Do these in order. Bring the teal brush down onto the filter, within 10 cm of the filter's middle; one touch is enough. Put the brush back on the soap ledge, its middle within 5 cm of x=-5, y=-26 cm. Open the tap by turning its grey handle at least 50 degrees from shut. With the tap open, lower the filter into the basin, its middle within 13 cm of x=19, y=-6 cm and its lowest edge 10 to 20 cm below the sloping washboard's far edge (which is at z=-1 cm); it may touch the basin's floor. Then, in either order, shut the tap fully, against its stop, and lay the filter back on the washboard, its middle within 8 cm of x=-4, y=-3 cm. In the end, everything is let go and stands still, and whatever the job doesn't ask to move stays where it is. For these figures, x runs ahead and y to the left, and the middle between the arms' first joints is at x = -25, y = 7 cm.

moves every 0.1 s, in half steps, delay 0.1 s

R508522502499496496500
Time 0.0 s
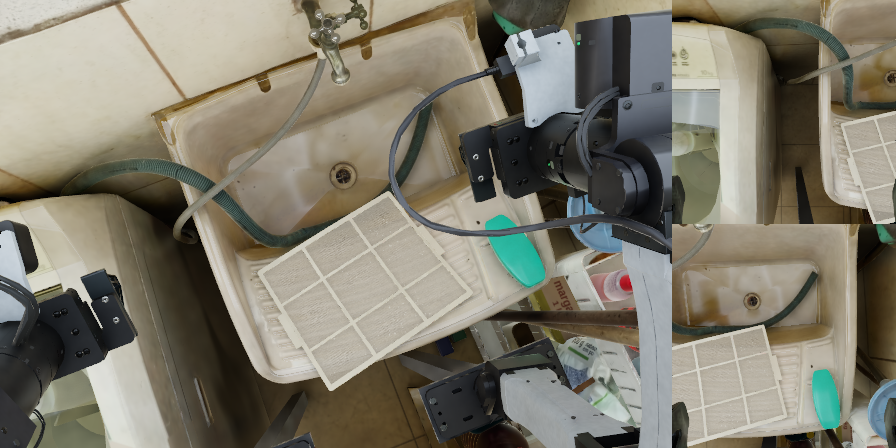C578 R544634301487590542594498534098 L433629261485588545593497536098

R516544504500494492500
R530580497495492488495
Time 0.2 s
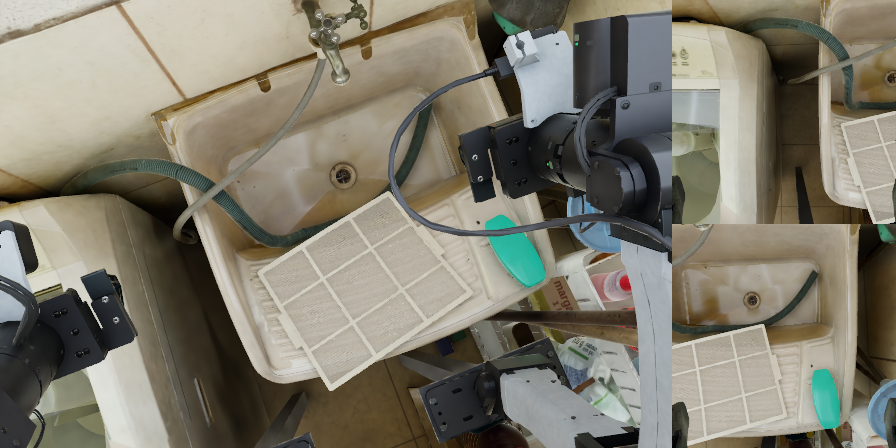C578 R544636301487591540594498535098 L433629261485588545593497536098

R541594494493492486495
R550606490492492484494
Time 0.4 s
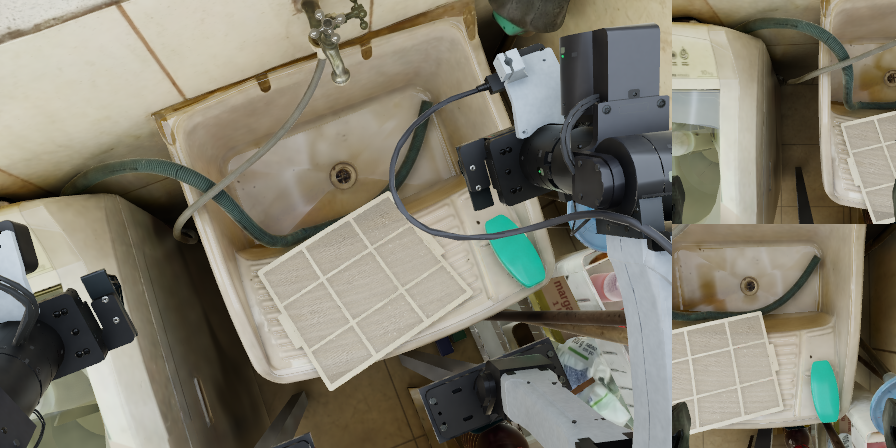C578 R546645300489593535593497536095 L433629261485588545593497536098

R551614492490492481500
R553620493491492479495
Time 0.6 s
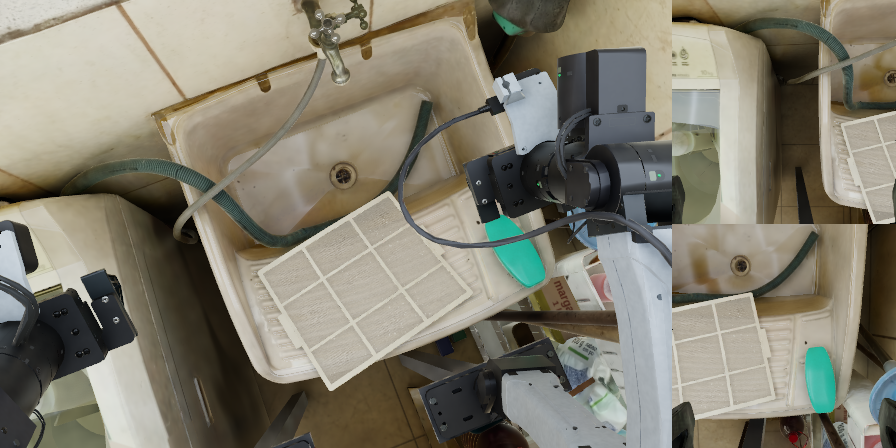C578 R550655298492595530593496537092 L433629261485588545593497536098

R553622493491492479500
R555620495493492480495
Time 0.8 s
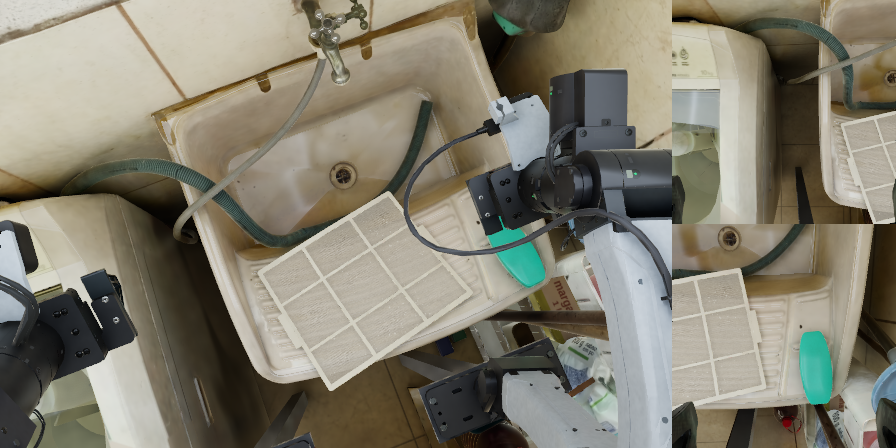C578 R554666295496597523592494538089 L433629261485588545593497536098

R556620498493492480500
R558624500491492479495
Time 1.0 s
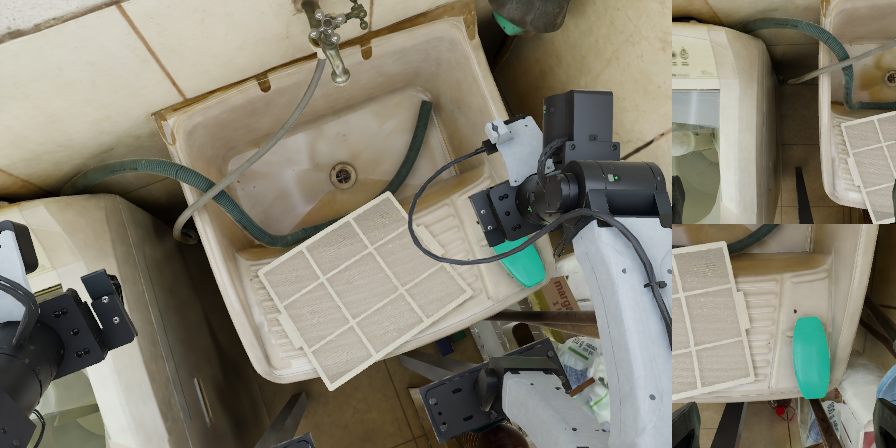C578 R558677293500598518591492540086 L433629261485588545593497536098

R558632500487494478500
R555632493484494480495
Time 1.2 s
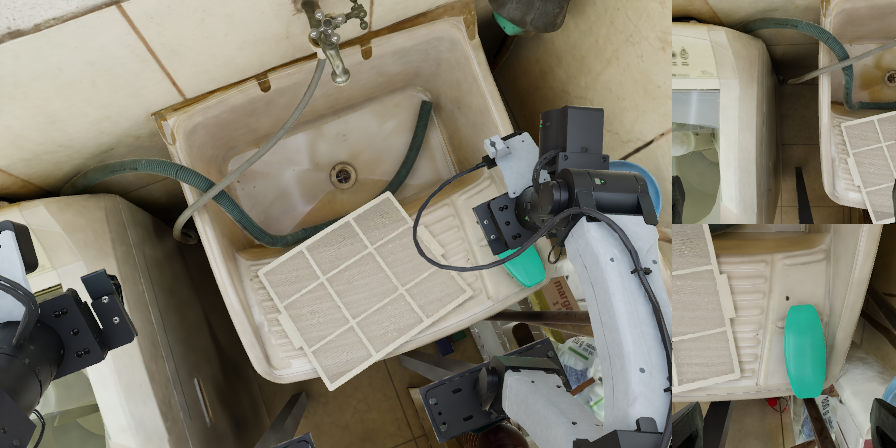C578 R562688291504599513591491541083 L433629261485588545593497536098

R554626489484494482500
R546604489487496484500
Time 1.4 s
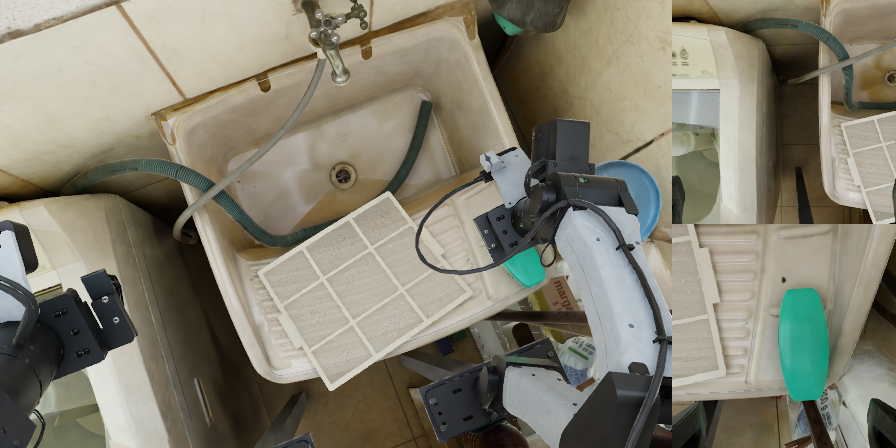C578 R566699289508599506590490542080 L433629261485588545593497536098

R537584491489496487500
R526564486488496491500
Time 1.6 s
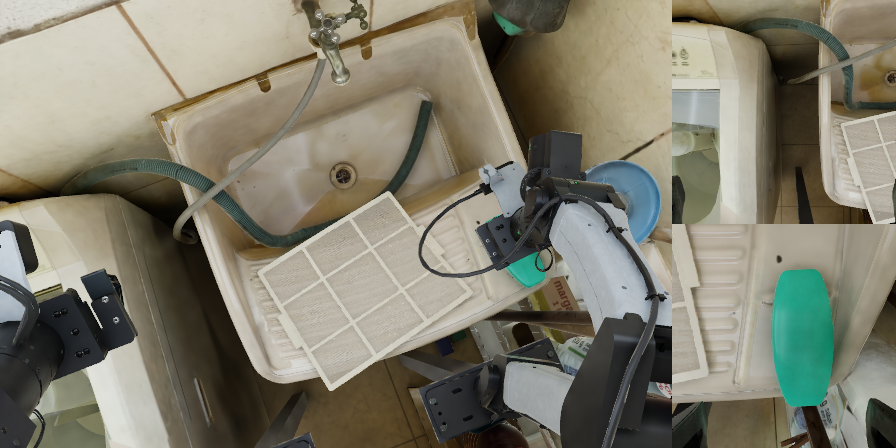C578 R569708286511599501589490543080 L433629261485588545593497536098

R520556478485498494500
R514536479488498497500
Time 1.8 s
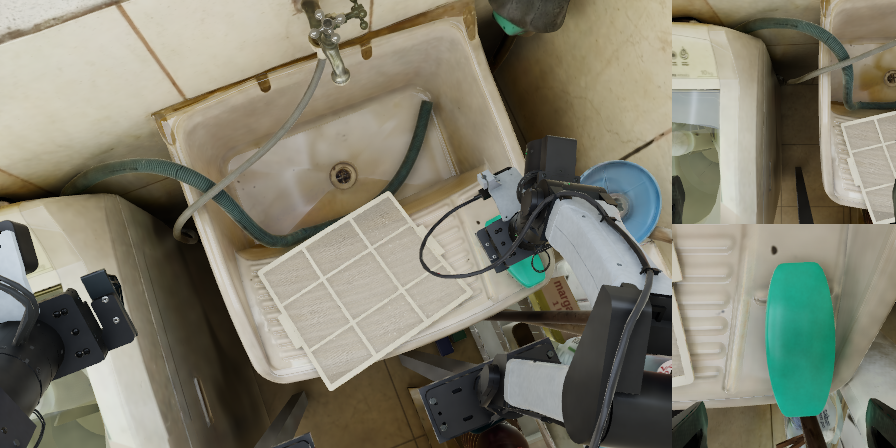C578 R571713286513599498589489544080 L433629261485588545593497536098

R508520484490498498500
R504506491
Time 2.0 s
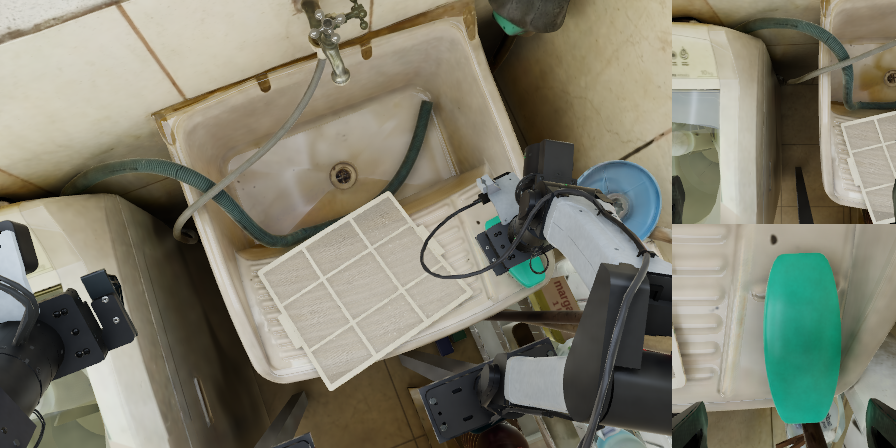C578 R572716285514599496589489545080 L433629261485588545593497536098

R504504491
R503502488
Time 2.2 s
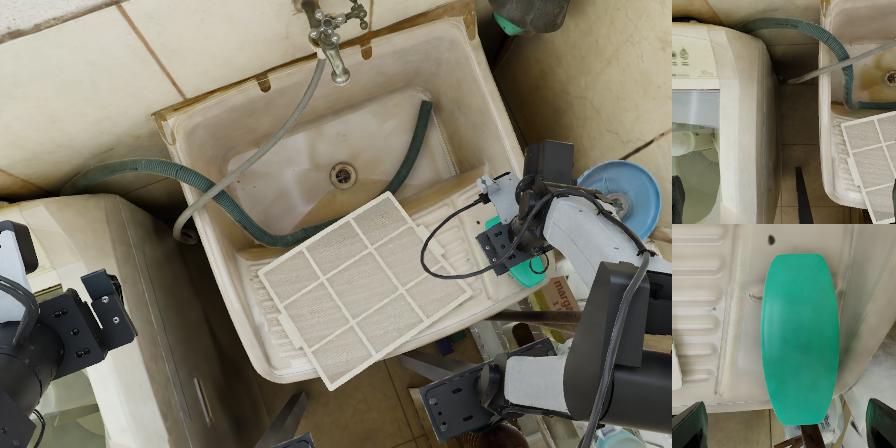C578 R572716285514599497589489545080 L433629261485588545593497536098

R503502488
R501502488
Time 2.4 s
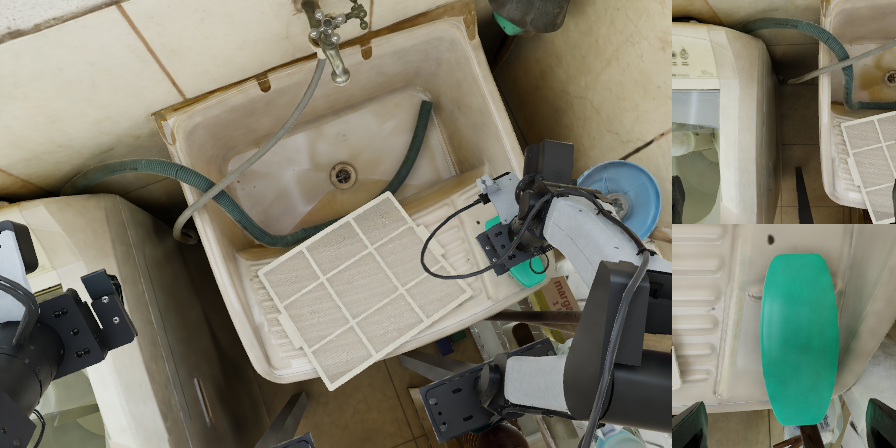C578 R572716285515599496589489545080 L433629261485588545593497536098

R500502490
R500500492
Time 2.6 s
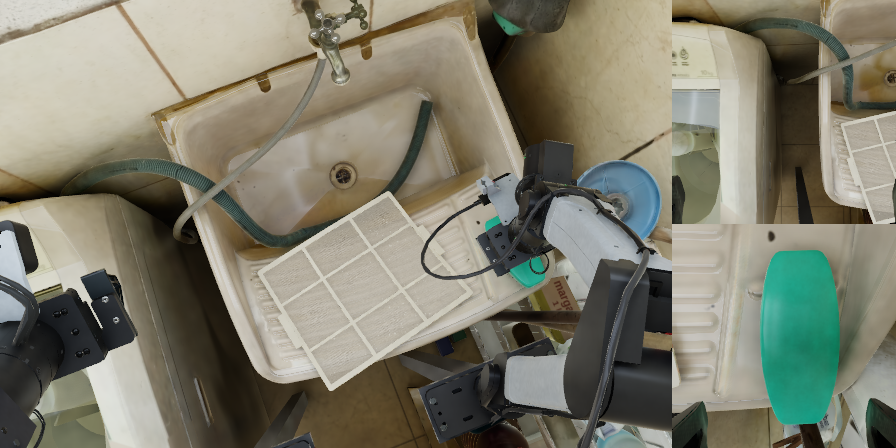C578 R572717284515599495588489545080 L433629261485588545593497536098

R500500494
hold
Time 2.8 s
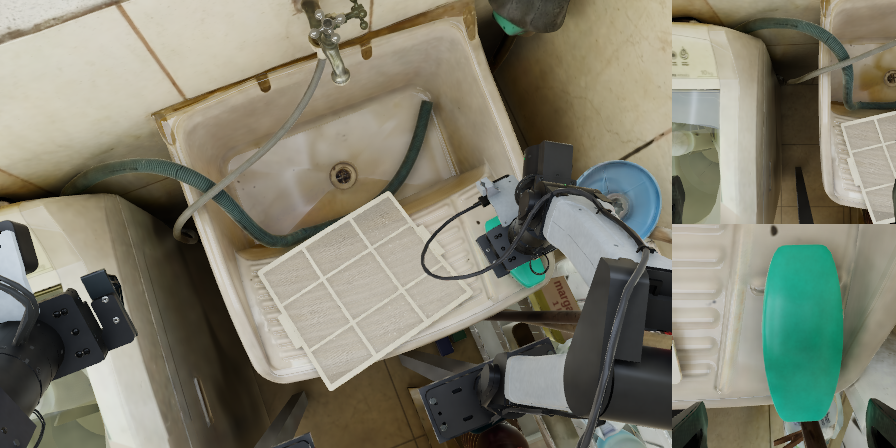C578 R572717284515599494588489546080 L433629261485588545593497536098

hold
hold
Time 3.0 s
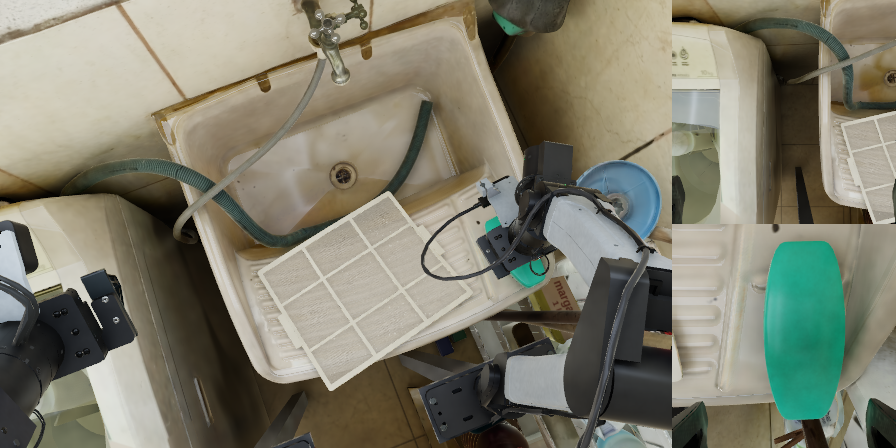C578 R572717283515599494588490546080 L433629261485588545593497536098

hold
R505518522508500500500
R512536542515500500500
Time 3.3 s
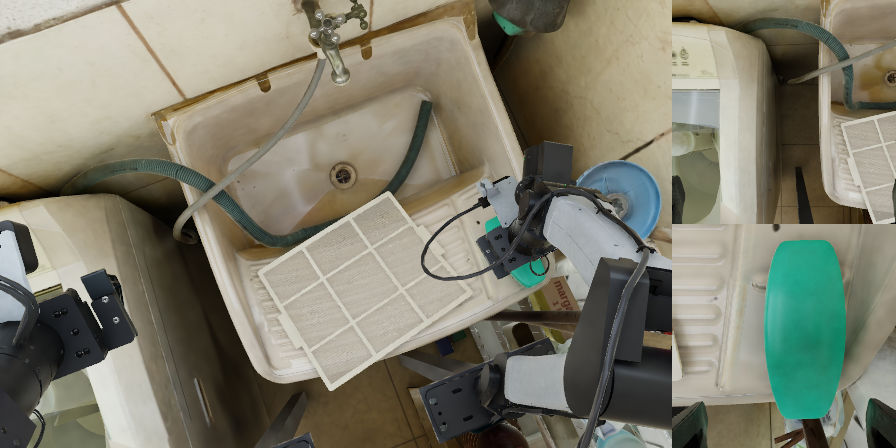C578 R572717283515599494588490546080 L433629261485588545593497536098

R514560545513500499500
R515572541513500499500
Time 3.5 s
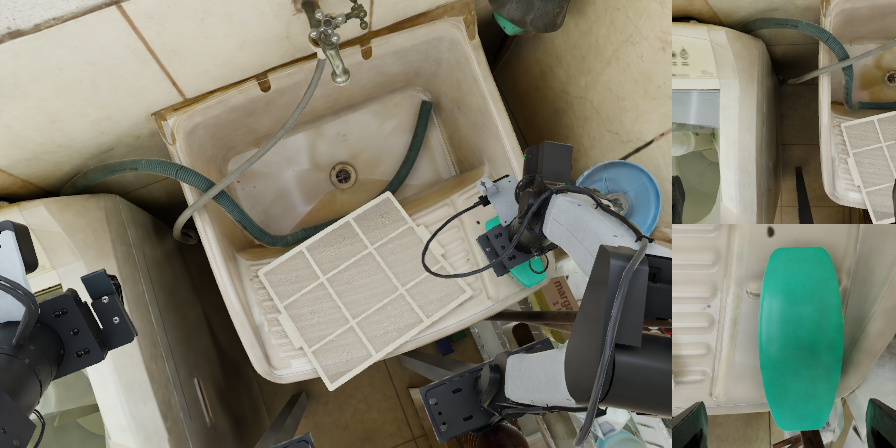C578 R573720285515599494589489545080 L433629261485588545593497536098

R510566525508500500500
R509556513506500500500
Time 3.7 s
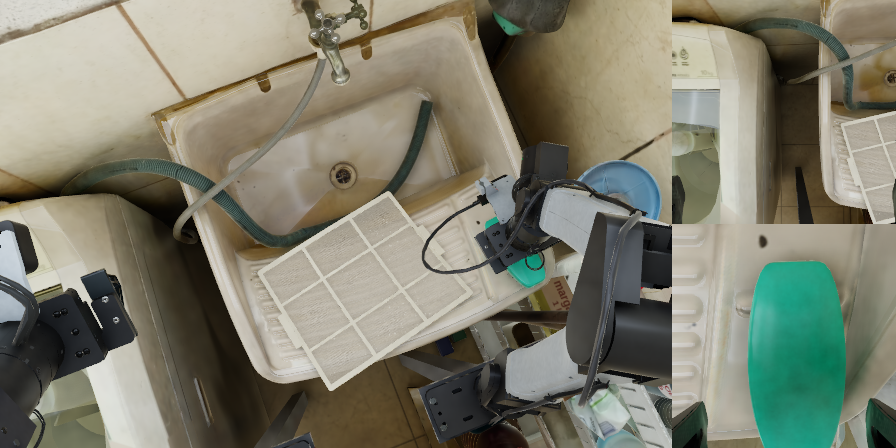C578 R574726286515599494589490545080 L433629261485588545593497536098

R507540506506500500500
R505530503
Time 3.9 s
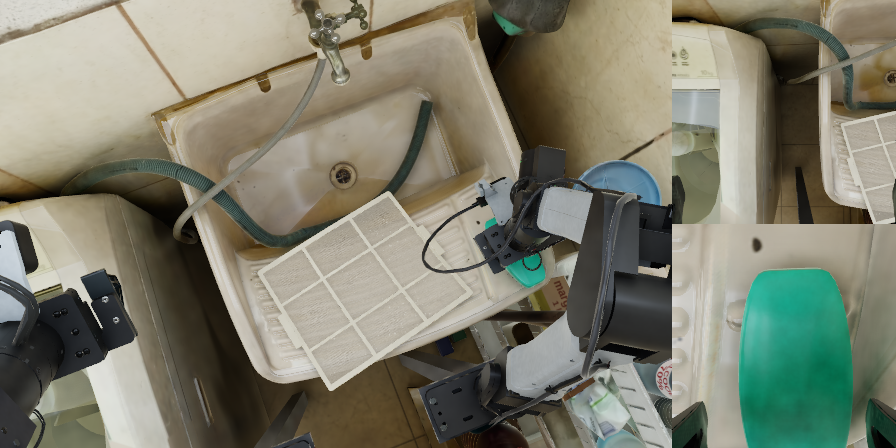C578 R575730286515599494589490545080 L433629261485588545593497536098

R501526504
R497526503
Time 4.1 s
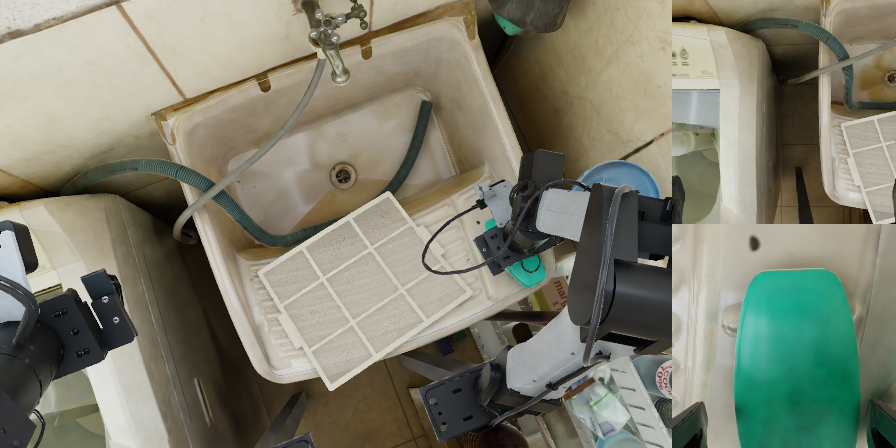C578 R575732286515599494589489545080 L433629261485588545593497536098

R494528499502500500500
R494530492500500502500
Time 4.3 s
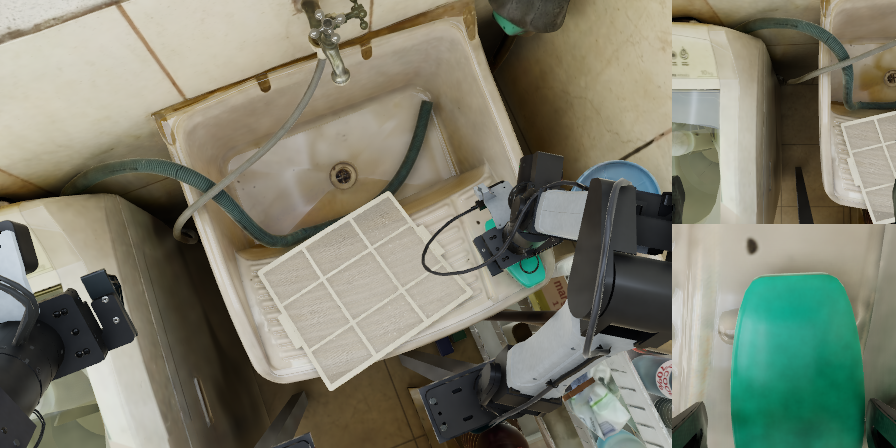C578 R575734286515599495589489544080 L433629261485588545593497536098

R495522495500500502495
R494512499501500502495
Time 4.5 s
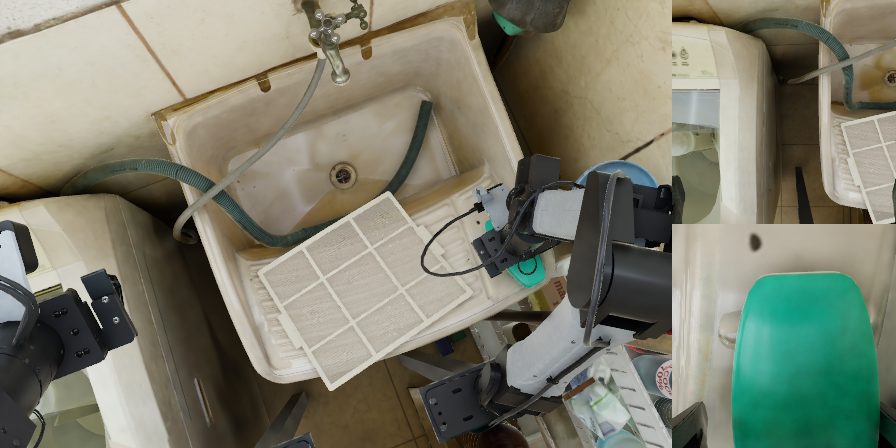C578 R575736285515599494589490545079 L433629261485588545593497536098

R494506500502500500490
R494504499501500502490
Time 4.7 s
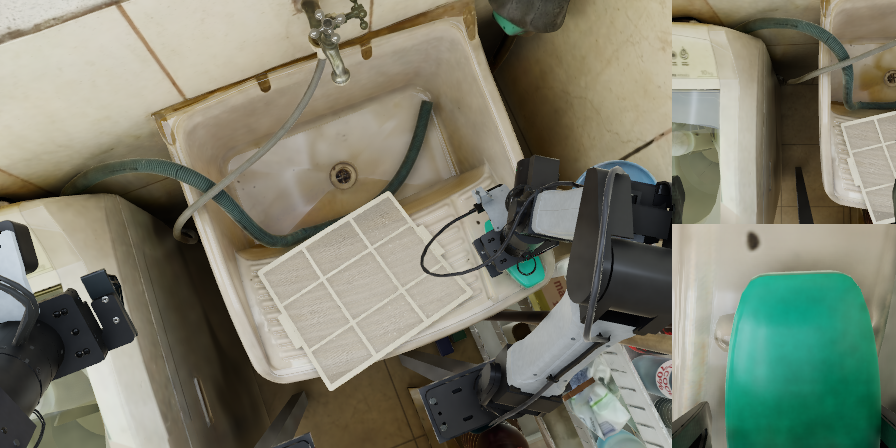C578 R576737286515599494589489545074 L433629261485588545593497536098

R495504497501500502490
R495504497500500502490
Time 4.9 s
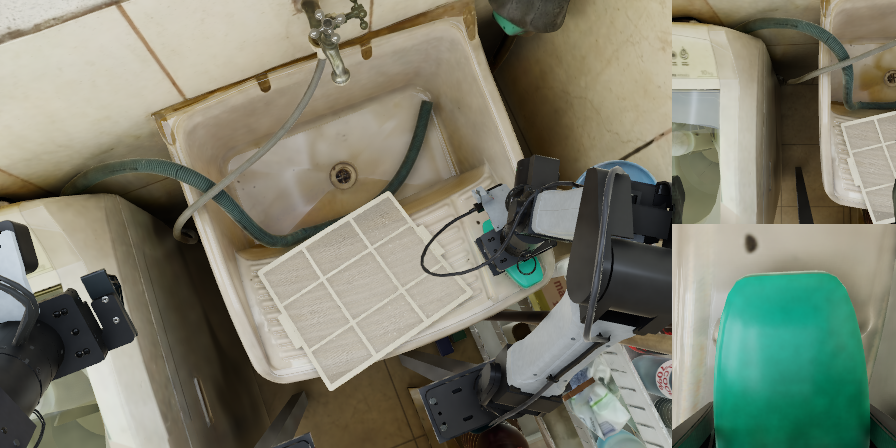C578 R576737286515599494589489545066 L433629261485588545593497536098

R493504494500500502490
R493504494500500502490
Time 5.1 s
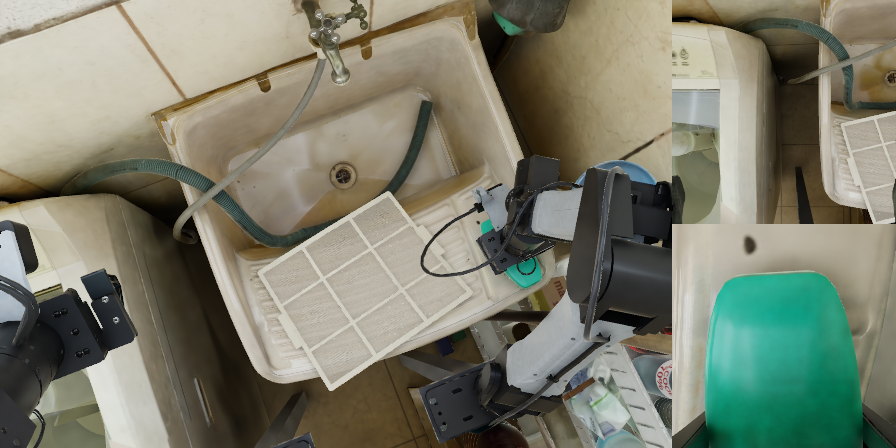C578 R576737286516599495589488544060 L433629261485588545593497536098

R495504495500500502490
R495504495498500501490
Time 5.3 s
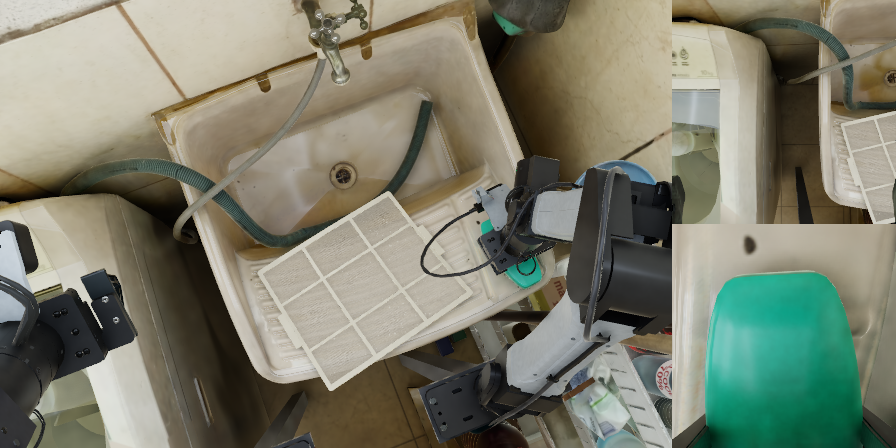C578 R576737286516599495589488544058 L433629261485588545593497536098

R495502495498500501490
R495502495498500501495
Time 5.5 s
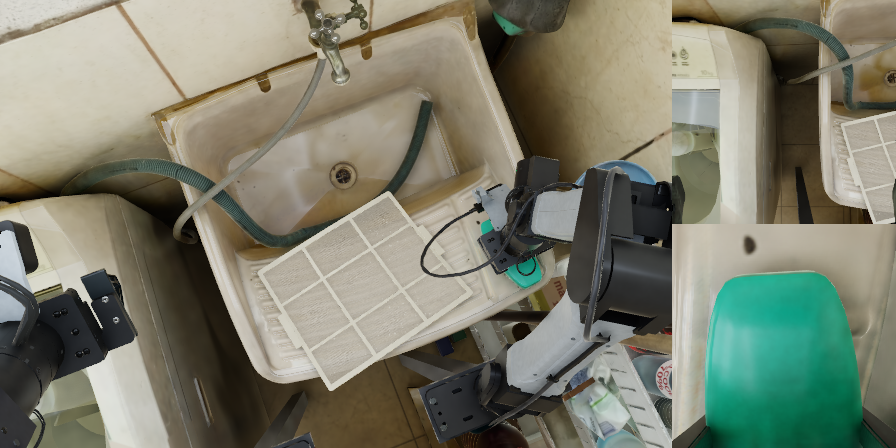C578 R576737286516599495589488544057 L433629261485588545593497536098

R495502495498500501495
R495502495498500501495
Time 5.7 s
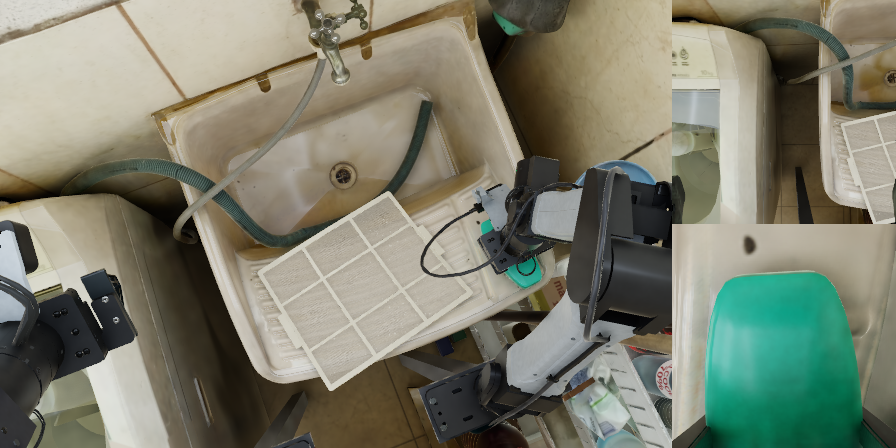C578 R576737286516599495589488544057 L433629261485588545593497536098

R495502495498500501505
R495502495
R495502495
R497502495
R497502495
R497502495
R497502495
R497502495
R497502495
R497502495
R497502495
R497502495
R486476480493506502500 L509496531514502503500
R476450465486512505500 L517490564527502507500
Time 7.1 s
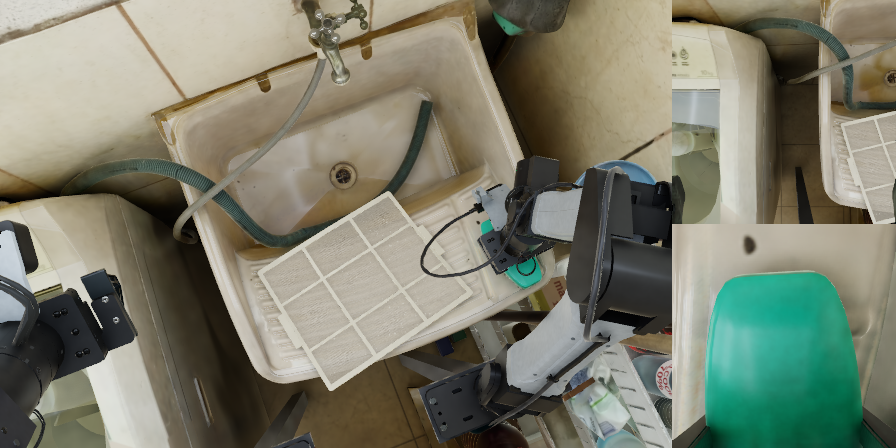C578 R576737286516599495589488544057 L433629261485588546593497536098

R436434466491518504500 L544492596537510507495
R411420484502522499500 L560488614548514508495
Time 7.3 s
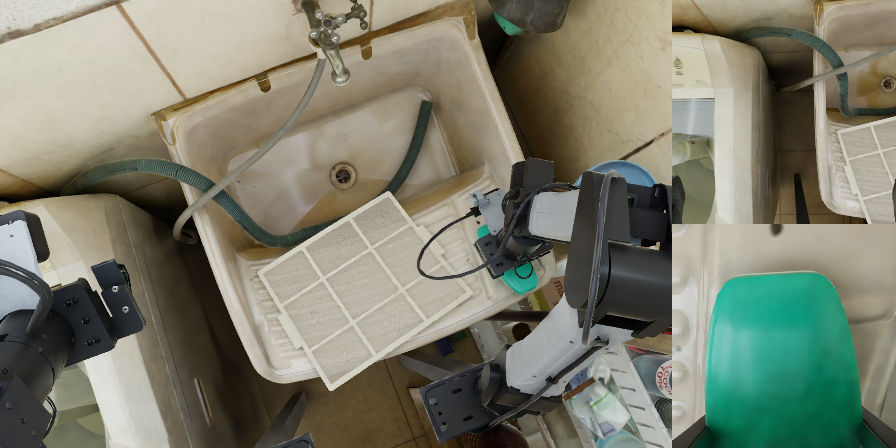C578 R572735282513599489590493543057 L436630266485586550594496534097

R384440504512522493500 L574488624552518507493
R369462504514524493500 L581486630554520505495
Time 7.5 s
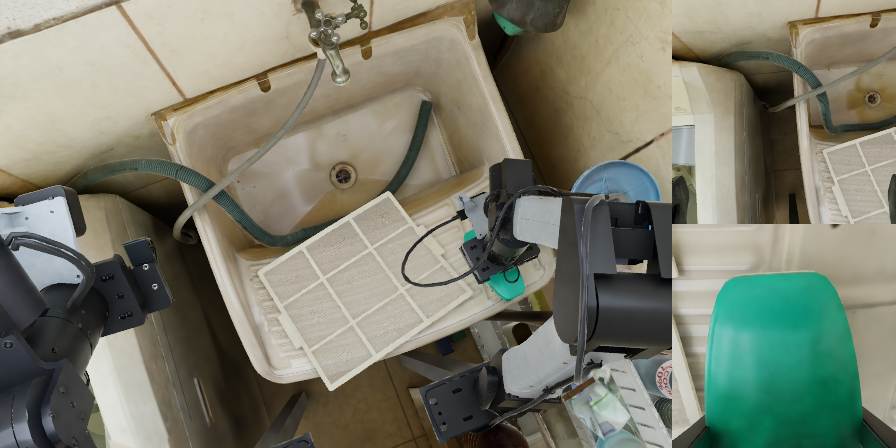C578 R563730280513598488590493542057 L443631273488581558596495527093

R365482495512526495500 L584482634556522506493
R364484493510526494500 L586480635556522506500
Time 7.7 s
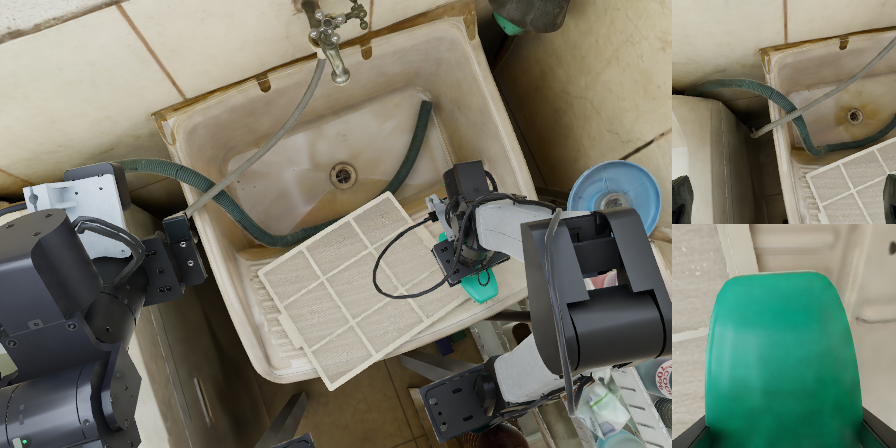C578 R552728278515598489590491543057 L451633282493575566598493519089

R359486502513522497500 L589480631557524504494
R352488515515518500500 L590480634557524504500
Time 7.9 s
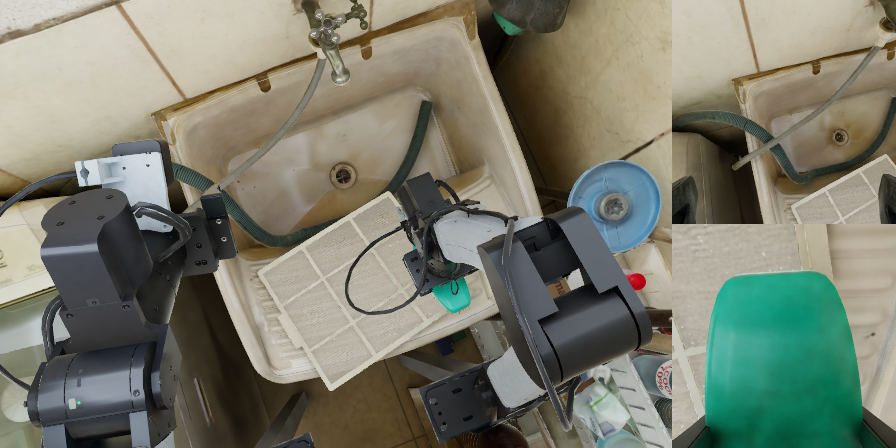C578 R541728274516598488590490542057 L459635291498567574599492510085

R364504526517512504500 L591488632555524503494
R379518532519508507500 L593490630555524503500
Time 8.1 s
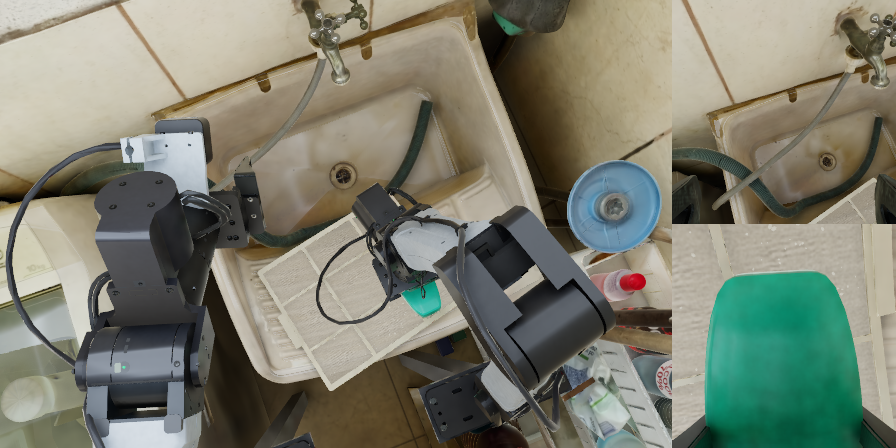C578 R529729273517598489590489542057 L467636299504559580600492501081

R425534535517506506500 L589492621551524502494
R457542541517502506500 L587492614547524501500
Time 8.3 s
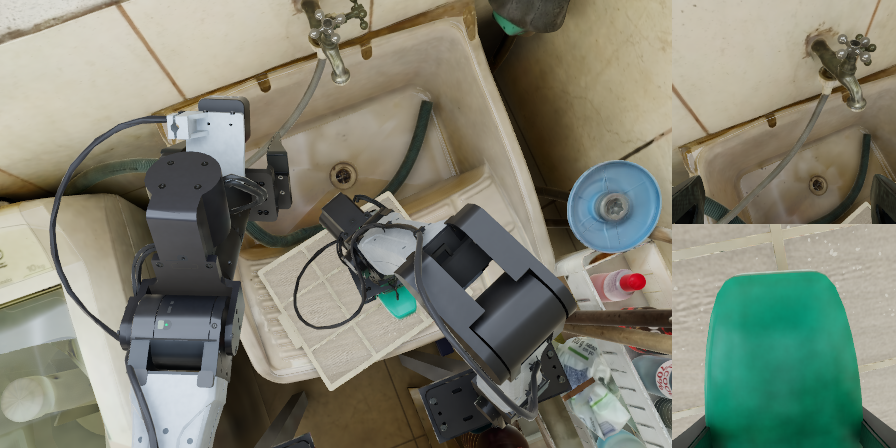C578 R521732272517598489590489542057 L475640308510552585600493493077

R475536543516502508500 L571494594539520501500
R479528544516502508500 L562496575532518504500
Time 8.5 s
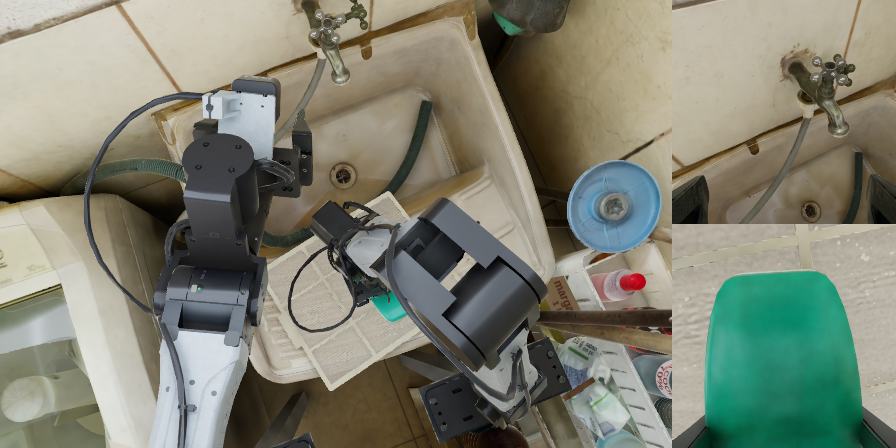C578 R520736271518598489590488542057 L481642316514546588599494487074

R478520546516502508500 L548502555524514504500
R481520545515500506500 L543510544516514502500
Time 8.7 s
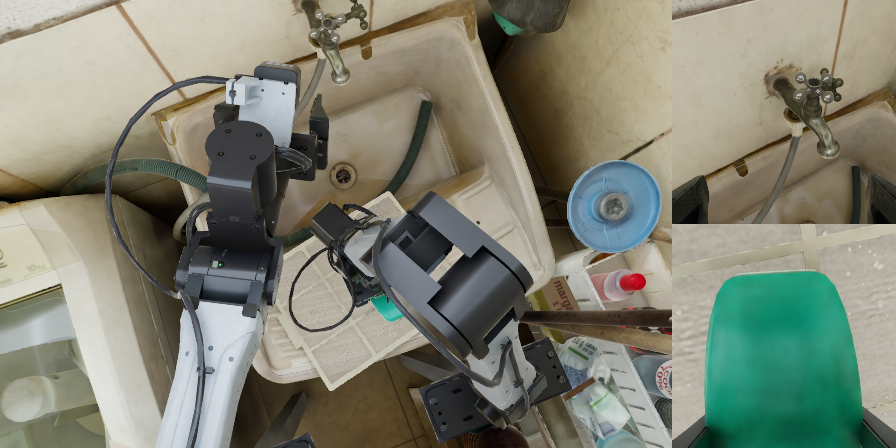C578 R519739271518598489590489542057 L486644321517541590599495483074

R484524541515500506500 L530506530512510503500
R488530538514500503500 L518500517508508502500
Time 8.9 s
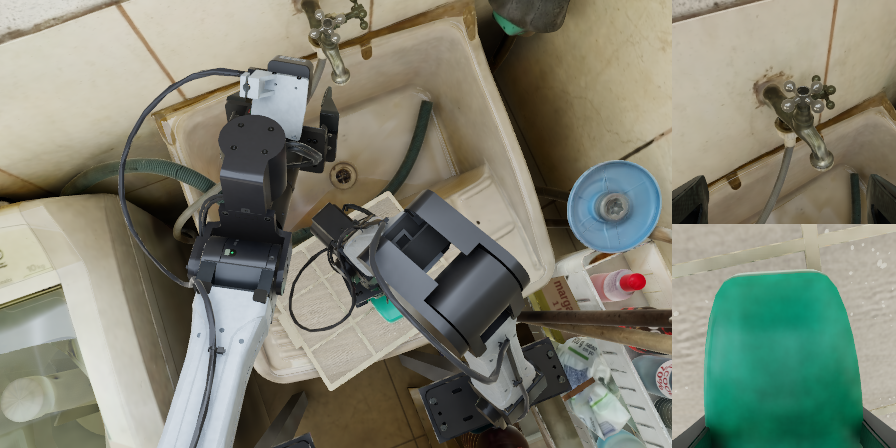C578 R519739271518598488590488542057 L488646324519539590598496481074

R486528538513500505500 L512488509508506500500
R486528540515500506500 L511484507508504500500
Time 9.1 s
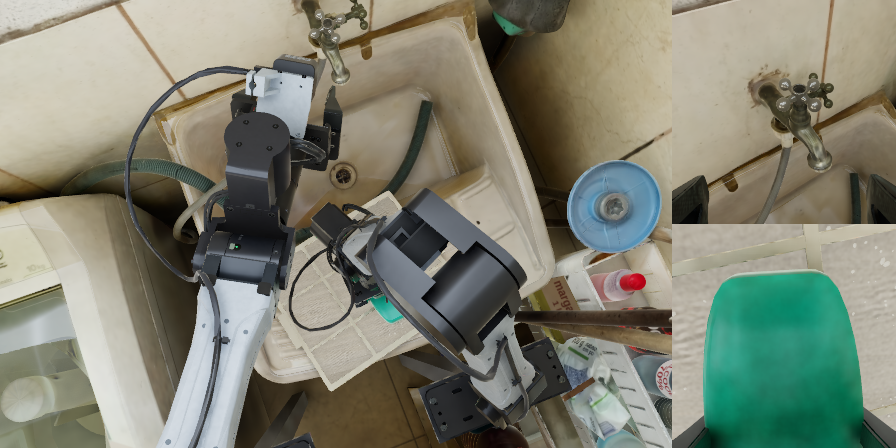C578 R520740271519597487590488542057 L489647325519539590598497480074

R486526540517500506500 L511486507508504500500
R486526540517500506500 L509488506506504501500
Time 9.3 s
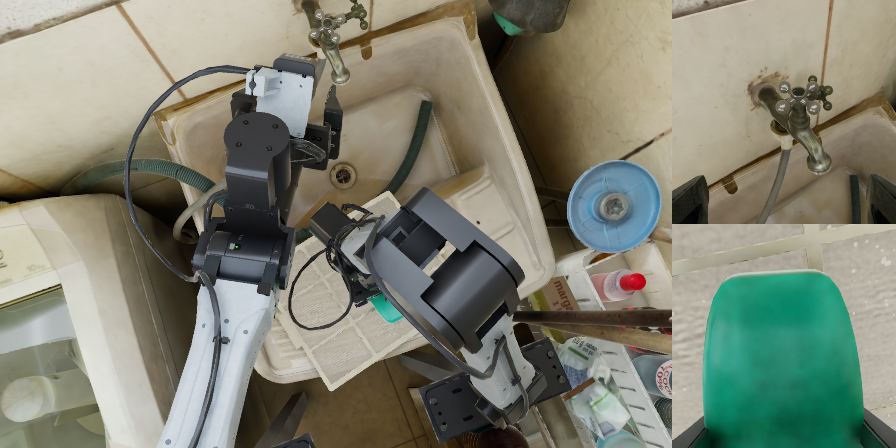C578 R520740271519597487590488542057 L489646325520539590598497480074

R486526540517500506500 L507492506506504501500
R486526540516500508500 L505496503
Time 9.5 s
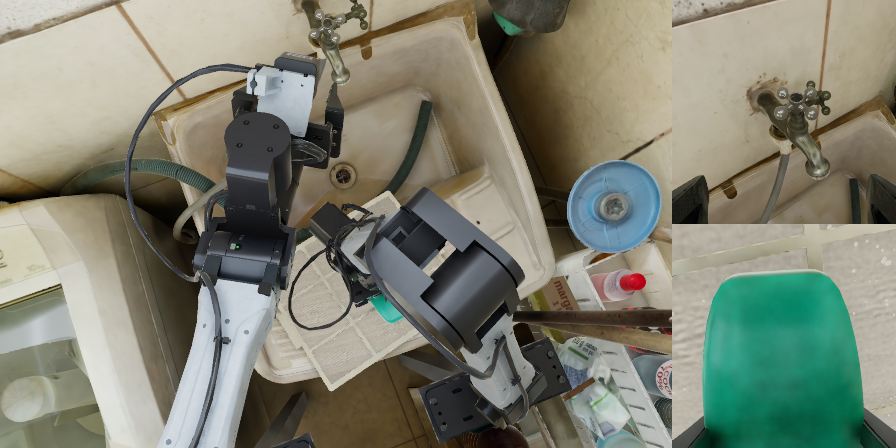C578 R520740271519597487590488542057 L489645325520537591598497479074

R486526540516500508500 L503498503
R486526540516500508500
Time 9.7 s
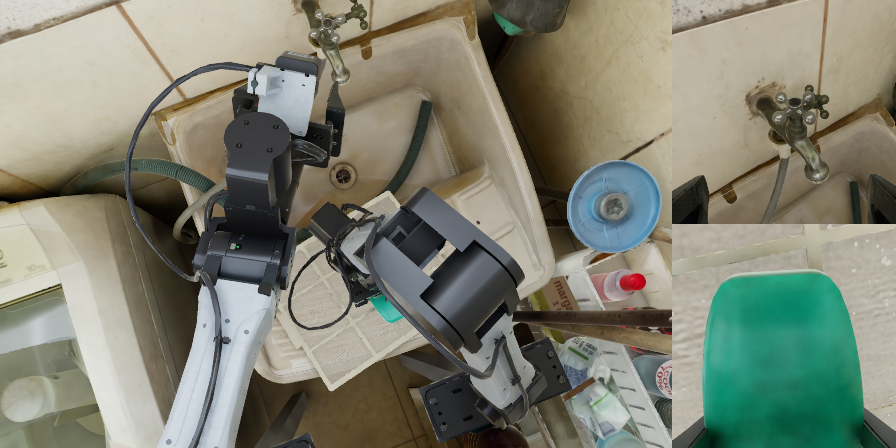C578 R520740271520597487590488542057 L490645325521536591598498479074

R486526540516500508500 L502504500
R486526540516500508500 L500504500
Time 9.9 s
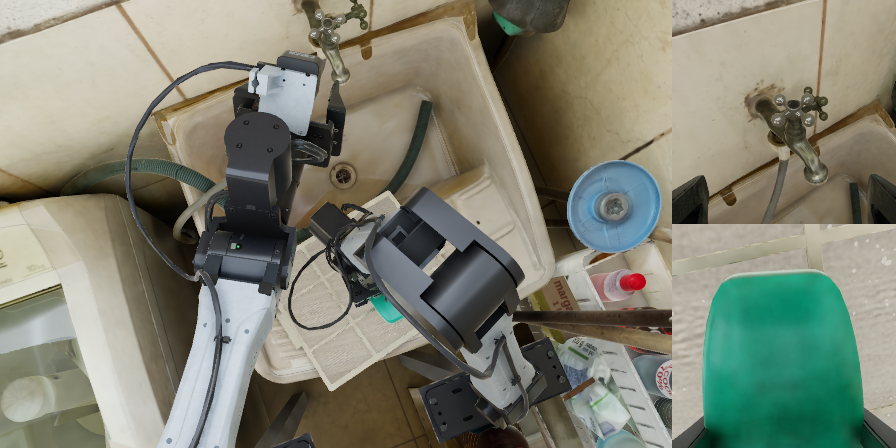C578 R520740271520597487590488542057 L490645325521536591598498478074

R486526540517500506500
R486526540517500506500
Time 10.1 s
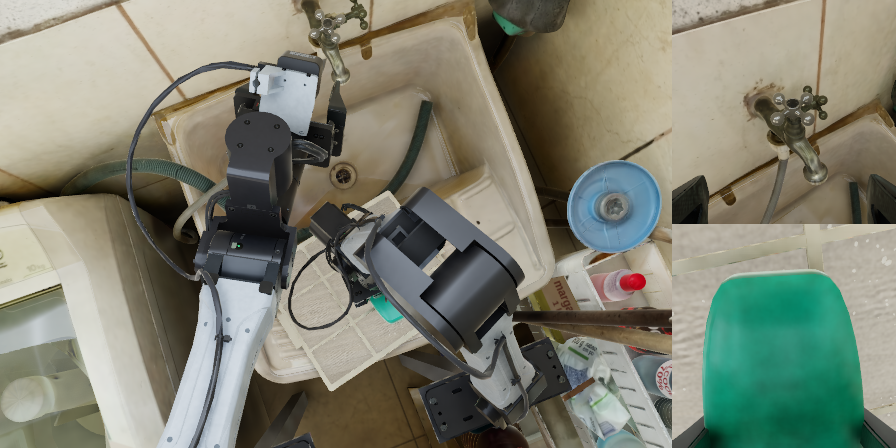C578 R520740271520597486590488542057 L490645325521536591598498478074

R486526540517500506500
R500500500500500500500 L500500500
hold
R499492506
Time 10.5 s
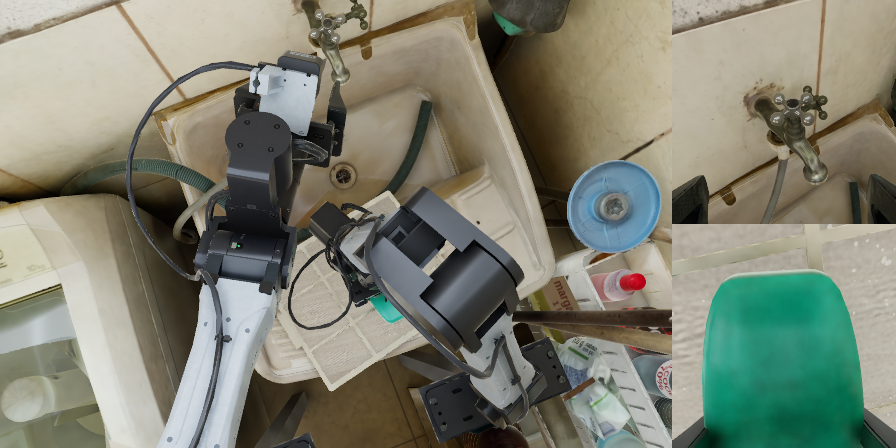C578 R520740271520597486590488542057 L490645325521536591598498478074

R498494508
R498496508
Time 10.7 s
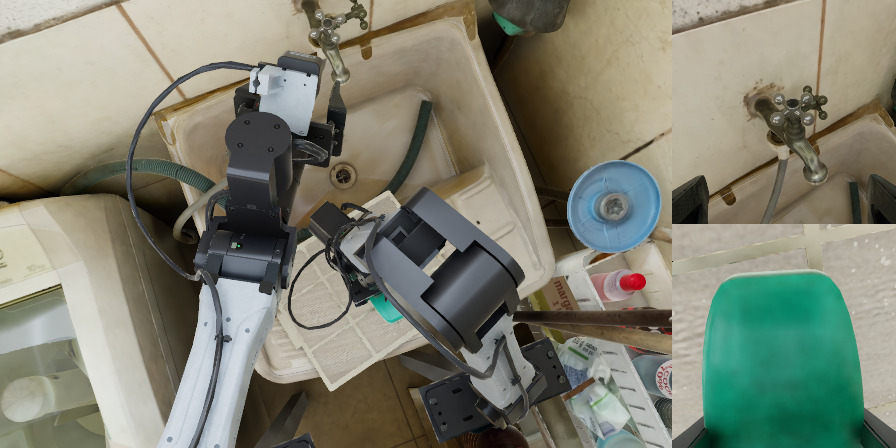C578 R519739271520597486590488542057 L490645325521536591598498478074

R498496508
R498496508
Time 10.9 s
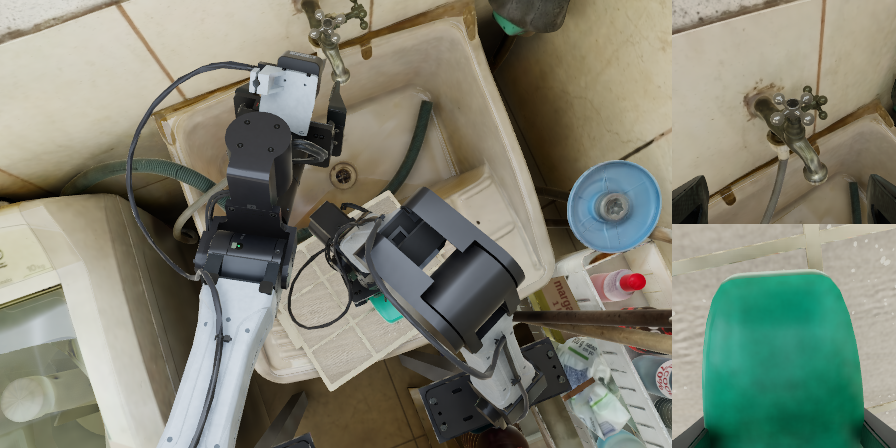C578 R519739271520597486590488542057 L490645325521536591598498478074

R512470503499498498500
R525444498495494495500
R549420516499490496500
R566402541506486501500
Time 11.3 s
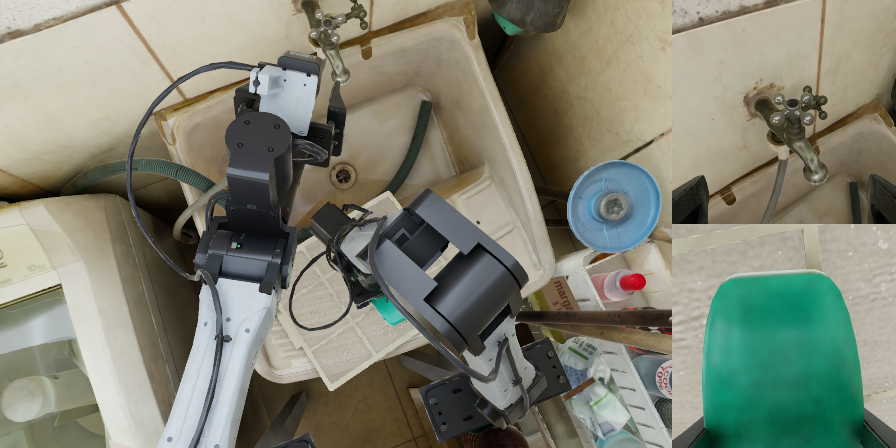C578 R521737269522596483589488543057 L490645325521536591598498478074

R590422578516486508500
R613450594523484508500
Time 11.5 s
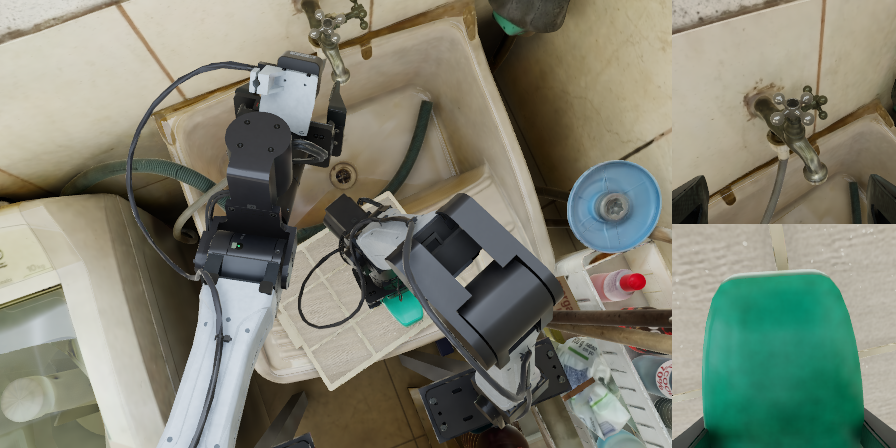C578 R526731271520596482590490543057 L490645325521536591598498478074

R634474589522484501500
R639484588523484500500
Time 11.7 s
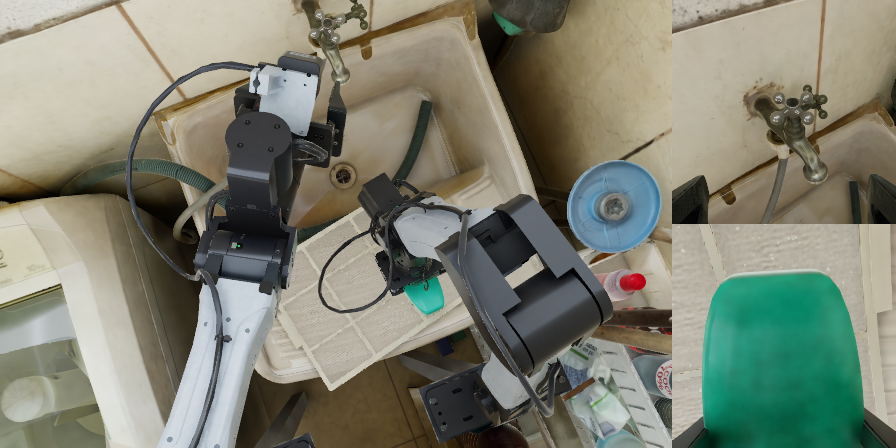C578 R536728275517597483591492541057 L490645325521536591598498478074

R633480595525486500500
R630478598527488499500
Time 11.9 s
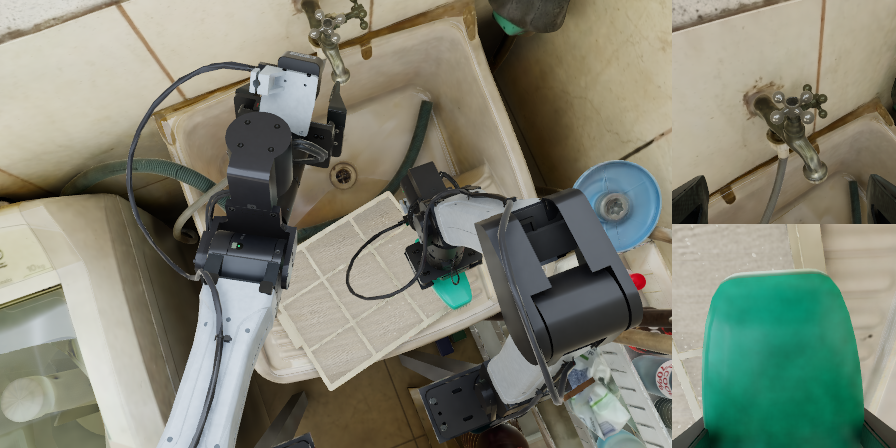C578 R547729277515597482592493540057 L490645325521536591598498478074

R617478591526490496500
R602476585524492494500
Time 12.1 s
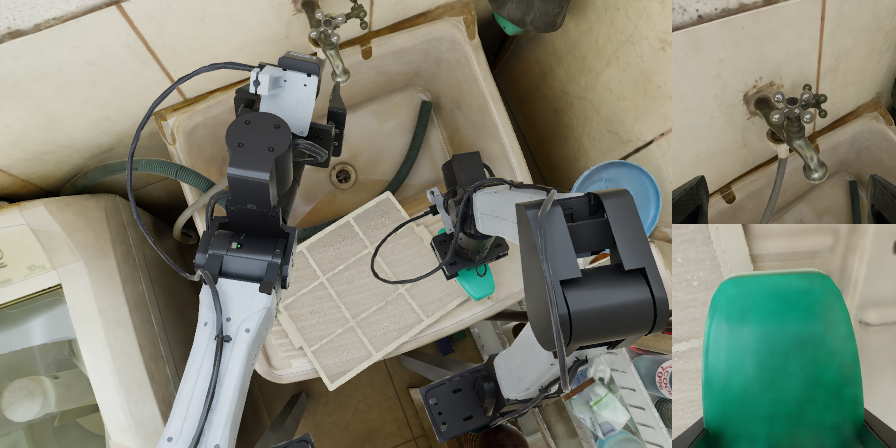C578 R556729281513598484593494537057 L490645325521536591598498478074

R581476580524494494500
R566478572523498491500
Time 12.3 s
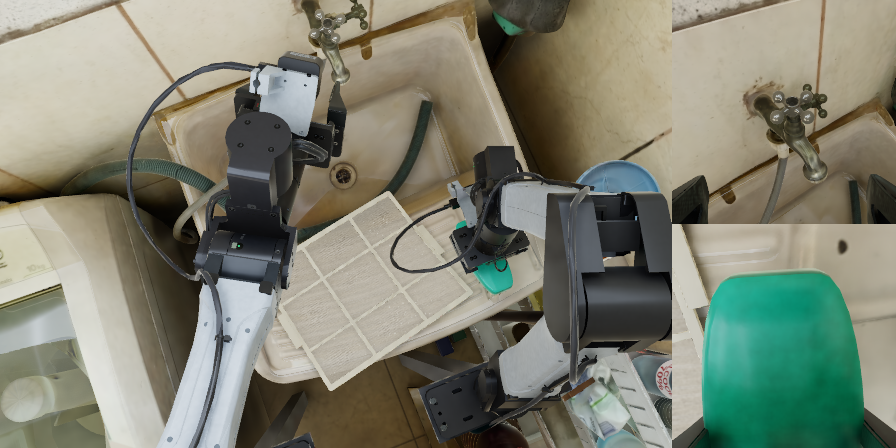C578 R563729284512598486593494536057 L490645325521536591598498478074

R548480557519496490500
R533482548515496491500
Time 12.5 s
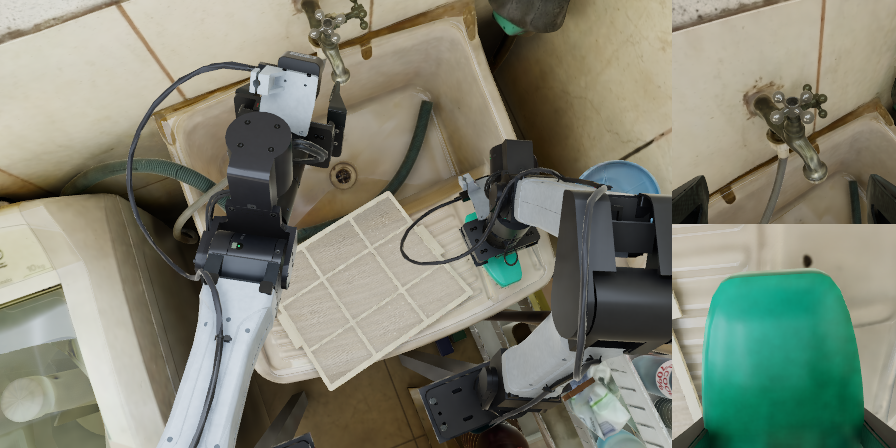C578 R566728286511599488593494535057 L490645325521536591598498478074

R526482544513496491500
R526482544513496491500
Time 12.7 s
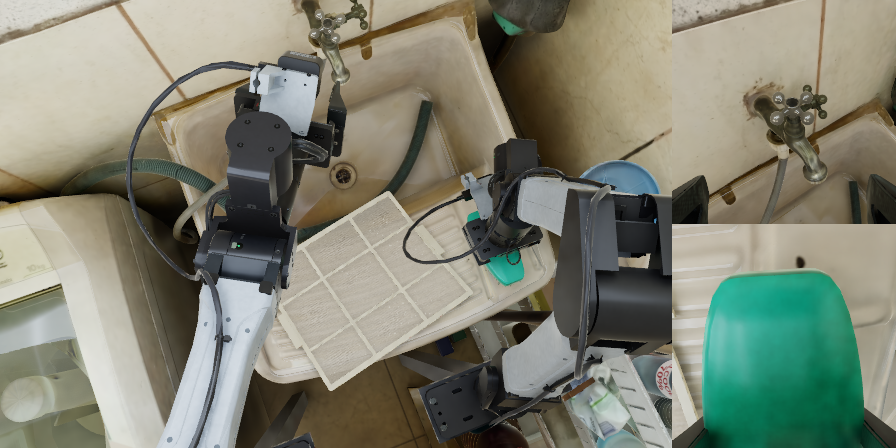C578 R566728287511599488593494536057 L490645325521536591598498478074

R525482541513498491500
R525482539513498491500
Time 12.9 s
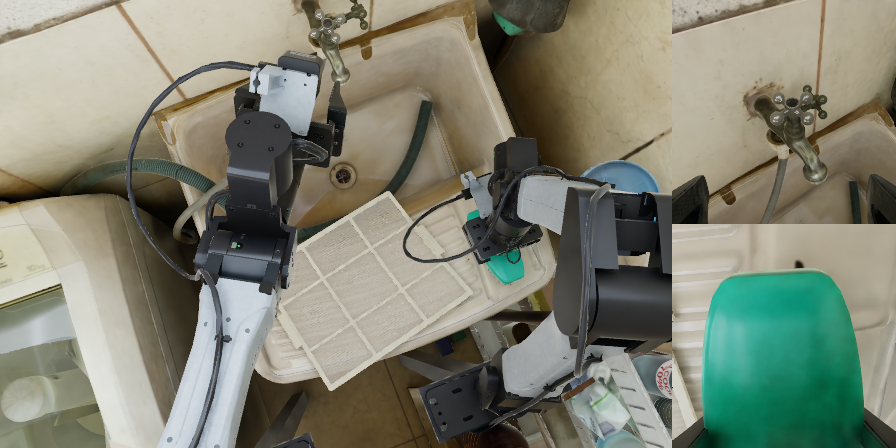C578 R567728287511599489593493536057 L490645325521536591598498478074

R523484533513498491500
R517486523510498492500
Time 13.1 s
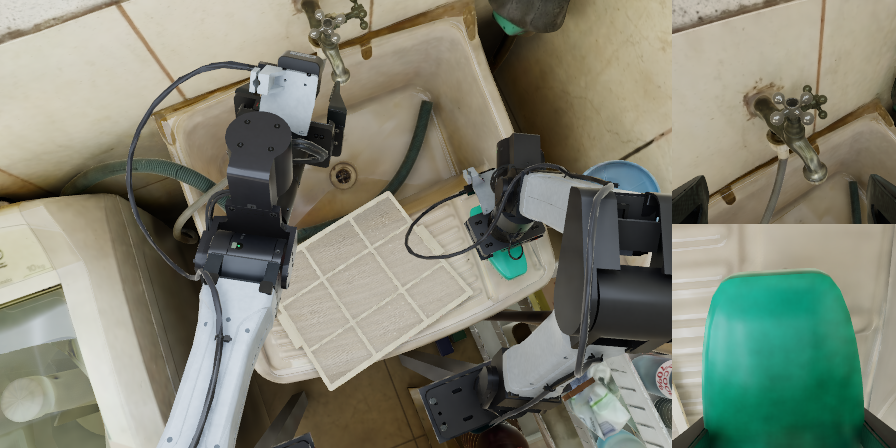C578 R568728289513599491593491536057 L490645325521536591598498478074

R509490515507498496500
R503490513507500498500
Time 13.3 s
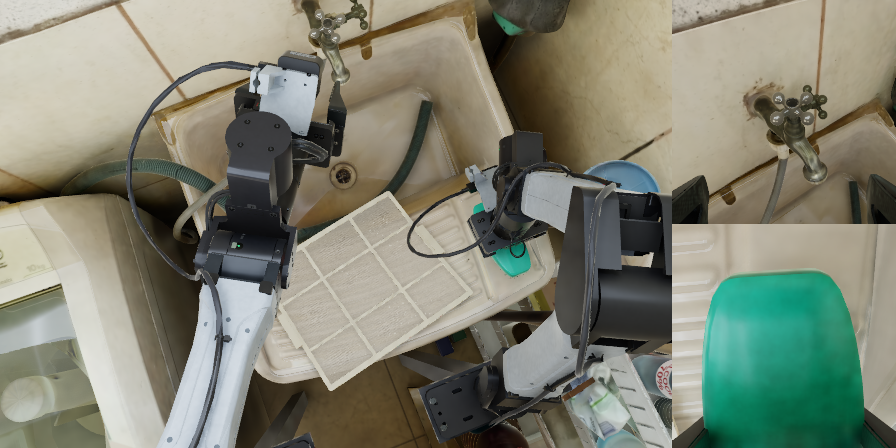C578 R569728290515599492592489537057 L490645325521536591598498478074

R501492511
R500494508
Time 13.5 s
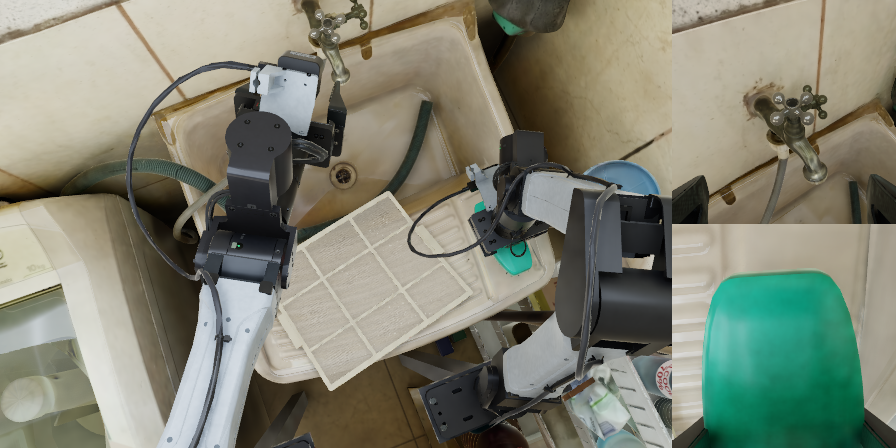C578 R570727291516599493592488537057 L490645325521536591598498478074

R499498504
hold
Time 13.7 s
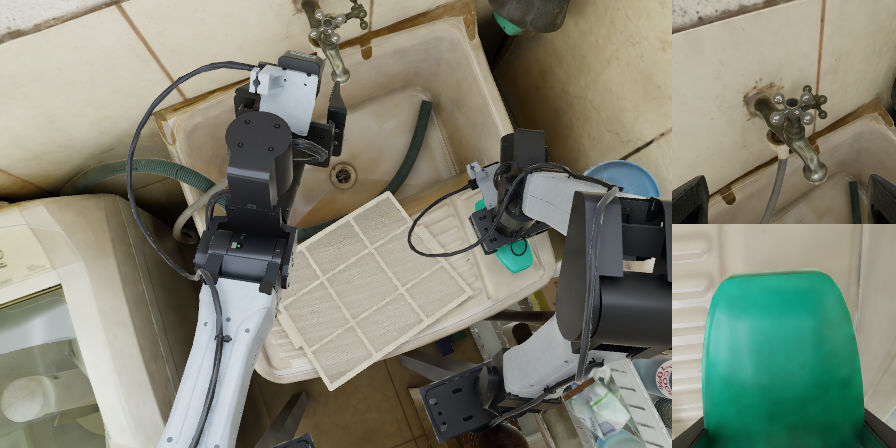C578 R570726292516599494592487537057 L490645325521536591598498478074

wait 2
R500518508504500501500 L506506518502502500495
R501538519508500500500 L514512536502502499495
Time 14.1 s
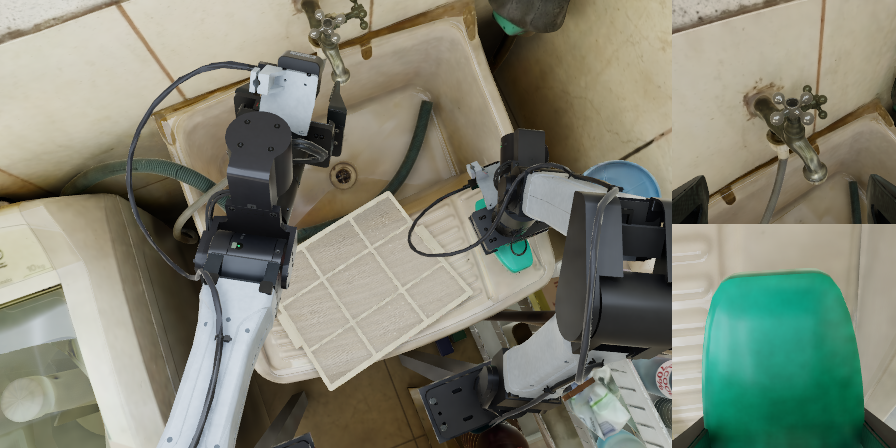C578 R570726292516599495592487537057 L490645326521536591598498478073

R501552513 L519522554502504499494
R499566496498500501500 L522524559
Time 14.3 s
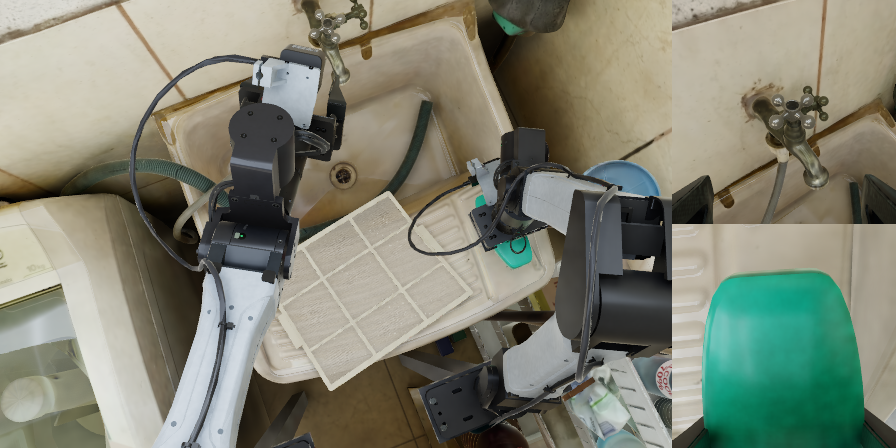C578 R570728295516599498592485536057 L491647329521537590597498478069

R496560483494500500500 L522520561504504499495
R498552477491500502500 L522516559504506499500
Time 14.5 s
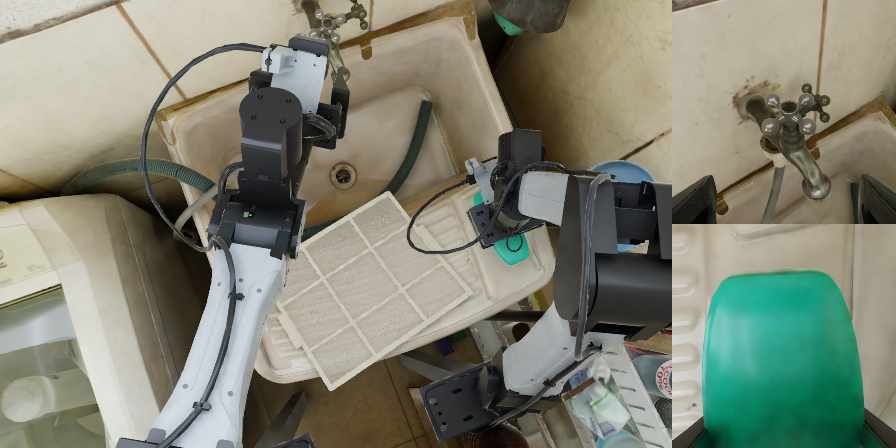C578 R570732296516599499592485536057 L492651334522538590597498477066

R496544474491500502500 L521512557507504498500
R497542470489500501500 L518512552504504499500
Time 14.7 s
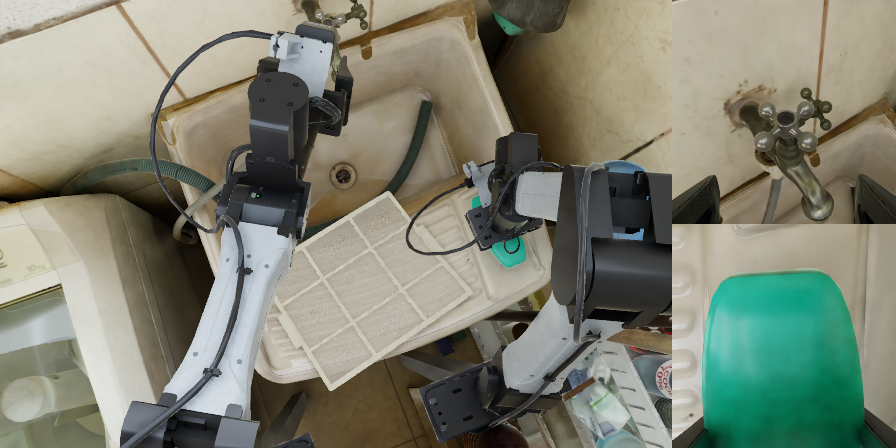C578 R570734295516599498592485536057 L494653339523538590597497477064

R495534470489500501500 L516510545
R495528470489500501500 L514506543
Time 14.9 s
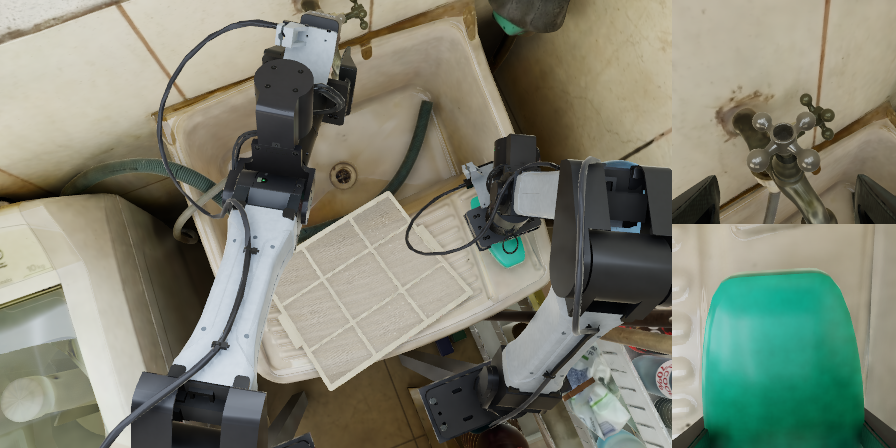C578 R570736295516599498592485536057 L495655343523538589597497476064

R497520472491500502500 L513508538
R497520472491500502500 L514512536
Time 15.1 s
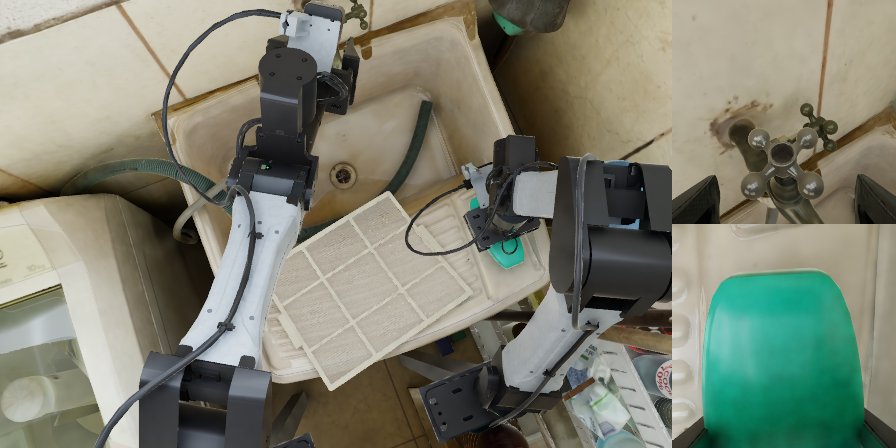C578 R570737295516599498592486536057 L496655346523538590597497476064

R495520470489500501500 L512514534
R495520470489500501500 L513512532
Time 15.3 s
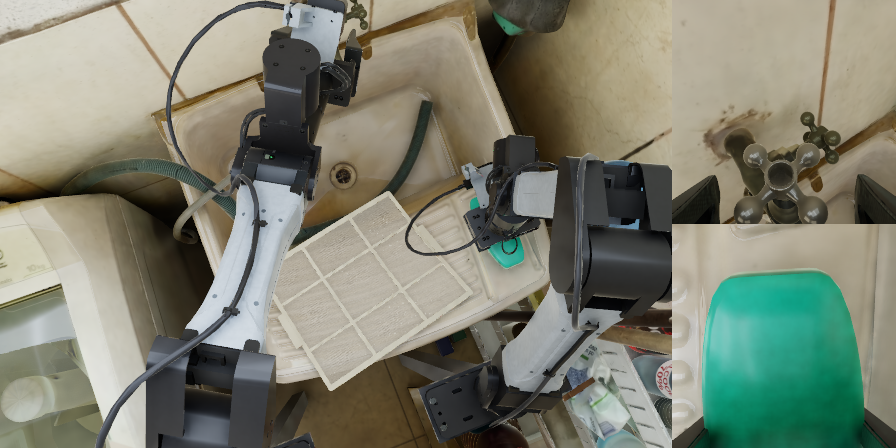C578 R570737295516599499592485536057 L497656349523537590597498476064

R497516472491500502520 L509506521502502499495
R497510481494500500520 L506504510502502499495
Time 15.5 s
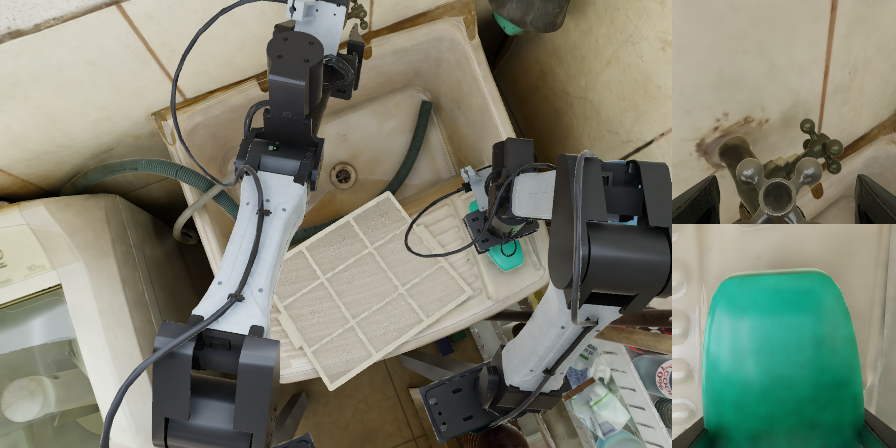C578 R570738293516599496592486537060 L498657352524537590597498476063

R498504493498500501513 L504504501500502500490
L502502500500502500490
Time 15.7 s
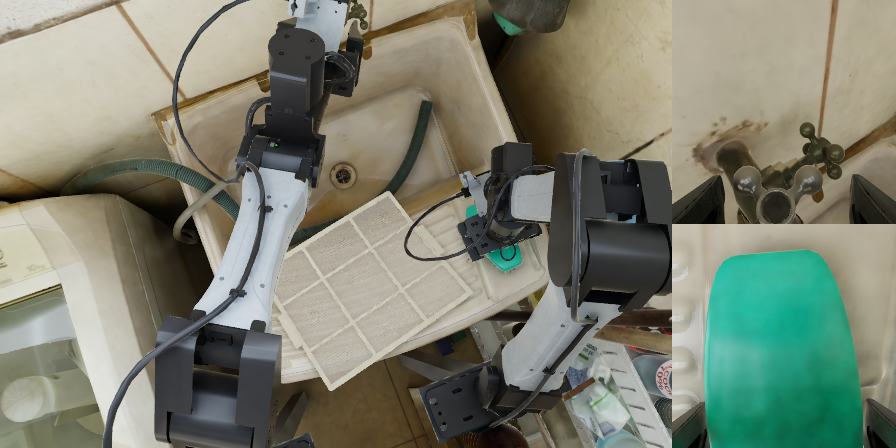C578 R570739292516599495592487537076 L498657353524537590597498475057

L502502500500502500490
L502502500500502500490
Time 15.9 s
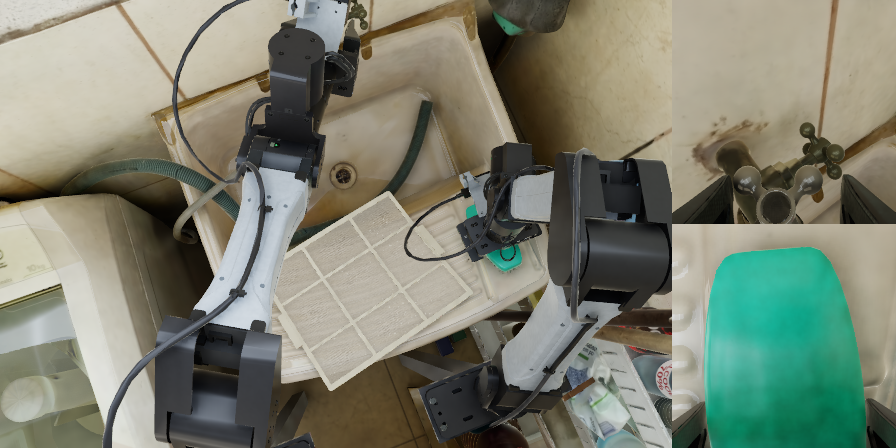C578 R570739291516599494592487537076 L498657353524537590597498475049

L502502500500502500490
L504502501500502500490
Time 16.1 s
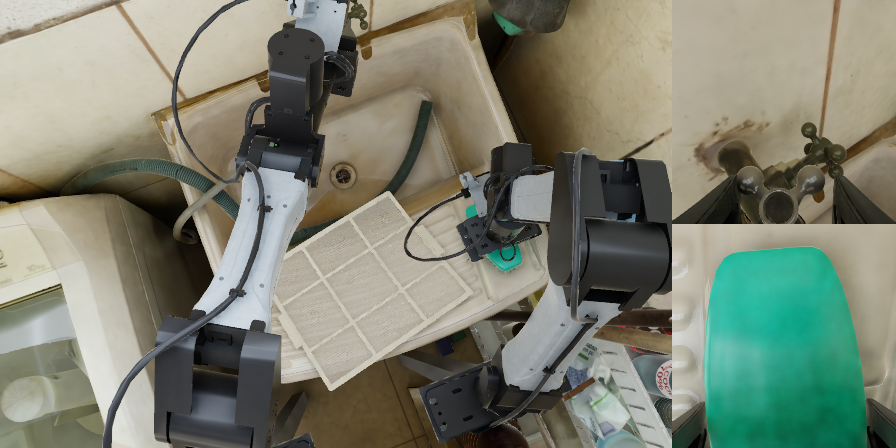C578 R570739291516599494592487537076 L497657353523537590597498476042

L508502500500502498490
L508502500500502498495
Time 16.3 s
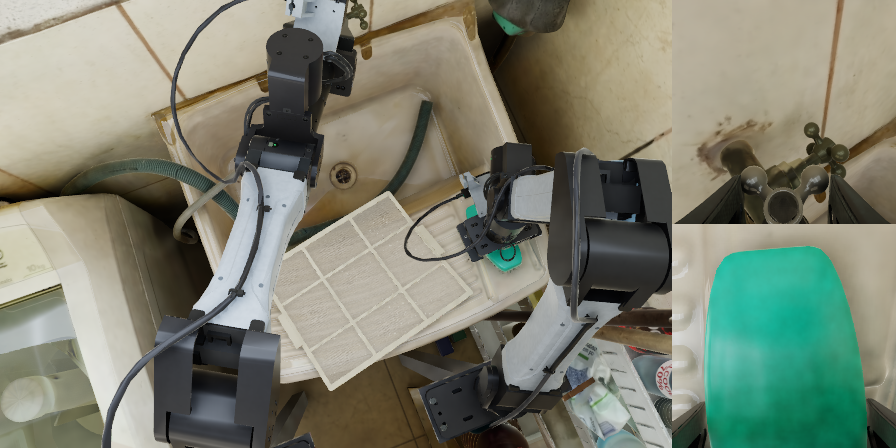C578 R570739291516599494592487537076 L497657353523537590597498476040

L506502500500502500495
L506502500500502500495
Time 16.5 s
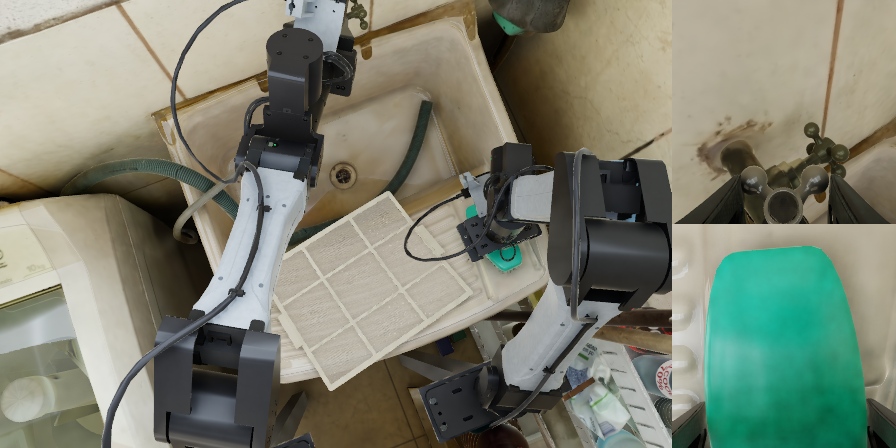C578 R570739291516599494592487537076 L497657353523537590597498476040

L506502500500502500505
L506502500
L506502500
L506502500
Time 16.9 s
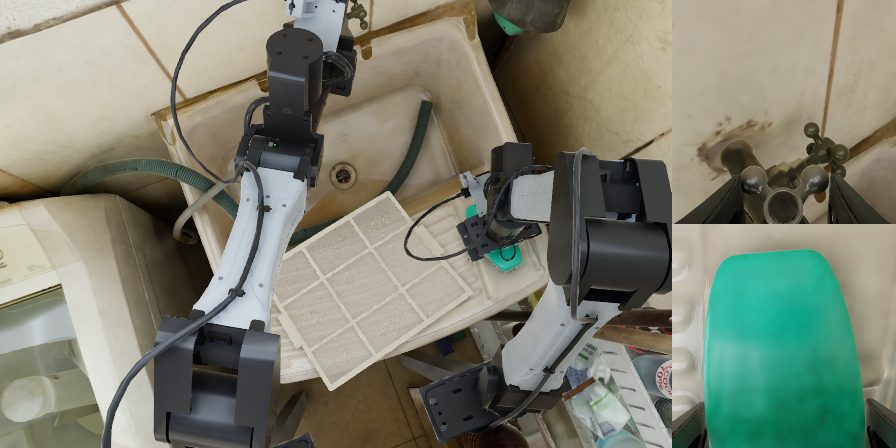C578 R570739292516599494592487537076 L497657353523537590597498476040

L506502500
L506502500
L506502500
L506502500
L506502500
L506502500
L506502500
L506502500
R496474493498498501500 L506502500
R491448485493496502500 L506502500
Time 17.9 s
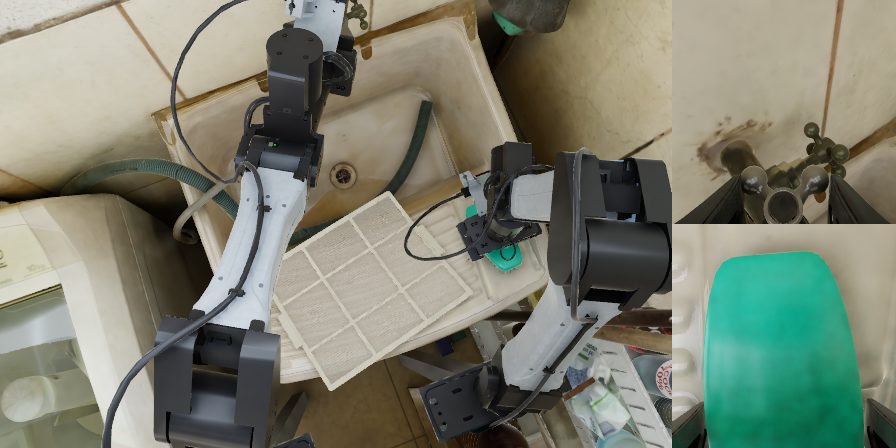C578 R570739292516599494592487537076 L497657353523537590597498476040

R462426488507474504495 L506502500
R432414500523452508495 L506502500
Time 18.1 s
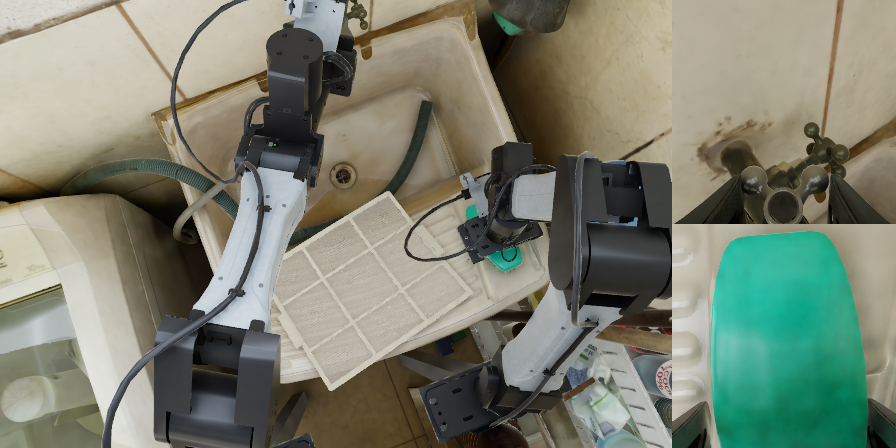C578 R570736290516598493592488538075 L497657353523537590597498476040

R403428486532432510490 L506502500
R388450470530420512490 L508502500
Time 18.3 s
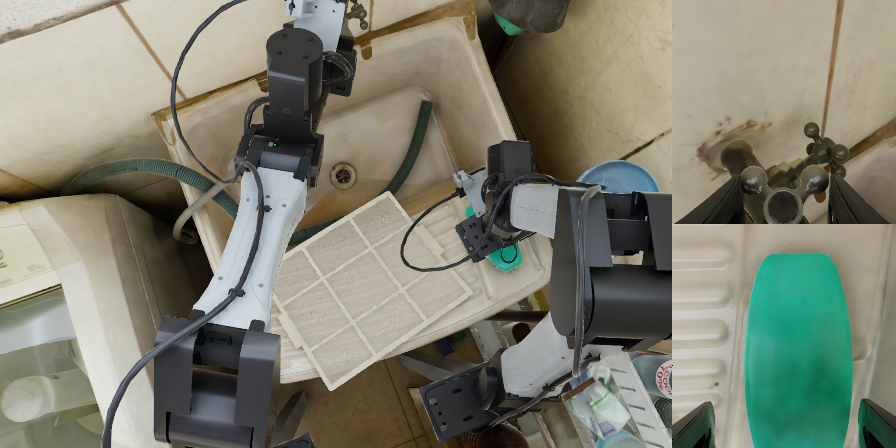C578 R565729291515599502587486548071 L497657353523537590597498476040

R387462466530420512490 L489502501500478500500
R390464470532420512490 L472504503500456500500
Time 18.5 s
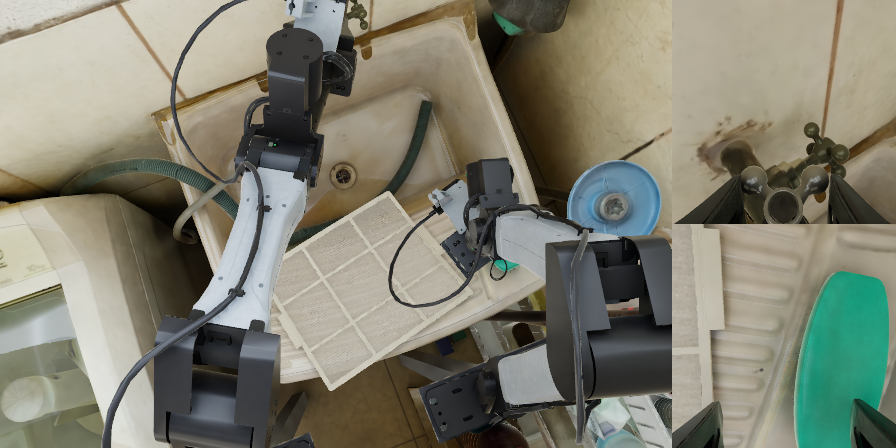C578 R557726287512599510576484564063 L497657353523537590597498476040

R391462481539424508490 L469506499500440500500
R393462483544428505490 L466506496500432500500
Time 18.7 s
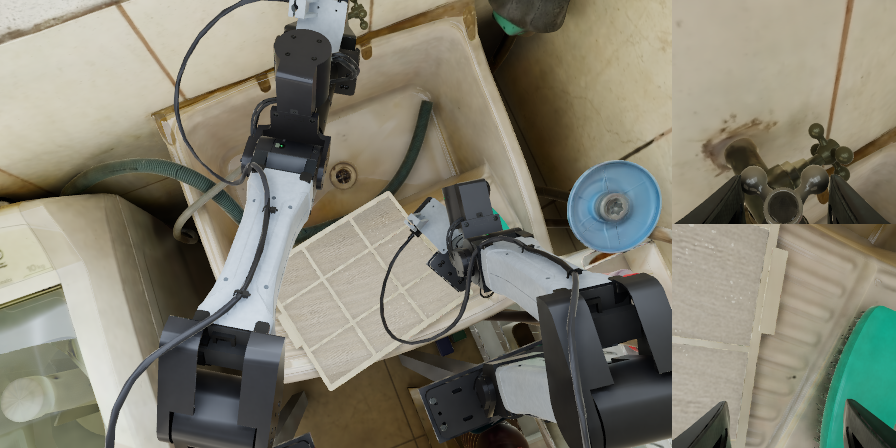C578 R548723284507598519561481577055 L497657353516537592599498484040

R394466480550432498490 L465508491498430501500
R400468481556438491490 L466510489498430501500
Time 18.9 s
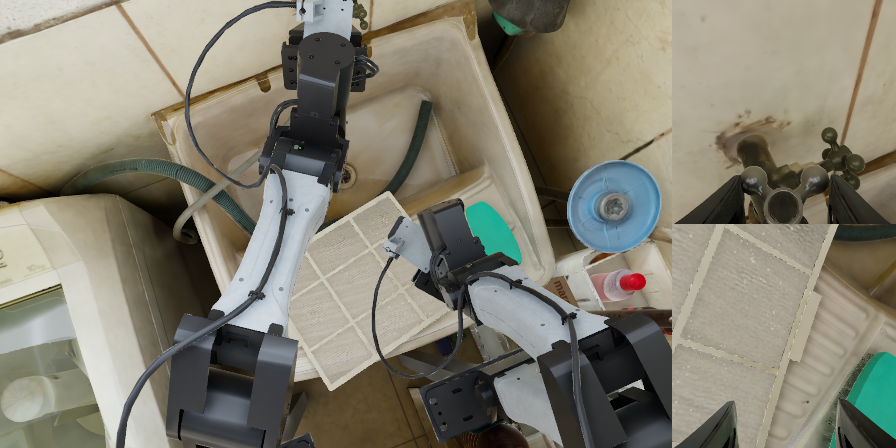C578 R539721282500596529544474586048 L496657353502536593600498498040

R403472478561444488490 L465514485495430503500
R404472478565450487490 L464514481495430505500
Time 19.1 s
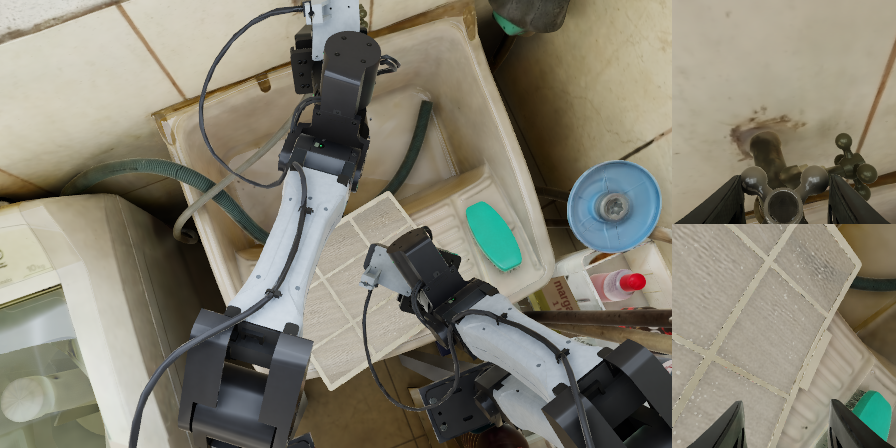C578 R531720278495592538523464590041 L496657353488536592599498513040

R408474473565456487491 L465516477492430506500
R411478469565460487495 L464518472492432506500
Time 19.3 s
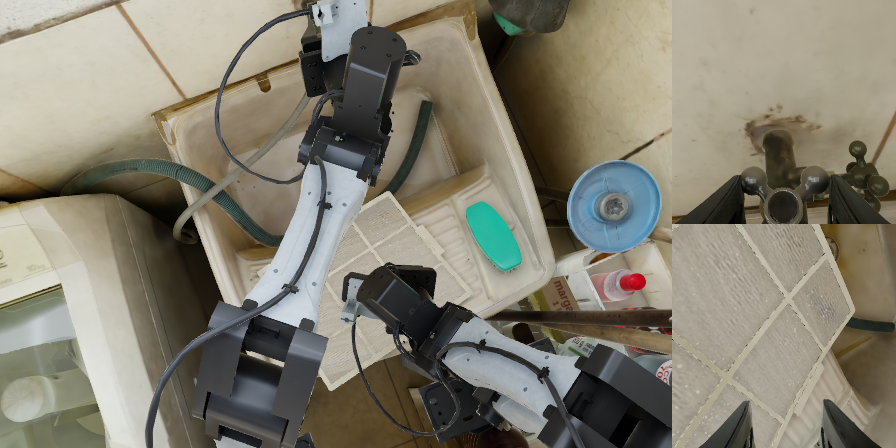C578 R522719274491587549502451587033 L495657353475536590596498528040

R435484453566470492500 L468516471492436506500
R451484440566478498500 L472514472494440509500
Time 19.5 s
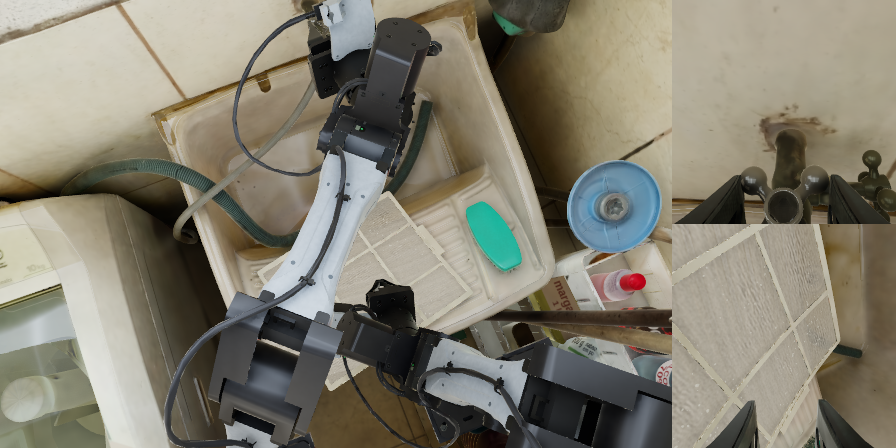C578 R516720269489581558483441579031 L495657354462536585591498542040

R486476433561494511500 L484508484497454505500
R520472429554508522500 L493502494499470504500
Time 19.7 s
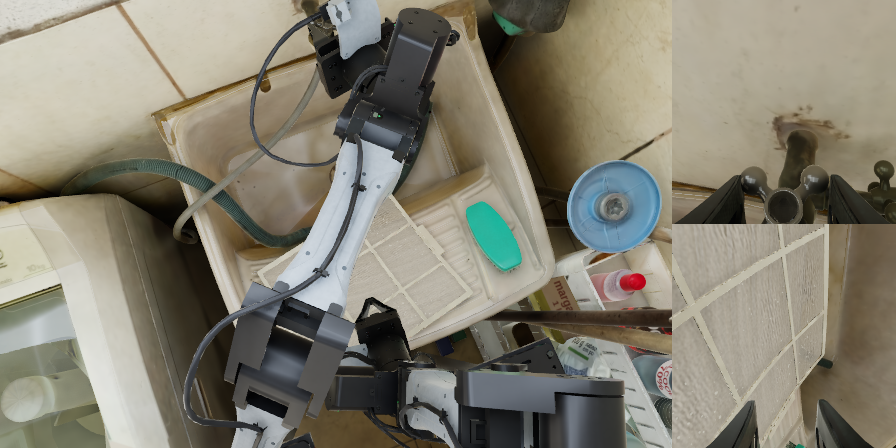C578 R513721262485573567470432567031 L494657353451536579585498553040

R539472425549512529500 L495502497499482504500
R548476423545512526500 L495502497499490504500
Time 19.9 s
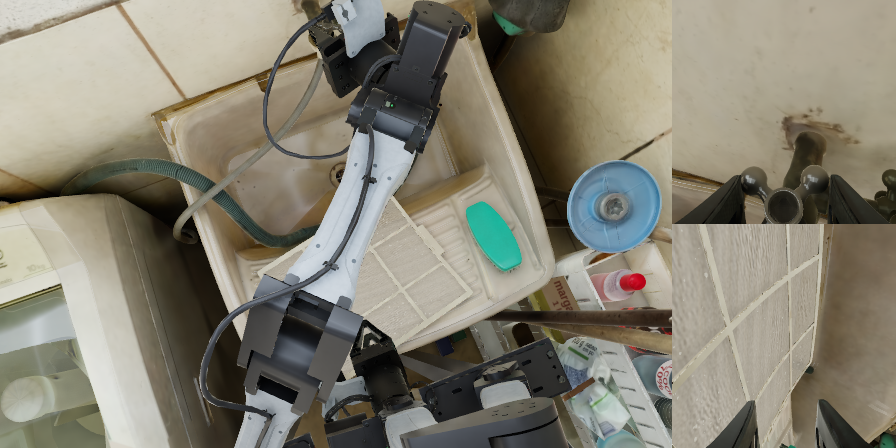C578 R511721253480565573469425558031 L494657353445536576580498559040

R538498429536508521500 L497500497
R525516432526502519500 L497500497
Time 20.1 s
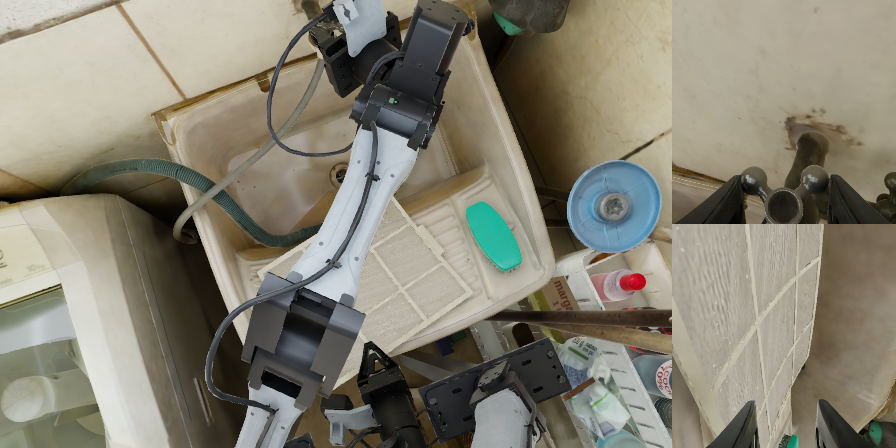C578 R513722245477558578471419551031 L494657353444536575579498561040

R522522460517502513500 L497502497
R518520484511500505500 L497500497
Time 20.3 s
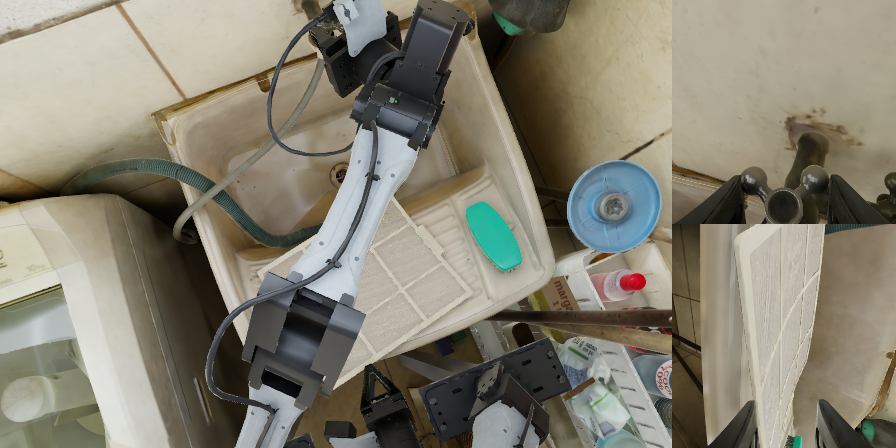C578 R513725237472552581473415545031 L494657353444536575579498561040

R517504504508502500500 L497500497
R514494512507502498500 L497500497
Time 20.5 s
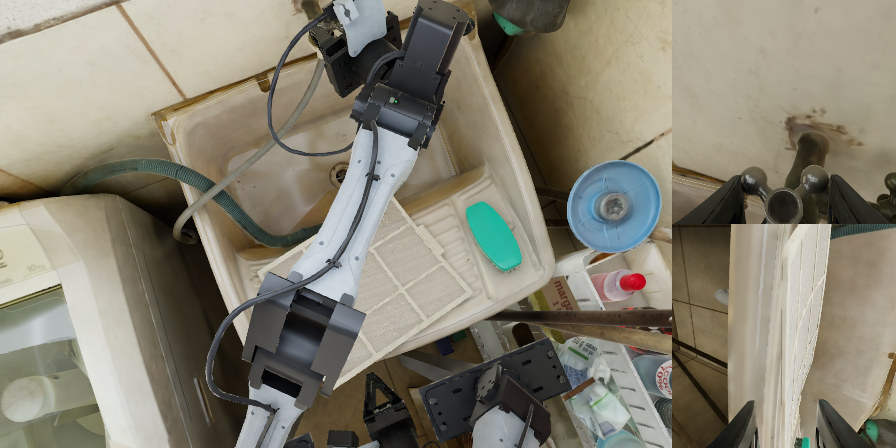C578 R514728235471551581474414544031 L494657353444536574579498561040

R512488511506502500500 L497500497
R510488511507500498500 L497502497
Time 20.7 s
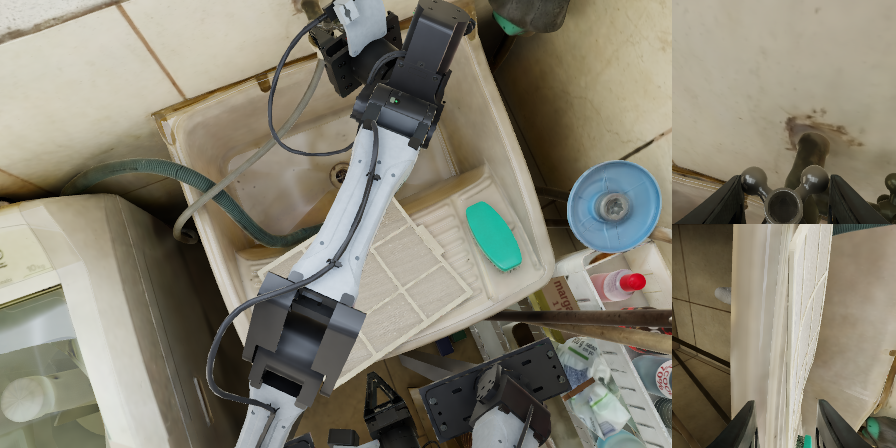C578 R514728235472551582475414544031 L494657353443535574579498561040

R510488511507500498500 L497500497
R510488511507500498500 L497500497
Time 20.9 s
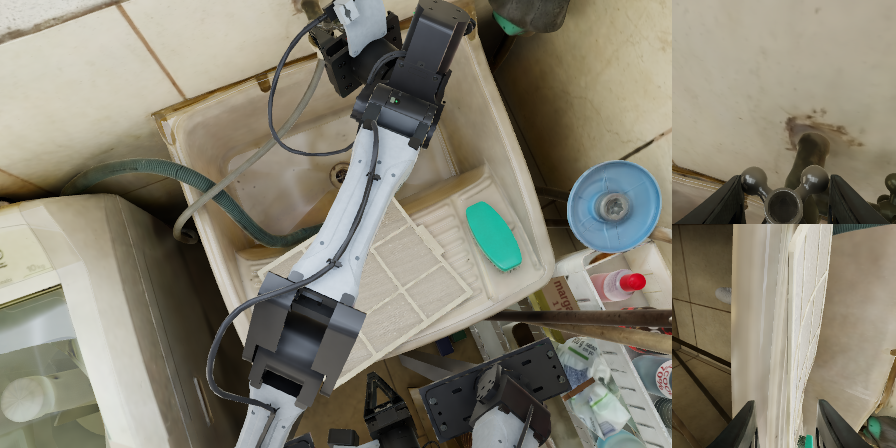C578 R514728235472551582475414545031 L494657353443535574579498561040

R510488511507500498500 L497502497
R508490508 L497500497
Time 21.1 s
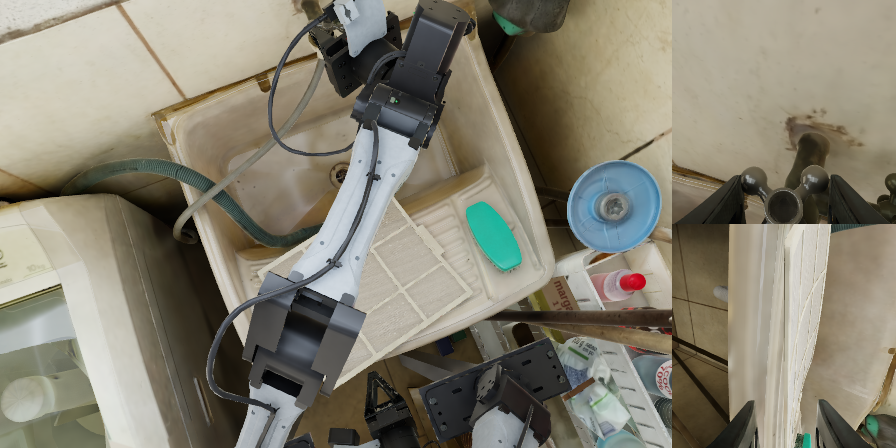C578 R514728236472550582475414544031 L494657353443535574579498561040

R506492508 L497502497
R501496504 L497500497
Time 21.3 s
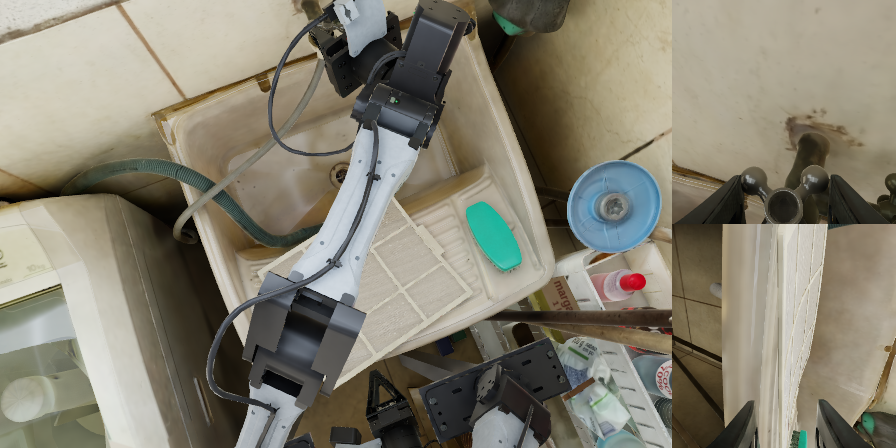C578 R515727237473549583474413543031 L494657353443535574579498561040

hold
hold
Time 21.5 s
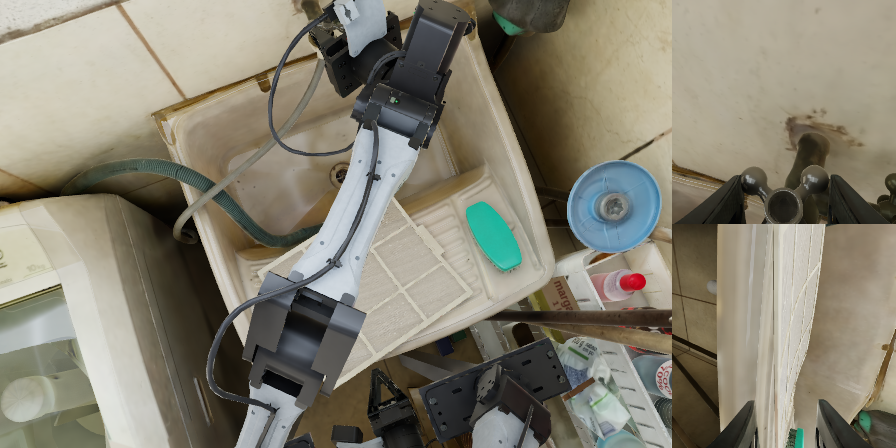C578 R516727237473548583474413542031 L494657353443535574579498561040

L497502497
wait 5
R497500497
hold
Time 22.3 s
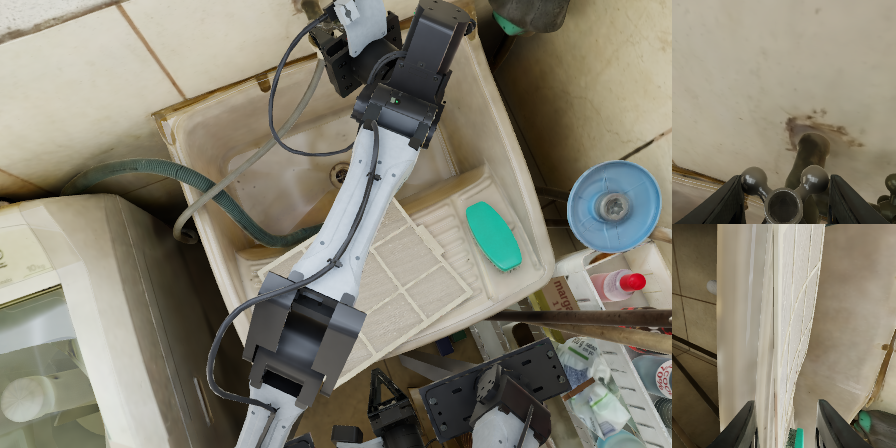C578 R516727237473548583474413542031 L494657353443535574579498562040

R487504503497496505500
R475510508494494509500
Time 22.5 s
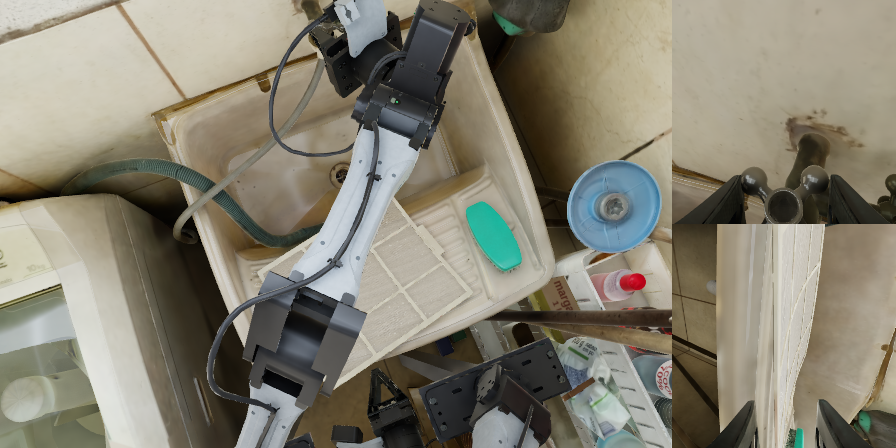C578 R515727237473548583474413542031 L494657353443535574579498562040

R473512516494494509500
R474510520494496507500
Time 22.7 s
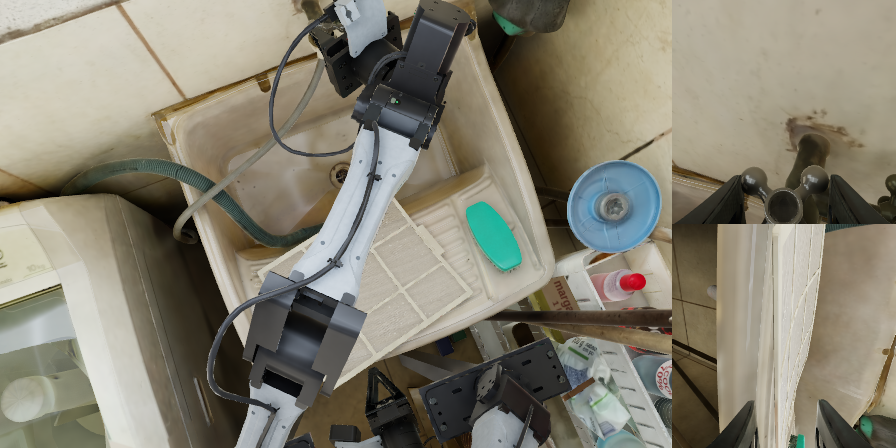C578 R514727238471548583474413542031 L494657353443535574579498562040

R473510518495496505500
R471510516495494505500
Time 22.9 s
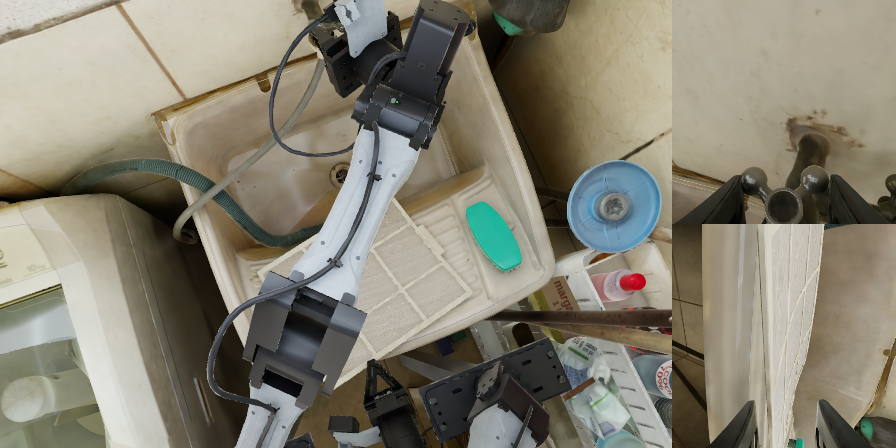C578 R514728241472548583474413542031 L494657353443535574579498562040

R470510513494494507500
R470510513496494507500
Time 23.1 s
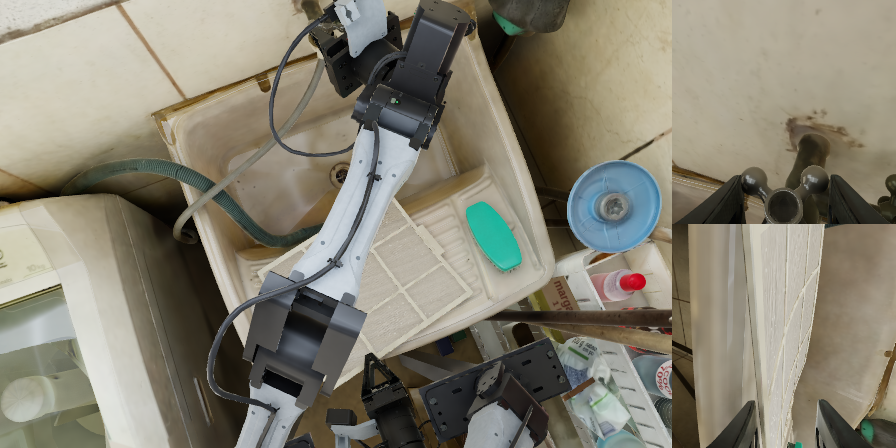C578 R513729243472549583474413542031 L494657353443535574579498562040

R469508515496494507500
R469508515496496507500
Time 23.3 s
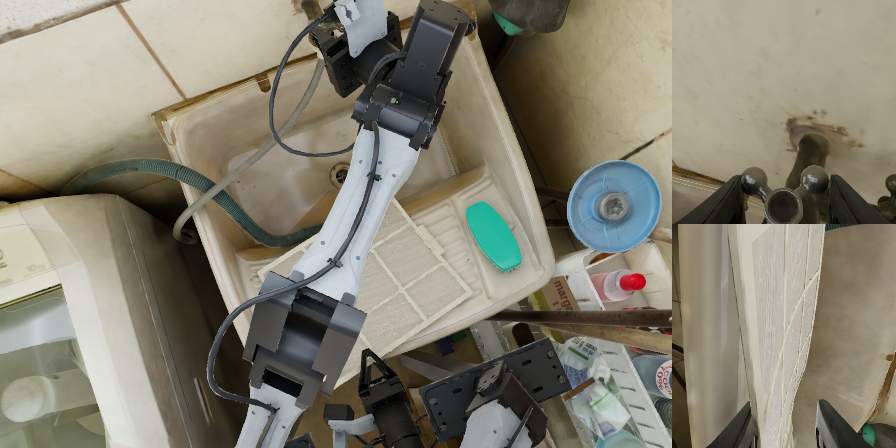C578 R512729245471549582474413543031 L494657353443535574579498562040

R481506520497498505500
R488504522499502504500
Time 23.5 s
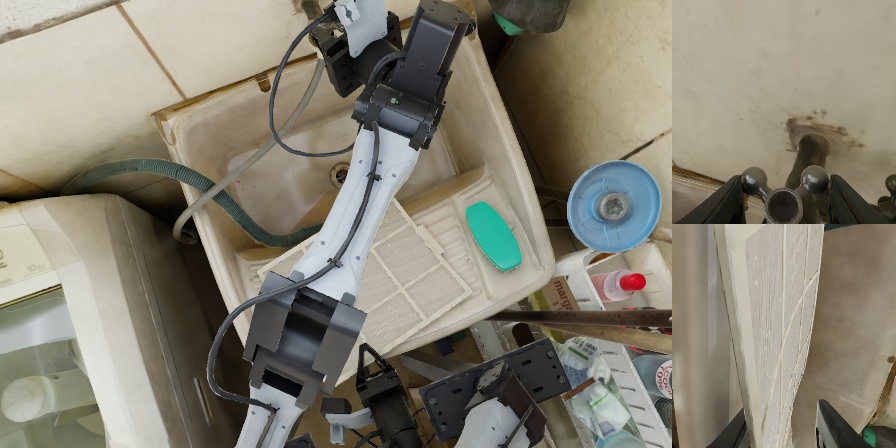C578 R511730247472549582474414543031 L494657353443535574579498562040

R490502514499500504469
R489502503499498506469
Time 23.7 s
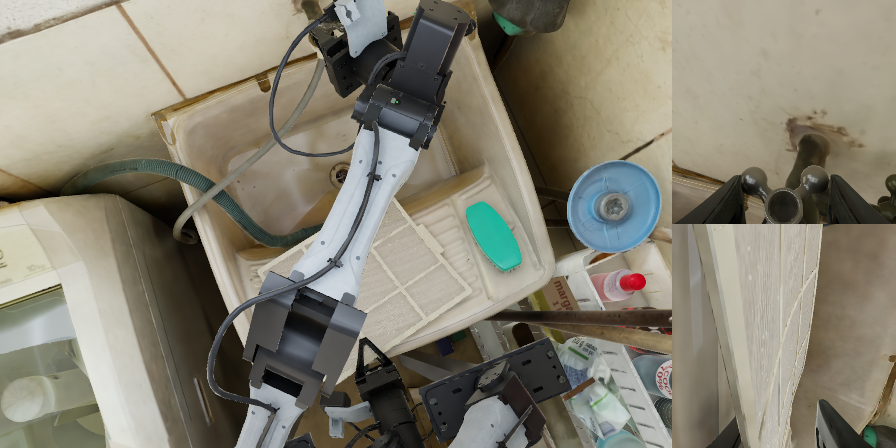C578 R511730249473549583474414543021 L494657353443535574579498562040

R488500497499498506488
R491504494
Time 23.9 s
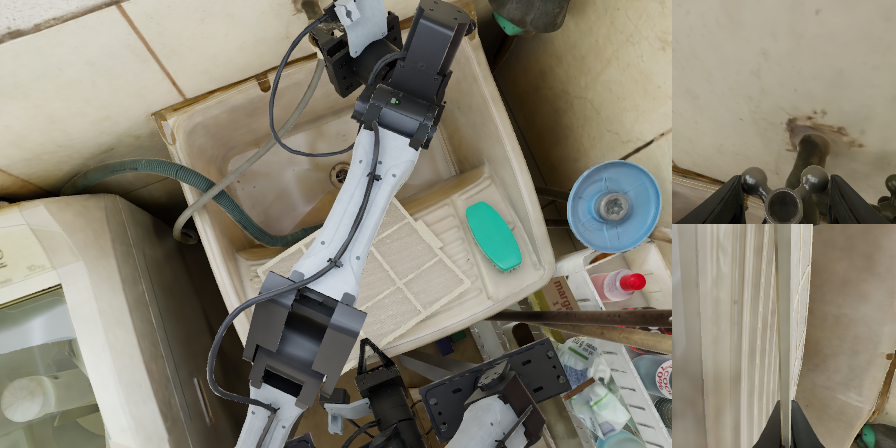C578 R511730250472548583475413542002 L494657353443535574579498562040

R493504494
R493504494
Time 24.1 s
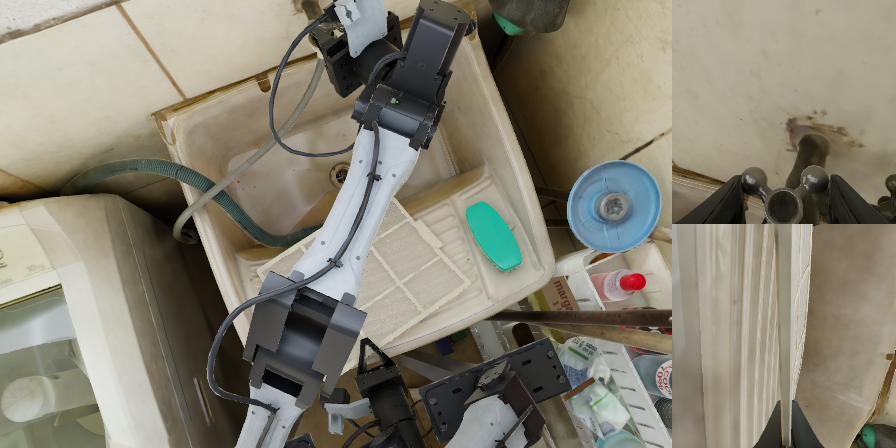C578 R511730250472548583476413542002 L494657353443535574579498562040

R501480502500498494498
R510456509503498486499
R510428511503498486499
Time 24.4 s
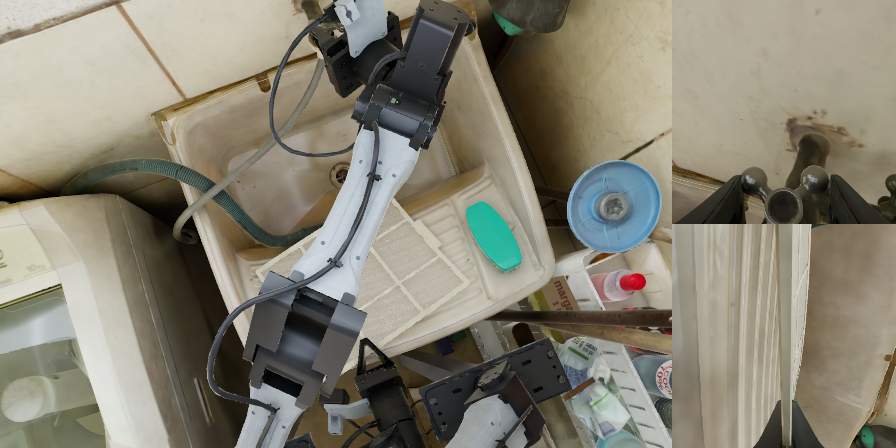C578 R510728250472548583475413542002 L494657353443535574579498562040

R515412516506500485499
R516412516507500487499
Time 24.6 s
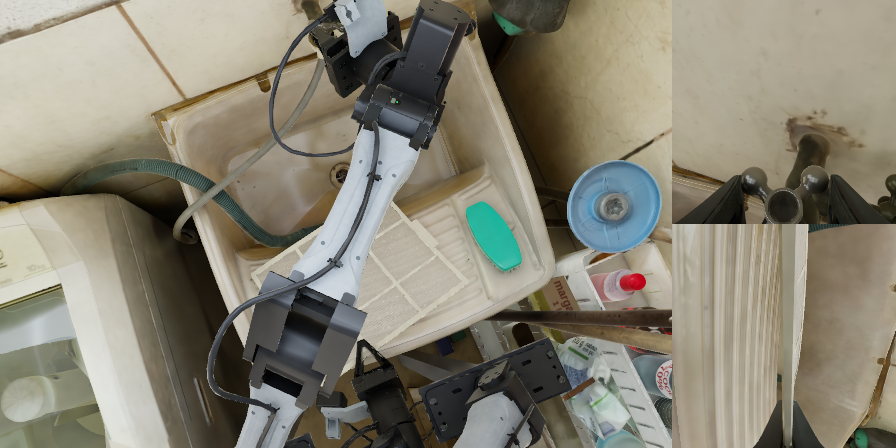C578 R509723250471549582475413543002 L494657353443535574579498562040

R515418516507502489499
R509438513503502495499
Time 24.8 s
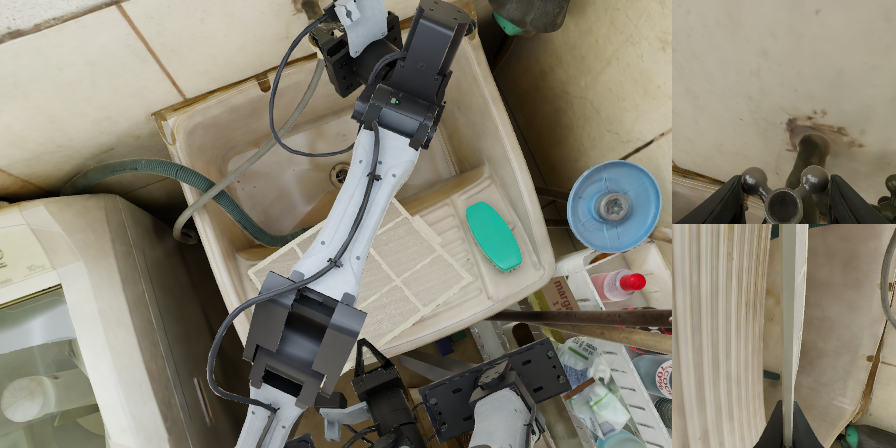C578 R509716250470549582475413543002 L494657353443535574579498562040

R506454510500502500499
R508474508
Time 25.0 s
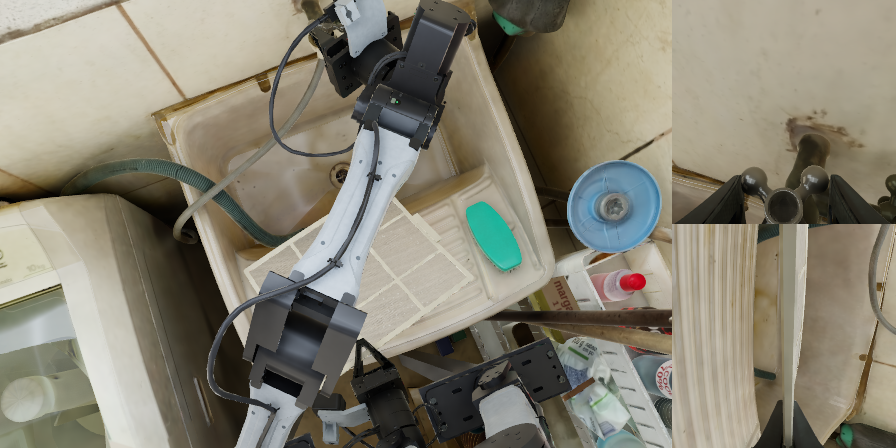C578 R508711250470550581476414544002 L494657353443535574579498562040

R510488509
R512494509503502495499
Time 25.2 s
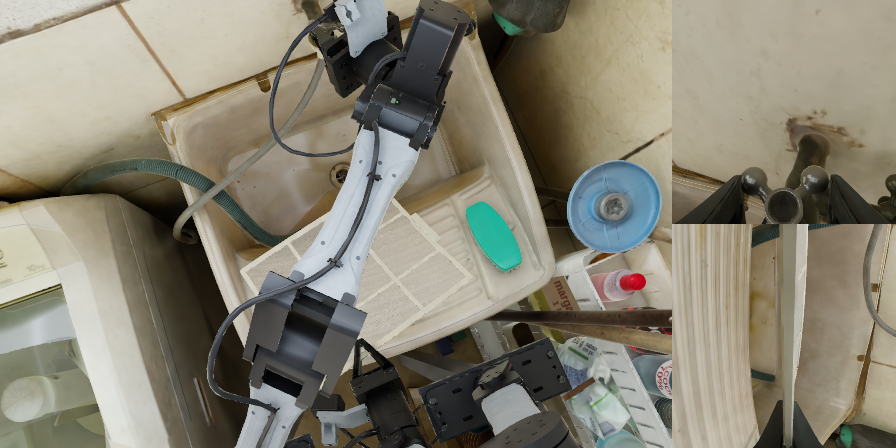C578 R508709250469550581477414545002 L494657353443535574579498562040

R510496509503502497499
R509496506
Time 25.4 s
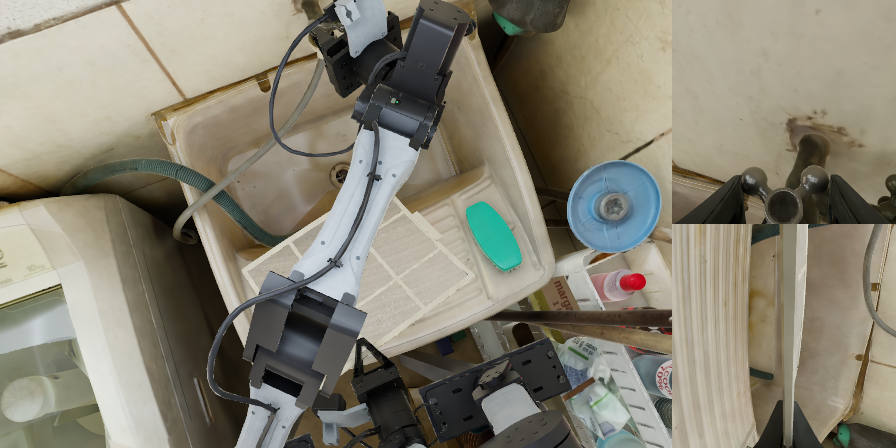C578 R508709251470550581475414544002 L494657353443535574579498562040

R507496506
R505496503
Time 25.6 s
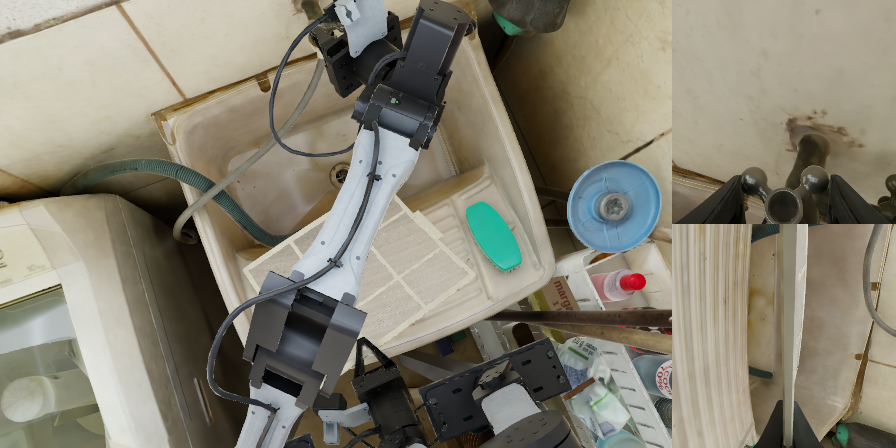C578 R509709251470550581475414544002 L494657353443535574579498562040

R503498503
hold
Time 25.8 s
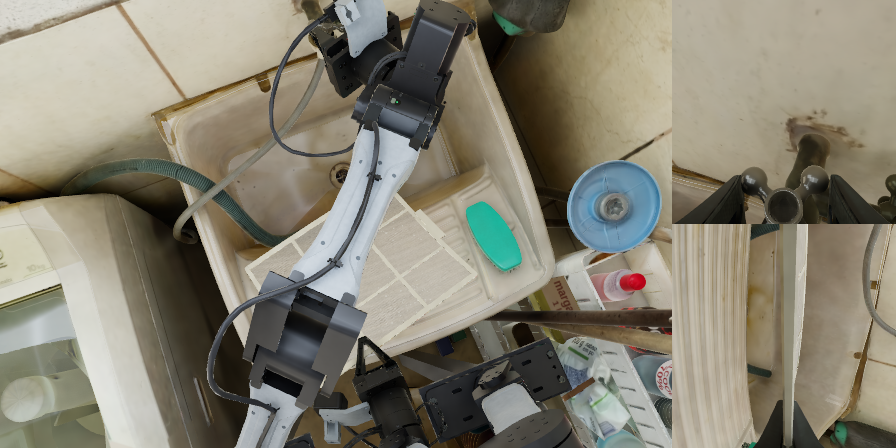C578 R509709251471550582474414543002 L494657353443535574579498562040

hold
hold
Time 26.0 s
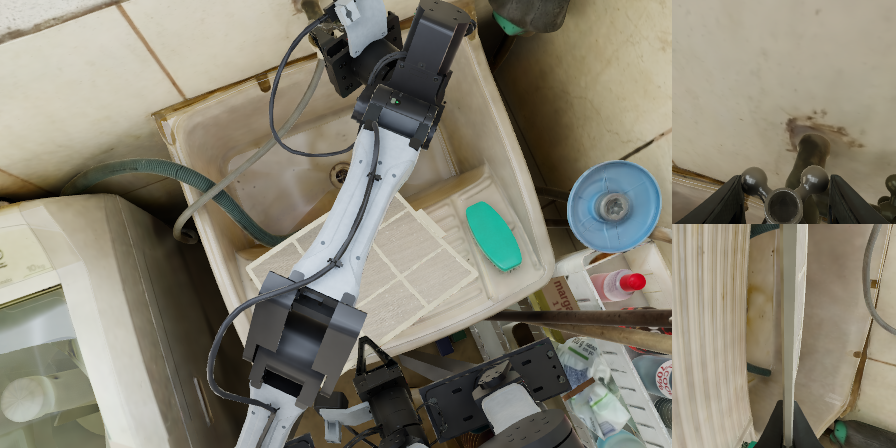C578 R509709251471550582474414543002 L494657353443535574579498562040

hold
R470496511500486492499
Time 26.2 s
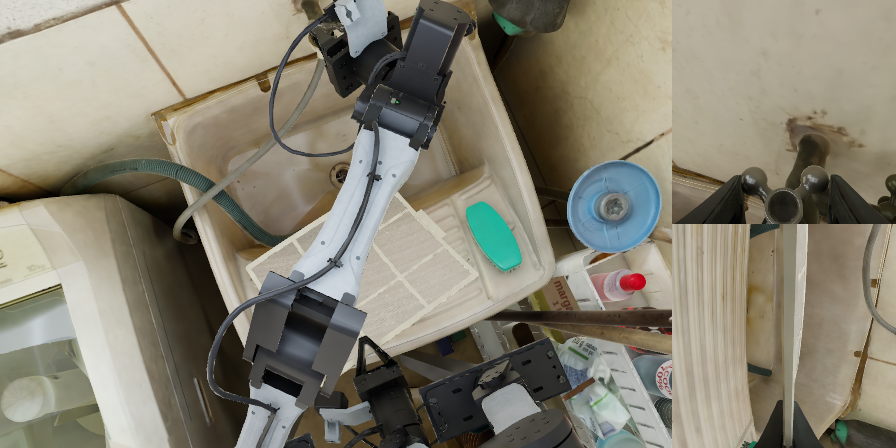C578 R509709251471550582475414544002 L494657353443535574579498562040

R438492524498470483499
R439486561486452474499
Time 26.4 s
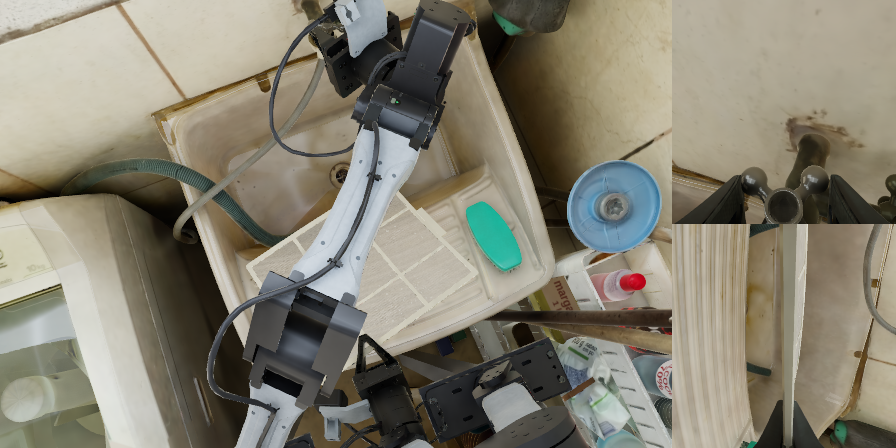C578 R509708253472550582473414544002 L494657353443535574579498562040

R440482584475436469499
R474490605456436468499
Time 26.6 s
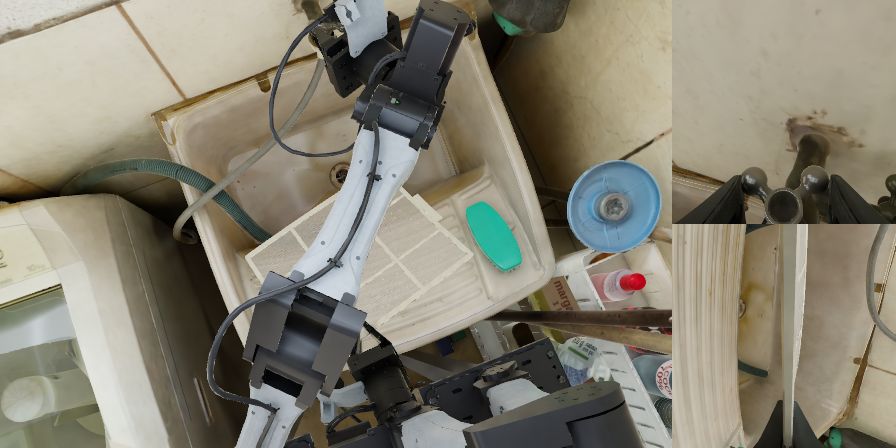C578 R508708260472555579467417546002 L494657353443535574579498562040

R494494622443436471499
R502492647443446480499
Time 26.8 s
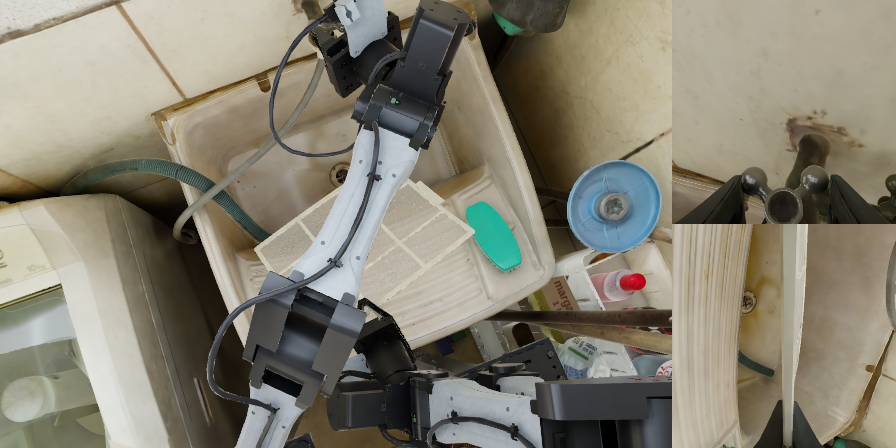C578 R510708268476565573461425554002 L494657353443535574579498562040

R504490658448450487499
R475500648464452497499
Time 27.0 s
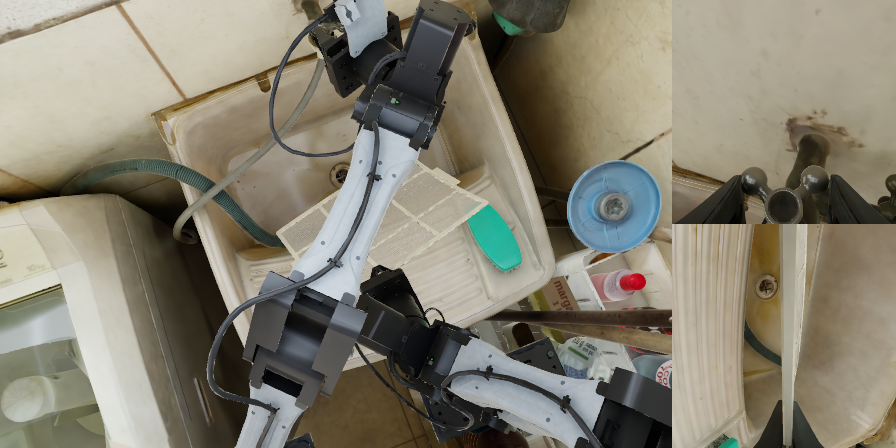C578 R517709282484577562459438567002 L494657353443535574579498562040

R443512628480454505499
R435542595490460508499
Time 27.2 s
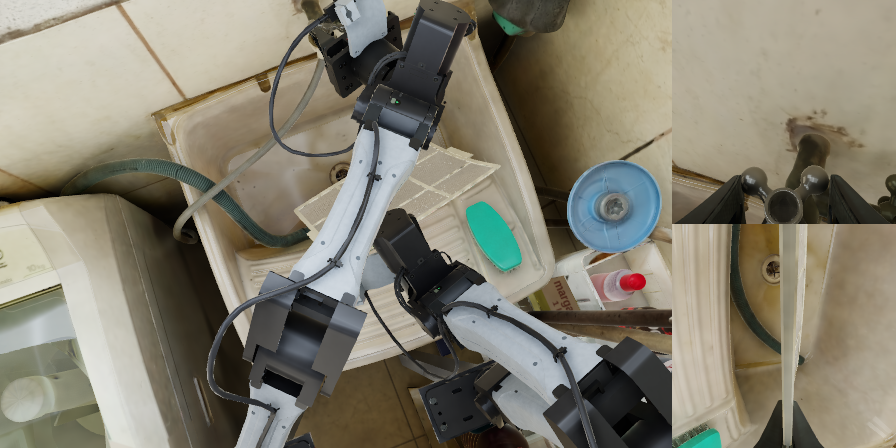C578 R520710296486584553456447572002 L494657353443535574579498562040

R441552586500472510499
R445556579503480511499
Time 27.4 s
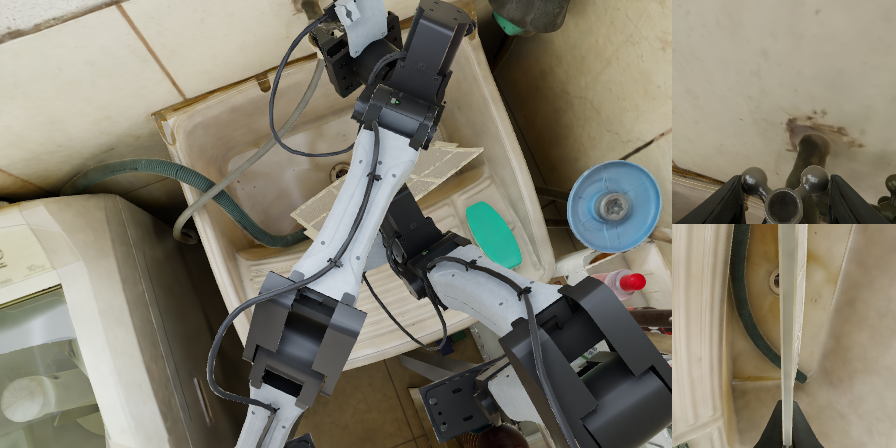C578 R518716301485588545450454573002 L494657353443535574579498562040

R446558577507484514499
R451544566507486514499
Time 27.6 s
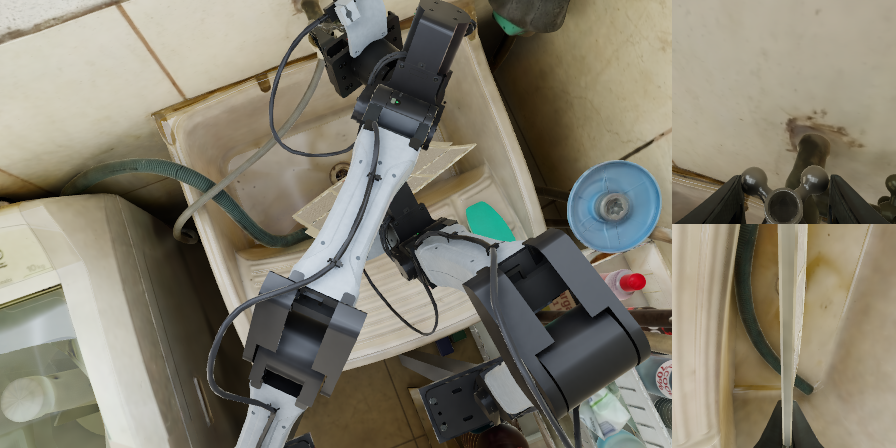C578 R517723305485590542448457574002 L494657353443535574579498562040

R458534553505488514499
R459510539507488514499
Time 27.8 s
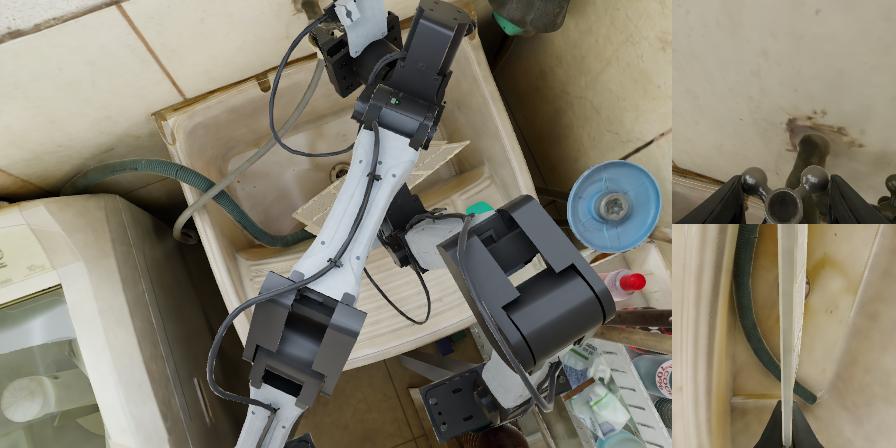C578 R517728308486590540447459574002 L494657353443535574579498562040

R461498532509488515499
R463490526509488515499
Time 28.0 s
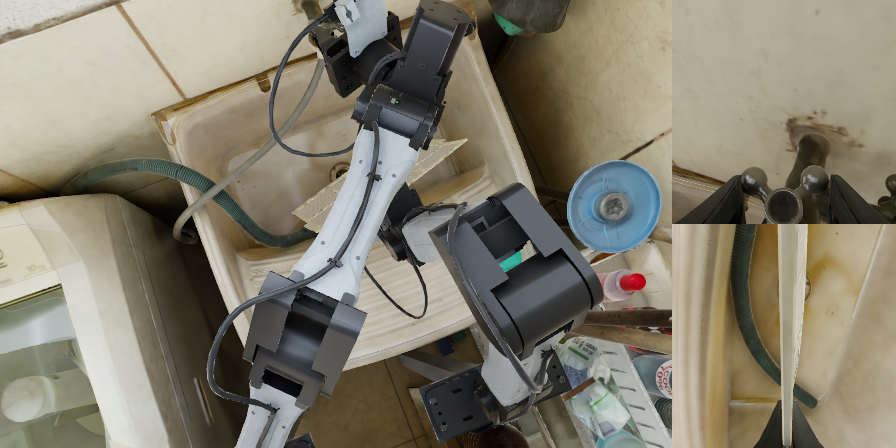C578 R516730309486590540447459574002 L494657353443535574579498562040

R464492522507490512499
R466492520507490512499
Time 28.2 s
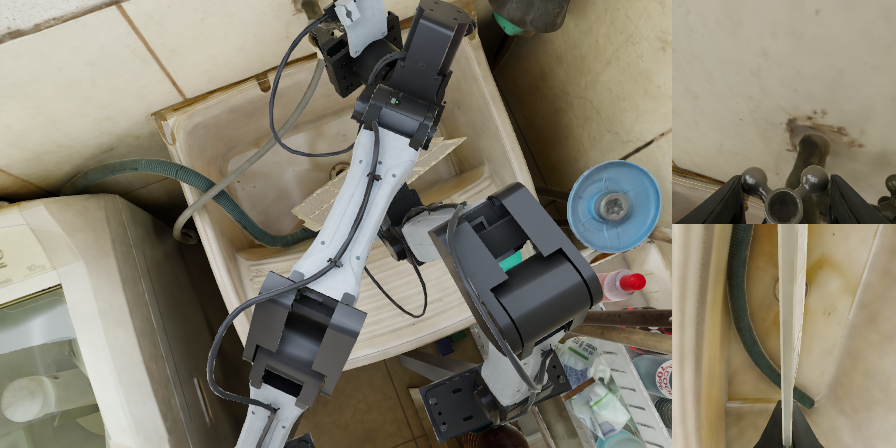C578 R516730310485590541447458574002 L494657353443535574579498562040

R466492520507490512499
R471494517507490512499
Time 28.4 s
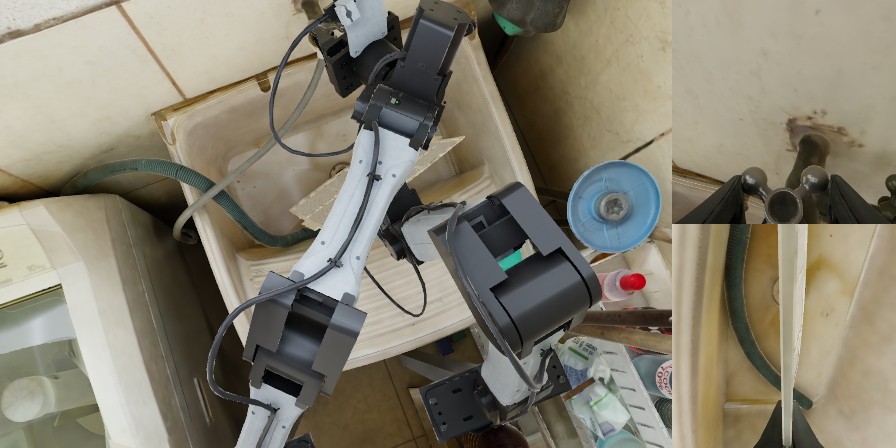C578 R515729310484590541447457573002 L494657353443535574579498562040

R477496511504492507499
R486498507503496505499
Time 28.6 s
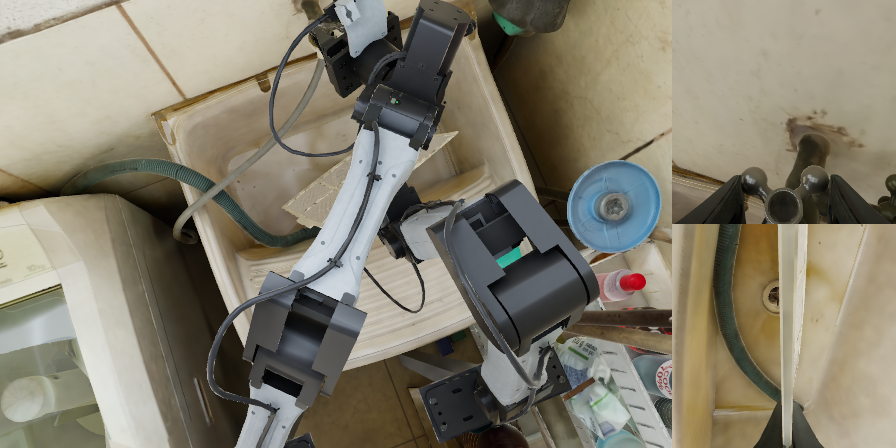C578 R513729312480589542447454571002 L494657353443535574579498562040

R493498504
hold
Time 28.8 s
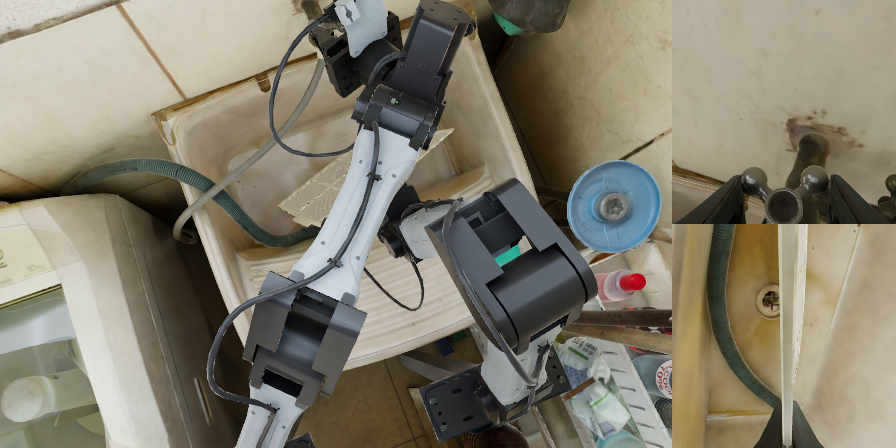C578 R512729312479588543447453570002 L494657353443535574579498562040

hold
R503502497
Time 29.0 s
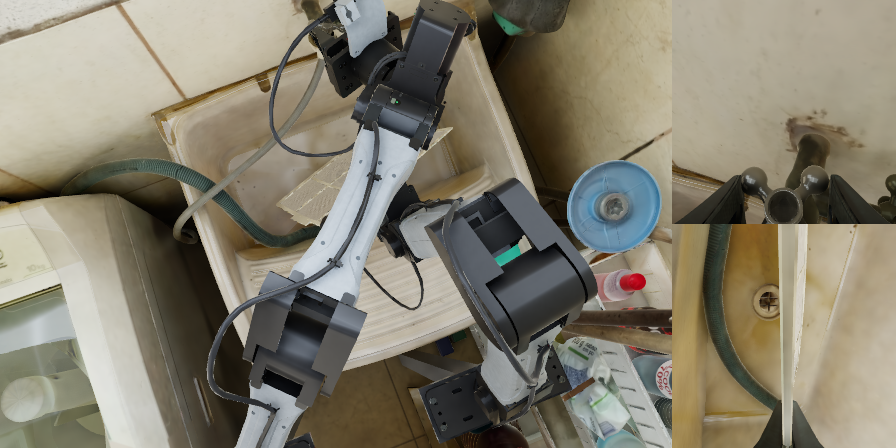C578 R511729313478588543447452570002 L494657353443535574579498562040

R503502497
hold
R504502499
R504502499
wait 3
R512486476495502497499
R522470454491504494499
R531428434497512497499
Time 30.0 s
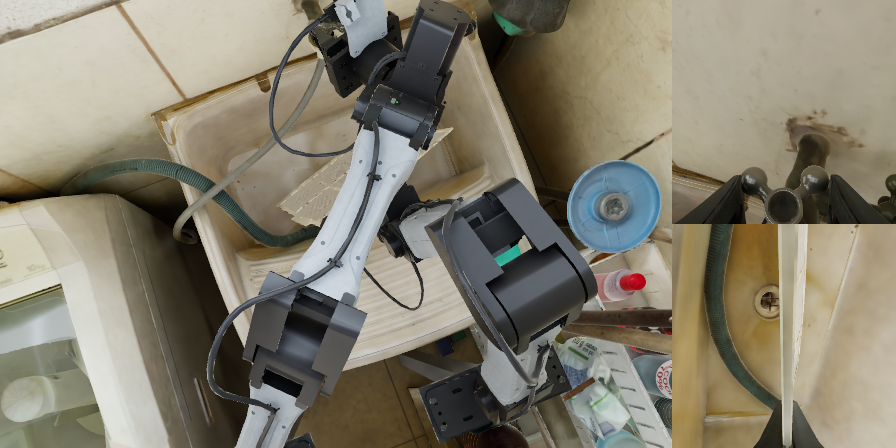C578 R512729312479588542447454571002 L494657353443535574579498562040

R533388428506518500499
R518370428530530514499 L517486515504526499500
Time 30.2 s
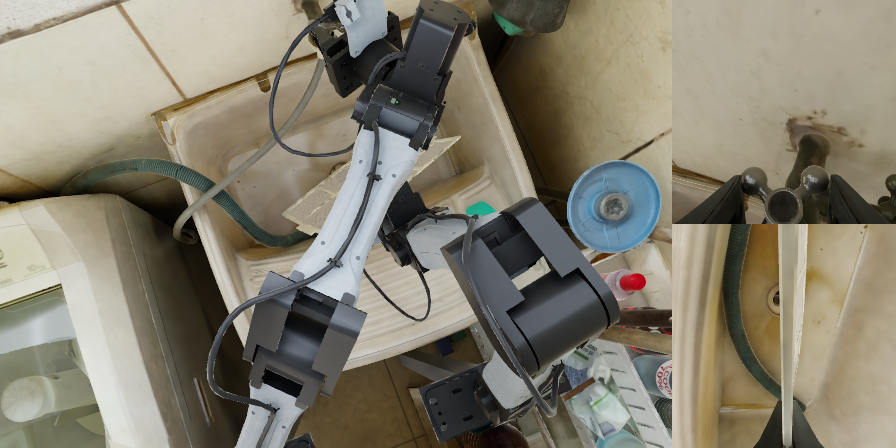C578 R514723307480589542447454572002 L494657353443535574579498562040

R508376428546542522499 L536474530511552499500
R499418405555554536499 L543476527509570498500
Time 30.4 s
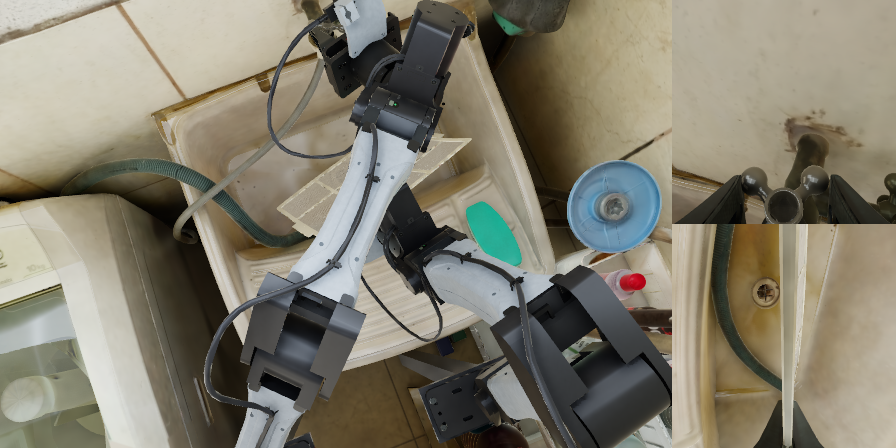C578 R514711301478583551452445569002 L494657353446534577581498558040

R492446401562562549499 L546478524506578500500
R492480391560560550499 L547482520506580500500
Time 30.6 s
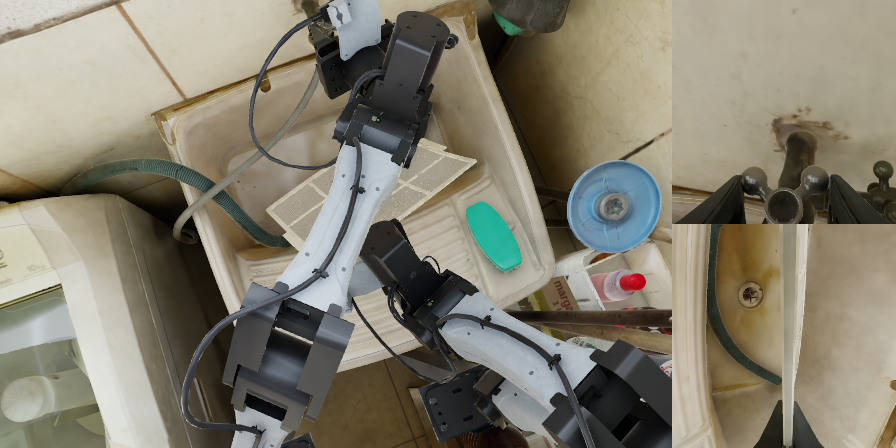C578 R512706290475575561459435564002 L495657353458535584589498546040

R495492389559556552499 L548486514506582500500
R507498397551546544499 L549488510506582500500
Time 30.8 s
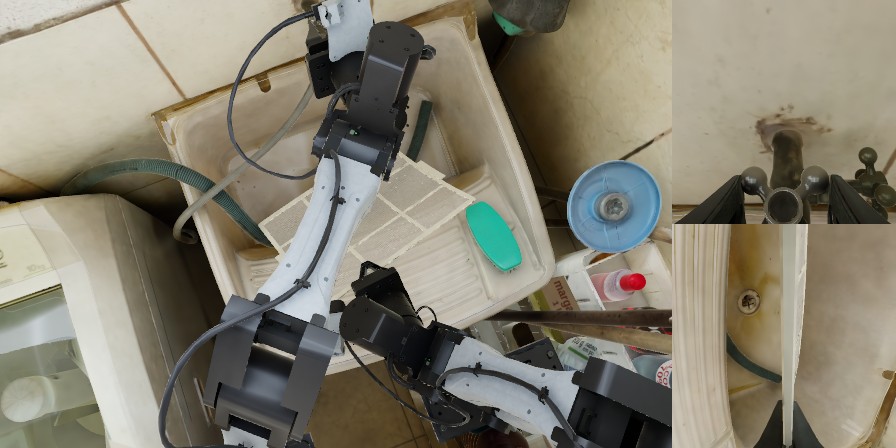C578 R510709276475567570465427558002 L495657353472536589595498531040

R522502403542536537499 L552490505504582499500
R524508411529526532499 L551492500504582499500
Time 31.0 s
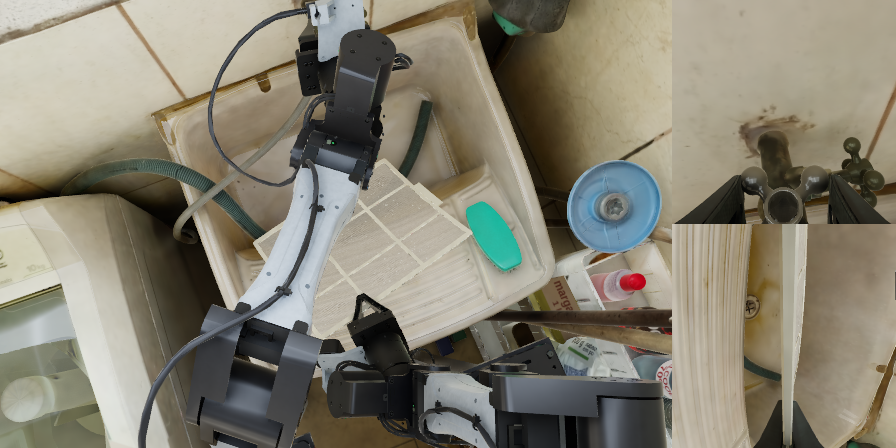C578 R509712266475560576469421552002 L496657353487536592599498514040

R523520407519514523499 L552496497502582499500
R519538424513506516499 L549498494502580499500
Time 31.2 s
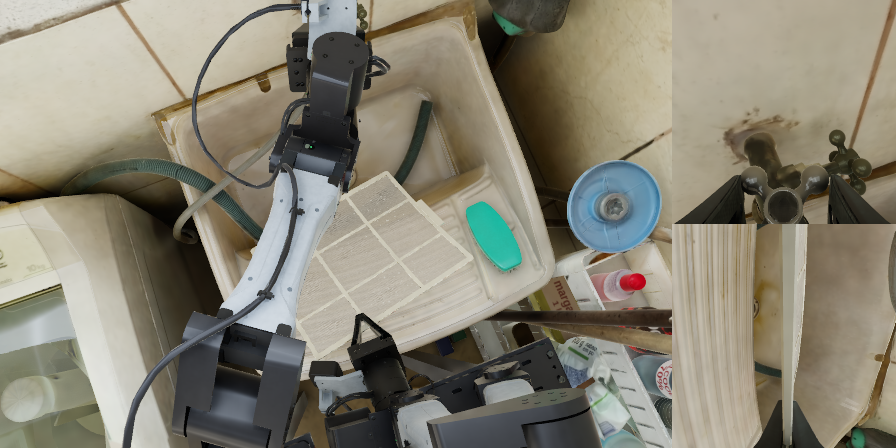C578 R508715257473556579474417550002 L496657353502537593600498499040

R516544454509504513499 L548498489503578497500
R514536495510506511499 L542500490503570497500
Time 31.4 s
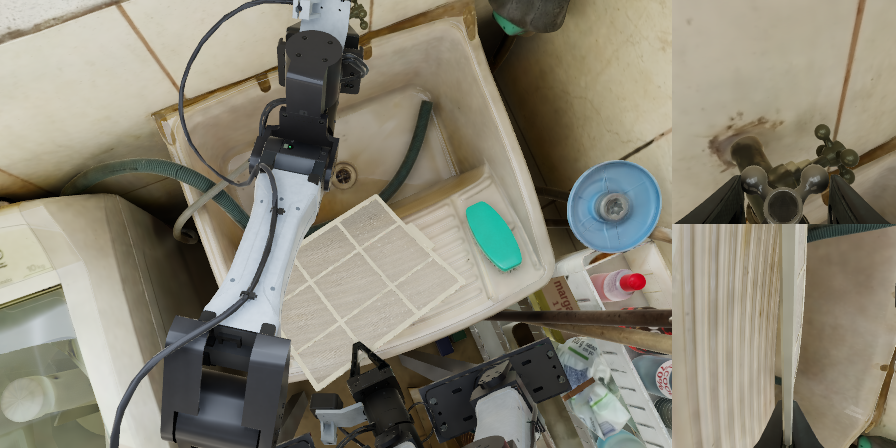C578 R507720248470554578474416548002 L497657353516537591599498483040

R511532507509504506499 L540500489501562496500
R508526508510500502499 L538500489501554496500
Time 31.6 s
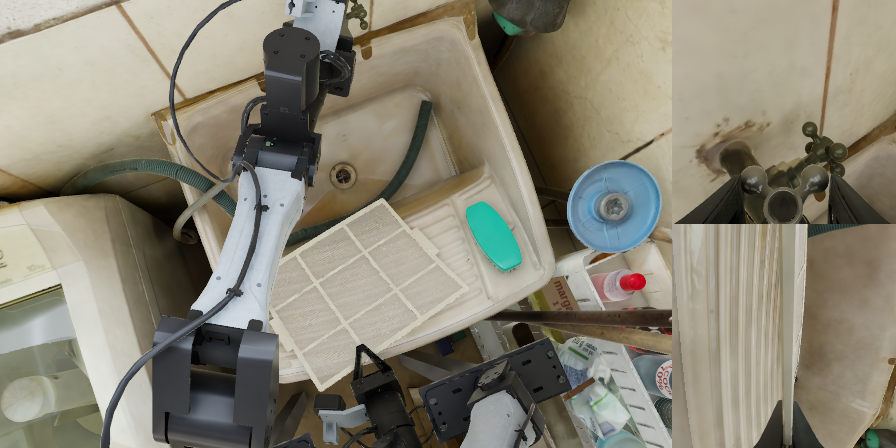C578 R509724248472553580476416548002 L497657353527537589596498472040

R506522510512498501499 L536502488499552496500
R506510508511498499499 L529500493501544496500
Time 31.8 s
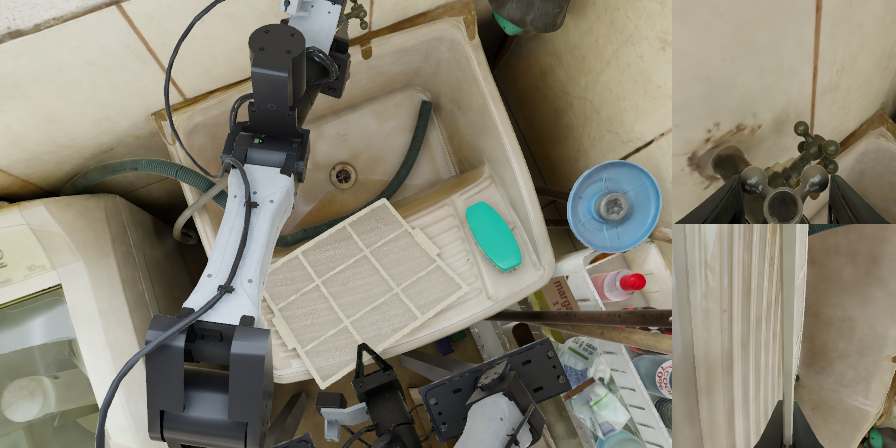C578 R509727249472552581477415547002 L497657352534537587593499464040

R509502506507498498499 L523498498501538496500
R509496504 L521498497501530494500
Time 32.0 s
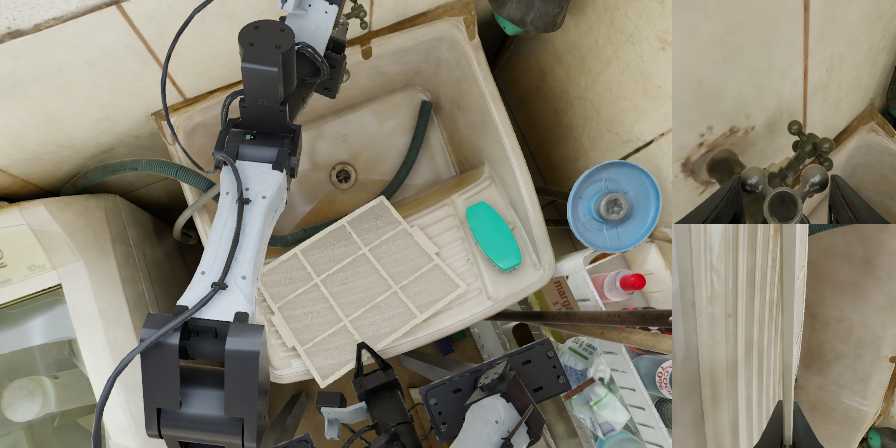C578 R509728249471550582478414545002 L498657352539537584591499458040

R509494504 L521498499501526494500
R509494504 L521498499504524493500
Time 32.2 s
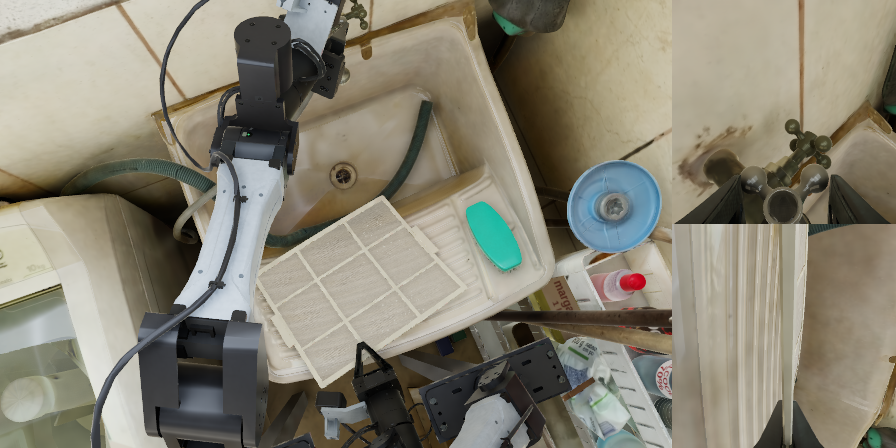C578 R509728249471550582478414545002 L498657352541538583590499456040

R509494504 L521496499504524493500
R509496504 L521496499504524493500
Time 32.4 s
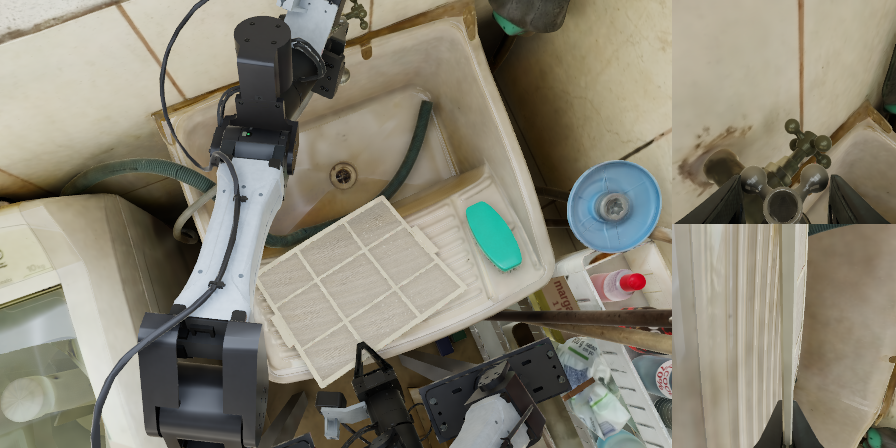C578 R509728249471550582478414545002 L498657352541538583590499456040

R509496504 L521496499504524493500
R507496504 L521498499504524493500
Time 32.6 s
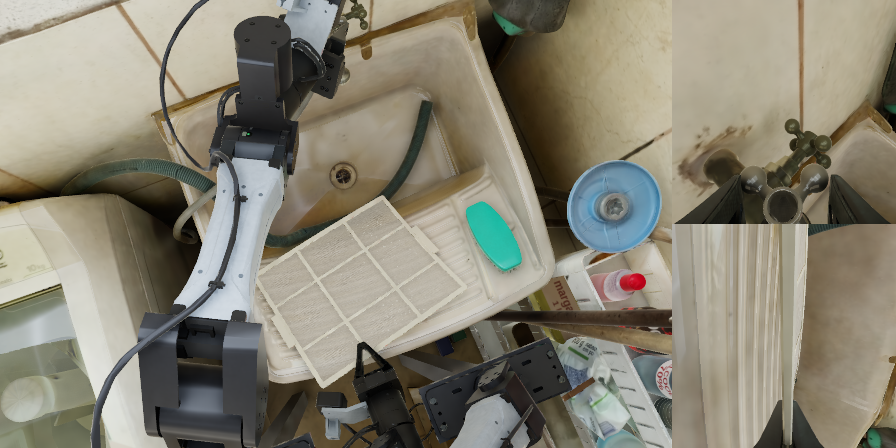C578 R509728249471550582477413545002 L498657352541538583590499456040

R505496503 L523498500504524493500
R505496503 L521496499504524493500
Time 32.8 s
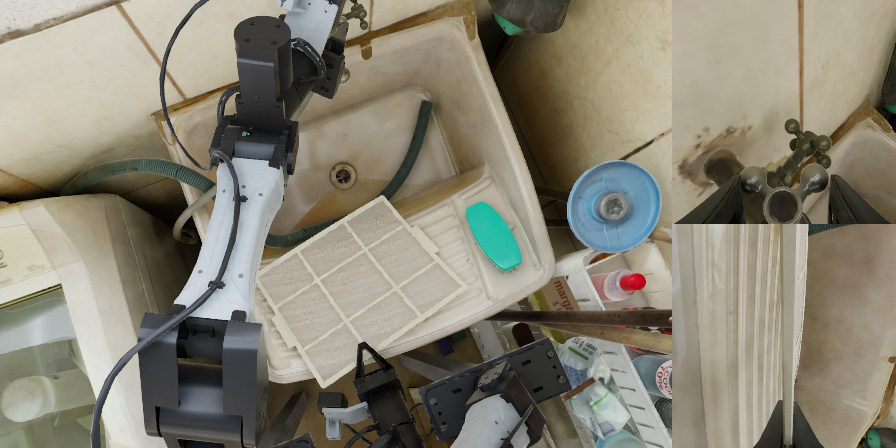C578 R509728249471550582477413545002 L498657352541538583590499456040

R505496503 L521496499504524493500
R503496505 L521496499504524493500
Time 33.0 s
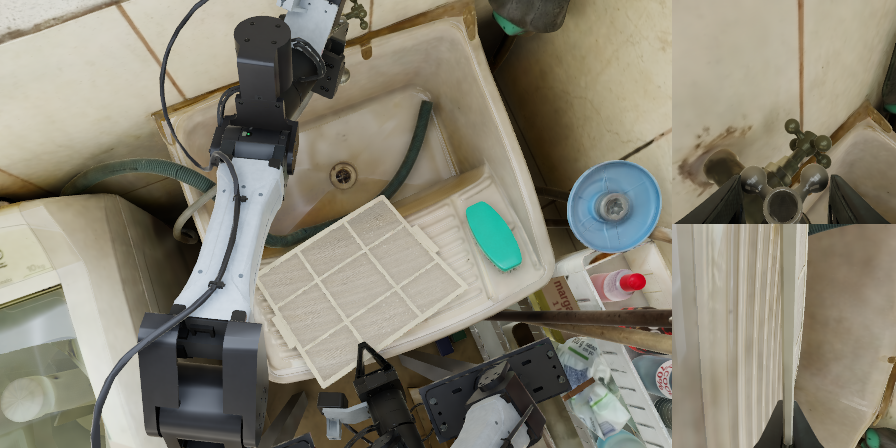C578 R510728249471550582477413544002 L498657352541538583590499456040

R501498502 L521496499504524493500
L521496499504524493500
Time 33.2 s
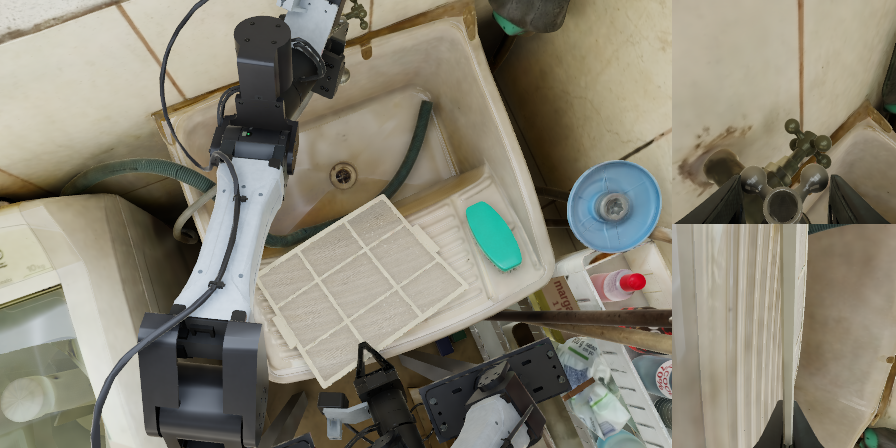C578 R510728249471549582476413544002 L498657352541538583590499456040

L521496499504524493500
L521496499504524493500
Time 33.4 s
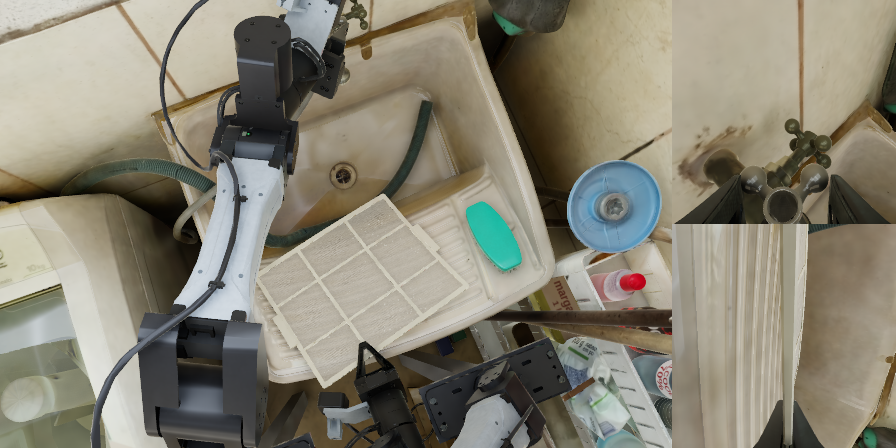C578 R510728249471549582476413544002 L498657352541538583590499456040

L523496500504524493500
L523496500504524493500
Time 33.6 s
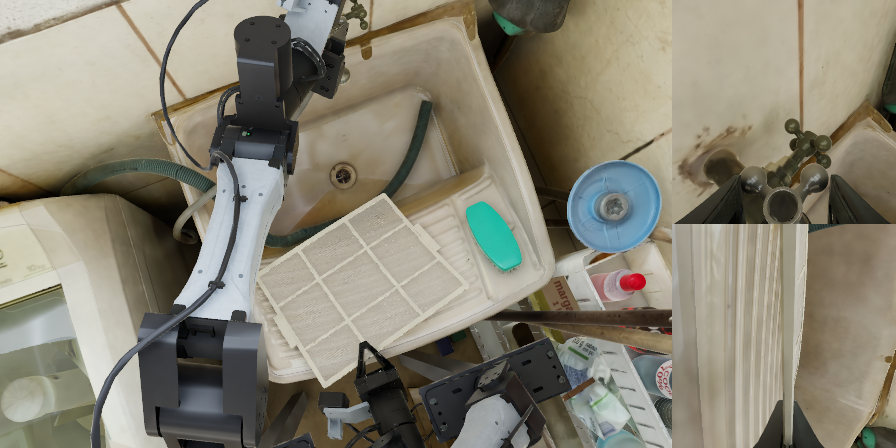C578 R510728249471549582476413543002 L498657352541538583590499456040

R498508500500500502514 L521496499504524493531
R494516499497500503510 L521496499504524493531
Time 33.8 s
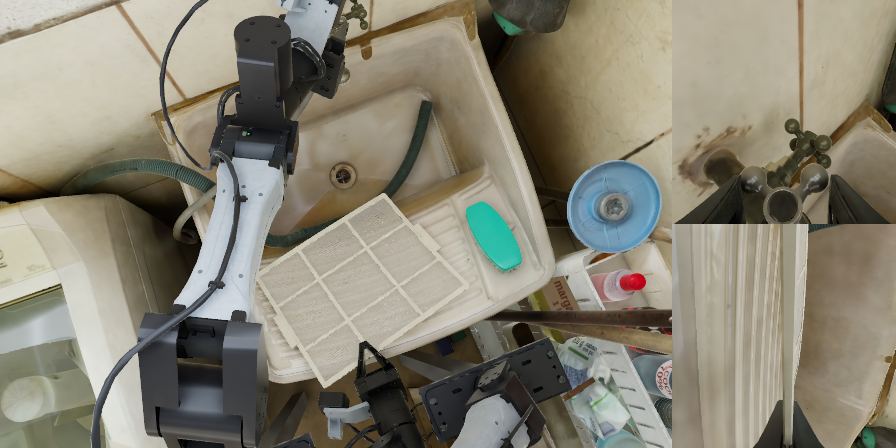C578 R510728249471549582476413543003 L498659351541540582589499455046

R505518503500504500525 L521484505507518487518
R515518508500506498517 L523466516514512485500
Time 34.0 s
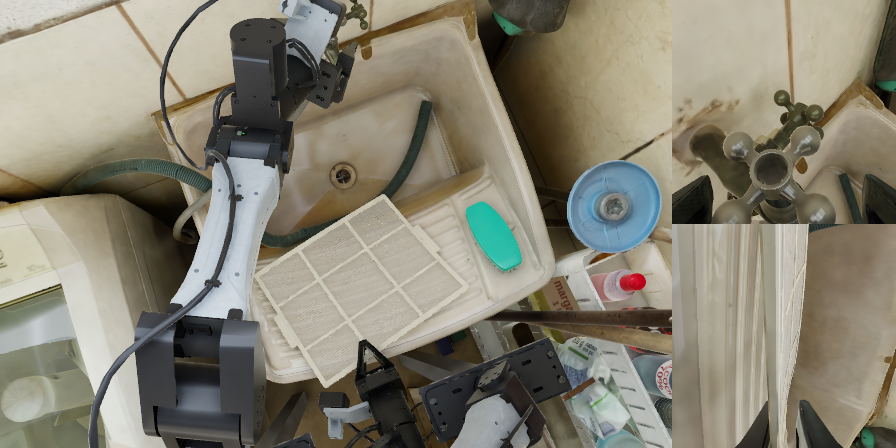C578 R510728249471549582475413543016 L498662350544544578587498451070

R524504494502510500510 L514450501518510486505
R532490481502512500500 L499436487519506488505
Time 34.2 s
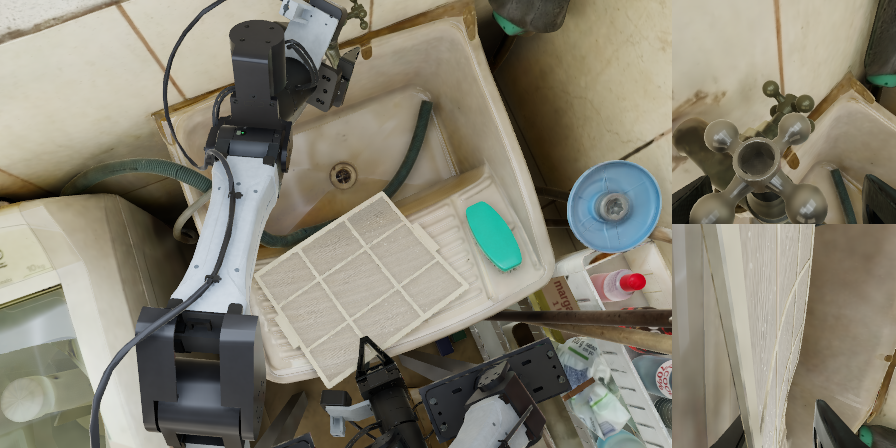C578 R512729250473549583473413542029 L499664349548545576585496448071

R532482465504510501500 L480426466519504490510
R533476461504508501500 L465418444518500494508
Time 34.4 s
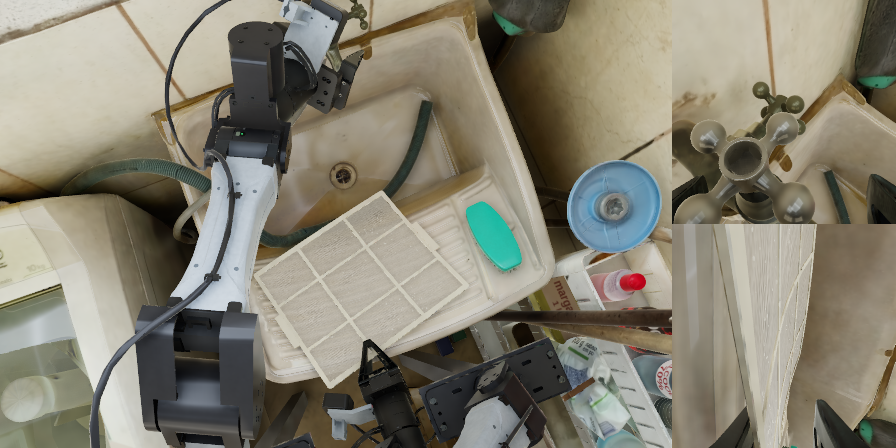C578 R513728247474549583473413542029 L499665347550544574584494446076

R529460466506506500511 L458398436520500495512
R525444475506504500511 L461388435524500496508
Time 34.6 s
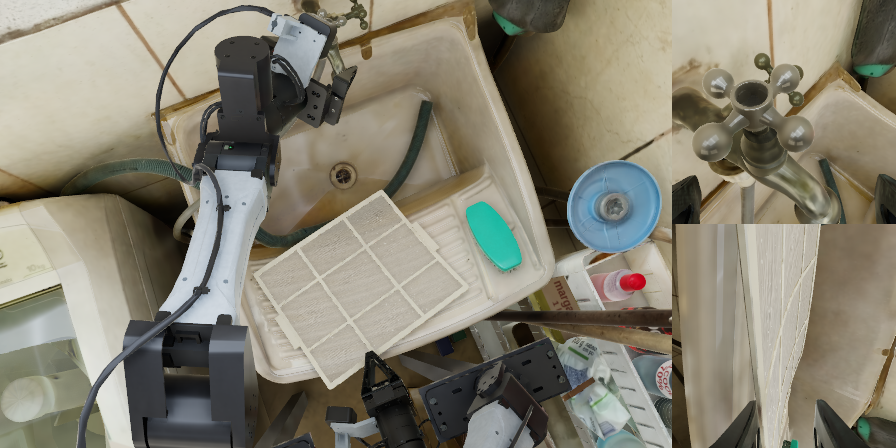C578 R514727243473548583473413541031 L495664342551545573584492447084

R515430483502504500520 L464400439521500497510
R503424486499504504515 L466420440517500498506
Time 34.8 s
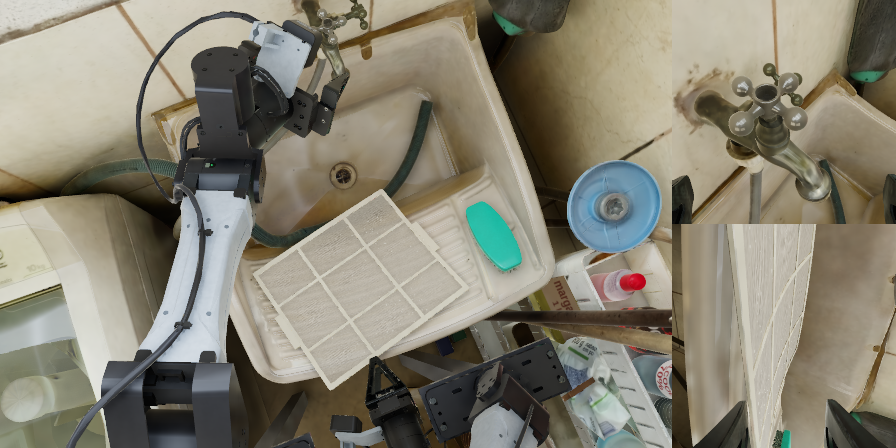C578 R515723241473547584472413540042 L492658337551542575584493447091

R497440489496504507514 L472436456515498498506
R496460491496502507506 L478446466513498497500
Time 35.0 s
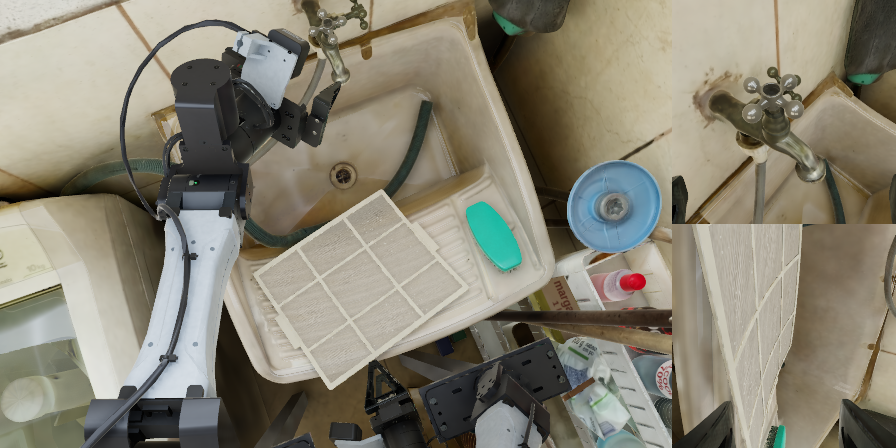C578 R515717239472548583473413542055 L489654333551541576584494447096

R500480494 L490452481515498500500
R501492494 L497458489513498499500
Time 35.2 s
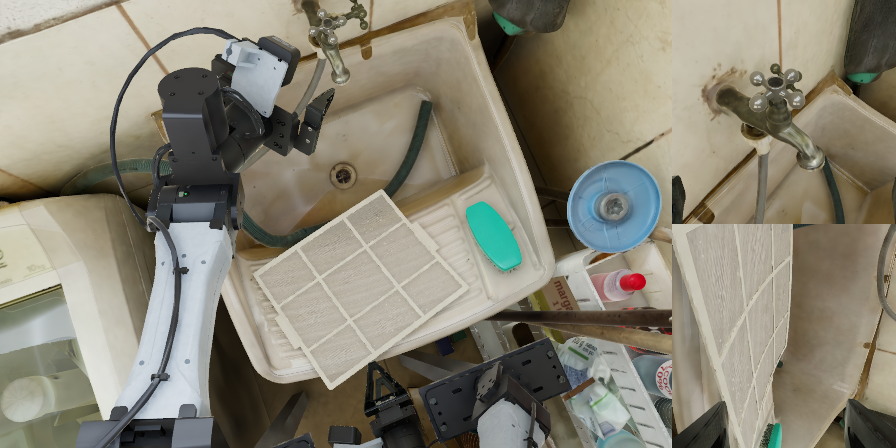C578 R514714239472548583474413542059 L487653331551541576585493447098

R501496496 L499458496515498500500
R499498496497502505500 L499458496515498500500
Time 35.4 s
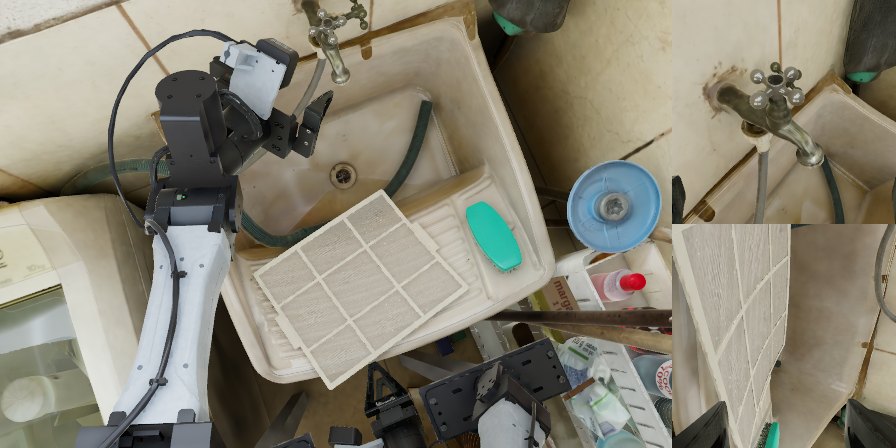C578 R515714239472548583474413542059 L487653330551541576585493447098

R499498496497502505500 L501458496515498500500
R497500495497502505500 L500456498515498500500
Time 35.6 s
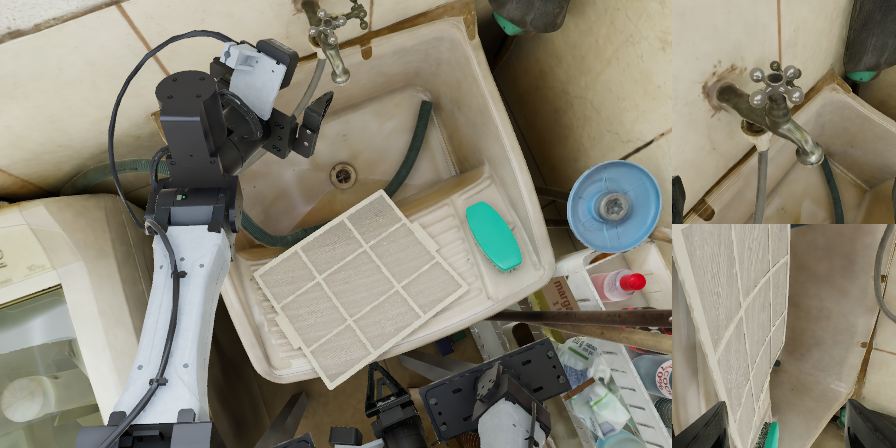C578 R515714239472548583474413541059 L487653330551541576585493447098

R497500495497502505500 L500456500515498500500
R499500496 L499466504513498499500
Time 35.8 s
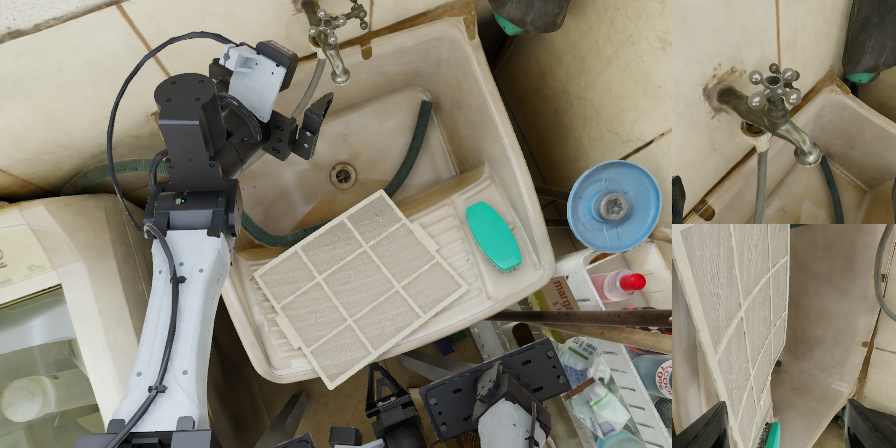C578 R515714239472548583475413542059 L487651329551540577585494447098

R499500496 L499482504507500498500
L499498504
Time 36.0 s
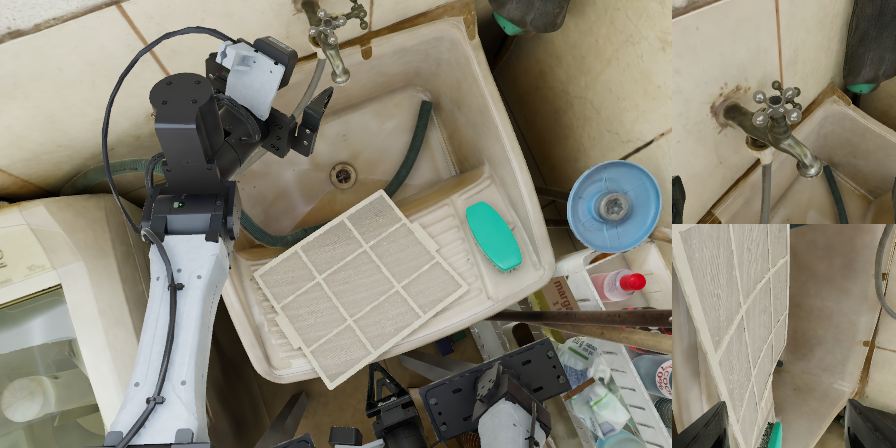C578 R515714239472548583476413543059 L487648329550536578585497447098

L500506502
L500508500
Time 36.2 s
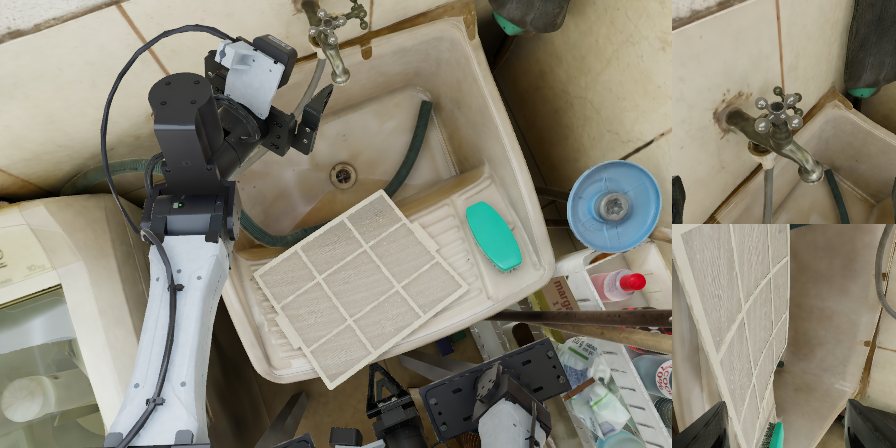C578 R515714238472548583476413543059 L487647329550535579585497447098

L500508500
L500508500
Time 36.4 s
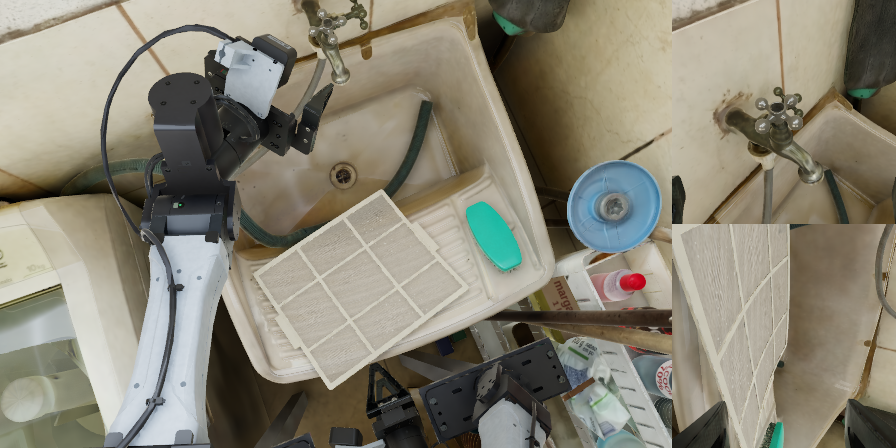C578 R515714238472548583476413543059 L487647329550535579585497447098

L500508500
L500508500
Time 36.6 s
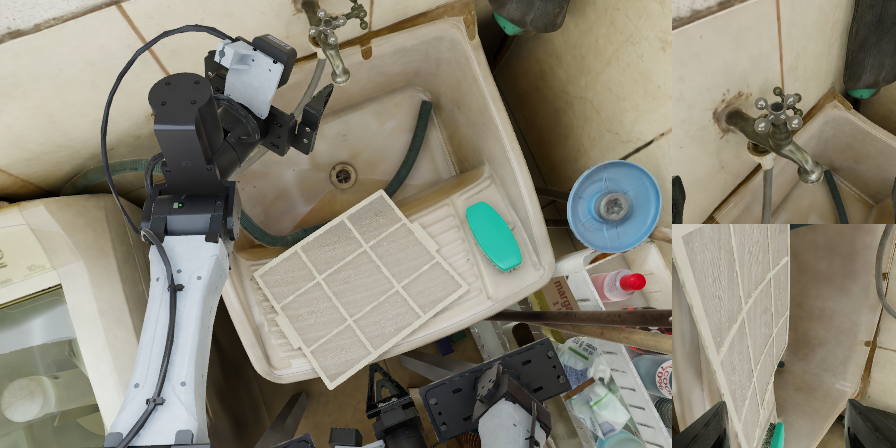C578 R515714238472549583477413543059 L487647329551535579585497447098

L500508502
L498508501
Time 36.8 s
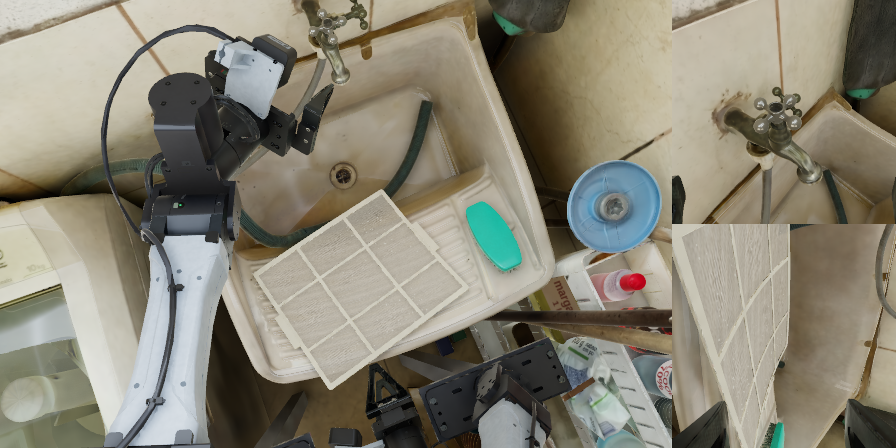C578 R515714238472549583477413543059 L487647329551535579585497447098

L498508501
L498508501
L500506502
L502506500
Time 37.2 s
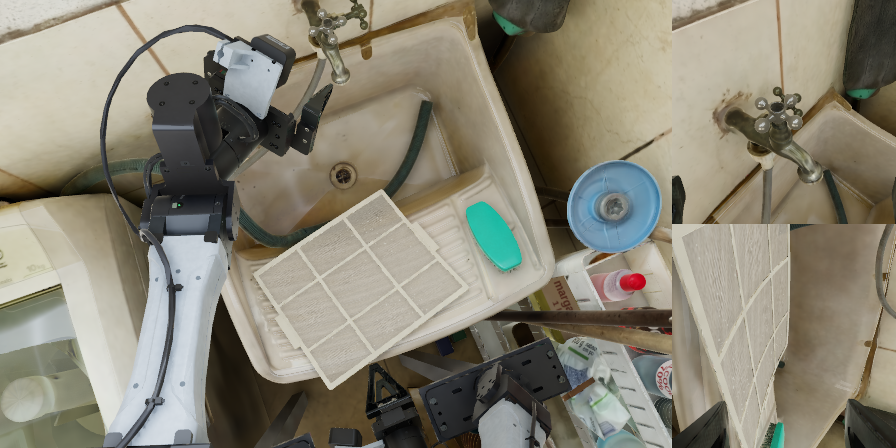C578 R515714238472549583477413543059 L487647329551535579585496447098

L500506500
L500504500
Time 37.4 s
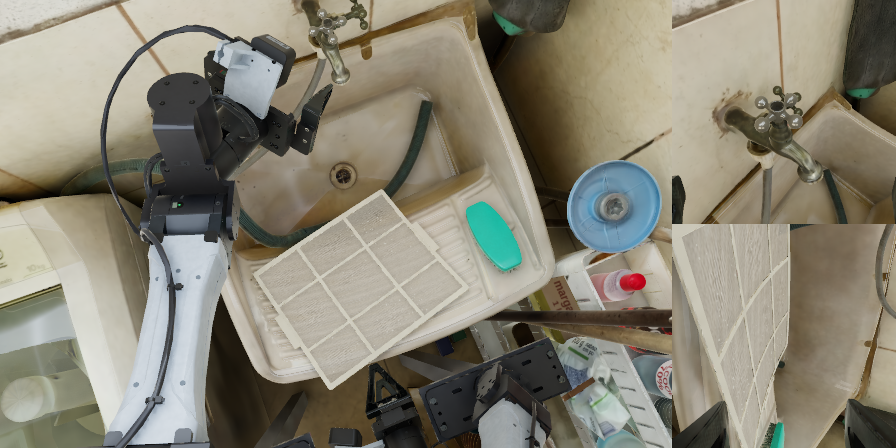C578 R515714238472549583477413543059 L487647329551535578585496447098

hold
hold
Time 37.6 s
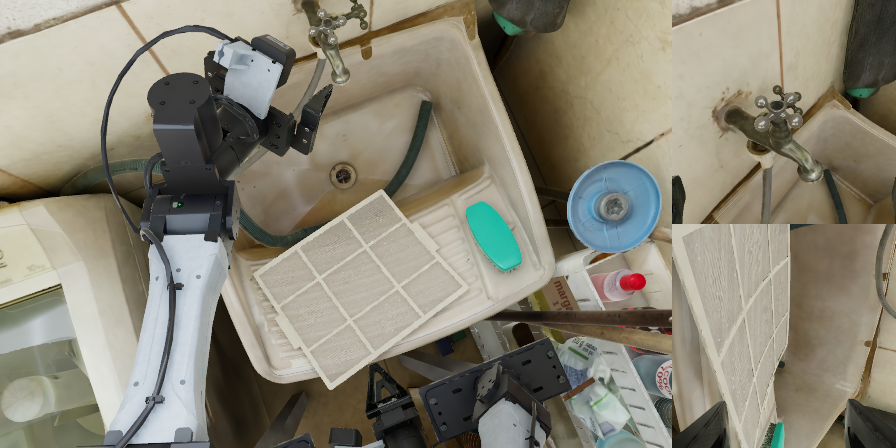C578 R515714238472549583477413543059 L487647329551536578585496447098

hold
hold
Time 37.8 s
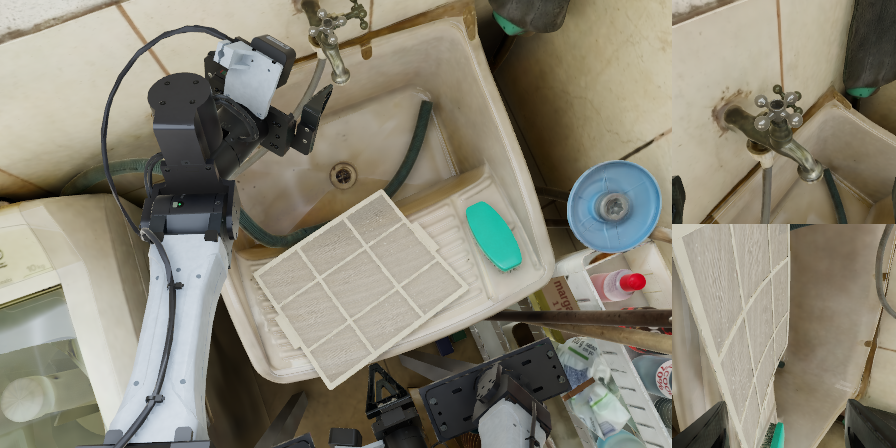C578 R515714238472549583477413543059 L487648329551536578585496447098

hold
hold
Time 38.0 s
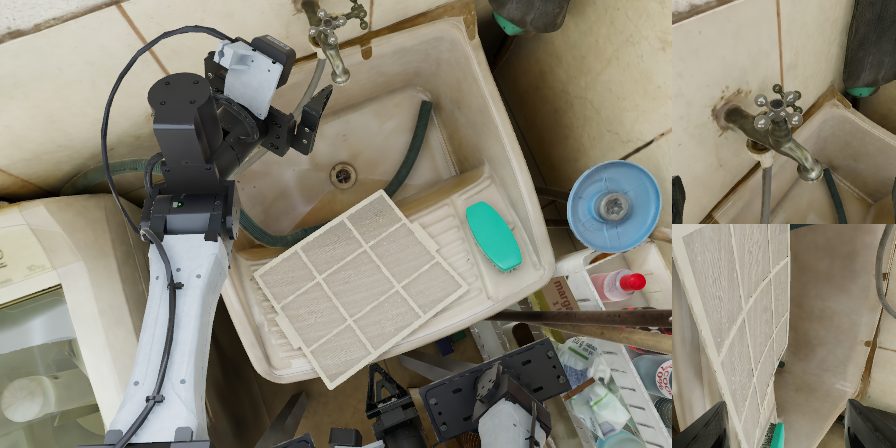C578 R515714238472549583477413543059 L487648329551536578585496447098

done
